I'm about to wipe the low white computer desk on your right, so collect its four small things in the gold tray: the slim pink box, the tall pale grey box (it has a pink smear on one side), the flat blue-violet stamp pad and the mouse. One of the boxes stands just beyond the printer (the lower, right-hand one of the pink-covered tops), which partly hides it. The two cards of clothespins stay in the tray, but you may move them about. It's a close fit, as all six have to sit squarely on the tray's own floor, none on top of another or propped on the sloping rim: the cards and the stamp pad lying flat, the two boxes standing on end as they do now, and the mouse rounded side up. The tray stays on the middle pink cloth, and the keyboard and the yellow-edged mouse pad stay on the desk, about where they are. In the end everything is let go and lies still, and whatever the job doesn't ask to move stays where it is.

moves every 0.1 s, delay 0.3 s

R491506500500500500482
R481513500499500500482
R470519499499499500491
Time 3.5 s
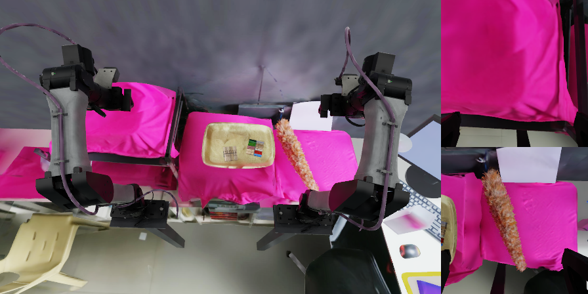C561 R591645366505588547600497495090 L413644373503588548600498497090

R467518498499501500500
R468516498499503500500
R469515499499504499500
R469516499498505499500
R469517499498505499500
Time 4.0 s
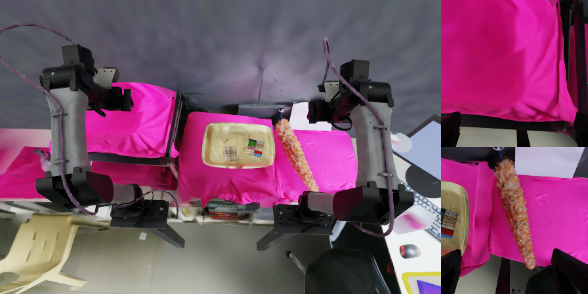C561 R578652365501590543600497502072 L413644373503588548600498497090

R469517499498505499500
R469519500498505499500
R469520500497505499500
R469521501497505499500
R468521501497505499500
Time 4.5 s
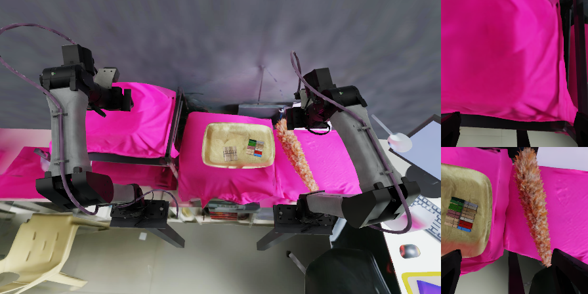C561 R562660363501592538600497505072 L413644373503588548600498497090

R467521500497505499500
R467521500497505499500
R467520500497505499500
R468521500497505499500
R467521500496504499500
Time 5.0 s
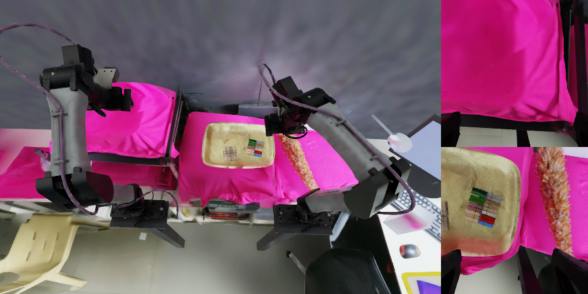C561 R547668361501595532600496507072 L413644373503588548600498497090

R467520500497503499500
R465518500497503499500
R464516502498503499500
R463515503499503500500
R464517504499502500500
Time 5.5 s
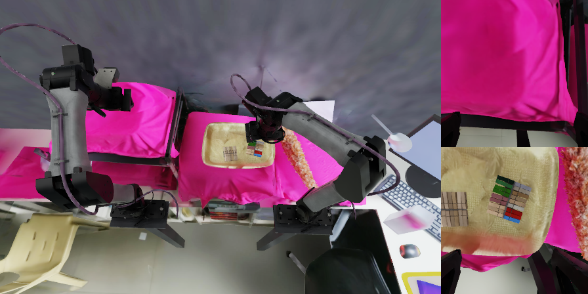C561 R532678359503597525600495508072 L413644373503588548600498497090

R465519503498502500500
R466521503498502500500
R468521503497502500500
R477515502
R482514503
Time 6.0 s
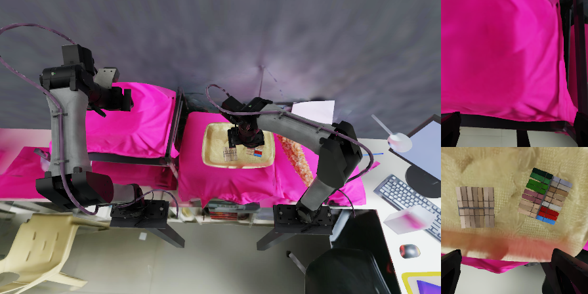C561 R518687359505598520599493509072 L413644373503588548600498497090

R486514503
R486515503499501501500
R488515502
R492510501
R495509500
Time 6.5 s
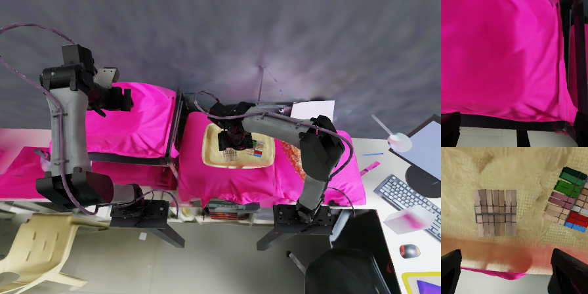C561 R511694359505598519599494508072 L413644373503588548600498497090

R497509500
R498511500
R500514498
R502516498498500497500
R503516497498500497500
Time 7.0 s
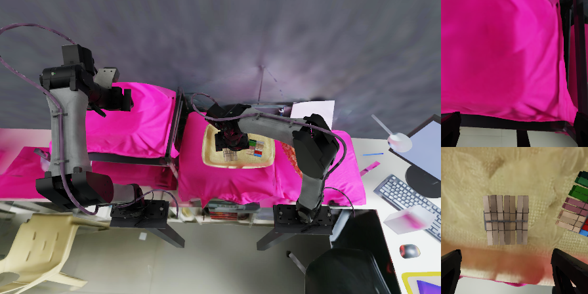C561 R508697361503598519600496508072 L413644373503588548600498497090

R503513497498500497500
R503509497498500497500
R503507497498500497500
R504506497498500497500
R504506497498500498500
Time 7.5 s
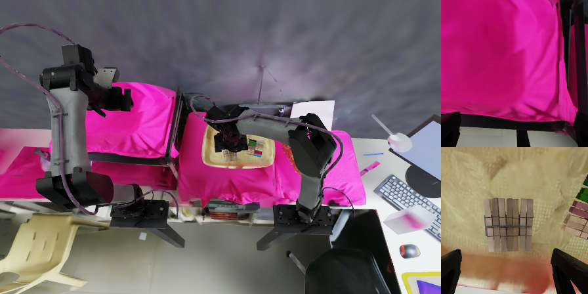C561 R508700361503598519600496508072 L413644373503588548600498497090

R504505497
R504505497
R503504497
R503503497
R502501498
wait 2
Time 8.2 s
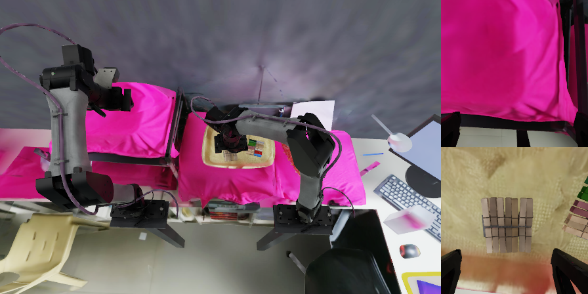C561 R508701361504598518600494508072 L413644373503588548600498497090

hold
R500506500
R500512501
R501519502
R499522505500499500500
R497516506
R496513507
R496511507
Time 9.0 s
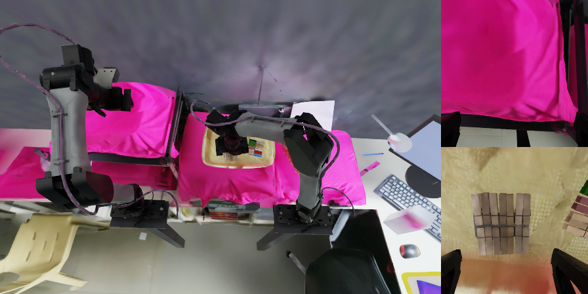C561 R510707360507599516599492508072 L413644373503588548600498497090

R498511507
R498511506
R498508506
R498507506
R499507505
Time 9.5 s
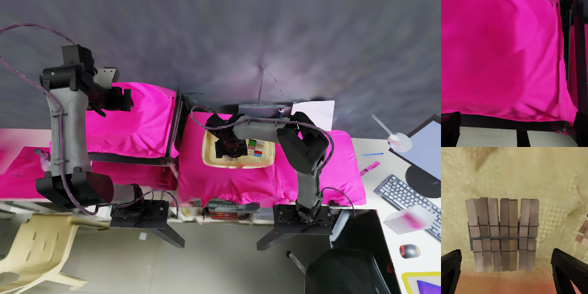C561 R509712360506599516599492509072 L413644373503588548600498497090

R499509505
R499507504
R499504504
R499501504
R499500504
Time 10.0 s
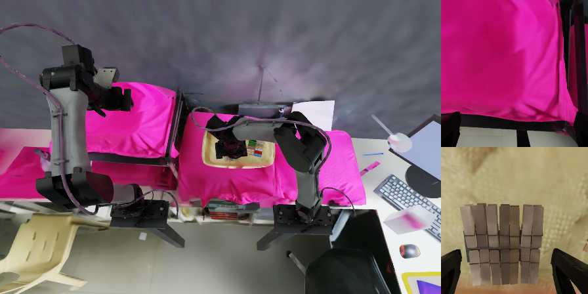C561 R509715361506599516599493509072 L413644373503588548600498497090

R499500504
R500500503
R499500503
hold
hold
hold
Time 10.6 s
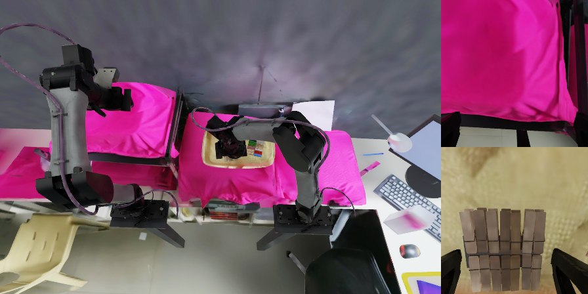C561 R509715362505598517599493509072 L413644373503588548600498497090

R500500500500500500495
R500500500500500500495
R500500500500500500492
R500500500500500500492
R500500500500500500492
R499500500500500500492
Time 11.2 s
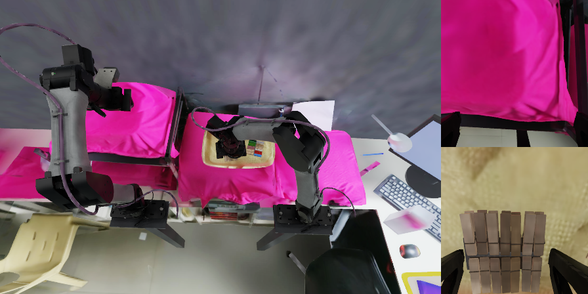C561 R509715362505598517599493509065 L413644373503588548600498497090

R500500500500500500492
R499500500500500500492
R499500500500500500492
R499500500500500500495
R499500500500500500506
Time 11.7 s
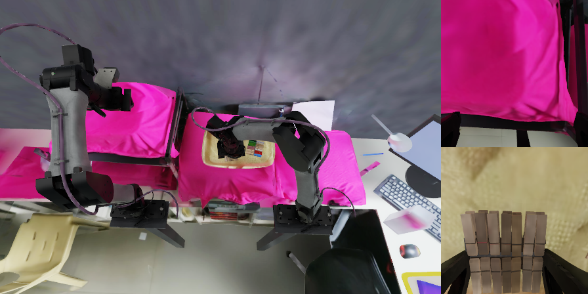C561 R509715362505598517599493509055 L413644373503588548600498497090

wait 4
R500494500
R500489500
R501479500501503500500
R502471500501506501500
R508472497501510501500
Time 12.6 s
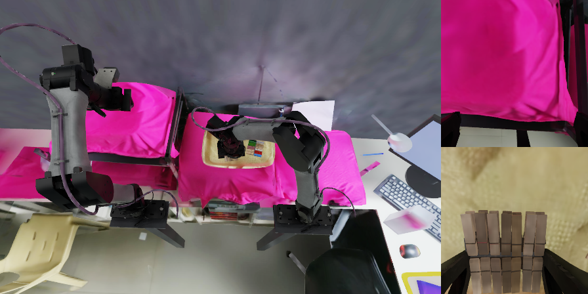C561 R509715362505598517599493509055 L413644373503588548600498497090

R513474495502511501500
R514477493502511501500
R515481494502510501500
R515486494502509500500
R514492495501506499500
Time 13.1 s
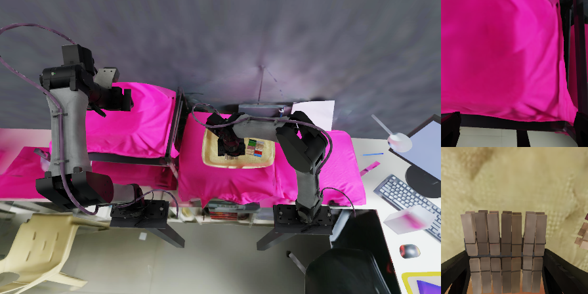C561 R510709362506599516600494501055 L413644373503588548600498497090

R513494496502504499500
R512496497502503500500
R512496498503502500500
R508493501504502501500
R504490503504502502500
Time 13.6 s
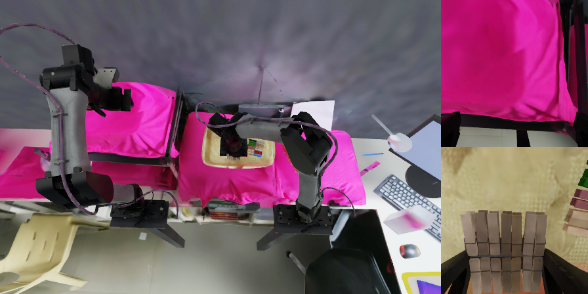C561 R513710359508599514600492496055 L413644373503588548600498497090

R503488504504502502500
R503488503504502502500
R503488503504502502500
R503488503504502502500
R503490503503501501500
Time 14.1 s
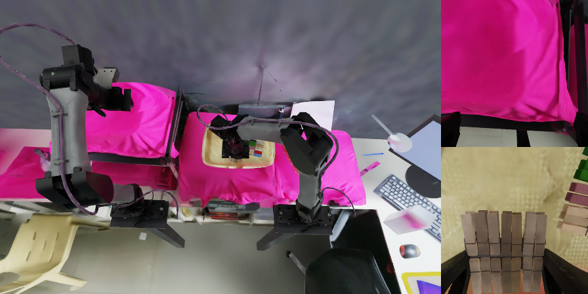C561 R514711359509599514600492495055 L413644373503588548600498497090

R503495502
R503499501
R503501500
R502501499
R502501499
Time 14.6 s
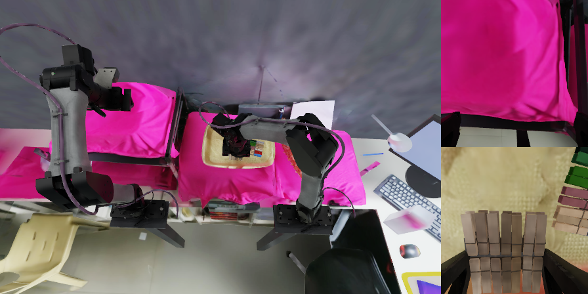C561 R514708360506598517600495494055 L413644373503588548600498497090

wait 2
R501502499
R502504498
R502507498
R502509499499501500500
R500510501
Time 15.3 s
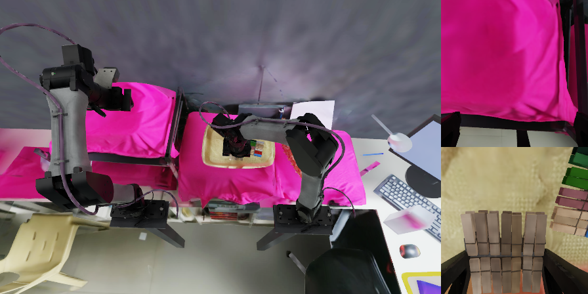C561 R515709359507598517600494494055 L413644373503588548600498497090

R498510503
R497512502
R497513502
R497515501
R497515501
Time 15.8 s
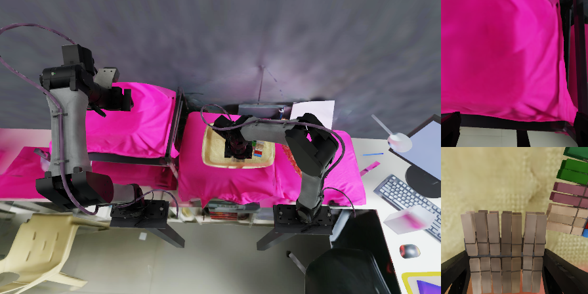C561 R517711359508598516600493493055 L413644373503588548600498497090

R497513501
R497511501
R498509501
R498509500
R499509500
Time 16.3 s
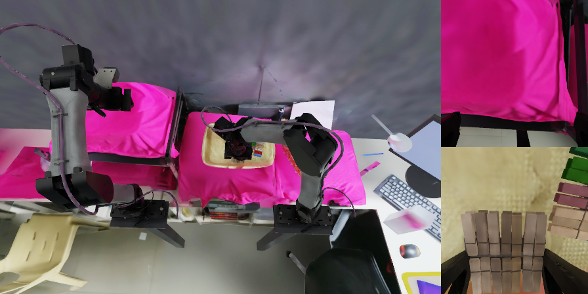C561 R517713359508598516600493493055 L413644373503588548600498497090

R499507500
R499504500
hold
hold
R499501500499500500520
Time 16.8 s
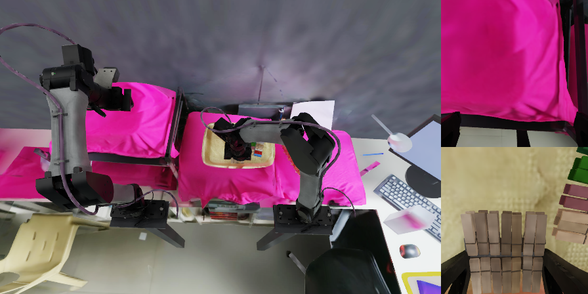C561 R516714359508598516599493493055 L413644373503588548600498497090

R499501500499500500520
R498501500499500501513
R497501499
R497501499
R497501499
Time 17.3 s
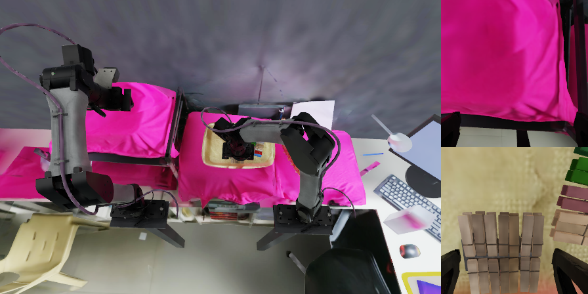C561 R517714359509598516599492493074 L413644373503588548600498497090

R498501499
hold
hold
hold
R499496500
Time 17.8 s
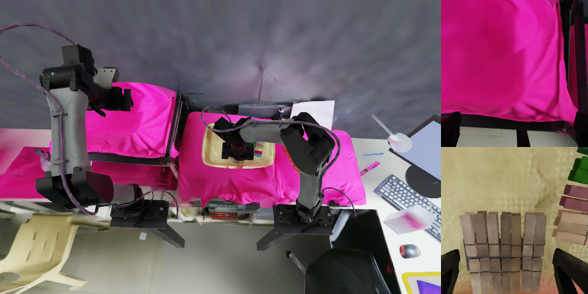C561 R516715359508599515599493493075 L413644373503588548600498497090

R499492500
R499485500
R498479500
R505470503
R513463504502502499500
R525461507503507499506
R532461510504510499506
R528467510504509499500
R526474508504509499500
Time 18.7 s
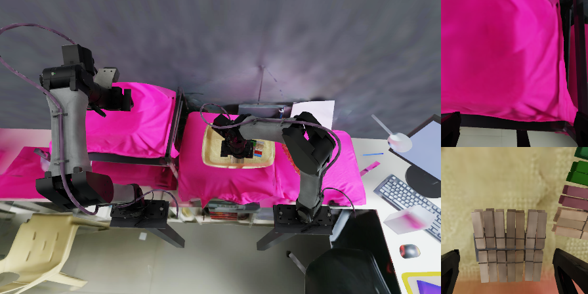C561 R517710360508599513599494491078 L413644373503588548600498497090

R524478507504508498500
R524479507505508499500
R523480506505507499500
R519482504504505498500
R518485502503503497500
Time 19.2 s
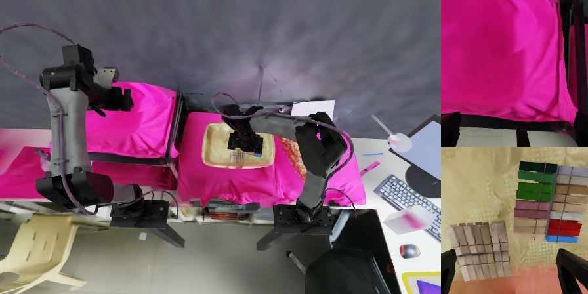C561 R525704364508599513598495479081 L413644373503588548600498497090

R518487501503502497500
R519487502503502497500
R519487502504501497500
R519487502504501497500
R516487501504500497500
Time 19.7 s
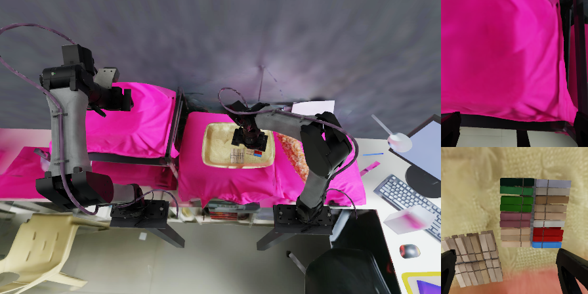C561 R528703366508599513597495474081 L413644373503588548600498497090

R513487502504499498500
R511487501504499498500
R510487501504499498500
R509487501504499498500
R508487500504499498500
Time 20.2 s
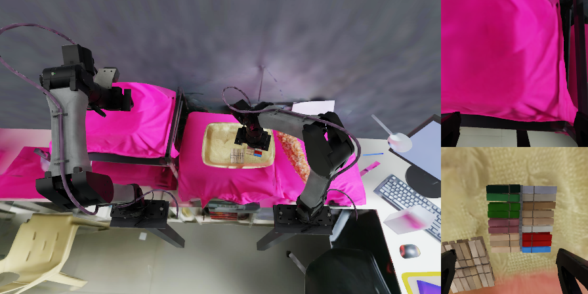C561 R531703366509599513596495473081 L413644373503588548600498497090

R507488500503500498500
R506493499
R505499498
R503501499
hold
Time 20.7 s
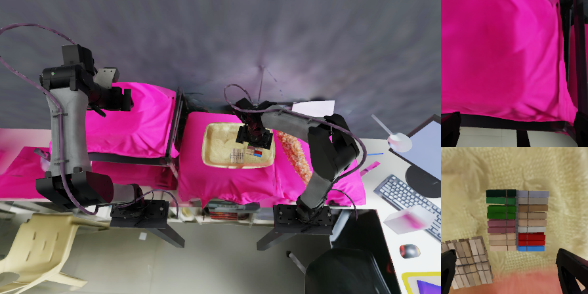C561 R532700367509598517596495474081 L413644373503588548600498497090

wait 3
R501506501
R504512503
R505520504
R504523506
R499520507501500501500
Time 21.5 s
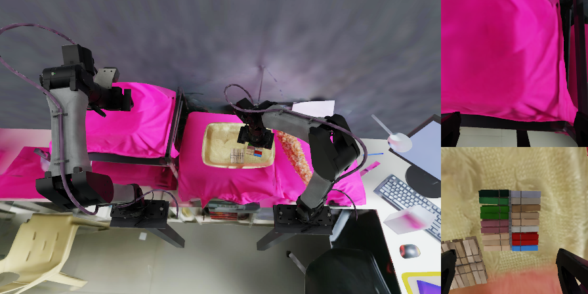C561 R534701366512598516596493473081 L413644373503588548600498497090

R497520508
R496518508
R498518506
R498517506
R498514505
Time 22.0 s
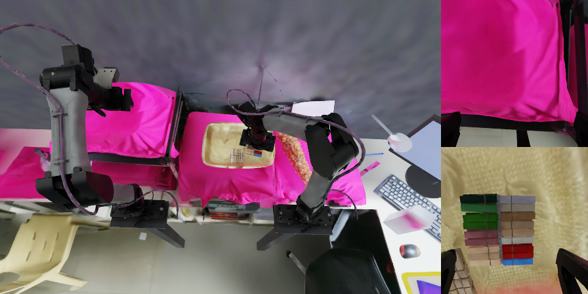C561 R536707367512598516596493473081 L413644373503588548600498497090

R497513505
R498514504
R498515504
R499513503
R498510503
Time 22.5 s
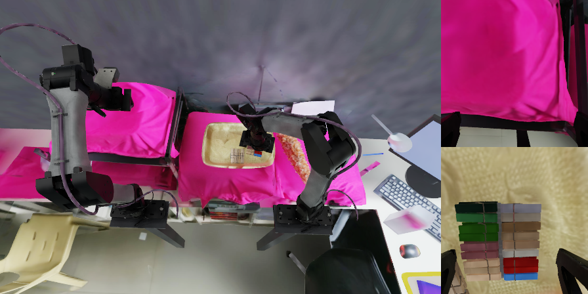C561 R536710368512598516596493473081 L413644373503588548600498497090

R498507502
R498507502
R498507501
R498506501
R499504500
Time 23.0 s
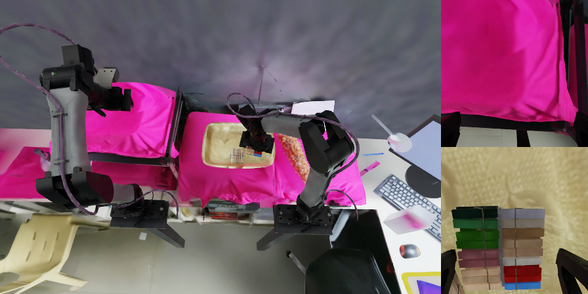C561 R537712369511598516596493473081 L413644373503588548600498497090

hold
hold
hold
hold
R499500500500500500495
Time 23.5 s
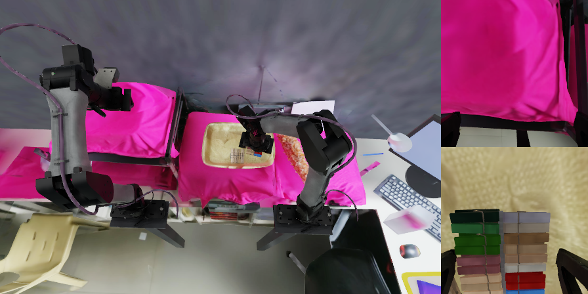C561 R536713369512598516596493473081 L413644373503588548600498497090

R499500499500500500495
R499500499500500500492
R499500499500500500492
R500500499500500500492
R500500499500500500492
R500500499500500500492
R500500499500500500492
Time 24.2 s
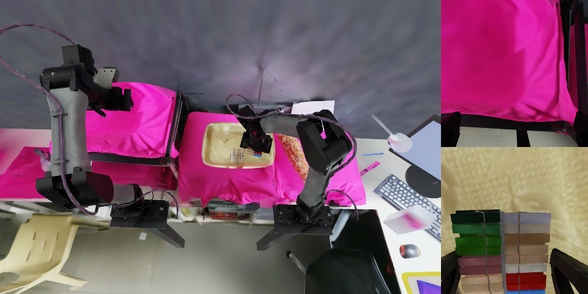C561 R536713369511598516596493473068 L413644373503588548600498497090

R500500499500500500495
R501500499500500500495
R501500499500500500506
hold
hold
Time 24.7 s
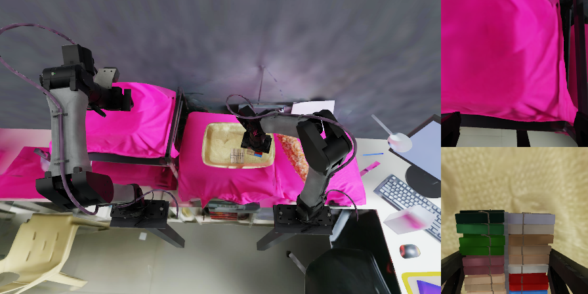C561 R536713369511598517596493473064 L413644373503588548600498497090

hold
R500493499
R500486500
R500482500500495500500
R500478501500489501500
R497478503500482502500
R495480505501476502500
R496483505501473502500
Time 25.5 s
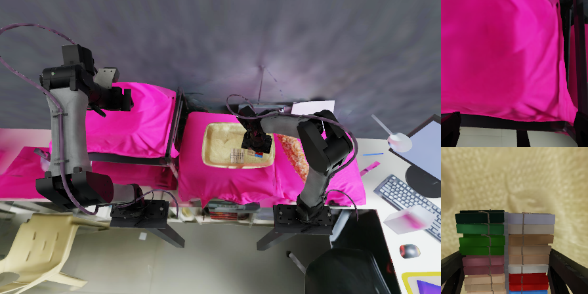C561 R537712368512598515597492476064 L413644373503588548600498497090

R496485505501472502500
R496487504501471502500
R495488504501471502500
R495488503500471502500
R494488504501471503500
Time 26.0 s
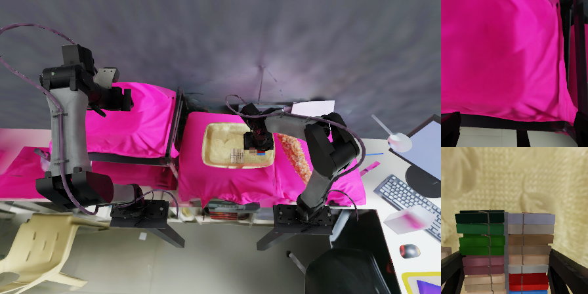C561 R537709368506598516600493505064 L413644373503588548600498497090

R494488504501470503500
R494488503501470503500
R493488503501470503500
R493488502501470503500
R494488502501470503500
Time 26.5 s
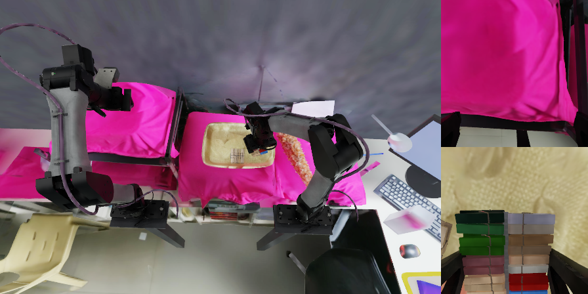C561 R537708367501599514592494539064 L413644373503588548600498497090

R494488501501470503500
R494488501501470503500
R493488501501470503500
R493488501501470503500
R493487501501470503500
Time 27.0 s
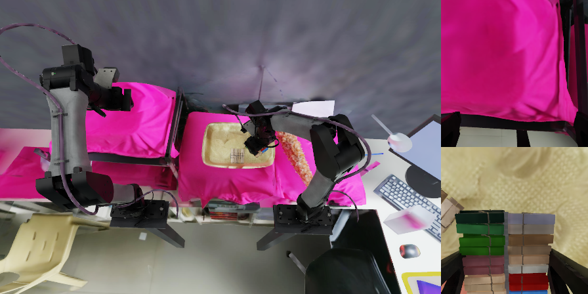C561 R536708366496599512573495568064 L413644373503588548600498497090

R493487501501470503500
R492487502501471503500
R491487503501471503500
R491487504501470503500
R491488503500470503500
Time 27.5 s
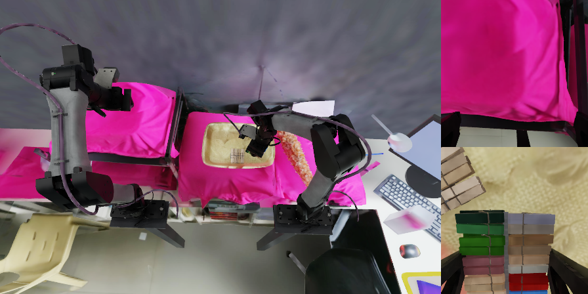C561 R537708364493599508546497589064 L413644373503588548600498497090

R491490501499470502500
R491494499499478502500
R491498498499485502500
R492500497499491503500
R492502496499495503500
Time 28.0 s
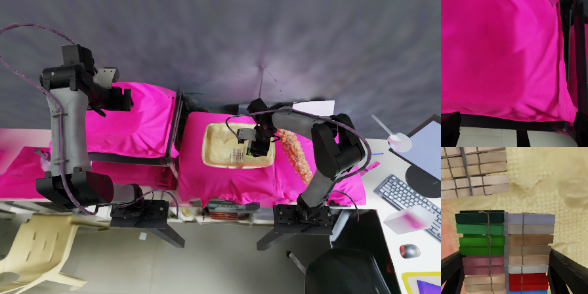C561 R535706364491599505514496599064 L413644373503588548600498497090

R492503495499496503500
R491501497499497503500
R491498500500498503500
R491497502500498503500
R492497502500498503500
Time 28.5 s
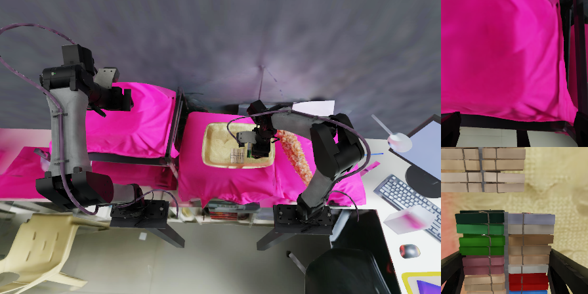C561 R536708362491600503508498600064 L413644373503588548600498497090

R492497502500498503500
R493497502
R494497502
R496497503
R497497504
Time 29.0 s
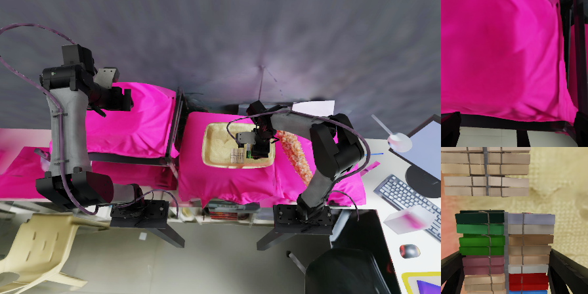C561 R535708362489599503507498600064 L413644373503588548600498497090

R499498503
hold
hold
hold
R502502501
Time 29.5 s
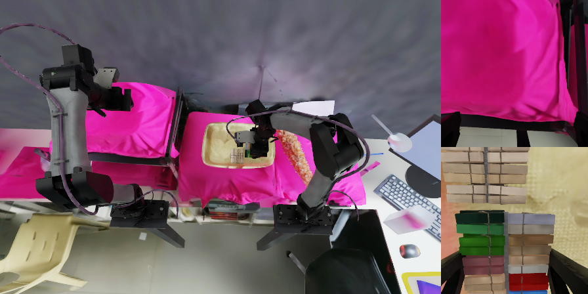C561 R533707363488599503506497600064 L413644373503588548600498497090

R503503501500501499500
R504507502
R505509501
R505511501
R505513499
R506514497
R507515496
R507515497
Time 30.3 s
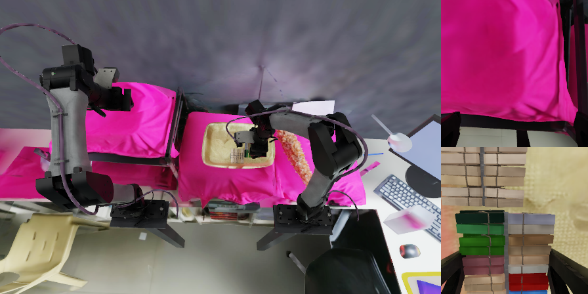C561 R533709363487599504505497600064 L413644373503588548600498497090

R507513497
R506510498
R506508497
R506508497498501498500
R507508496498501498500
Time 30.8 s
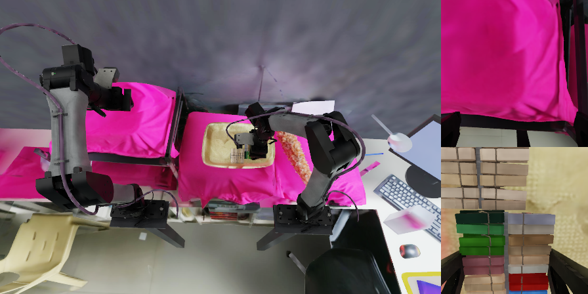C561 R533711363487599504505497600064 L413644373503588548600498497090

R507508496498501498500
R506508496498501497500
R506508496498501497500
R506507496498501497500
R505507496498501497500
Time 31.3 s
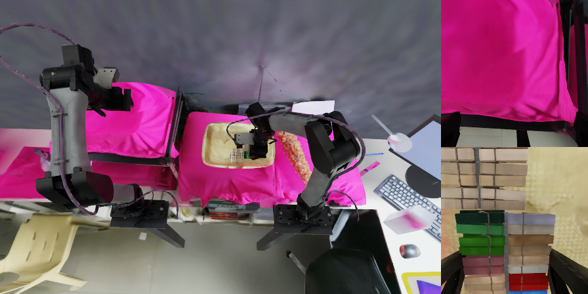C561 R533712363486599503505497600064 L413644373503588548600498497090

R506507496498501497500
R505507495498501497500
R504505496
R502499498
R502499498
R501499498
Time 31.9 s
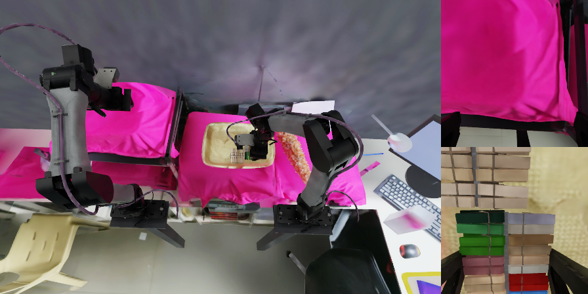C561 R534713363488599503506498600064 L413644373503588548600498497090

R501499498
R501499498
R501499498
R501499498
R501499498
R501500498
R501499498
R501499498500500500514
R501499498500500500513
R501500496499500500508
R502500493
R502501493
R502501493
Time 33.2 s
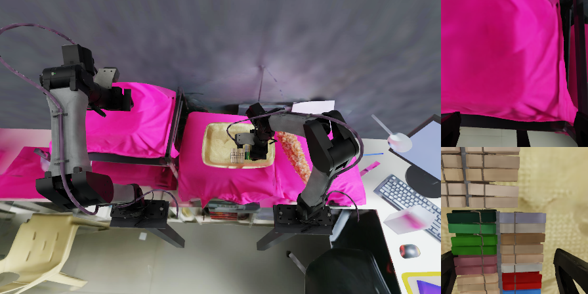C561 R534713365488599505506496600076 L413644373503588548600498497090

R502501493
R502500493
R502500493
R502500493
R502500494
R503500494
R502500493
R502501493
R502501493
R503500494
R503500494
R502500493
R502500493
R501496493
R501492493
R501483493
R501475493
R497453499
R493433504503502502500
R495418511506506504506
R502414510505509505506
R520424507503514505500
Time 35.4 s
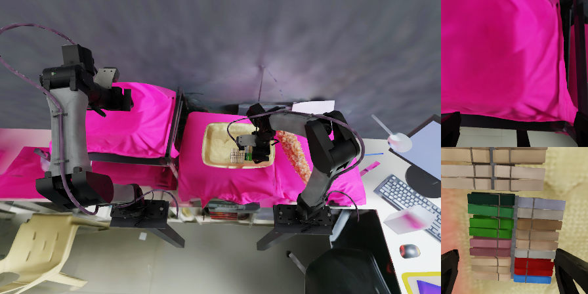C561 R536707361492600498507502600076 L413644373503588548600498497090

R534432506501518505500
R541447506501520506500
R539457507503518506500
R533465507504516507500
R532470511506515507500
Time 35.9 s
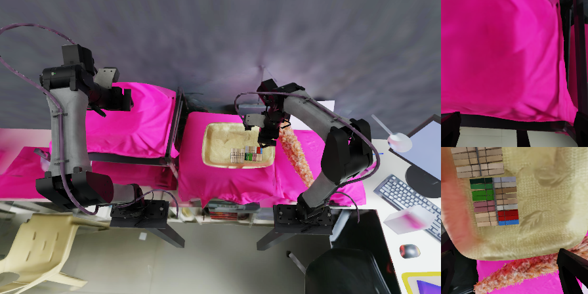C561 R544683367489599504525499597082 L413644373503588548600498497090

R533472515508516508500
R533474517509515507500
R534476517510515507500
R534478517511514507500
R534479517512514506500
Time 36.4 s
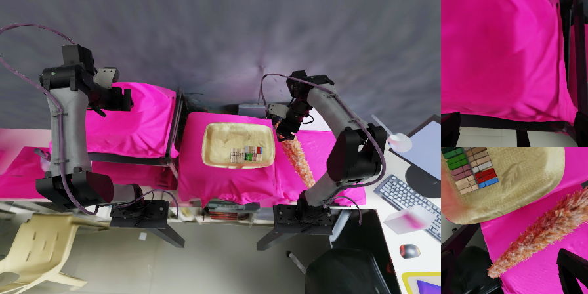C561 R562680369487599504548503587082 L413644373503588548600498497090

R536482517513514505500
R536485516514514504500
R536487514513513504500
R537490510513513503500
R537491509514513503500
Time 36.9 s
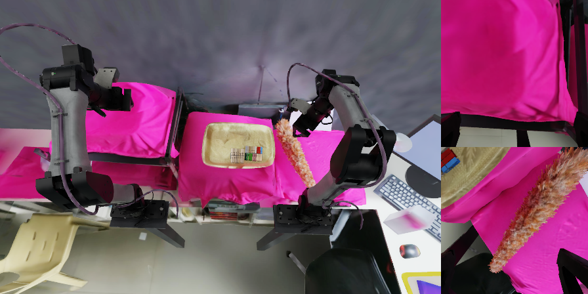C561 R578680372484598510568503573082 L413644373503588548600498497090

R537493508514513502500
R537493506514514501500
R538494505515514500500
R537494503515514500500
R537496500515514499500
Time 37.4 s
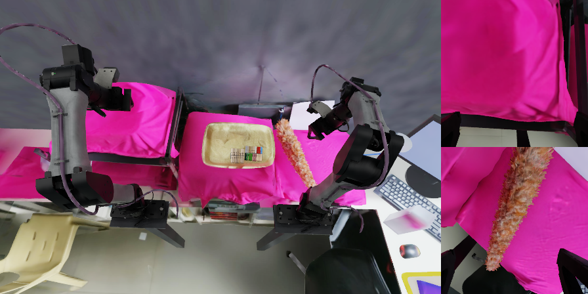C561 R595684370483597517583505556082 L413644373503588548600498497090

R537496499515514498500
R536497499515514497500
R537497498515514497500
R537498496515514496500
R536499495515514495500
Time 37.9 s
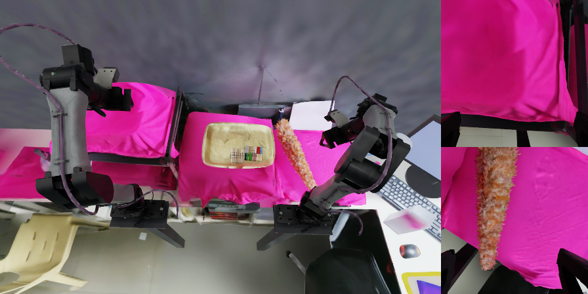C561 R609691363485596524593505535082 L413644373503588548600498497090

R535499493514514494500
R536499493514514494500
R537499492514515493500
R537500490514515492500
R537501489514515492500
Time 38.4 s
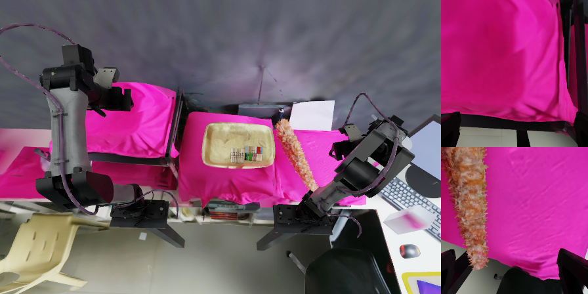C561 R620699354490595531599506514082 L413644373503588548600498497090

R537500489514515491500
R539500489513515490500
R540502488512515490500
R541502488512515490500
R541505486511515490500
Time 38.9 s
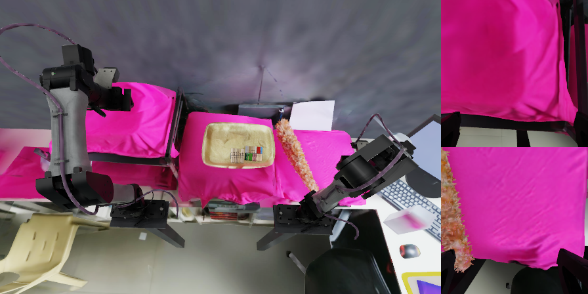C561 R629708342499593538599505491082 L413644373503588548600498497090

R541507484511515490500
R541506484510515490500
R544505483510516489500
R545505482509516488500
R545505481509515488500
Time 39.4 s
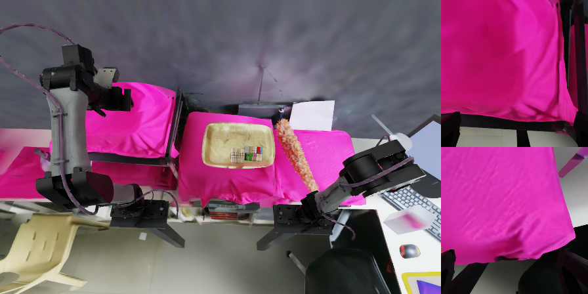C561 R638717332510590542595504468082 L413644373503588548600498497090

R546505480508515488500
R547505479508516487500
R547504479507516487500
R547505477507516487500
R549504476507516486500
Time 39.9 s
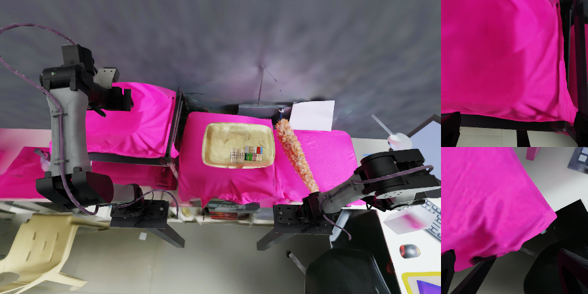C561 R647726321522588542585504448082 L413644373503588548600498497090

R549504475506516486500
R551503474505516485500
R553502473505516485500
R555501471504516484500
R558499469503517483500
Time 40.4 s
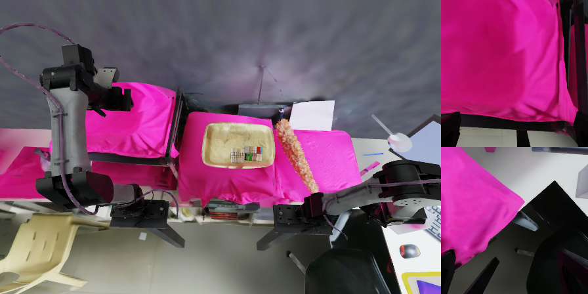C561 R655736310533586539571505430082 L413644373503588548600498497090

R558499468503517483500
R557500467502517483500
R557501464501518484500
R556501462500518484500
R555500462499518484500
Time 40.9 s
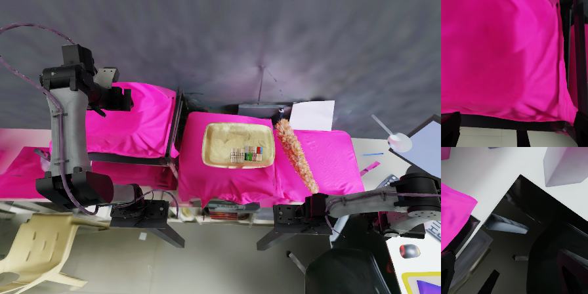C561 R665745300545583533554505416082 L413644373503588548600498497090

R555501461499518484500
R554502461499518485500
R554502461498518485500
R554502461498516485500
R554503462498514486500
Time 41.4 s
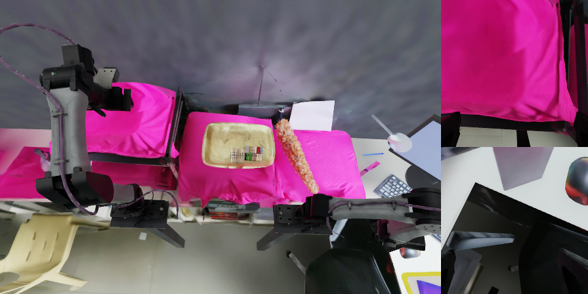C561 R676754289555580523535504406082 L413644373503588548600498497090

R553503463498513486500
R551503467497510487500
R547501473497507489500
R544499478497505490500
R540496481498504490500
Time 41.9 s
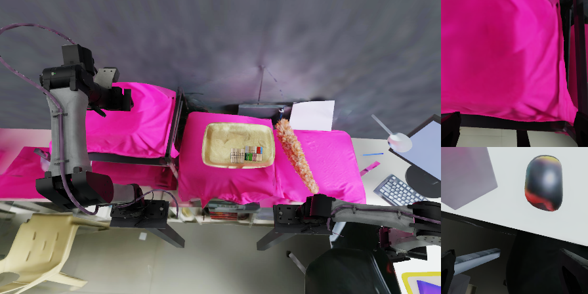C561 R688763278563577513518502402082 L413644373503588548600498497090

R533496483498503492500
R526495486499503493500
R524494488499502493500
R525493490498502493500
R526492491498501493500
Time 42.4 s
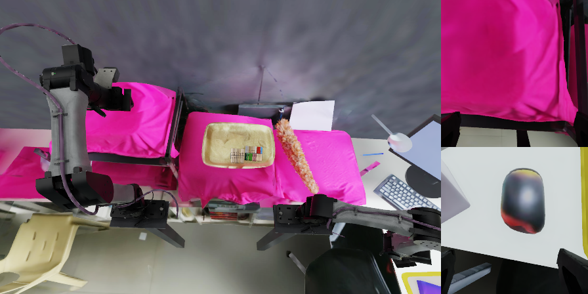C561 R696768274566575510515501401082 L413644373503588548600498497090

R526491492498501493500
R526491493498501493500
R526492494498501493500
R524491494498501493500
R522489494498501493500
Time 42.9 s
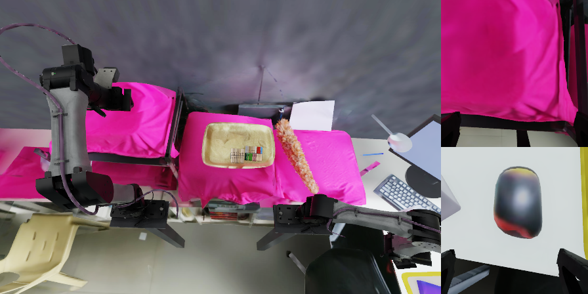C561 R698771273566575509514501401082 L413644373503588548600498497090

R521487495498500493500
R521486495498500493500
R521485495498500493500
R521485495498500493500
R518487496498500493500
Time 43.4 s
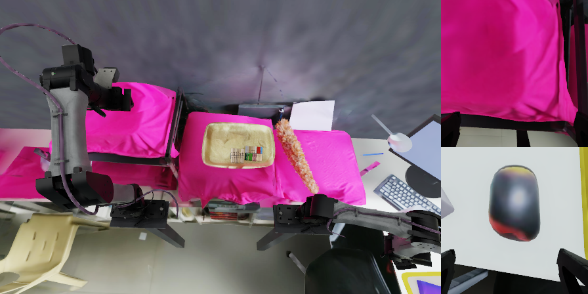C561 R699772273565575509513501401082 L413644373503588548600498497090

R513490497499500495500
R508493499499500496500
R505495499
R503497499
R502498500
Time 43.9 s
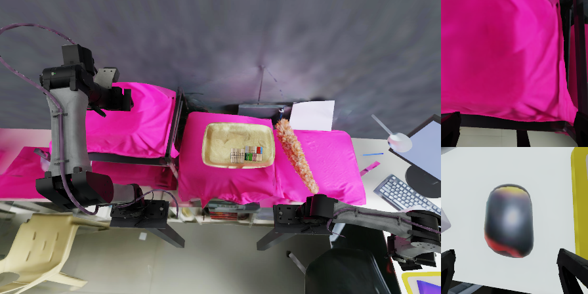C561 R703770272569572508513499401082 L413644373503588548600498497090

hold
hold
hold
hold
R504505500
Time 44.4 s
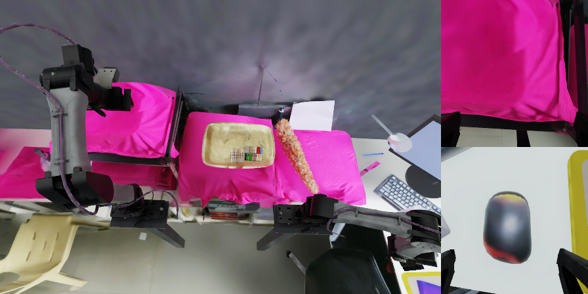C561 R704769272570571508513498401082 L413644373503588548600498497090

R509510500
R514517501501499501500
R513522503
R506520504501499504500
R502519504501500505500
R501517503501500505500
R503517502501501504500
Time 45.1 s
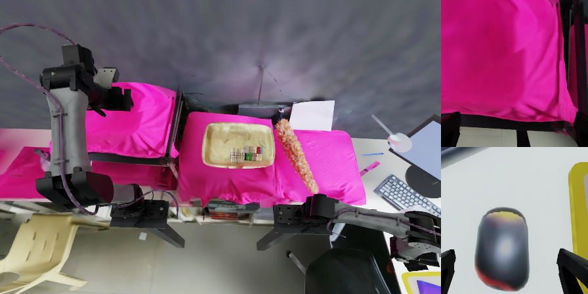C561 R712772272573568508514497401082 L413644373503588548600498497090

R501516501501501504500
R498514502501500504500
R498514502501500504500
R499513501501500504500
R501513502501500503500
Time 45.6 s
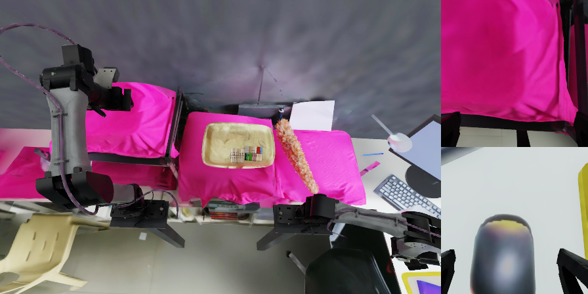C561 R714776273572569508514497401082 L413644373503588548600498497090

R499513502501500504500
R496511502501501504500
R494510502501501504500
R494508501501501504500
R494508501501500503500
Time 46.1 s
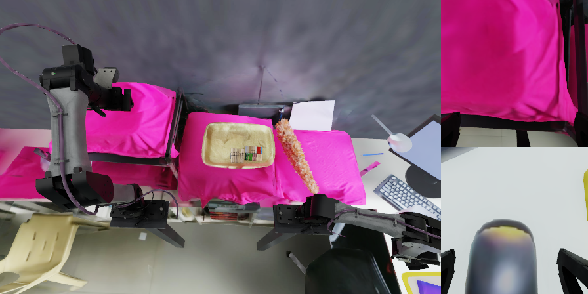C561 R717778273572569508514497401082 L413644373503588548600498497090

R494508500501500503493
R494508501501500503493
R495507500501500503486
R497504500501500502486
R499501499500500501486
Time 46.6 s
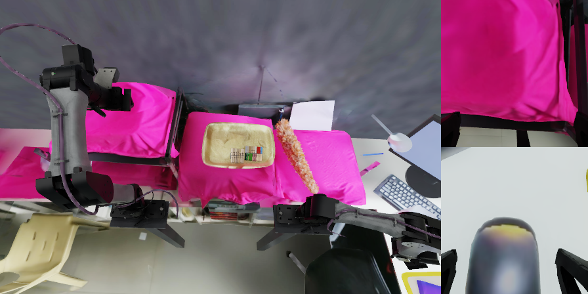C561 R716779273571570508514498401076 L413644373503588548600498497090

R500499499500500500486
R500499499500500500486
R500499499500500500486
R501499500500500500493
R501499500500500500493
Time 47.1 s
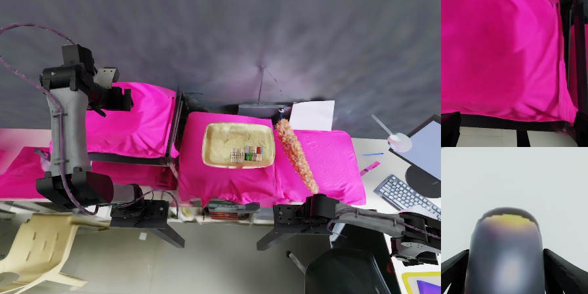C561 R715780273570571509514499401056 L413644373503588548600498497090

R501499500500500500493
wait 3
R500491499
R500484499
R499463498
R500443499500499499490
R506422498499496497490
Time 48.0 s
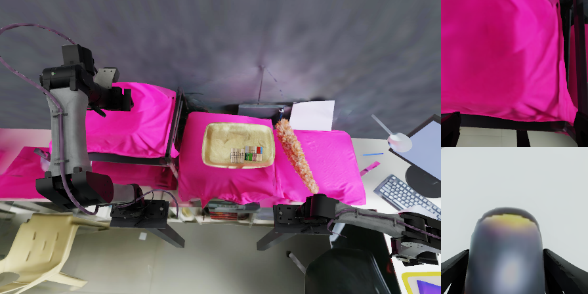C561 R715780273569571509514499401056 L413644373503588548600498497090

R518429494498496493490
R519425494498493492490
R509428498499489495490
R498426504499485498490
R495419509499481497490
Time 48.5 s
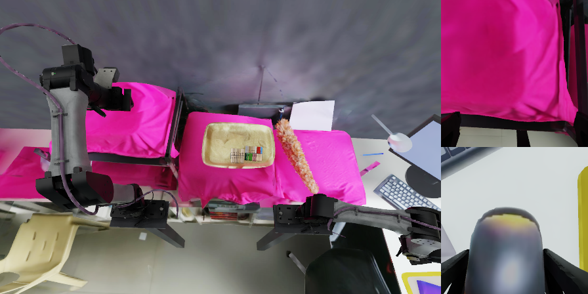C561 R714763274568573510516499401056 L413644373503588548600498497090

R493416514499477496490
R484422523500475497490
R476429529500473498490
R465440538501473500490
R460446543501472500490
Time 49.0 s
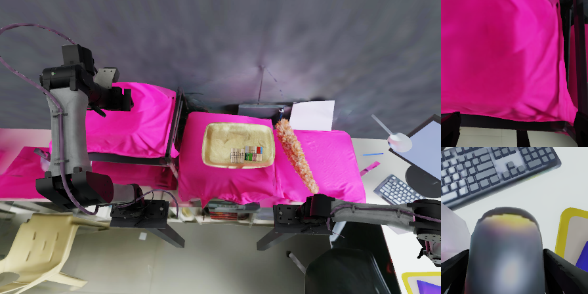C561 R713737275565572522535498406056 L413644373503588548600498497090

R459456544501474500490
R461463542502477499490
R464469541502479498490
R464474542502479498490
R465475540502480497490
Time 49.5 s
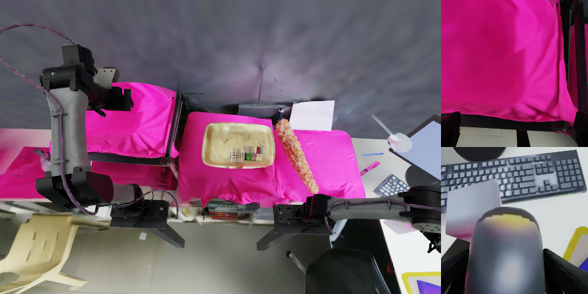C561 R699719286555574539559499419056 L413644373503588548600498497090

R466476540502480497490
R465477540502481497490
R465478540502481496490
R464479539503481497490
R464479539503481497490
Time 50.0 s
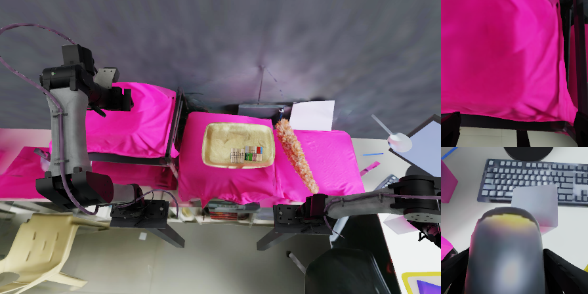C561 R686715299544575549575500434056 L413644373503588548600498497090

R463480539503481497490
R462480539503482497490
R461481540503482497490
R462481539504482498490
R462482538504482498490
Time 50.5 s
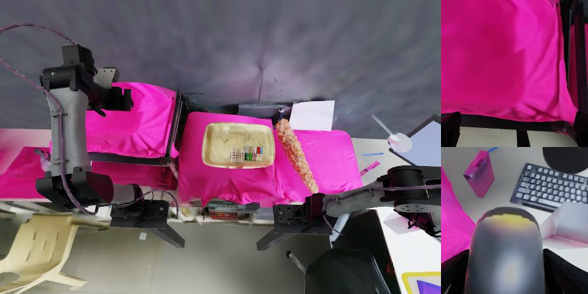C561 R673711311533575557587500451056 L413644373503588548600498497090

R461482538504482499490
R459483538504482499490
R459483537504483499490
R459484537504483499490
R459484536504483500490
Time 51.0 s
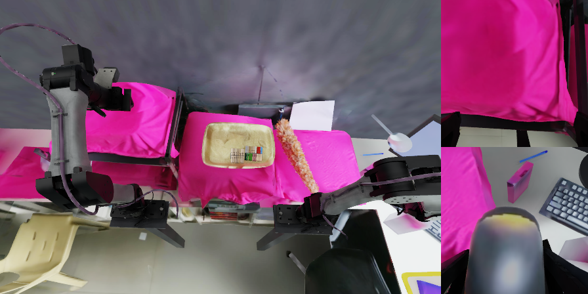C561 R660708324520576562595499470056 L413644373503588548600498497090

R459484536504483500490
R458485535504484501490
R456485534504484501490
R457486532504484501490
R456486531504484501490
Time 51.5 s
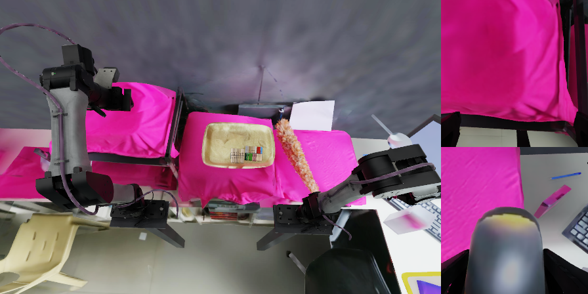C561 R647704337508576565600497491056 L413644373503588548600498497090

R455487530504484502490
R454487529504485502490
R454488527504485502490
R453488526504485502490
R454488525503486503490
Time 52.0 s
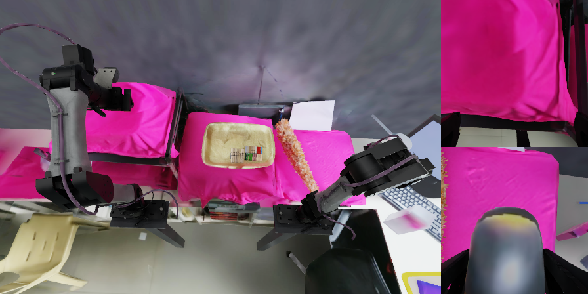C561 R633701349495576565599497512056 L413644373503588548600498497090

R453489523503486504490
R453490522502486504490
R452491520502487504490
R451491518502487503490
R452491516501487503490
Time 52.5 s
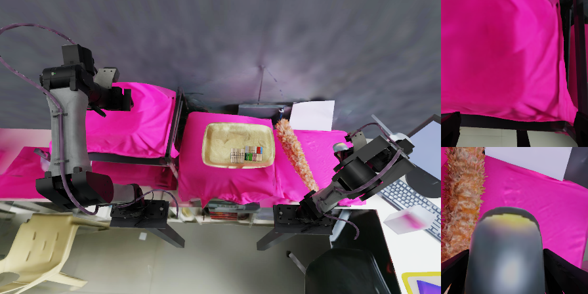C561 R617698359481575563594496533056 L413644373503588548600498497090

R454492515501487503490
R454493514501487503490
R454493513500488502490
R455492512501488501490
R455493511501488501490
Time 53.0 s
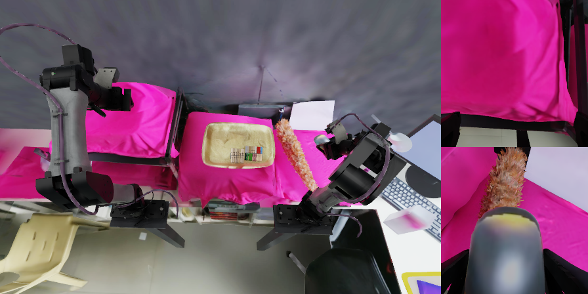C561 R599697367467575557585498552056 L413644373503588548600498497090

R457494511501488501490
R457494511501488500490
R458494511502488500490
R458493511503488500490
R460492512503488500490
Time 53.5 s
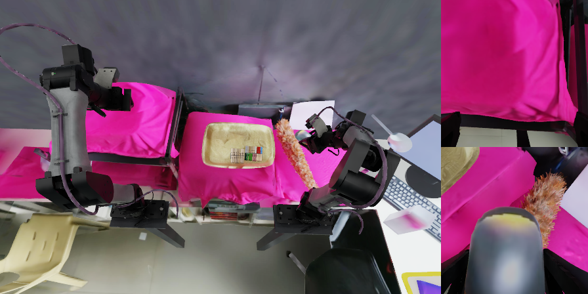C561 R580696371455575548573500568056 L413644373503588548600498497090

R459492512503488500490
R459492513503488500490
R459492513503488500490
R459492513503488500490
R458492513503488501490
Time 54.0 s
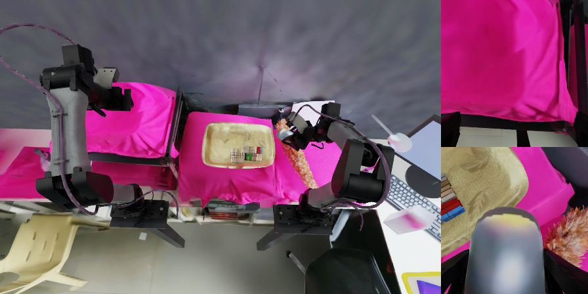C561 R562695373447576538558500581056 L413644373503588548600498497090

R458492513503488501490
R457492512503487501490
R457492512504487501490
R457491512504487501490
R456492511503488501490
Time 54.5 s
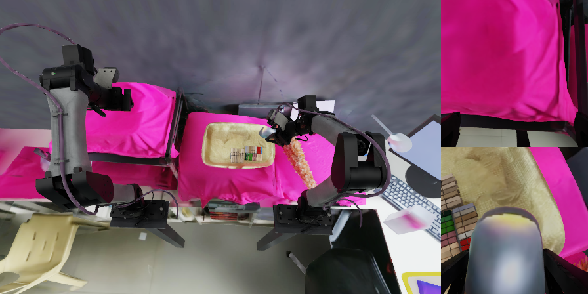C561 R545695376441576526541501591056 L413644373503588548600498497090

R456492511503488501490
R456492510503488502490
R456493510503490502490
R456494509502491502490
R455495509502492502490
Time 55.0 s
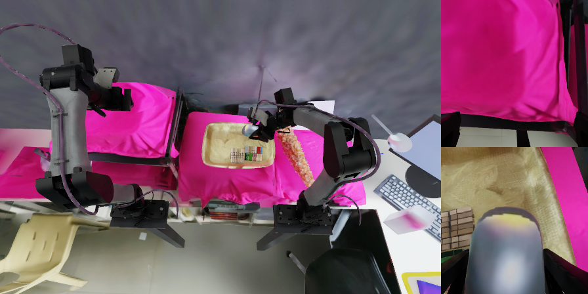C561 R527695378437576516523499597056 L413644373503588548600498497090

R455497510502494502490
R458499510502496502490
R463499510503498502490
R470498510503499502490
R477500510503500502490
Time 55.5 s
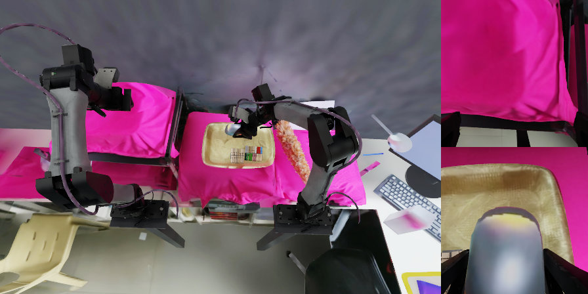C561 R509696380436576507511500599056 L413644373503588548600498497090

R483502509503500502490
R487504508503501502490
R488503507503500502490
R488501506503500503490
R489500506503500503490
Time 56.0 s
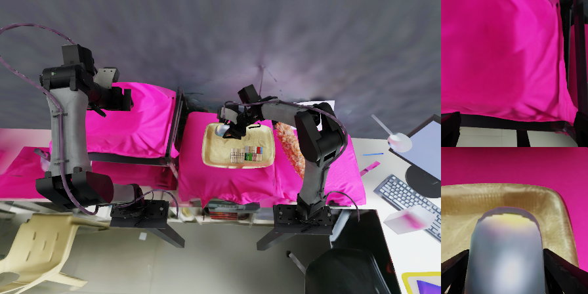C561 R502700381436577506510500599056 L413644373503588548600498497090

R491500505503500503490
R493501505503500503490
R494502504503500502490
R495501502502499502490
R496500500
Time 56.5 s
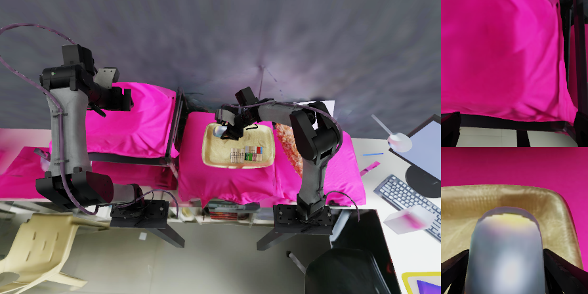C561 R500702382436576507511499599056 L413644373503588548600498497090

R497499500
R496498500
R496498500
R496498500
R497499499
R497499499
R498500498
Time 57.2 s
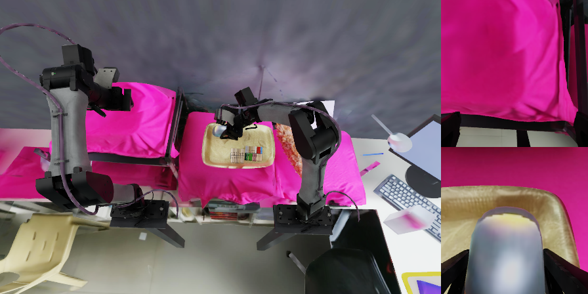C561 R499703383436576508511498599056 L413644373503588548600498497090

R499500497
R500501497
R500500497
hold
hold
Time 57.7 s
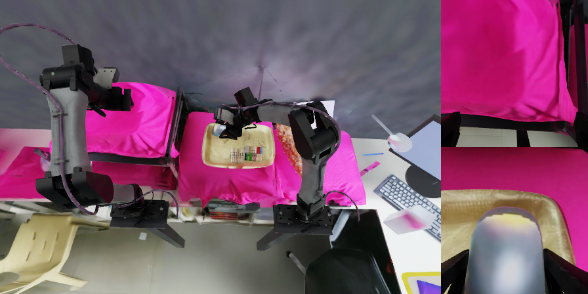C561 R499703383435575509510497599056 L413644373503588548600498497090

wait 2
R501501501
R503502502
R503506502
R503509502
R503513502
R503515503
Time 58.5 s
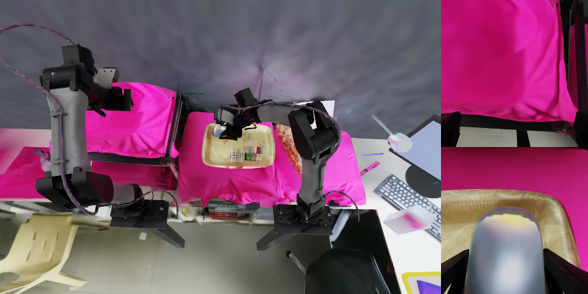C561 R498703383434575508510498600056 L413644373503588548600498497090

R503516503
R502515503
R502511504
R502509504
R502509504
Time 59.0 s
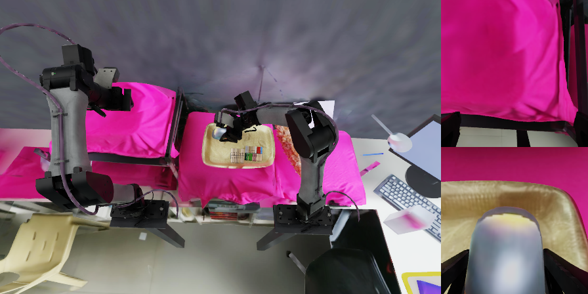C561 R499708382435575507509499600056 L413644373503588548600498497090

R502510504
R503512503
R503512503
R503510503
R503507504
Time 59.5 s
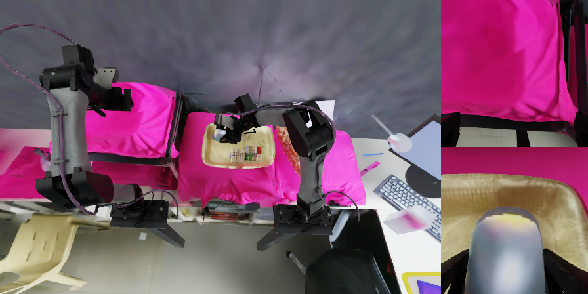C561 R499711382434575507509498600056 L413644373503588548600498497090

R503505504
R503503504
R503503503
R503504502
R503504503
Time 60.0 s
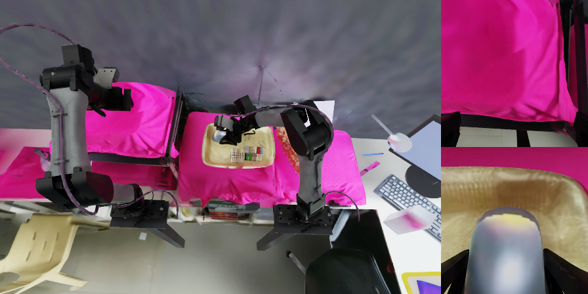C561 R499712382434575507509498600056 L413644373503588548600498497090

R503503502
R503502502
hold
hold
hold
hold
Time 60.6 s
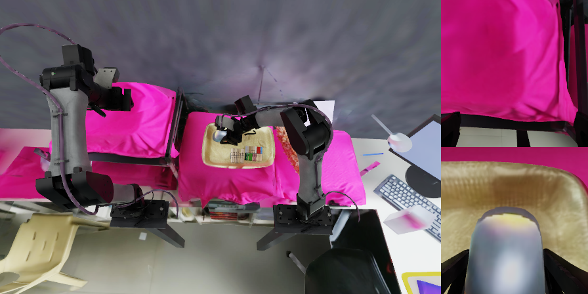C561 R499713383434575508509498600056 L413644373503588548600498497090

R500500500500500500520
R500500500500500500520
R500500500500500500514
hold
hold
hold
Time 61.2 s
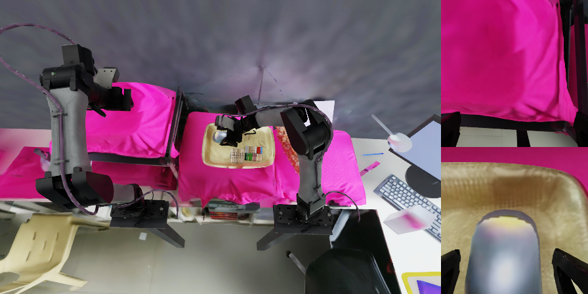C561 R499713383434575508509498600074 L413644373503588548600498497090

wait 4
R500496499
R499492499
R499487499
R498483499
R498478500
R498472503
R502465504503501501500
R505460503503501501500
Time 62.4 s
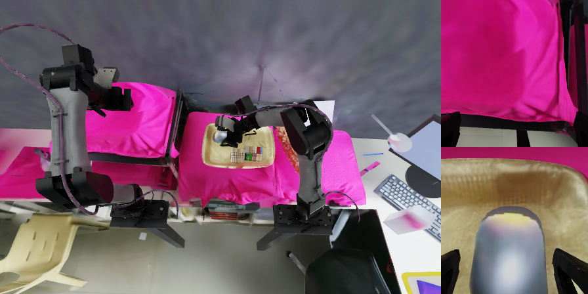C561 R500713382435576506509500600074 L413644373503588548600498497090

R518460500503502501512
R531463498503503501512
R538468496502504500506
R542478489500505500500
R541486485499506500500
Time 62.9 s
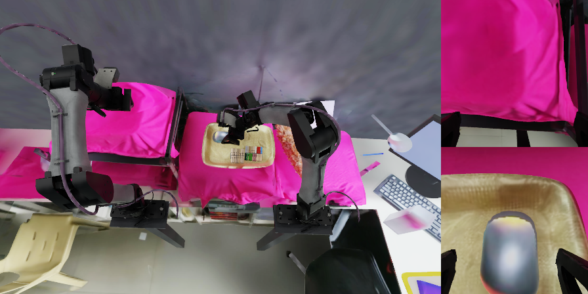C561 R504703383435575509511498599086 L413644373503588548600498497090

R541490484498507500500
R542490487499509500500
R542489489500511500500
R541491488500512501500
R541492489500514501500
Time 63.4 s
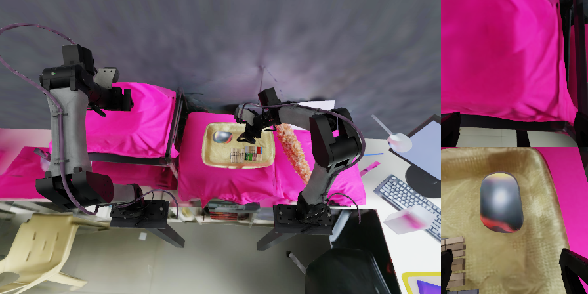C561 R522699381437576516523498597086 L413644373503588548600498497090

R541494490500515500500
R541494492501516500500
R541494493501517500500
R543495494501518500500
R543495495501518499500
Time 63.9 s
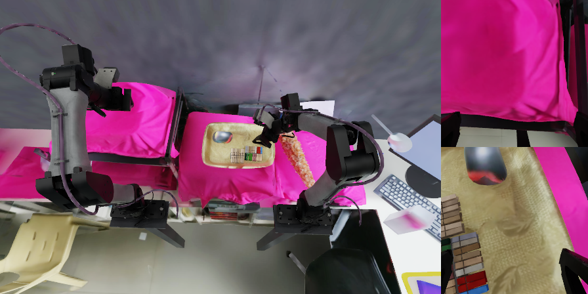C561 R540698378441576527541499591086 L413644373503588548600498497090

R544496495501518499500
R544496494501518499500
R544497493501518499500
R544498492500518498500
R543498491500518498500
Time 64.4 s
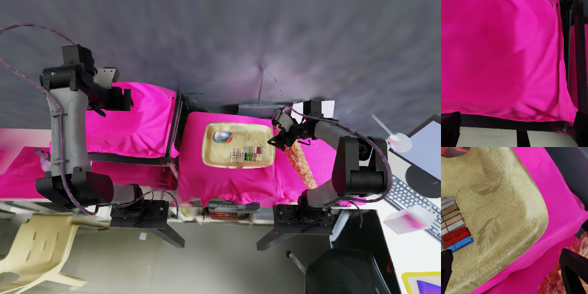C561 R558697376449576541561499579086 L413644373503588548600498497090

R543499491499517499500
R543500488499518499500
R542502486499518499500
R540502485499517499500
R540502485499517499500
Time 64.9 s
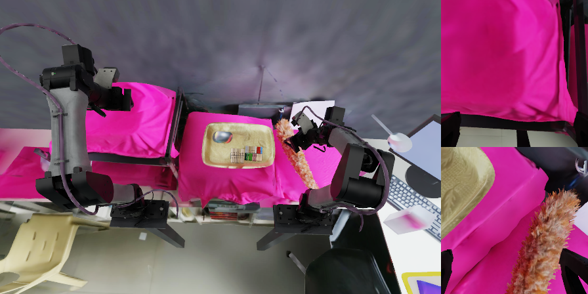C561 R576697375461575553579498561086 L413644373503588548600498497090

R541502484499517499500
R539503483499516499500
R539503481499516499500
R538504480499516498500
R537505480499516498500
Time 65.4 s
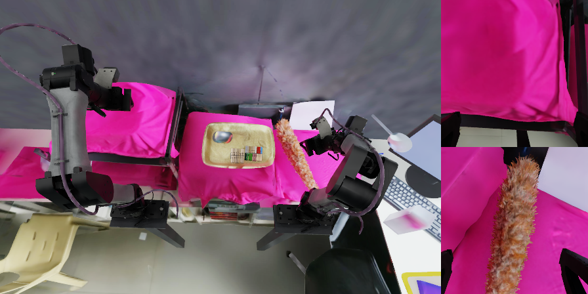C561 R594699370474576560592500540086 L413644373503588548600498497090

R536507479499515498500
R537507478500516498500
R537509477499516498500
R535511475499516499500
R534511475499516498500
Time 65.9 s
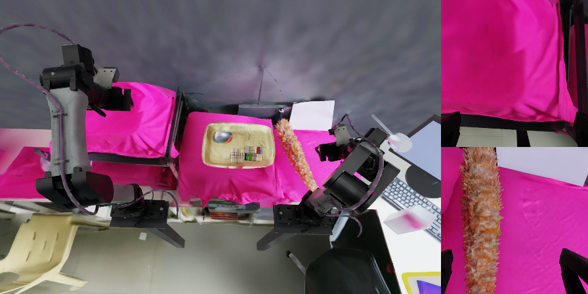C561 R610701362489576564599500517086 L413644373503588548600498497090

R534511474499516498500
R533512473499516498500
R533513472499516498500
R531513471499516498500
R530514470499516498500
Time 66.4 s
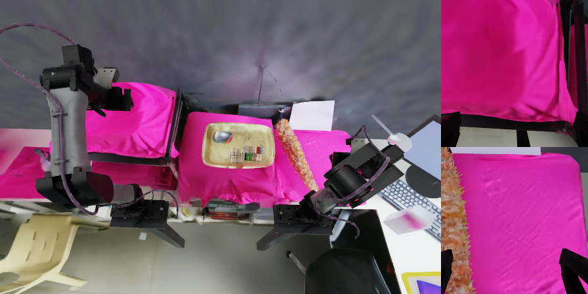C561 R625705352504577564600500493086 L413644373503588548600498497090

R530514468499517498500
R529514468498517498500
R527514467498517498500
R527514466498517498500
R526515465498518499500
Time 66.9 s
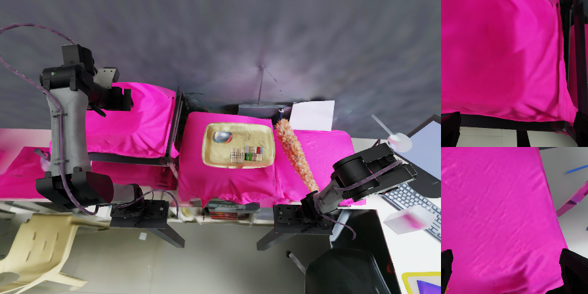C561 R637711340518577561596501471086 L413644373503588548600498497090

R525516464498518499500
R525516464499518499500
R524515464499518499500
R525515463499519499500
R526514463498519498500
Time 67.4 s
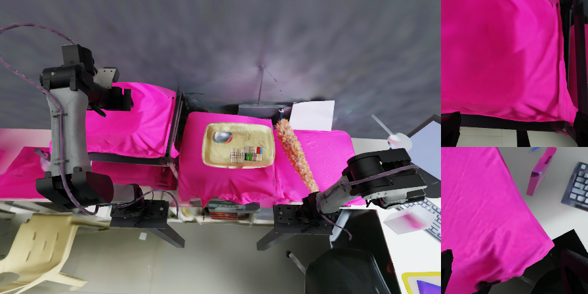C561 R647717327531578555587500450086 L413644373503588548600498497090

R527514463498519498500
R529512462498519498500
R531511461498519497500
R534509460498519496500
R534509460498519496500
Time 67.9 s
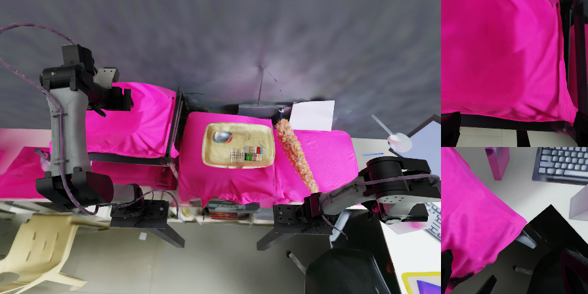C561 R654725313541579546572502431086 L413644373503588548600498497090

R533509460498520497500
R532509460497520497500
R532510459497520498500
R531510458498520498500
R531510457498521498500
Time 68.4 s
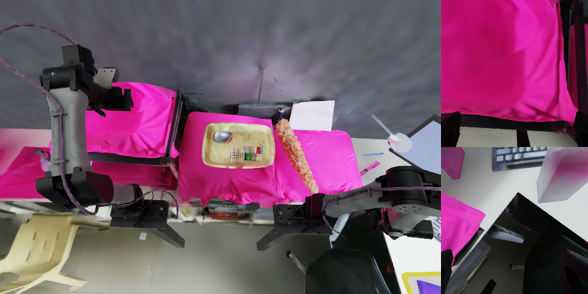C561 R665731299551579535555501416086 L413644373503588548600498497090

R529511457498521498500
R529511457498521498500
R529511458498521498500
R529510456498521498500
R529510456498521498500
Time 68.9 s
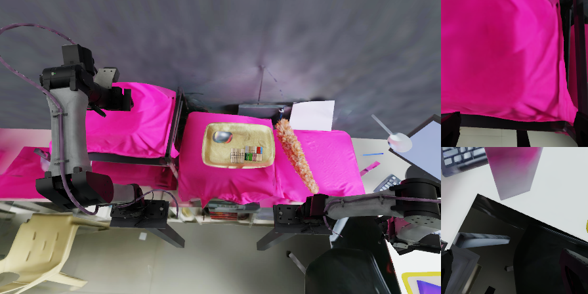C561 R675737285557579522534501406086 L413644373503588548600498497090

R527511456498522499500
R526512456498522499500
R526512456498522499500
R525512456498522499500
R525512456498521499500
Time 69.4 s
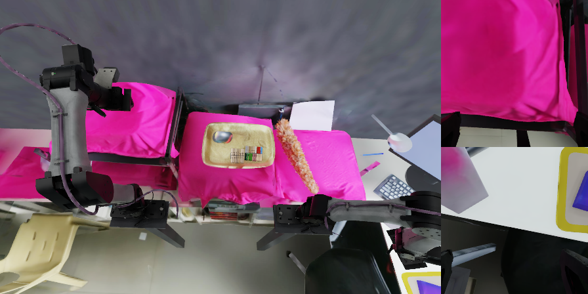C561 R685743271560579507512500401086 L413644373503588548600498497090

R525513456498521500500
R523514457499520500500
R521517459499518501500
R519520461500516502500
R518521462500515502500
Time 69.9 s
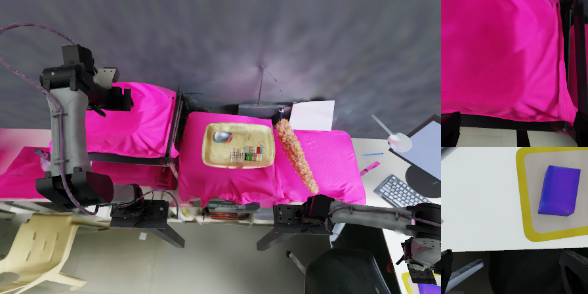C561 R696749256562578493489499401086 L413644373503588548600498497090

R518522467500512502500
R516521473500509502500
R513520478500507503500
R509517483499506503500
R507514485499505503500
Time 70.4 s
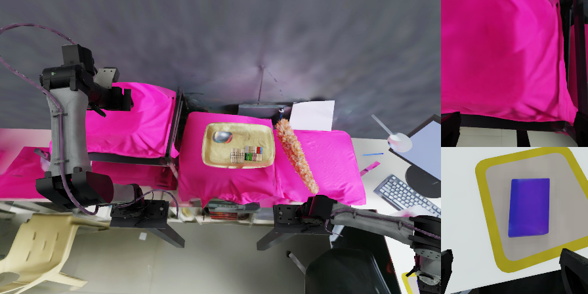C561 R707756244561578485476500403086 L413644373503588548600498497090

R504510488499505502500
R503509490499504502500
R503509491499504501500
R504509492499504501500
R504509492499504501500
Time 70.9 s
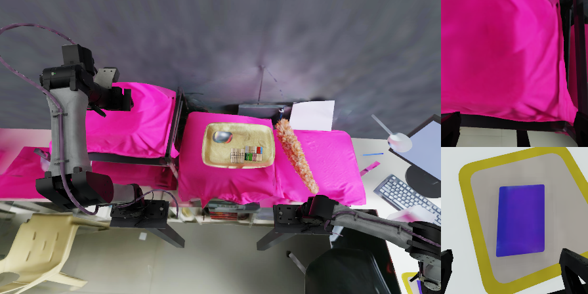C561 R711761240560579484474500403086 L413644373503588548600498497090

R504509492499503501500
R505508492499503501500
R503506493499503501500
R501504494499503501500
R500502495499503501500
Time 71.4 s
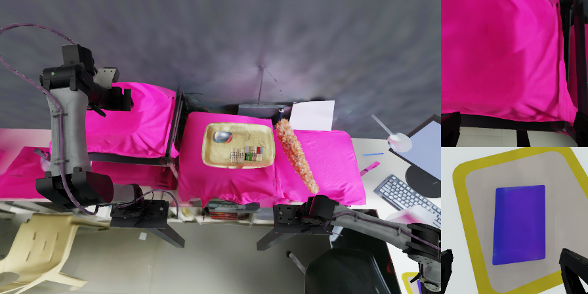C561 R713764239560579484474500404086 L413644373503588548600498497090

R500502495499503501500
R500502494498503501500
R500502494498503500500
R500502495499503500500
R500501497
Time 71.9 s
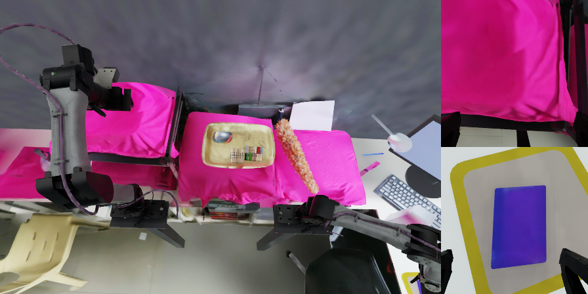C561 R713765239559579484474500404086 L413644373503588548600498497090

R501499498
R501498498
R501498499
R501498499
R501498500
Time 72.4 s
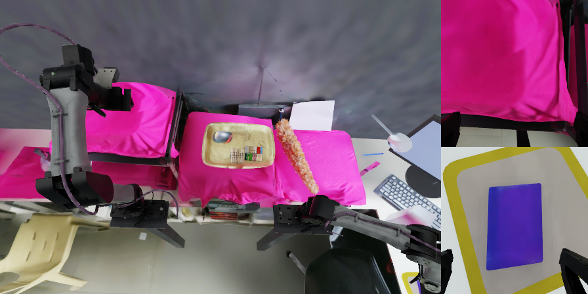C561 R713766238558579482471499404086 L413644373503588548600498497090

R501498499
R501498499
R501498500
R501498500
R501498500
R503503496
R505507492499501500500
R509514490
R507521492
R501522498501500503500
R498522502502500504500
R499519502502500504500
R502516501501500503500
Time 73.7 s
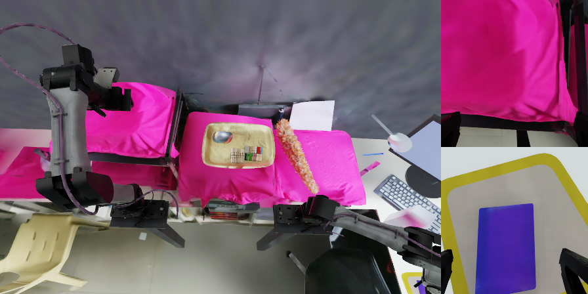C561 R718768234561576479470498405086 L413644373503588548600498497090

R501515502501500503500
R498513503502500504500
R498514504502500504500
R499515504502500504500
R500515504502500503500
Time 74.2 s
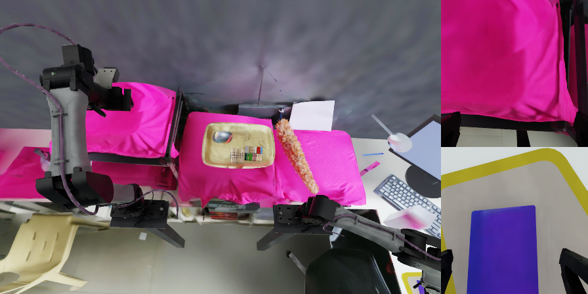C561 R720771233561577479470498405086 L413644373503588548600498497090

R498514505502500504500
R495513506502500504500
R495510506502500504500
R496508506501500503500
R496508506501499503500
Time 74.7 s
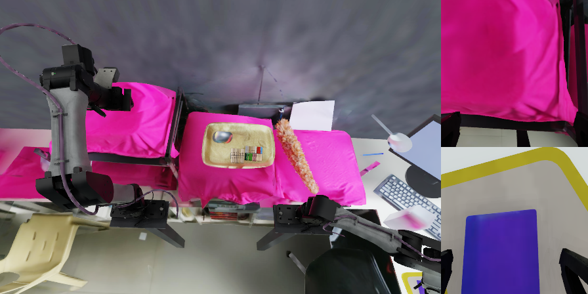C561 R721774232561577480470499405086 L413644373503588548600498497090

R496508505
R496507504
R497506503
R498503502
hold
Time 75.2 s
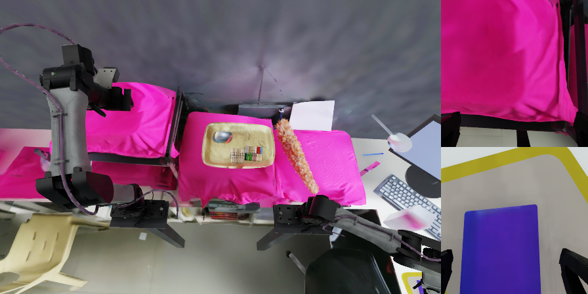C561 R720775233559578480470499405086 L413644373503588548600498497090

hold
R501498500
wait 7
R501499500500500499493
R501499500500500499493
R501499500500500499486
R501499500500500499486
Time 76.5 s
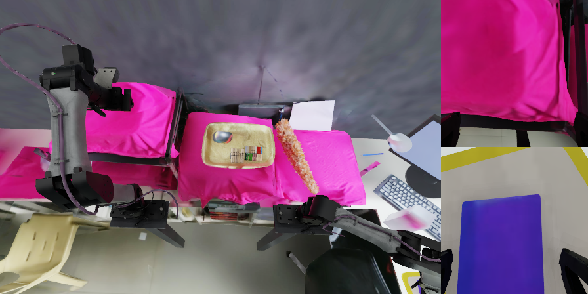C561 R720776233558579481470499405083 L413644373503588548600498497090

R500499500500501500486
R500499500500501500486
R500499500500501500486
R500499500500500500486
R500499500500500500493
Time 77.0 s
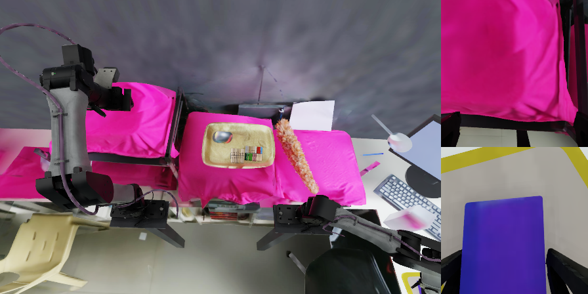C561 R720776233558579481470499405060 L413644373503588548600498497090

R500499500500500500493
R500499500500500500493
hold
hold
hold
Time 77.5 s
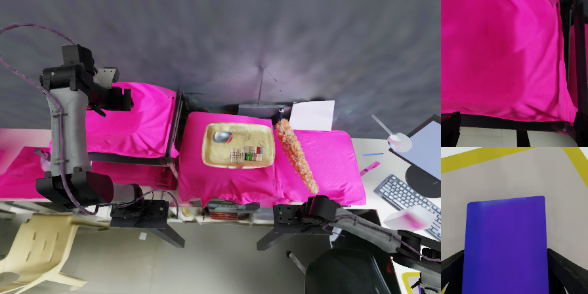C561 R720776233559579480470499405060 L413644373503588548600498497090

R500492500
R500484500
R496466505
R495447509500498500490
R493435520499494498490
R497427526497490494490
R499434529496486492490
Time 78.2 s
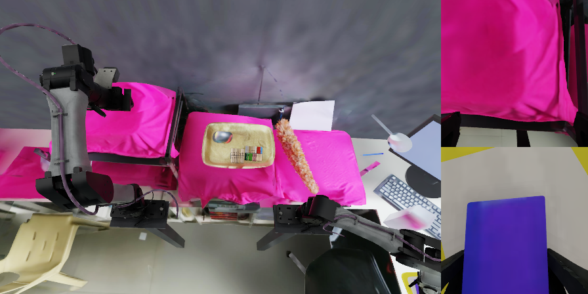C561 R713774236554583483470500405060 L413644373503588548600498497090

R500446530497483491490
R499458528497482491490
R496464529498481492490
R496464530498479493490
R498461532498478492490
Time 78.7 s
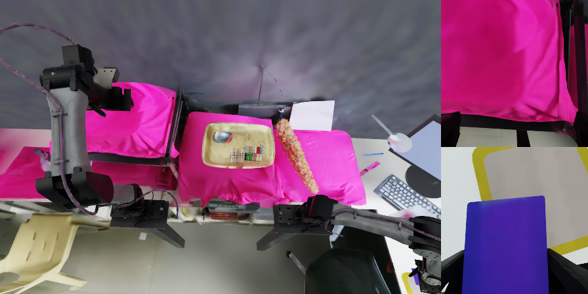C561 R704757248554583490482499402060 L413644373503588548600498497090

R499459533498477491490
R498461534499477491490
R496464535499476492490
R494466535499476493490
R492468537500476493490
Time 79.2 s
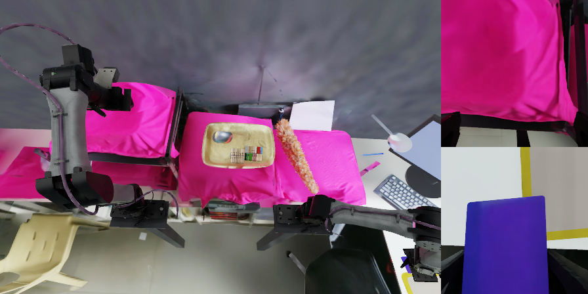C561 R694749261555583502505500400060 L413644373503588548600498497090

R490468538500476494490
R487470539501476495490
R485472540501476496490
R483473540502476497490
R482474541502476497490
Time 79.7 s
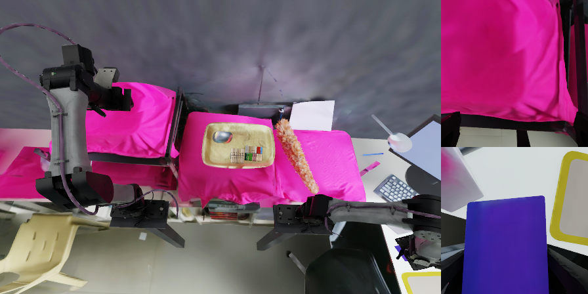C561 R686741273555582516530498405060 L413644373503588548600498497090

R481474541502477497490
R480475542503477498490
R479475542503477498490
R478475542503477498490
R476476542503477499490
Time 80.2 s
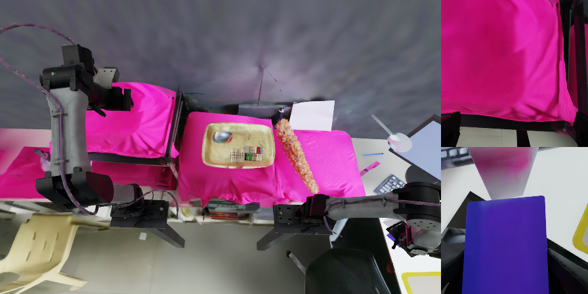C561 R677733287550582529553497416060 L413644373503588548600498497090

R476477543504477499490
R475477542504477500490
R474477542504477500490
R472477542504477501490
R471477543505478501490
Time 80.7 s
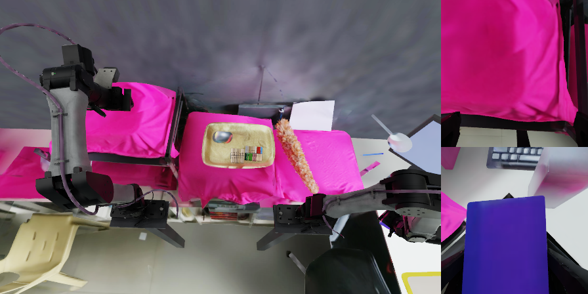C561 R668726300541582540573496432060 L413644373503588548600498497090

R470478543505478502490
R469478542505478502490
R469478541505478502490
R469477541505479502490
R468478541505479503490
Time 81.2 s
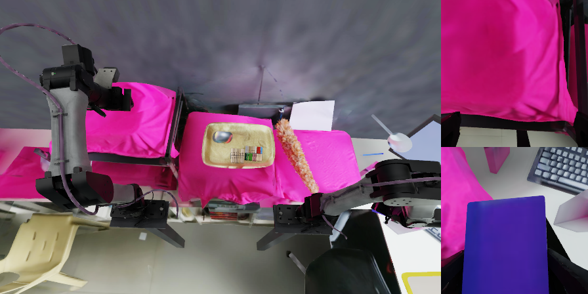C561 R659719314529583548589495454060 L413644373503588548600498497090

R467477541505479503490
R467478540505479504490
R467477539505480504490
R467476539504480503490
R469474538504480503490
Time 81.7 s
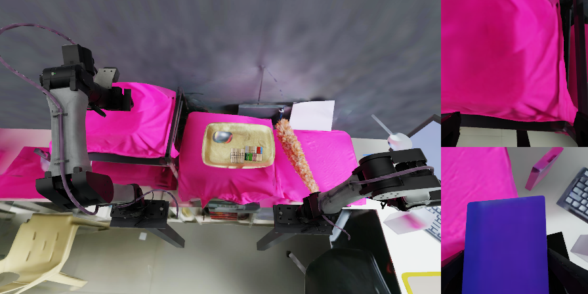C561 R648712328516583554598495479060 L413644373503588548600498497090

R470473537505480502490
R469474535505480503490
R468474535505481503490
R466473534504481503490
R466473534504481503490
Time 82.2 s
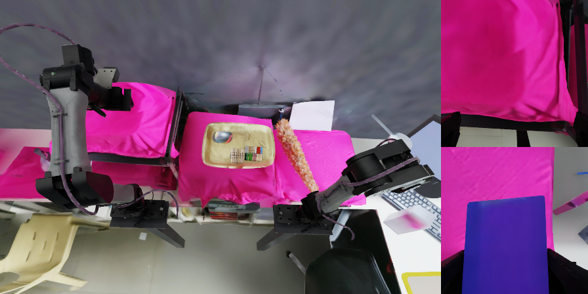C561 R636707341501583555600496505060 L413644373503588548600498497090

R465474532504481503490
R463475531504481503490
R461476529504481503490
R461476528504481503490
R461477527504481504490
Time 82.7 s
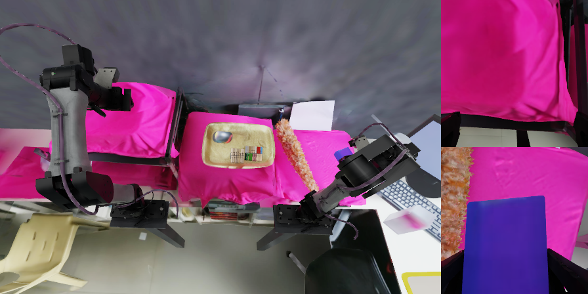C561 R623702353486584553595496530060 L413644373503588548600498497090

R460477526503481504490
R458478525503481504490
R457478524503482504490
R456479521503482504490
R456479520503482504490
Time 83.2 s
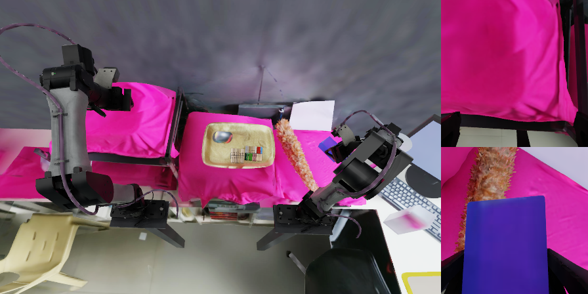C561 R608697362473584547584496554060 L413644373503588548600498497090

R456480519503482504490
R456481518502482504490
R455482517502482504490
R455484516501482504490
R454487513500482505490
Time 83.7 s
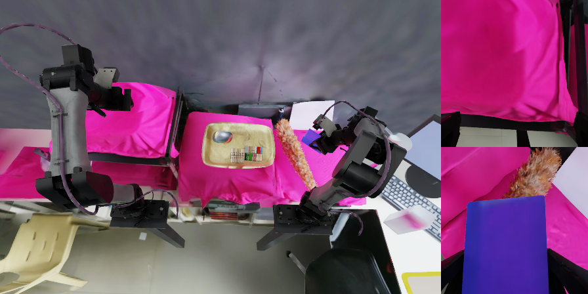C561 R591694369462584539567496574060 L413644373503588548600498497090

R454490512499483505490
R454492510499483505490
R453492510499482505490
R453491510499483504490
R453491510498484504490
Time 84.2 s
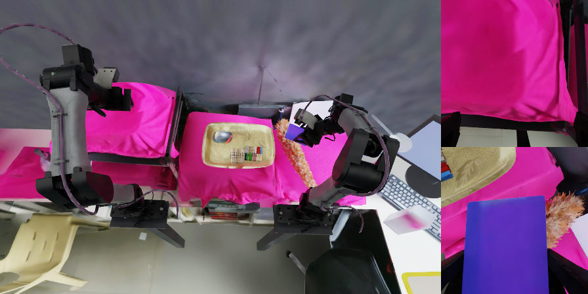C561 R573692374454583530546494588060 L413644373503588548600498497090

R454492509498485504490
R455494509498487504490
R455496509497490504490
R455497509497491504490
R458500511498494504490
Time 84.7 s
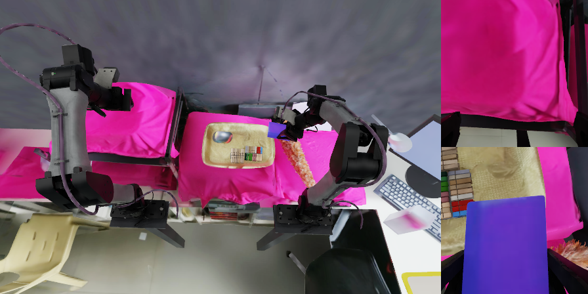C561 R555691377448583518524494597060 L413644373503588548600498497090

R464503512499497503490
R471504512499499503490
R476503512
R480501512
R485498511
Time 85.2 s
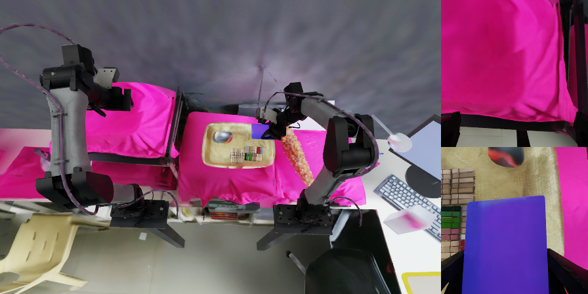C561 R539694378446583510513497599060 L413644373503588548600498497090

R490499510
R493502508
R494504507
R494506505
R494508502
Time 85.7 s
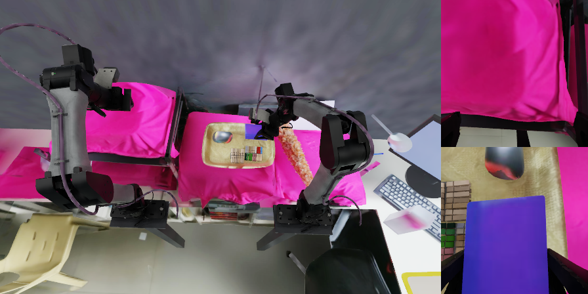C561 R535696380445583510514497599060 L413644373503588548600498497090

R495510500
R495508499498499502490
R496506499498499502490
R496503500498499502490
R496502499498499502490
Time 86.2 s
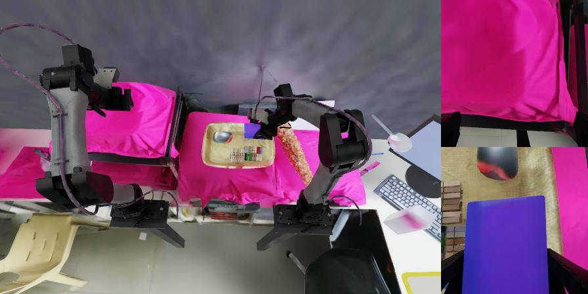C561 R535699381445583512515495599060 L413644373503588548600498497090

R496502499497499502490
R496502499497499502490
R496501499497499502490
R496498499
R496495500
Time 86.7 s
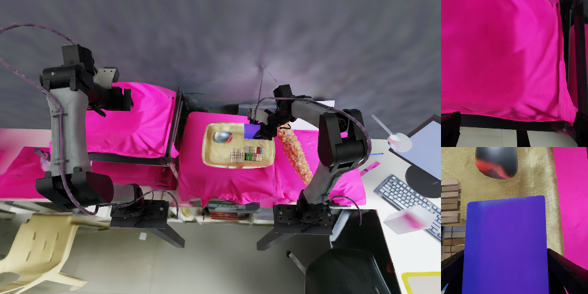C561 R535700381445583511514496599060 L413644373503588548600498497090

R496494501
R497495501
R498498500
hold
hold
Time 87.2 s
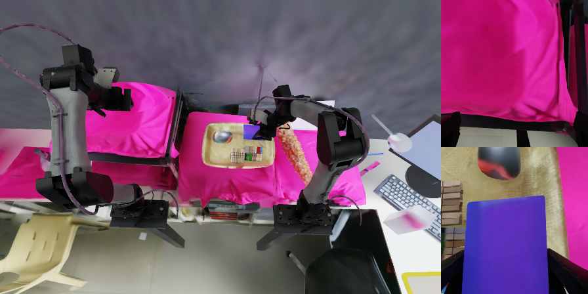C561 R534699381444582510514497599060 L413644373503588548600498497090

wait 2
R501502500
R501504500
R502507500
R502510500501500499490
R502513499
R502516498
R502519496
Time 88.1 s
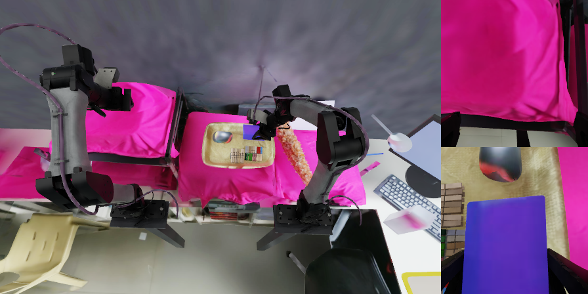C561 R533700381444582509514498599060 L413644373503588548600498497090

R502519497
R502514498
R502512499
R502512498
R502513497
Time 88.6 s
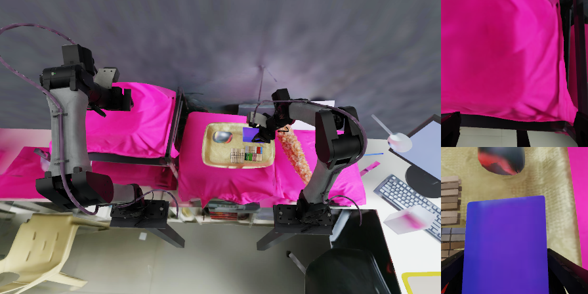C561 R534705380444582509514499599060 L413644373503588548600498497090

R503515496
R502514497
R502513497
R502510498
R502507498
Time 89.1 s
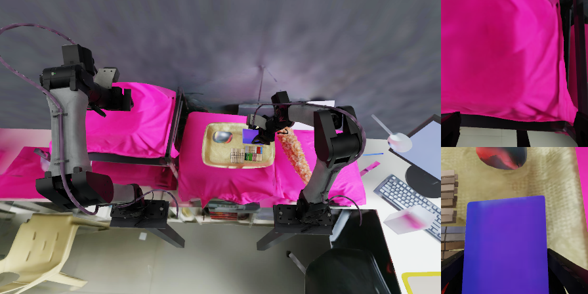C561 R534708380444582509514498599060 L413644373503588548600498497090

R502506498
R502506497
R502506497
R502505497
R502502500
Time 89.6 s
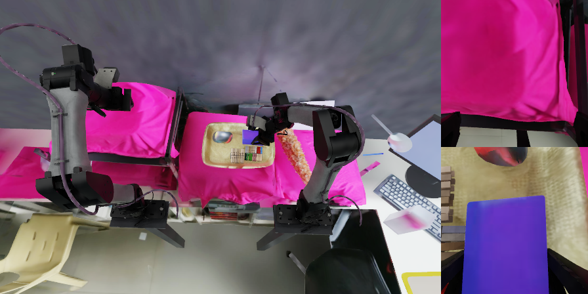C561 R534709380444582510514497599060 L413644373503588548600498497090

R502501501
hold
hold
hold
R501501500500500499520
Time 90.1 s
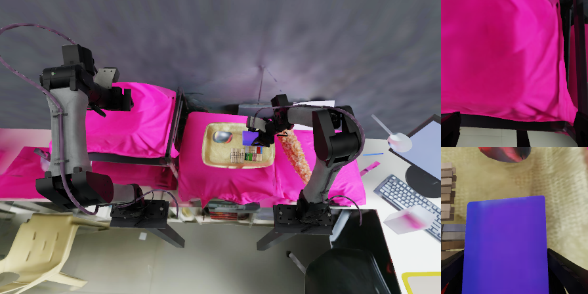C561 R534710379444582510514498599060 L413644373503588548600498497090

R501500500500500499520
R501500500500500499514
hold
hold
hold
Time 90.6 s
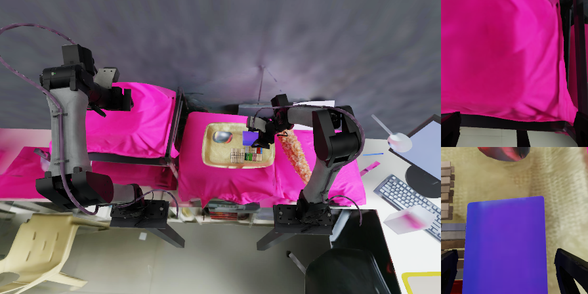C561 R534710379444582510514497599078 L413644373503588548600498497090

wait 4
R499495499
R499491499
R499484500
R499478502
R507462503502502501500
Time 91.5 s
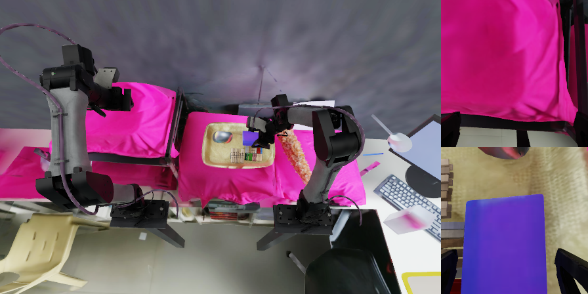C561 R534710379445583510514498599078 L413644373503588548600498497090

R516449501502503501500
R529453498502508500500
R539465494501513499500
R542479489498515498500
R542491487496519497493
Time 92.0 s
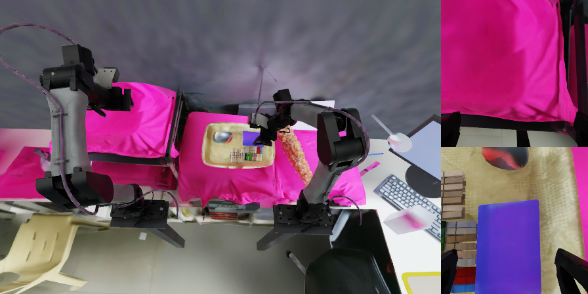C561 R537699380445583512516496599078 L413644373503588548600498497090

R542496486495522496493
R544499487495525496486
R545498490497527496486
R545500492497528496487
R545501492497528497494
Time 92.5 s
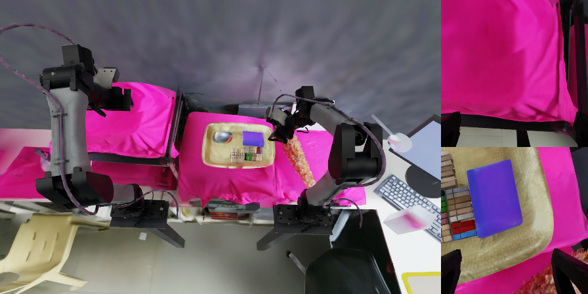C561 R554694377453585522539497592067 L413644373503588548600498497090

R544502494498528497500
R545503494498528497500
R544503494498528496500
R545503494498528496500
R545504494498528496500
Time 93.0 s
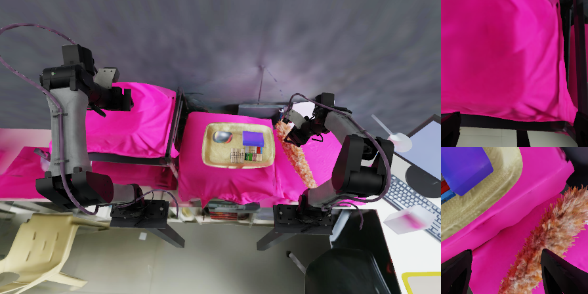C561 R571695373466589531567500574055 L413644373503588548600498497090

R546505493498529497500
R545507493499529497500
R545507492499528497500
R545507492499528497500
R545507493499528497500
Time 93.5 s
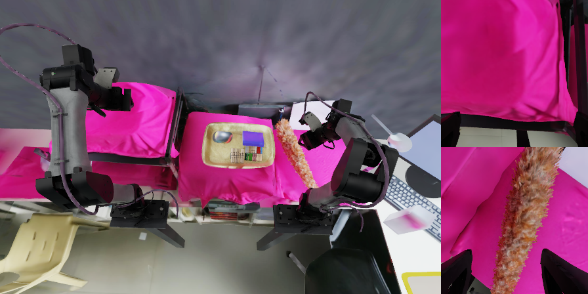C561 R588698369481592535589500546055 L413644373503588548600498497090

R545509492498528497500
R544513491497528498500
R544515490496529499500
R545515489496529499500
R545514489497529499500
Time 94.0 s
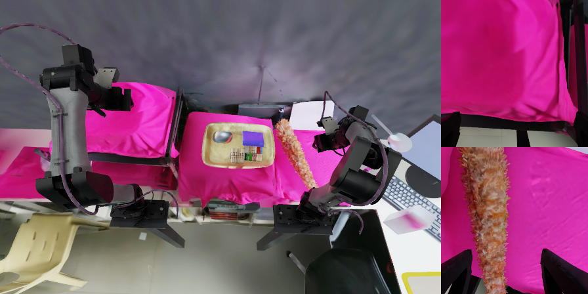C561 R605702366496594534599499514055 L413644373503588548600498497090

R546513491498529498500
R547511493498529498500
R548510494499529498500
R550509494499529497500
R550509493499529497500
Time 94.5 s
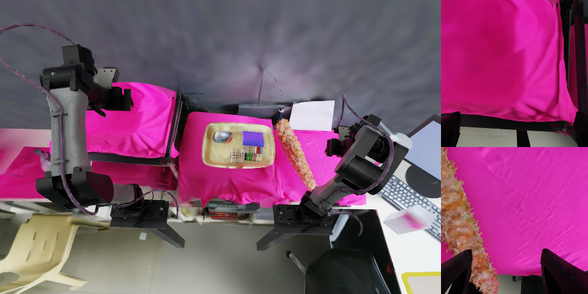C561 R619710360505597525598501480055 L413644373503588548600498497090

R549511492499529498500
R549511492499529498500
R548512491499529499500
R548512491499529499500
R547513490499529499500
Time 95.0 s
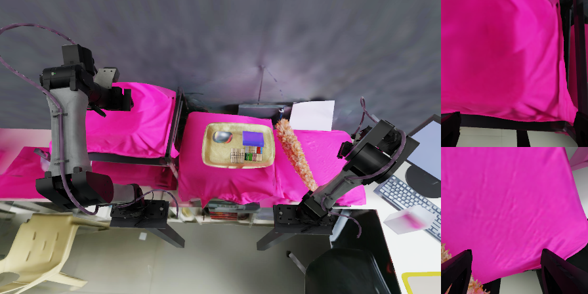C561 R635716356510598517585500448055 L413644373503588548600498497090

R546515490498529500500
R545517490498530500500
R544519490498530501500
R541522490498529501500
R539524491498527502500
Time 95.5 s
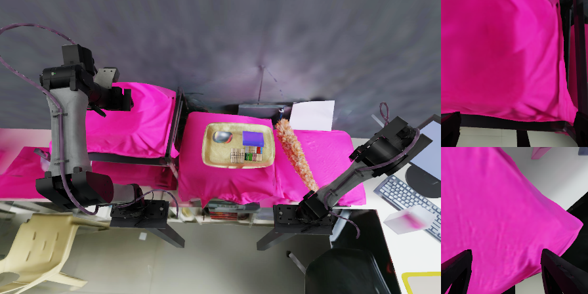C561 R651723353512599510563500422055 L413644373503588548600498497090

R536528494498522501500
R532528497499517501500
R526527498499513500500
R522521498499510500500
R518518500499507499500
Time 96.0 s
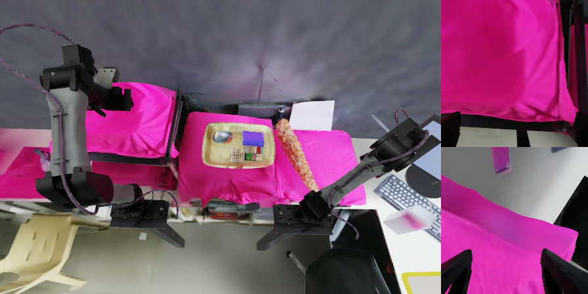C561 R665733352511599505539500408055 L413644373503588548600498497090

R516515501499505498500
R513514500499504498500
R512513500499503498500
R512511501500503497500
R513509502500503497500
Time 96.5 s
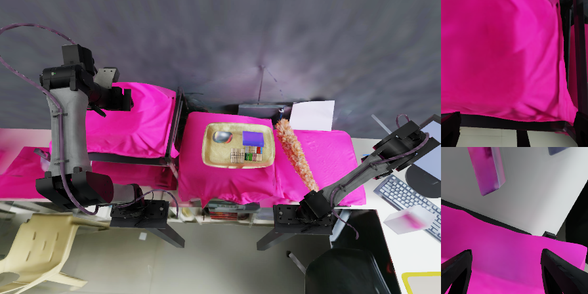C561 R669741353509600503533500406055 L413644373503588548600498497090

R512509502500503497500
R512509503500502497500
R511509501500502497500
R510506500500502497500
R509504499500503497500
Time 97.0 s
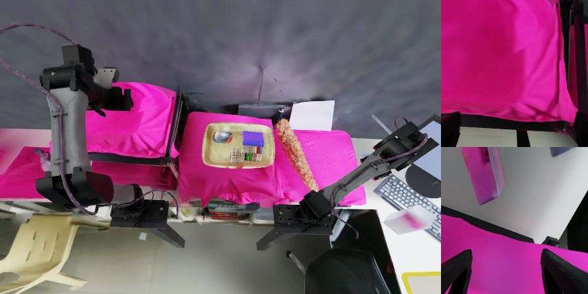C561 R671744354509600503533500405055 L413644373503588548600498497090

R509503500500502497500
R509502499499502498500
R508502499499502498500
R507503499499502498500
R504503498
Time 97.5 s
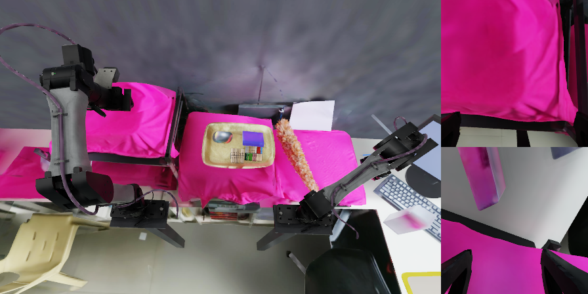C561 R671745355510599504532500405055 L413644373503588548600498497090

R503503498
R503501499
R503499501
R502499501
hold
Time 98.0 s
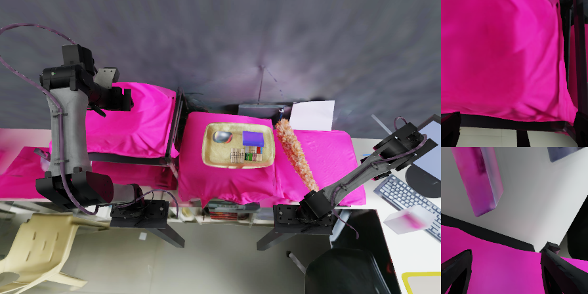C561 R673746354511599502531499405055 L413644373503588548600498497090

hold
hold
hold
R502502502500499500505
R505505505500498500505
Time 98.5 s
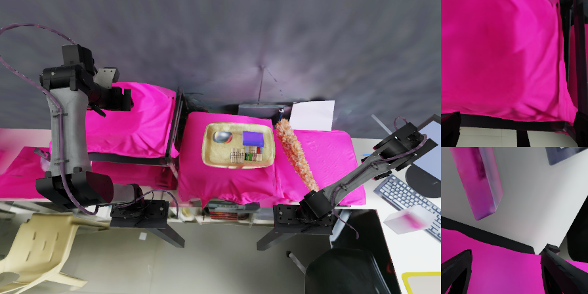C561 R673746355512599503531499405055 L413644373503588548600498497090

R508507507500497499500
R508509507500496499500
R507509507500496499500
R509508507501495498500
R510507508501495497500
R510507509501494497500
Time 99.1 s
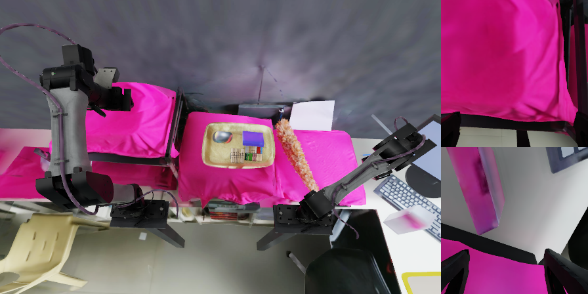C561 R676748356513599503532499405059 L413644373503588548600498497090

R511507510501493496500
R510508511502493495500
R510508511502493494500
R510508512502492494500
R510508512503492493500
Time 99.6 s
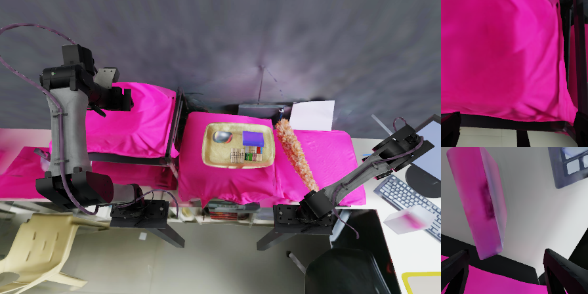C561 R680751359516599505536499407059 L413644373503588548600498497090

R511507512503492492500
R511505512504492491500
R509506511503493492500
R503507507502494495500
R501509507502494495500
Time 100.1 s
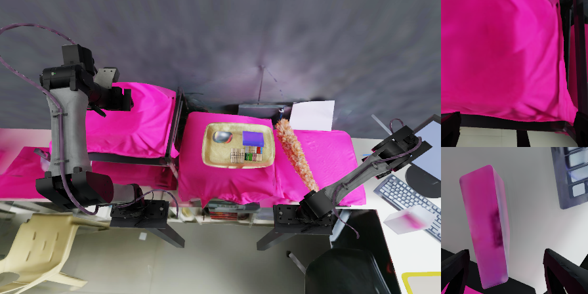C561 R685753362524596510542499409059 L413644373503588548600498497090

R500509506502494495500
R499508506502494496500
R500508506503494495500
R501508507503493494500
R500507506503494496500
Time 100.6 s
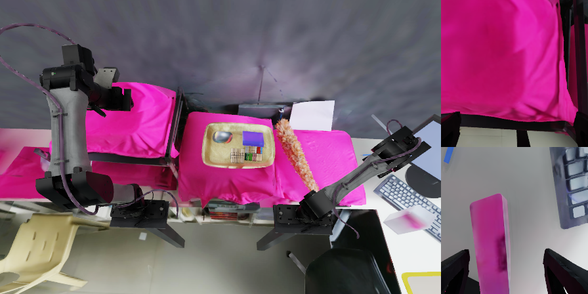C561 R687755364531594514546499411059 L413644373503588548600498497090

R499505506502495498500
R498503505502497499500
R497503503501497500500
R496503503
R495504503
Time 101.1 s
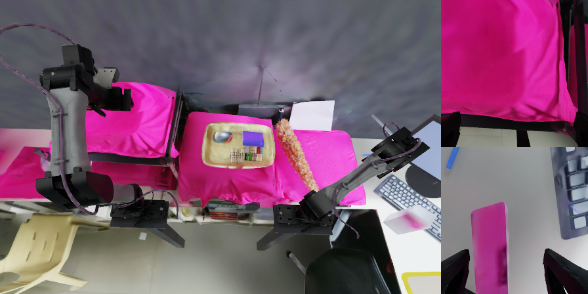C561 R689756365535592517548498412059 L413644373503588548600498497090

R495504502
R495504502
R496503501
R498501501
hold
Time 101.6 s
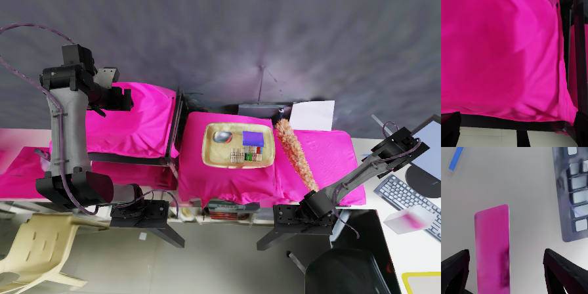C561 R688756365535592518550498413059 L413644373503588548600498497090

hold
hold
R500500500500500500493
R500500500500500500493
R500500500500500500486
R500500500500500500486
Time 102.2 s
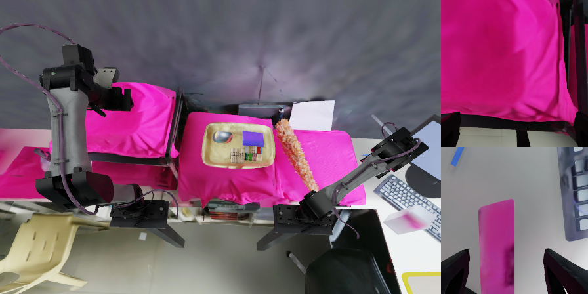C561 R688757365534592518551498414057 L413644373503588548600498497090

R500500500500500500486
R500500500500500500486
R500500500500500500486
R500500500500500500486
R500500500500501499486
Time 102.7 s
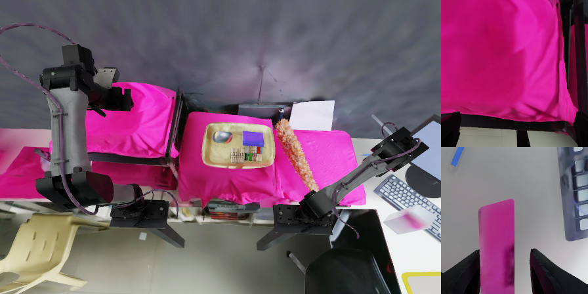C561 R688757365534592518551498414031 L413644373503588548600498497090

R500500500500501499487
R501500499500501500493
R501499499500501500493
R500499499500500500493
hold
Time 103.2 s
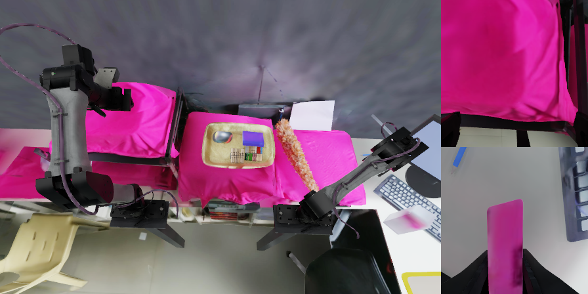C561 R687757366534592519551499414021 L413644373503588548600498497090

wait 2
R501496497
R501493496
R500492494
R500491492
R500491489
R500491486
R500490482
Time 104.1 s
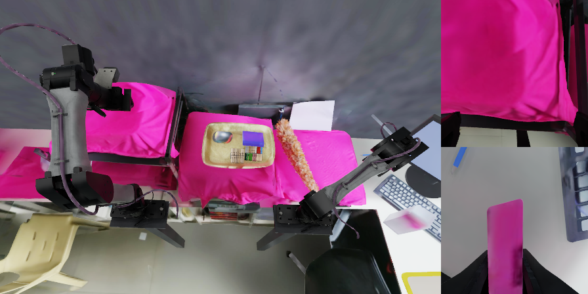C561 R687757366535592520551499414021 L413644373503588548600498497090

R501490480
R501486470
R502483461
R503482461
R507461470
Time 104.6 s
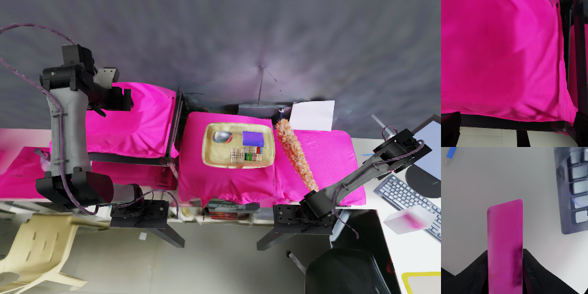C561 R686757360533592520551500414021 L413644373503588548600498497090

R509440482500499496490
R510420493500499495490
R514431501501499494490
R512432501501499495490
R503437498
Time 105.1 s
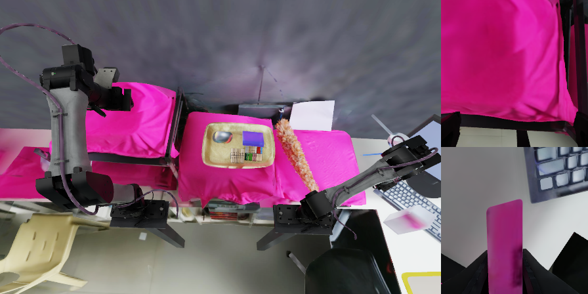C561 R684748346531594517549500413021 L413644373503588548600498497090

R499428497
R497416502500498498490
R495410506501497496490
R483416509501496496490
R471425510500494498490
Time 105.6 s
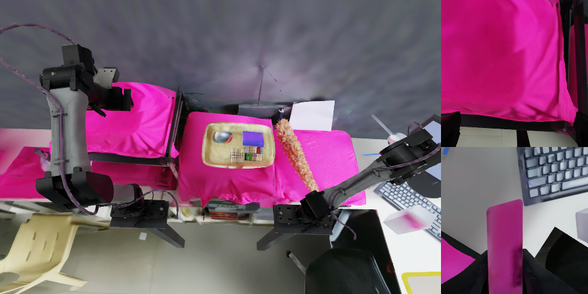C561 R684727346531593517550499413021 L413644373503588548600498497090

R458436514500492499490
R448445514499491500490
R447458511499492500490
R452465510499493500490
R459469509500495499490
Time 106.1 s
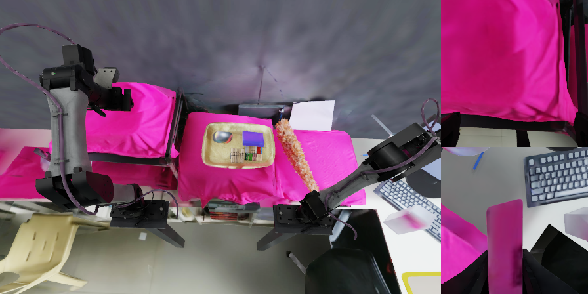C561 R673701350533592521556499417021 L413644373503588548600498497090

R461472509500495499490
R461472510500496498490
R461473510500496498490
R461473510501496497490
R461474509501497497490
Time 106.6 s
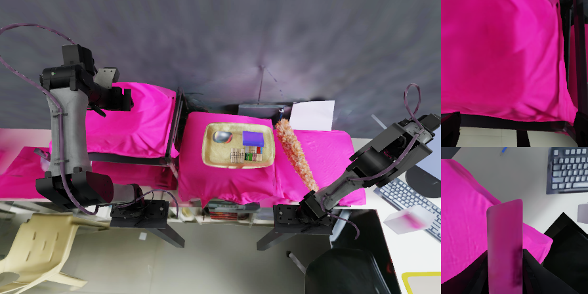C561 R655693355529593523565499424021 L413644373503588548600498497090

R461475508501497498490
R461476508501497498490
R461477508501498498490
R461478507500498498490
R461478507500498498490
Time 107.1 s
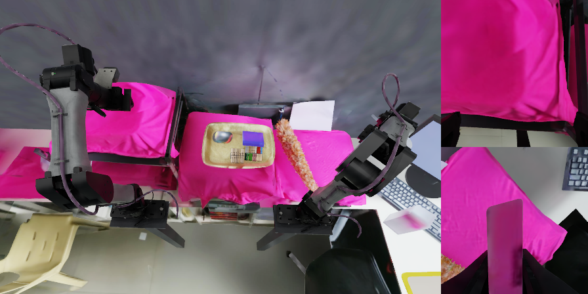C561 R638687360528592526572498430021 L413644373503588548600498497090

R461478506500498498490
R462479504501499498490
R461480504501499498490
R461481503501499498490
R462481504500499498490
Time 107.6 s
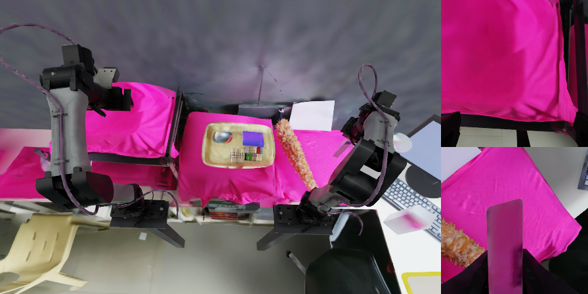C561 R621682365526593528578498437021 L413644373503588548600498497090

R463481503501499498490
R463480504501499498490
R465477506503500497490
R465475507504500497490
R466473508505500496490
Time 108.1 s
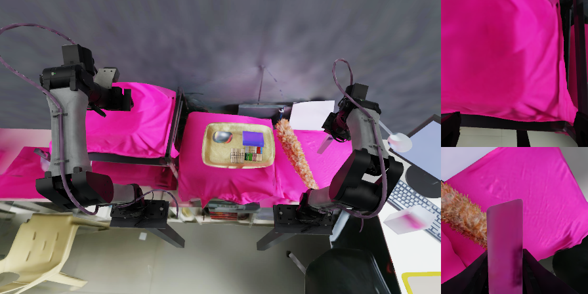C561 R603680368522594528583497444021 L413644373503588548600498497090

R467473509505500497490
R466474509505500497490
R466476509504500497490
R466479508503500497490
R466482508502500497490
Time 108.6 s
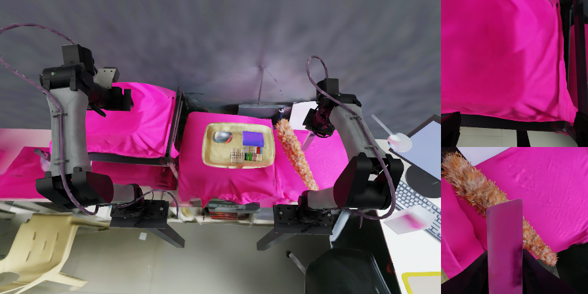C561 R585676371521593530587496451021 L413644373503588548600498497090

R466482508503500497490
R467482508503500497490
R467482509504500497490
R466482509504500498490
R466483509504500498490
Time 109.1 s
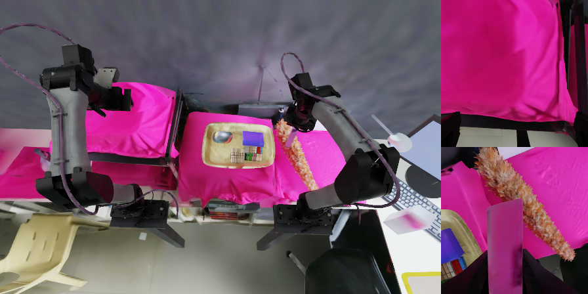C561 R567674374519593531591495458021 L413644373503588548600498497090

R466483509503500498490
R465484509503499497490
R466484508504499497490
R466486507504499497490
R466486507504499498490
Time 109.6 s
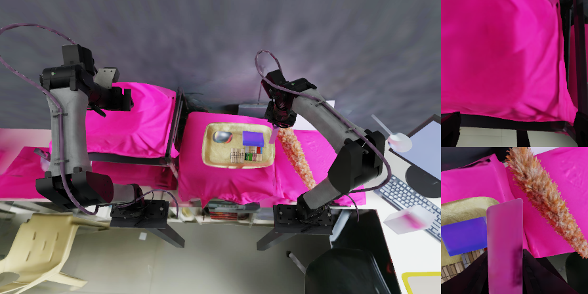C561 R549672377517593532593495464021 L413644373503588548600498497090

R467486509504499498490
R466488509504499498490
R465489509503499497490
R466490508503499497490
R469495507503500498490
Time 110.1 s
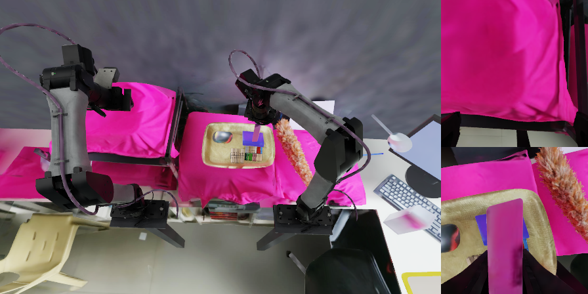C561 R532672379515593534596495471021 L413644373503588548600498497090

R477498505504501498490
R483499505504502498490
R486498506504502498490
R488495508505502498490
R493491507505502498490
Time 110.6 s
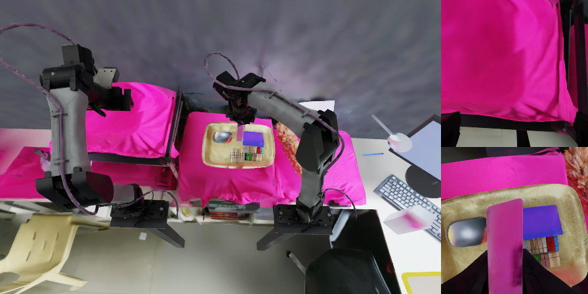C561 R518676380515593534597494475021 L413644373503588548600498497090

R497492506505502499490
R501493506505502499490
R502495506505502499490
R502498505504501498490
R503501504504501498490
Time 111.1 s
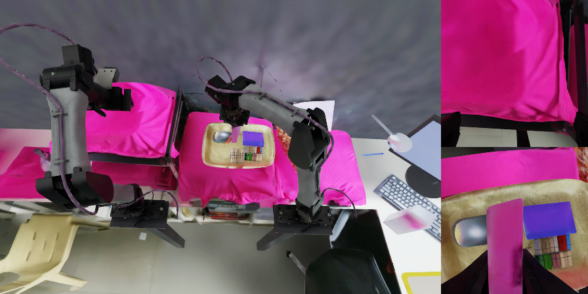C561 R514678381515593534596494474021 L413644373503588548600498497090

R503502504504501498490
R503500504504501498490
R503495504504501498490
R503492505504501498490
R503492504504501498490
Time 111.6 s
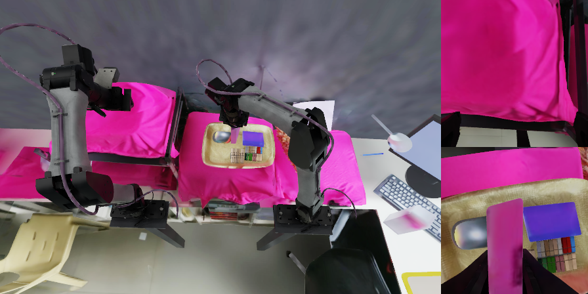C561 R513681381515593534596494474021 L413644373503588548600498497090

R503492503504501498490
R504492503504501498490
R503492503503501498490
R502493502
R501494501
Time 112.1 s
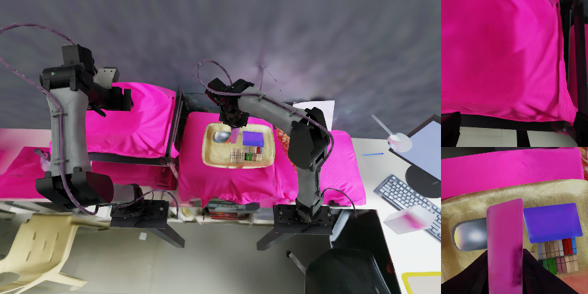C561 R513681382516592535596494474021 L413644373503588548600498497090

R500494501
R500495500
R500496500
hold
hold
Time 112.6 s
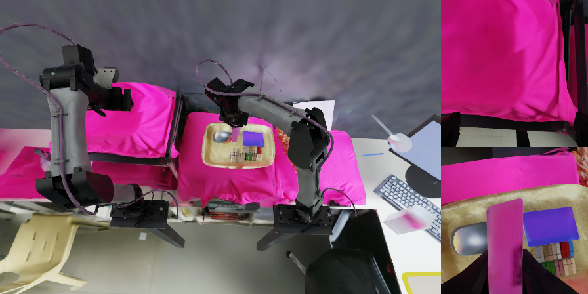C561 R514680382517591537596494473021 L413644373503588548600498497090

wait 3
R500501499
R500502499
R501506497
R502509496
R502513495
R501514495
R500513496
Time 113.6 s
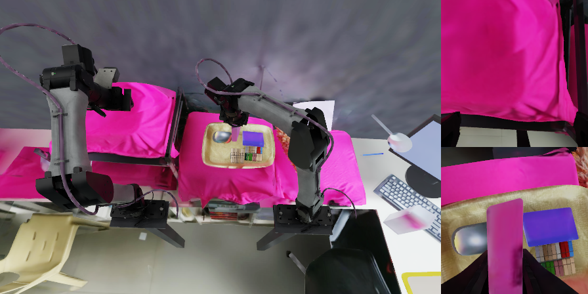C561 R514681382517591537596493473021 L413644373503588548600498497090

R499511497
R499506498
R499505499
R500505498
R500507497
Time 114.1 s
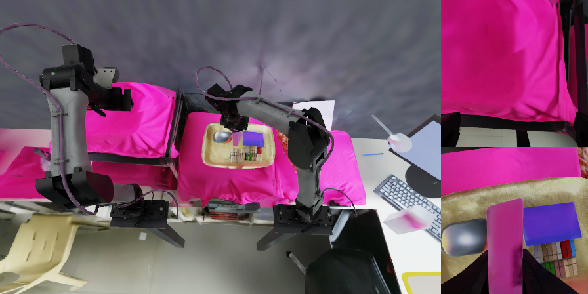C561 R515686381519592535596491473021 L413644373503588548600498497090

R500508497
R500508497
R500506498
R500503498
hold
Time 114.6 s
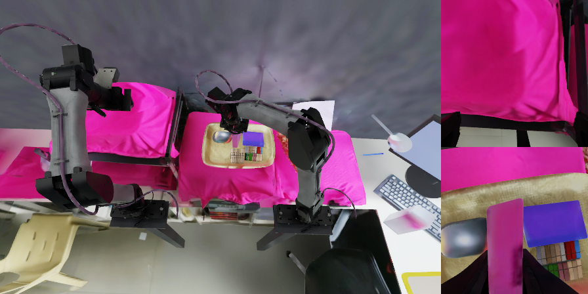C561 R515689380518592536596492473021 L413644373503588548600498497090

hold
R501500498
R502500498
R501500498
hold
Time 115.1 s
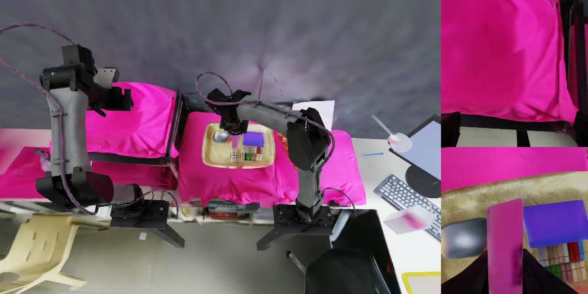C561 R514690380517592536596493473021 L413644373503588548600498497090

hold
hold
hold
hold
R500500500500501500526
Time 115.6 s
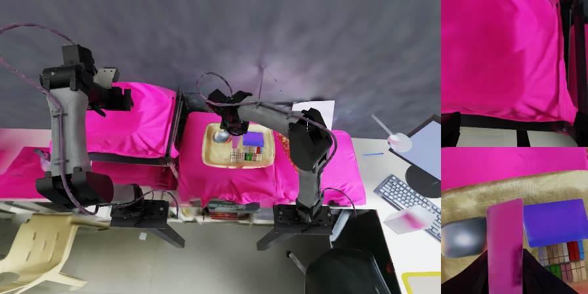C561 R515690380517591537596493473021 L413644373503588548600498497090

R500500500500501500526
R501501500500500500517
hold
hold
hold
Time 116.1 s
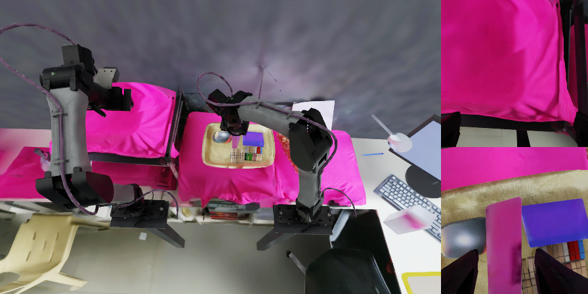C561 R515690380517591537596494472045 L413644373503588548600498497090

R501502499
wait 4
R500496500
R500492500
R500487500
R499482501
R498479502500500500540
R499478501500501500540
R506475499500501500525
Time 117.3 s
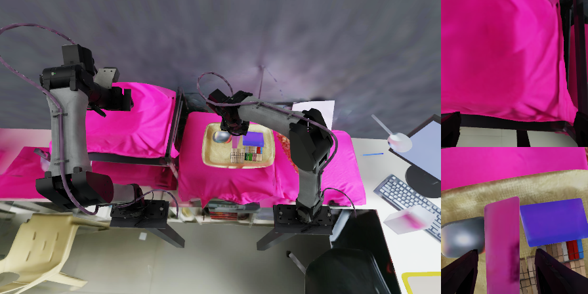C561 R515688380517591537596494472045 L413644373503588548600498497090

R513473497499501499505
R526473496
R535472496500501499500
R542475495
R547486492500502498500
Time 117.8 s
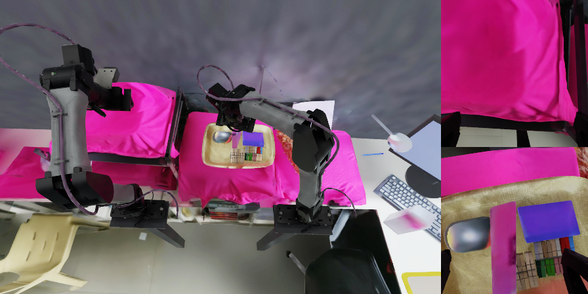C561 R516681379517591537596494472089 L413644373503588548600498497090

R546494491
R545498493500501498500
R543498496501502499500
R541497498503502500500
R539498499504502500500
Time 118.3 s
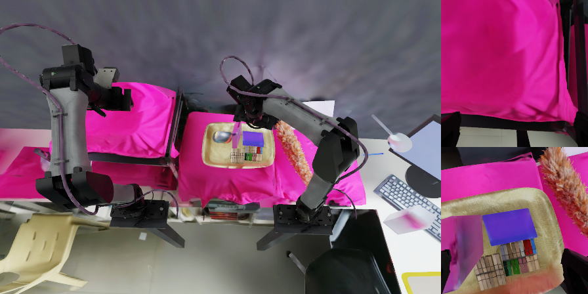C561 R535674377519591538595493468089 L413644373503588548600498497090

R540499500504502500500
R540499500504502499500
R539499501504501499500
R539500500504501500500
R539501500504501500500
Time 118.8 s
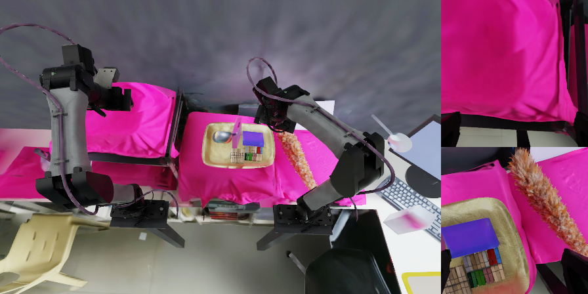C561 R554673374523589539592493462089 L413644373503588548600498497090

R538501499504501500500
R536502499503500501500
R535503498503499501500
R535503498504499501500
R534504497504499501500
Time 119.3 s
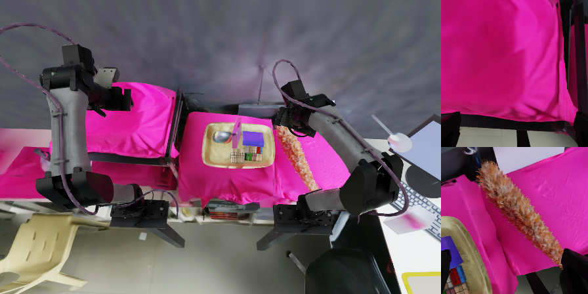C561 R573674372528587542589493456089 L413644373503588548600498497090

R534504497504499501500
R533504497504498501500
R533505496505498501500
R533505496505498501500
R533505496506497501500
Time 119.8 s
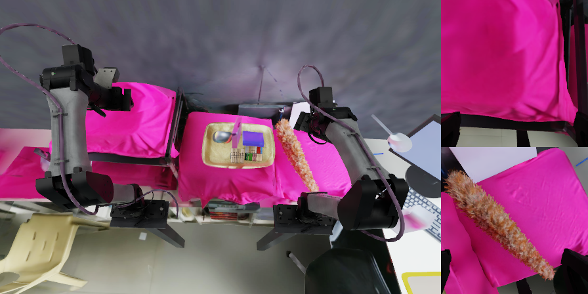C561 R590676367532585542586492450089 L413644373503588548600498497090

R532505496506497501500
R532506496506497500500
R532505496507496500500
R532506496507496499500
R533506495508496499500
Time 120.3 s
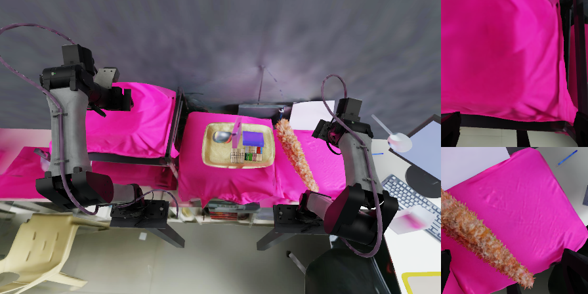C561 R607680360535584541583493444089 L413644373503588548600498497090

R532505495508496499500
R532505494508496498500
R532505494508495498500
R532507493508495498500
R532509492508495498500
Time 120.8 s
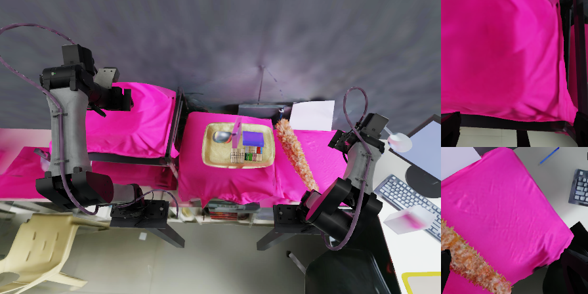C561 R622684352539582542579494439089 L413644373503588548600498497090

R532510491508495497500
R532510491508495497500
R532509490508496496500
R532510490508496496500
R532510489508496496500
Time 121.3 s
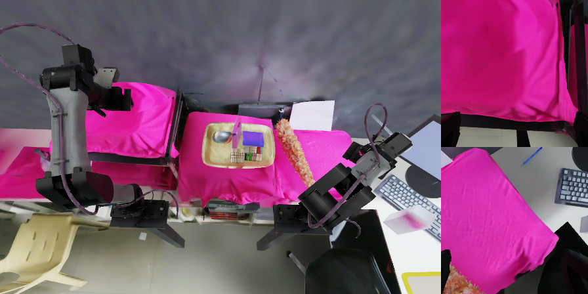C561 R636690342542580542576495435089 L413644373503588548600498497090

R533510487508496496500
R534510486508496495500
R533510486508496494500
R534509487508496494500
R535509486508496494500
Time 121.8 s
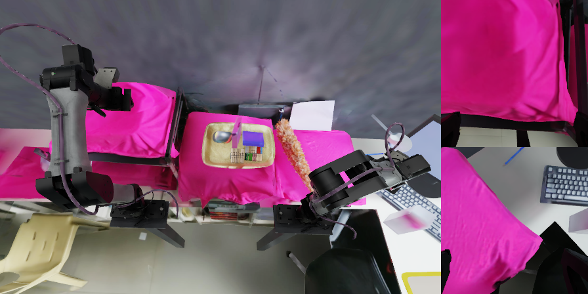C561 R648697332545579543572497431089 L413644373503588548600498497090

R536507485508497493500
R540504484508497492500
R543501484508497491500
R543501484507497491500
R542503483507498491500
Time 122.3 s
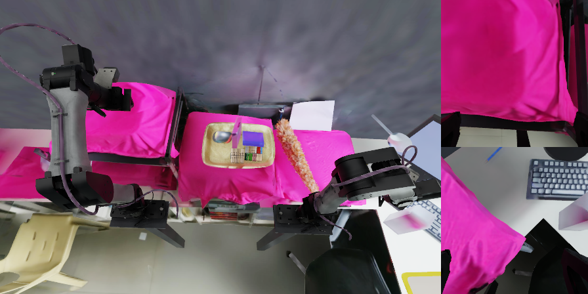C561 R658706321546577544570499428089 L413644373503588548600498497090

R541504482507498491500
R540505482507498492500
R541506481507498492500
R540508481507499492500
R539509481507499493500
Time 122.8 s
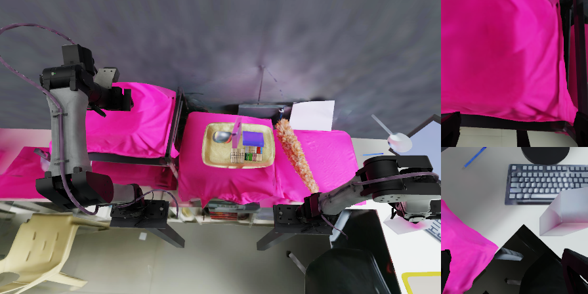C561 R672711311552574544566498425089 L413644373503588548600498497090

R539512482507499493500
R540513483507498493500
R539514484506498494500
R536516489506497495500
R531516494506497495500
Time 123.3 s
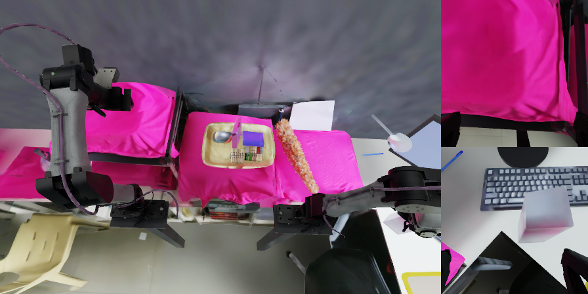C561 R686717301556570544563497422089 L413644373503588548600498497090

R526516499506496496500
R521515501505497496500
R519512500505497496500
R515507501505497497500
R513507504505497497500
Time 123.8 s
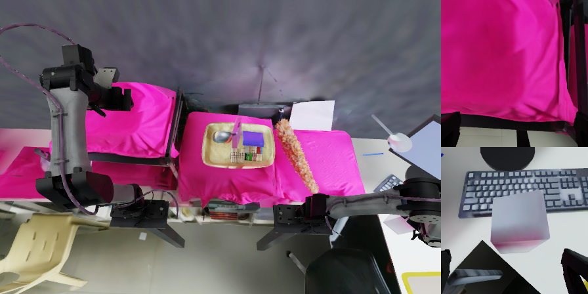C561 R697725297558568544563497422089 L413644373503588548600498497090

R510507506505497497500
R508510507505497498500
R508511508505497498500
R510510508505497498500
R511508508505497498500
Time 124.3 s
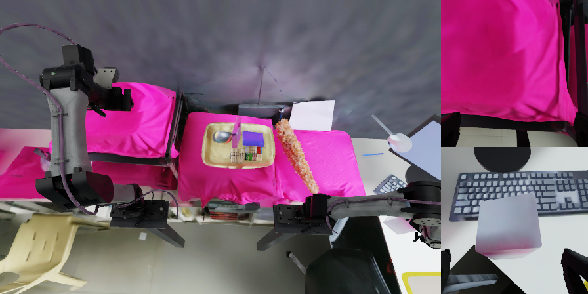C561 R700727296559568544563496422089 L413644373503588548600498497090

R509506508505497498500
R507505508505497498500
R505504508505497499500
R504504508505497499500
R504504508505498499500
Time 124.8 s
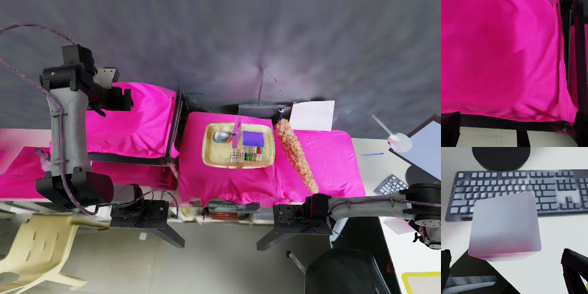C561 R702729296560567544563495422089 L413644373503588548600498497090

R503505508505498499500
R503504507505498499500
R502501505504498499500
R503497503502499499500
R502497501
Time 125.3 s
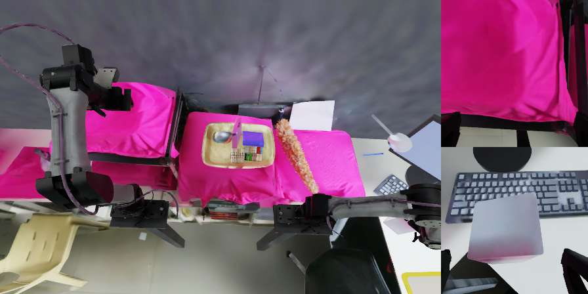C561 R702731298559566546563498423089 L413644373503588548600498497090

hold
hold
hold
R502505501
R504509502
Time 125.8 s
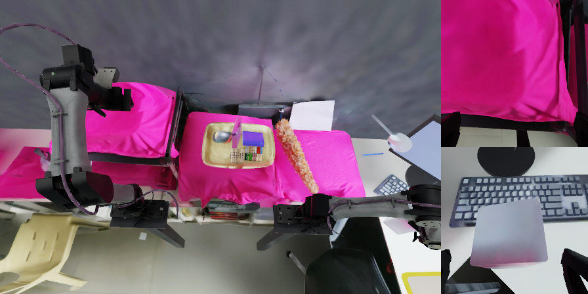C561 R703730299559564548564499423089 L413644373503588548600498497090

R506514503
R507517504
R507517504
R508515503
R509514503
R509514502
R506511500
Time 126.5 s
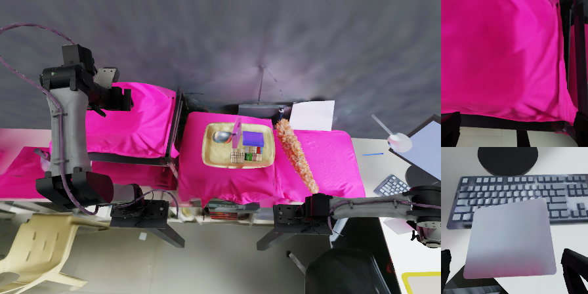C561 R706736301558564550565499424089 L413644373503588548600498497090

R505511500
R505511499
R506512499
R504510498
R503510498
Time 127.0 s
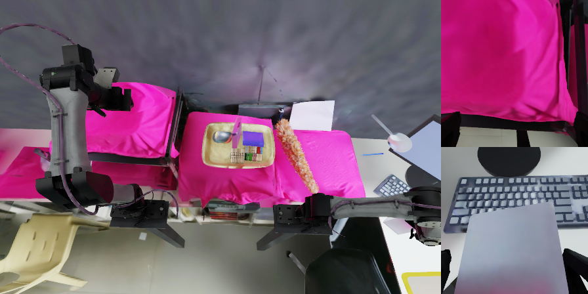C561 R708739303559563550565500424089 L413644373503588548600498497090

R504510498
R505511499
R503511499
R501508498
R501506496
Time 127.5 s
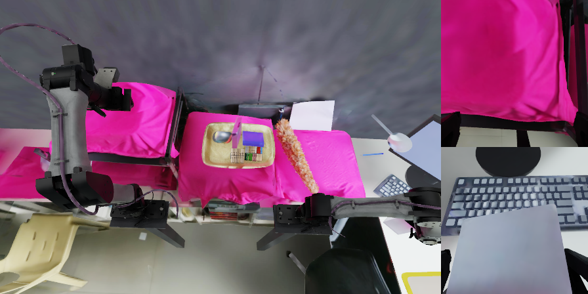C561 R710741304559563550565499424089 L413644373503588548600498497090

R501505495
R501505495
R501505495
R500505496
R500503497
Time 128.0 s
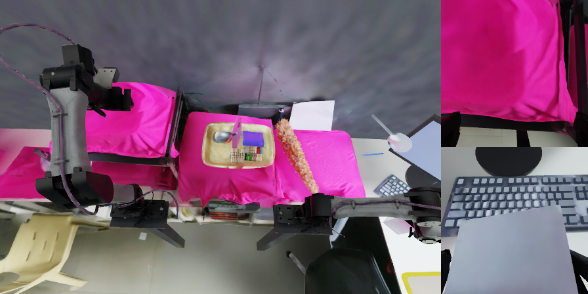C561 R710742305559564550565499424089 L413644373503588548600498497090

R500501498
hold
hold
hold
R500500500501499500491
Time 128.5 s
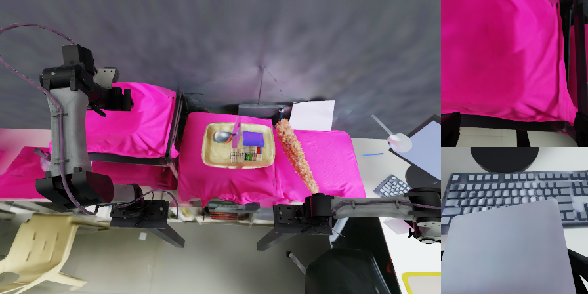C561 R710743304559565548564498423089 L413644373503588548600498497090

R500500500501499500491
R499500500501499500482
R498500502501499500482
R498500502501499500482
R498501502501499500491
R498501501501499500491
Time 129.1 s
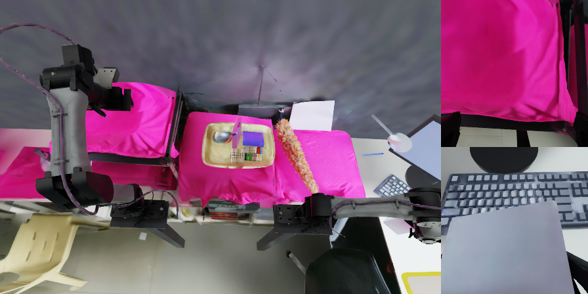C561 R711743304559565548564498423078 L413644373503588548600498497090

R498501501501499500491
R498501502
R498501503
R498501502
R498501502
R498501502
R498501502
R498501502
R498501501
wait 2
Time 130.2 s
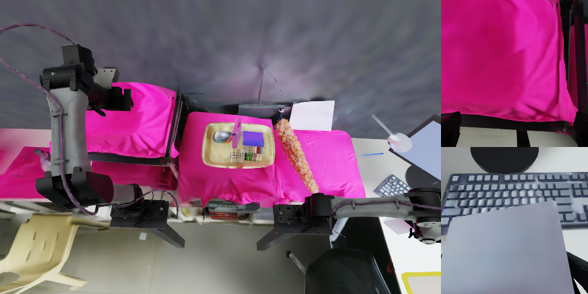C561 R711743304559564548565498424078 L413644373503588548600498497090

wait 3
R499493500
R499486500
R498465501
R497445502500499501490
R491426506500497501490
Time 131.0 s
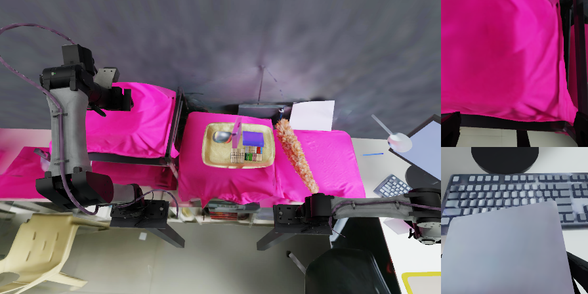C561 R710743304560564549565498424078 L413644373503588548600498497090

R501429504499497496490
R503419508498494492490
R495420515498490490490
R481419522498486492490
R486432519498488491490
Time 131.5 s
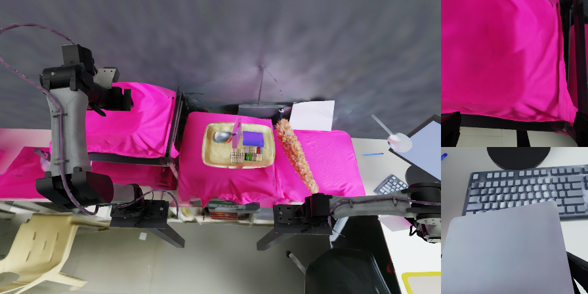C561 R704732305553568551566505425078 L413644373503588548600498497090

R483434522498486491490
R476437524498484491490
R464436530498481493490
R460432534499478492490
R463436533500479491490
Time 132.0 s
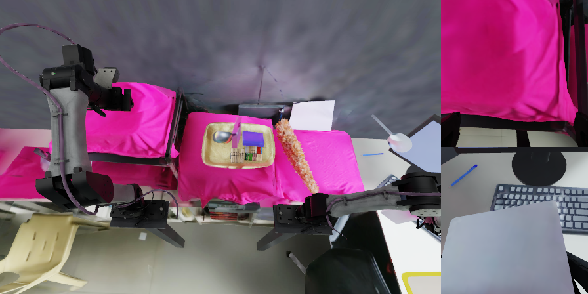C561 R693717312545568558576505435078 L413644373503588548600498497090

R465443530500481492490
R466452526500483493490
R466455525500484494490
R465454525500484494490
R466453525501485493490
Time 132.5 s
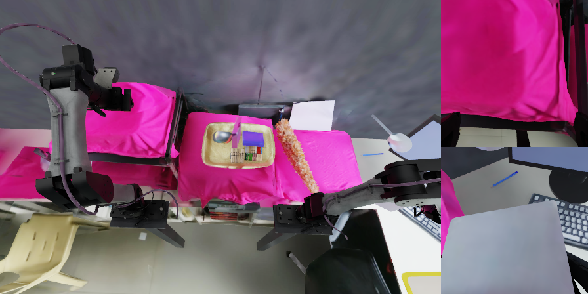C561 R678702323532568566588504454078 L413644373503588548600498497090

R465452526501485493490
R464454526502485494490
R464455525502485494490
R462456525502485495490
R461457525502485495490
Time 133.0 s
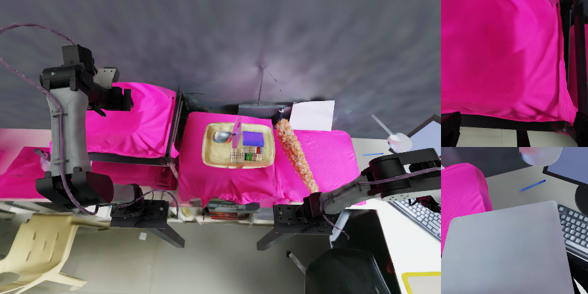C561 R665693332520568570595503470078 L413644373503588548600498497090

R460457525502485495490
R460457524502485496490
R460457523502485496490
R461457523502485496490
R462454523503485495490
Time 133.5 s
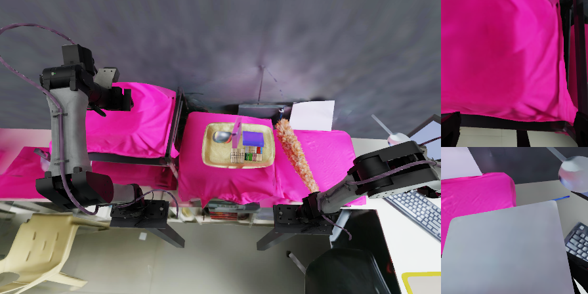C561 R652684340508568573599502487078 L413644373503588548600498497090

R463451524503485494490
R464450523504486493490
R463450523504486494490
R462451522504487495490
R462452522504487495490
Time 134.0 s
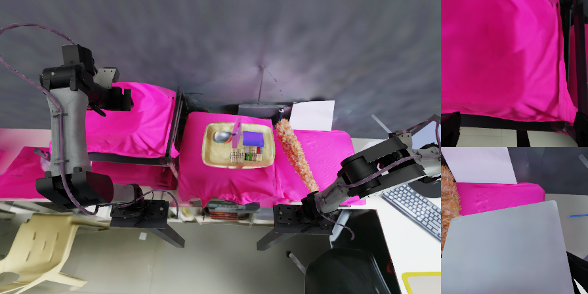C561 R638677349494569572600503506078 L413644373503588548600498497090

R460453521504487495490
R460453520504487495490
R460454519504488496490
R459455517504488497490
R458455515504488497490
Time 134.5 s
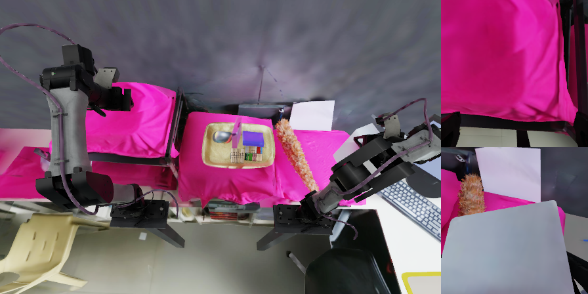C561 R624667358481568571597502524078 L413644373503588548600498497090

R458456514504489497490
R456456512504489496490
R455457510504489496490
R455459508504489496490
R456461506503489496490
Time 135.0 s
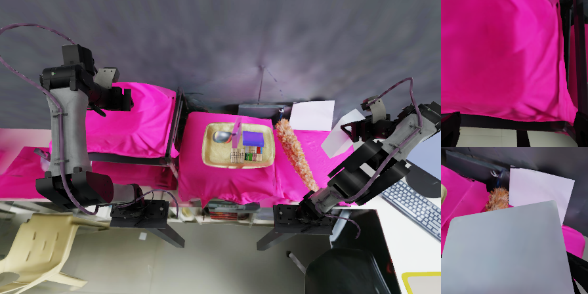C561 R610659366468568566591503541078 L413644373503588548600498497090

R455462504503489496490
R456463502503490496490
R456465499504490495490
R456466497504491495490
R457467496504491495490
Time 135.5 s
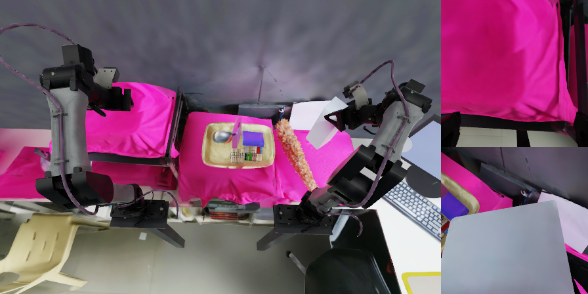C561 R592651372455567559582504558078 L413644373503588548600498497090

R457467494504491495490
R457468493505491495490
R458469492506491495490
R458470490506491495490
R459470490507491495490
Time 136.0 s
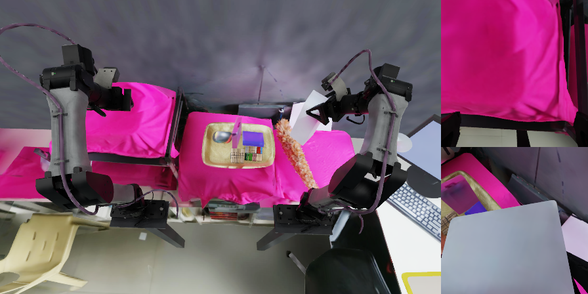C561 R574646373446568549570505571078 L413644373503588548600498497090

R460470489507491496490
R461471488508491496490
R462471488509492496490
R462472488510492496490
R462472488511492497490
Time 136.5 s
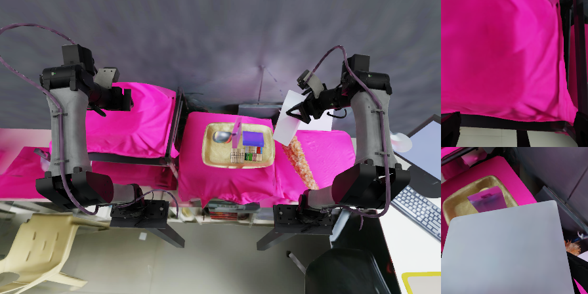C561 R555644370438569537556507582078 L413644373503588548600498497090

R463471489512492498490
R465471490513492499490
R465471490513492499490
R464471491513492500490
R464471492513492500490
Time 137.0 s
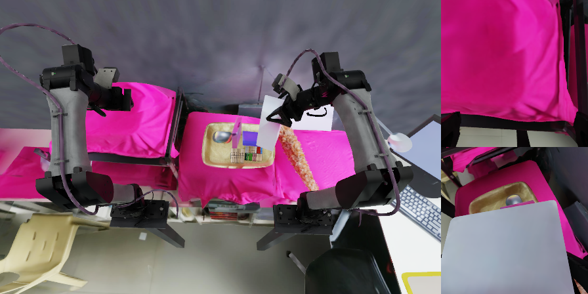C561 R536644364434571524541509591078 L413644373503588548600498497090

R463472493513493501490
R462474495512493501490
R462474497512494502490
R462473498512495503490
R461473499513497503490
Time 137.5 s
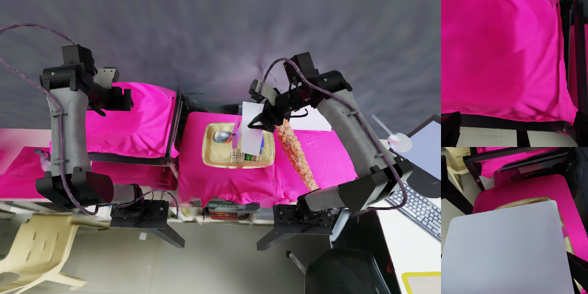C561 R520643357431571513525507597078 L413644373503588548600498497090

R461472499513498504490
R460475502513500505490
R460478505512502506490
R461480508513503506490
R466489514513504506490
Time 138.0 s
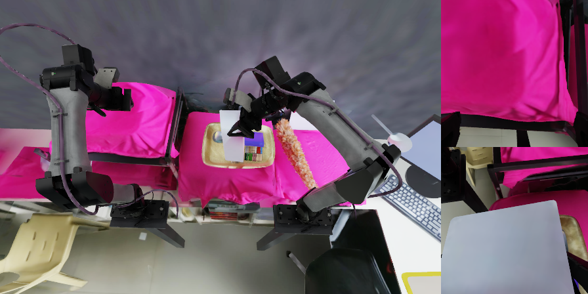C561 R503645350432573504513507599078 L413644373503588548600498497090

R471497520513505507490
R477503524512506507490
R486509528512505507490
R491507529512504507490
R495502529513504508490
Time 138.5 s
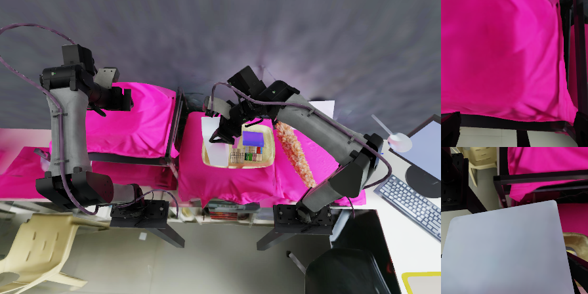C561 R491653350432574503512507599078 L413644373503588548600498497090

R496494528514503508490
R497488526514502509490
R497485524514501509490
R498483521513501508490
R497482518512500508490
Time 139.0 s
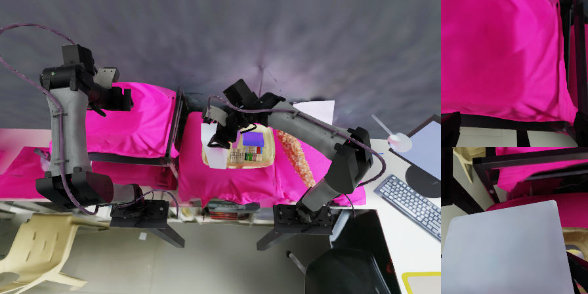C561 R490666355433574505515507599078 L413644373503588548600498497090

R496481516511500507490
R496480515511500507490
R497481515511500507490
R498481515511500507490
R498481515511500507490
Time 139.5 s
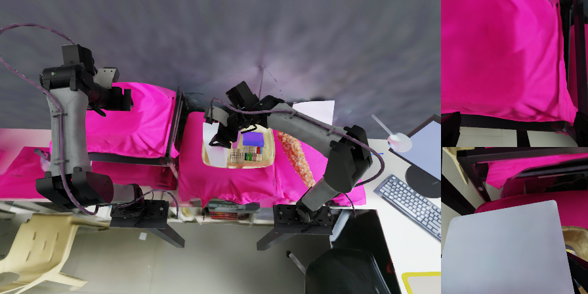C561 R491670358433574507516506599078 L413644373503588548600498497090

R496478514511500507490
R496478512511500506490
R496478511510500505490
R497478511510500505490
R497478511510500505490
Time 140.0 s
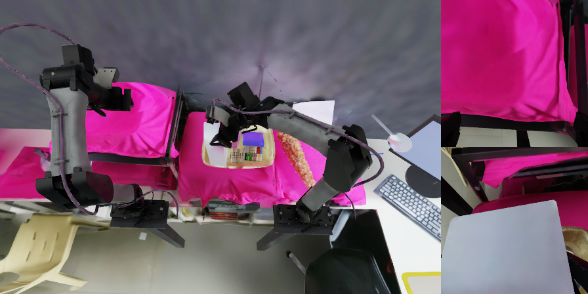C561 R491671359431572507515505599078 L413644373503588548600498497090

R497478511510500505490
R497478510509501505490
R498480508508501504490
R499482506506501503490
R500484505505501502490
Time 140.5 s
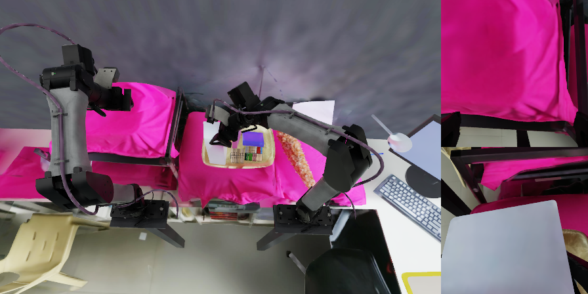C561 R491670360430571508515503599078 L413644373503588548600498497090

R500486504504501502490
R499489503503501502490
R499493502
R499498501
hold
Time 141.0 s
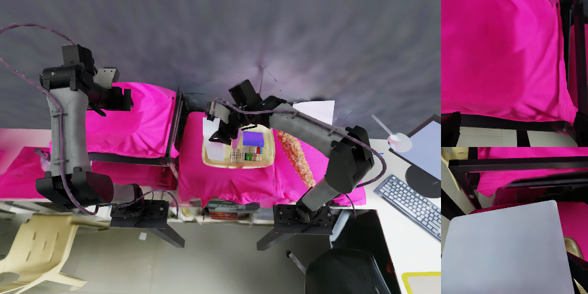C561 R491667362428569512515498599078 L413644373503588548600498497090

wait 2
R500502501
R501504501
R503506502
R505509502
R506514502
R506518500499499498490
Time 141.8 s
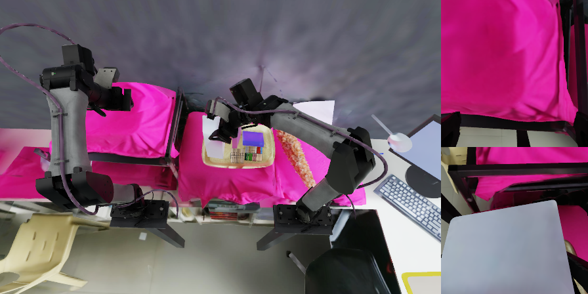C561 R490665362428568514516497599078 L413644373503588548600498497090

R507523497498498498490
R507525496498498498490
R507526496497498498490
R507524496497498499490
R504518496498498499490
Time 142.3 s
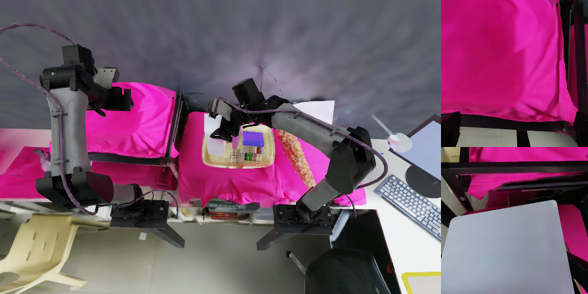C561 R492668365428567516517495598078 L413644373503588548600498497090

R504518495498498500490
R503518495497497500490
R504519494497498499490
R505519494497498499490
R504521494496497499490
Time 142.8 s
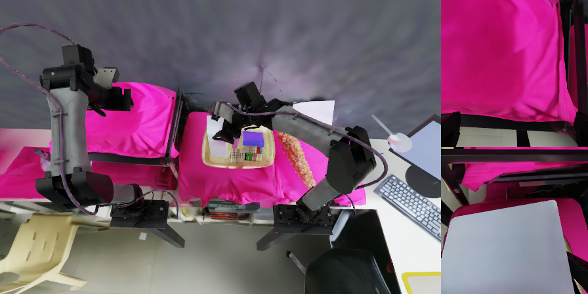C561 R494672366428568517518494598078 L413644373503588548600498497090

R505520494496497499490
R503517494496497499490
R502517492496497499490
R501517492496498499490
R501517492496498499490
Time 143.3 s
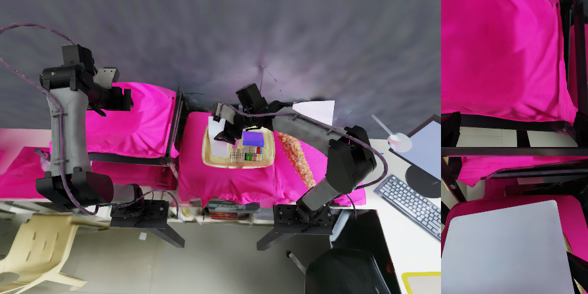C561 R495673366428567517518494598078 L413644373503588548600498497090

R502516492496498499490
R501513493496498499490
R500509495497498499490
R500505497
R500505498
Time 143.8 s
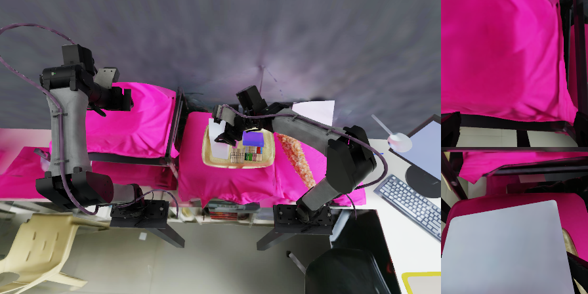C561 R496676365428568515517495598078 L413644373503588548600498497090

R500504499
R501503499
R501502499
hold
hold
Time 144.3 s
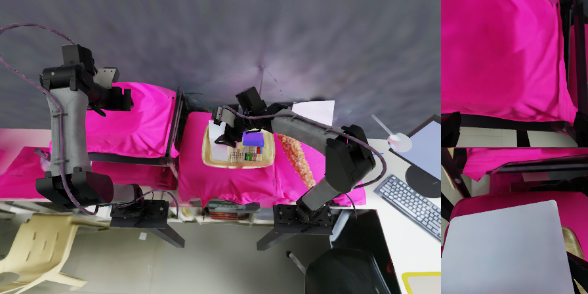C561 R495677365428568513515497599078 L413644373503588548600498497090

R501501499499500500514
R501501499499500500512
R501501499500501499509
R503503500
R504504500499502497500
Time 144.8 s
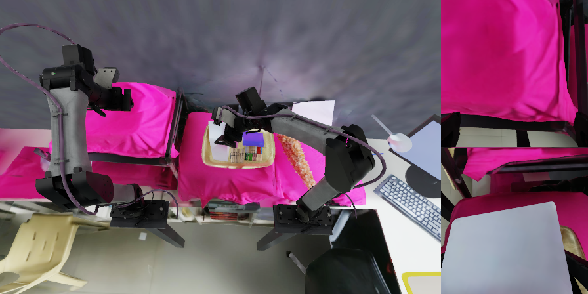C561 R495676365427567513514497599089 L413644373503588548600498497090

R504504500499502497500
R504504499499502497500
R503504499
R503503499
R502502499
hold
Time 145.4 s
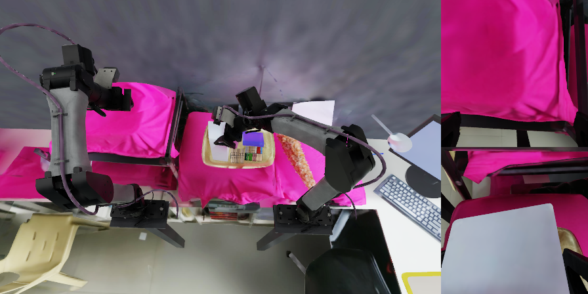C561 R495677365428568514515496599089 L413644373503588548600498497090

hold
hold
hold
R502495499
R503491499
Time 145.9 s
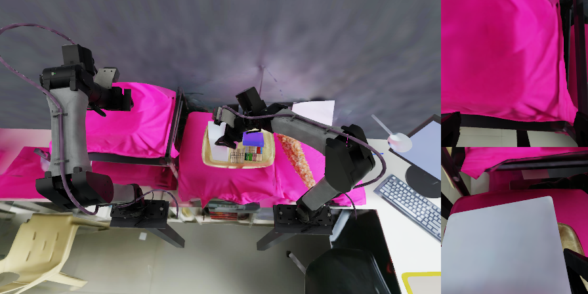C561 R496677365429569514516497599089 L413644373503588548600498497090

R504488499
R504484499
R504482501
R504480501
R505478500
R506477499
R512472498
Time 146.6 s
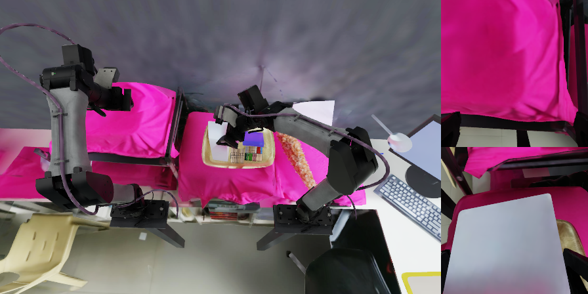C561 R498674364430570514517498598089 L413644373503588548600498497090

R518468497
R525468496500499501500
R530470494500500500500
R534477492499501499500
R536482491498502499500
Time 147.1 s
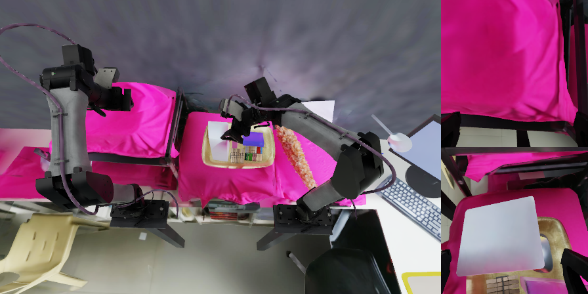C561 R504664365430569517520496598089 L413644373503588548600498497090

R537486492498502499500
R538488493498502499500
R538490493498502499500
R537491493498502499500
R537493492498501500500
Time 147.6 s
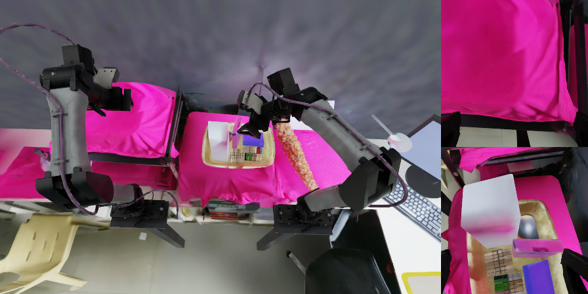C561 R520657365433571522528496596089 L413644373503588548600498497090

R536494493498501500500
R536494493499501500500
R535494493499501500500
R535494492499500500500
R533494493499500501500
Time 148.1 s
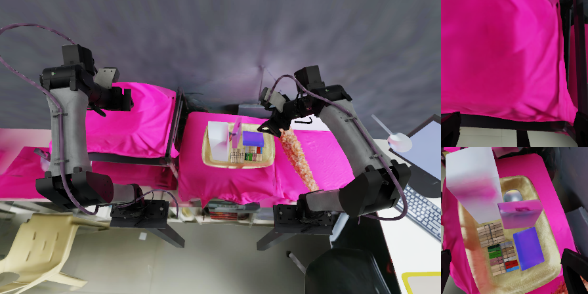C561 R538656366438574527538498593089 L413644373503588548600498497090

R521495493
R516496493499497502500
R513496494499497502500
R513496496499498502500
R513498497498498502500
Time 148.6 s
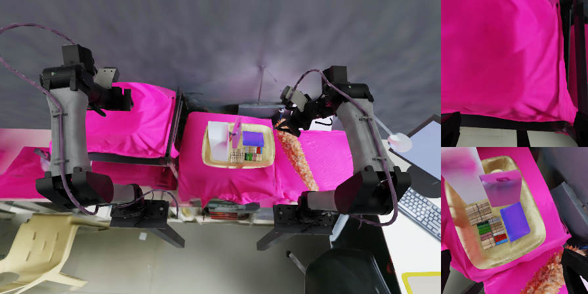C561 R552655365442575531544497590089 L413644373503588548600498497090

R506499498498497503500
R504500498498497503500
R503499498499497503500
R504498499499497503500
R504498500499497503500
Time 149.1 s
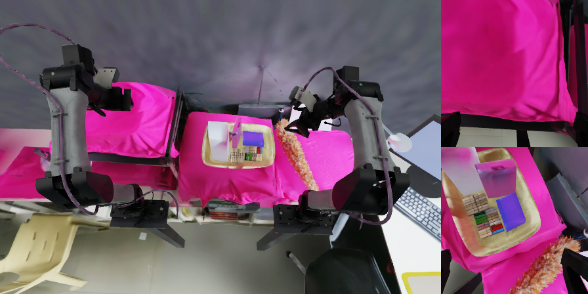C561 R558654365443576531545496589089 L413644373503588548600498497090

R504498500498497504500
R503498500498498504500
R501498500499498504500
R497498499499497504500
R496499499499497504500
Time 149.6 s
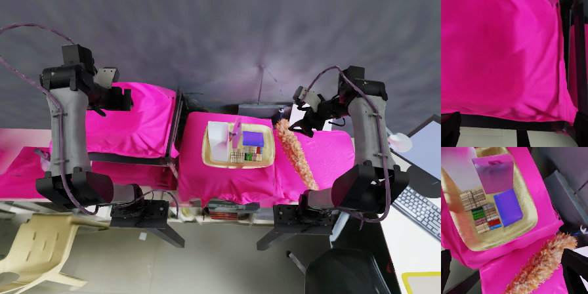C561 R562654365444576532545496589089 L413644373503588548600498497090

R496498500499498504500
R496499500499498504500
R496498500499498504500
R497499500499498503500
R498499500
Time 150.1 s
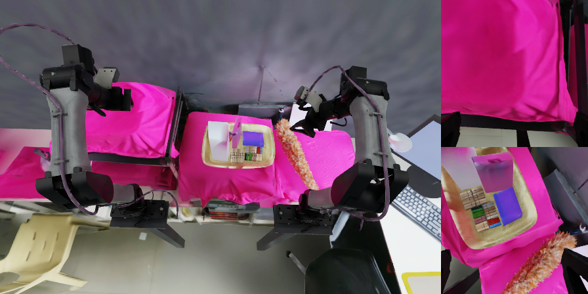C561 R562654365443576532544496590089 L413644373503588548600498497090

hold
hold
hold
hold
hold
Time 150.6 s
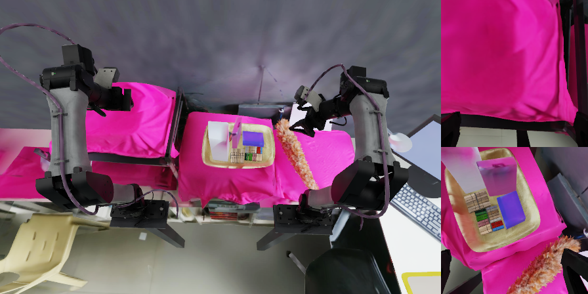C561 R561653365441575530543498590089 L413644373503588548600498497090

hold
hold
hold
hold
hold
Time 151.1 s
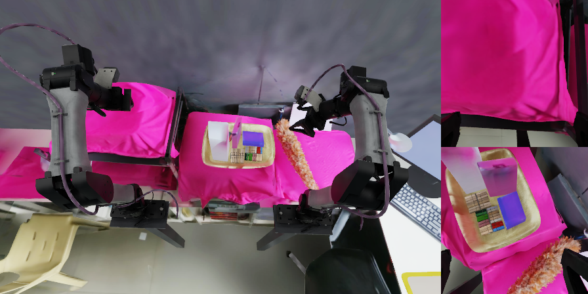C561 R561653365441575530543498590089 L413644373503588548600498497090

hold
hold
hold
hold
hold
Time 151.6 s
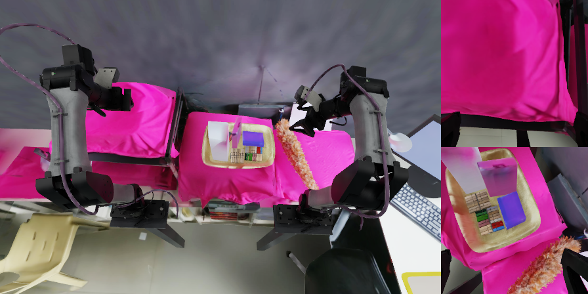C561 R561653365441575530543498590089 L413644373503588548600498497090

done
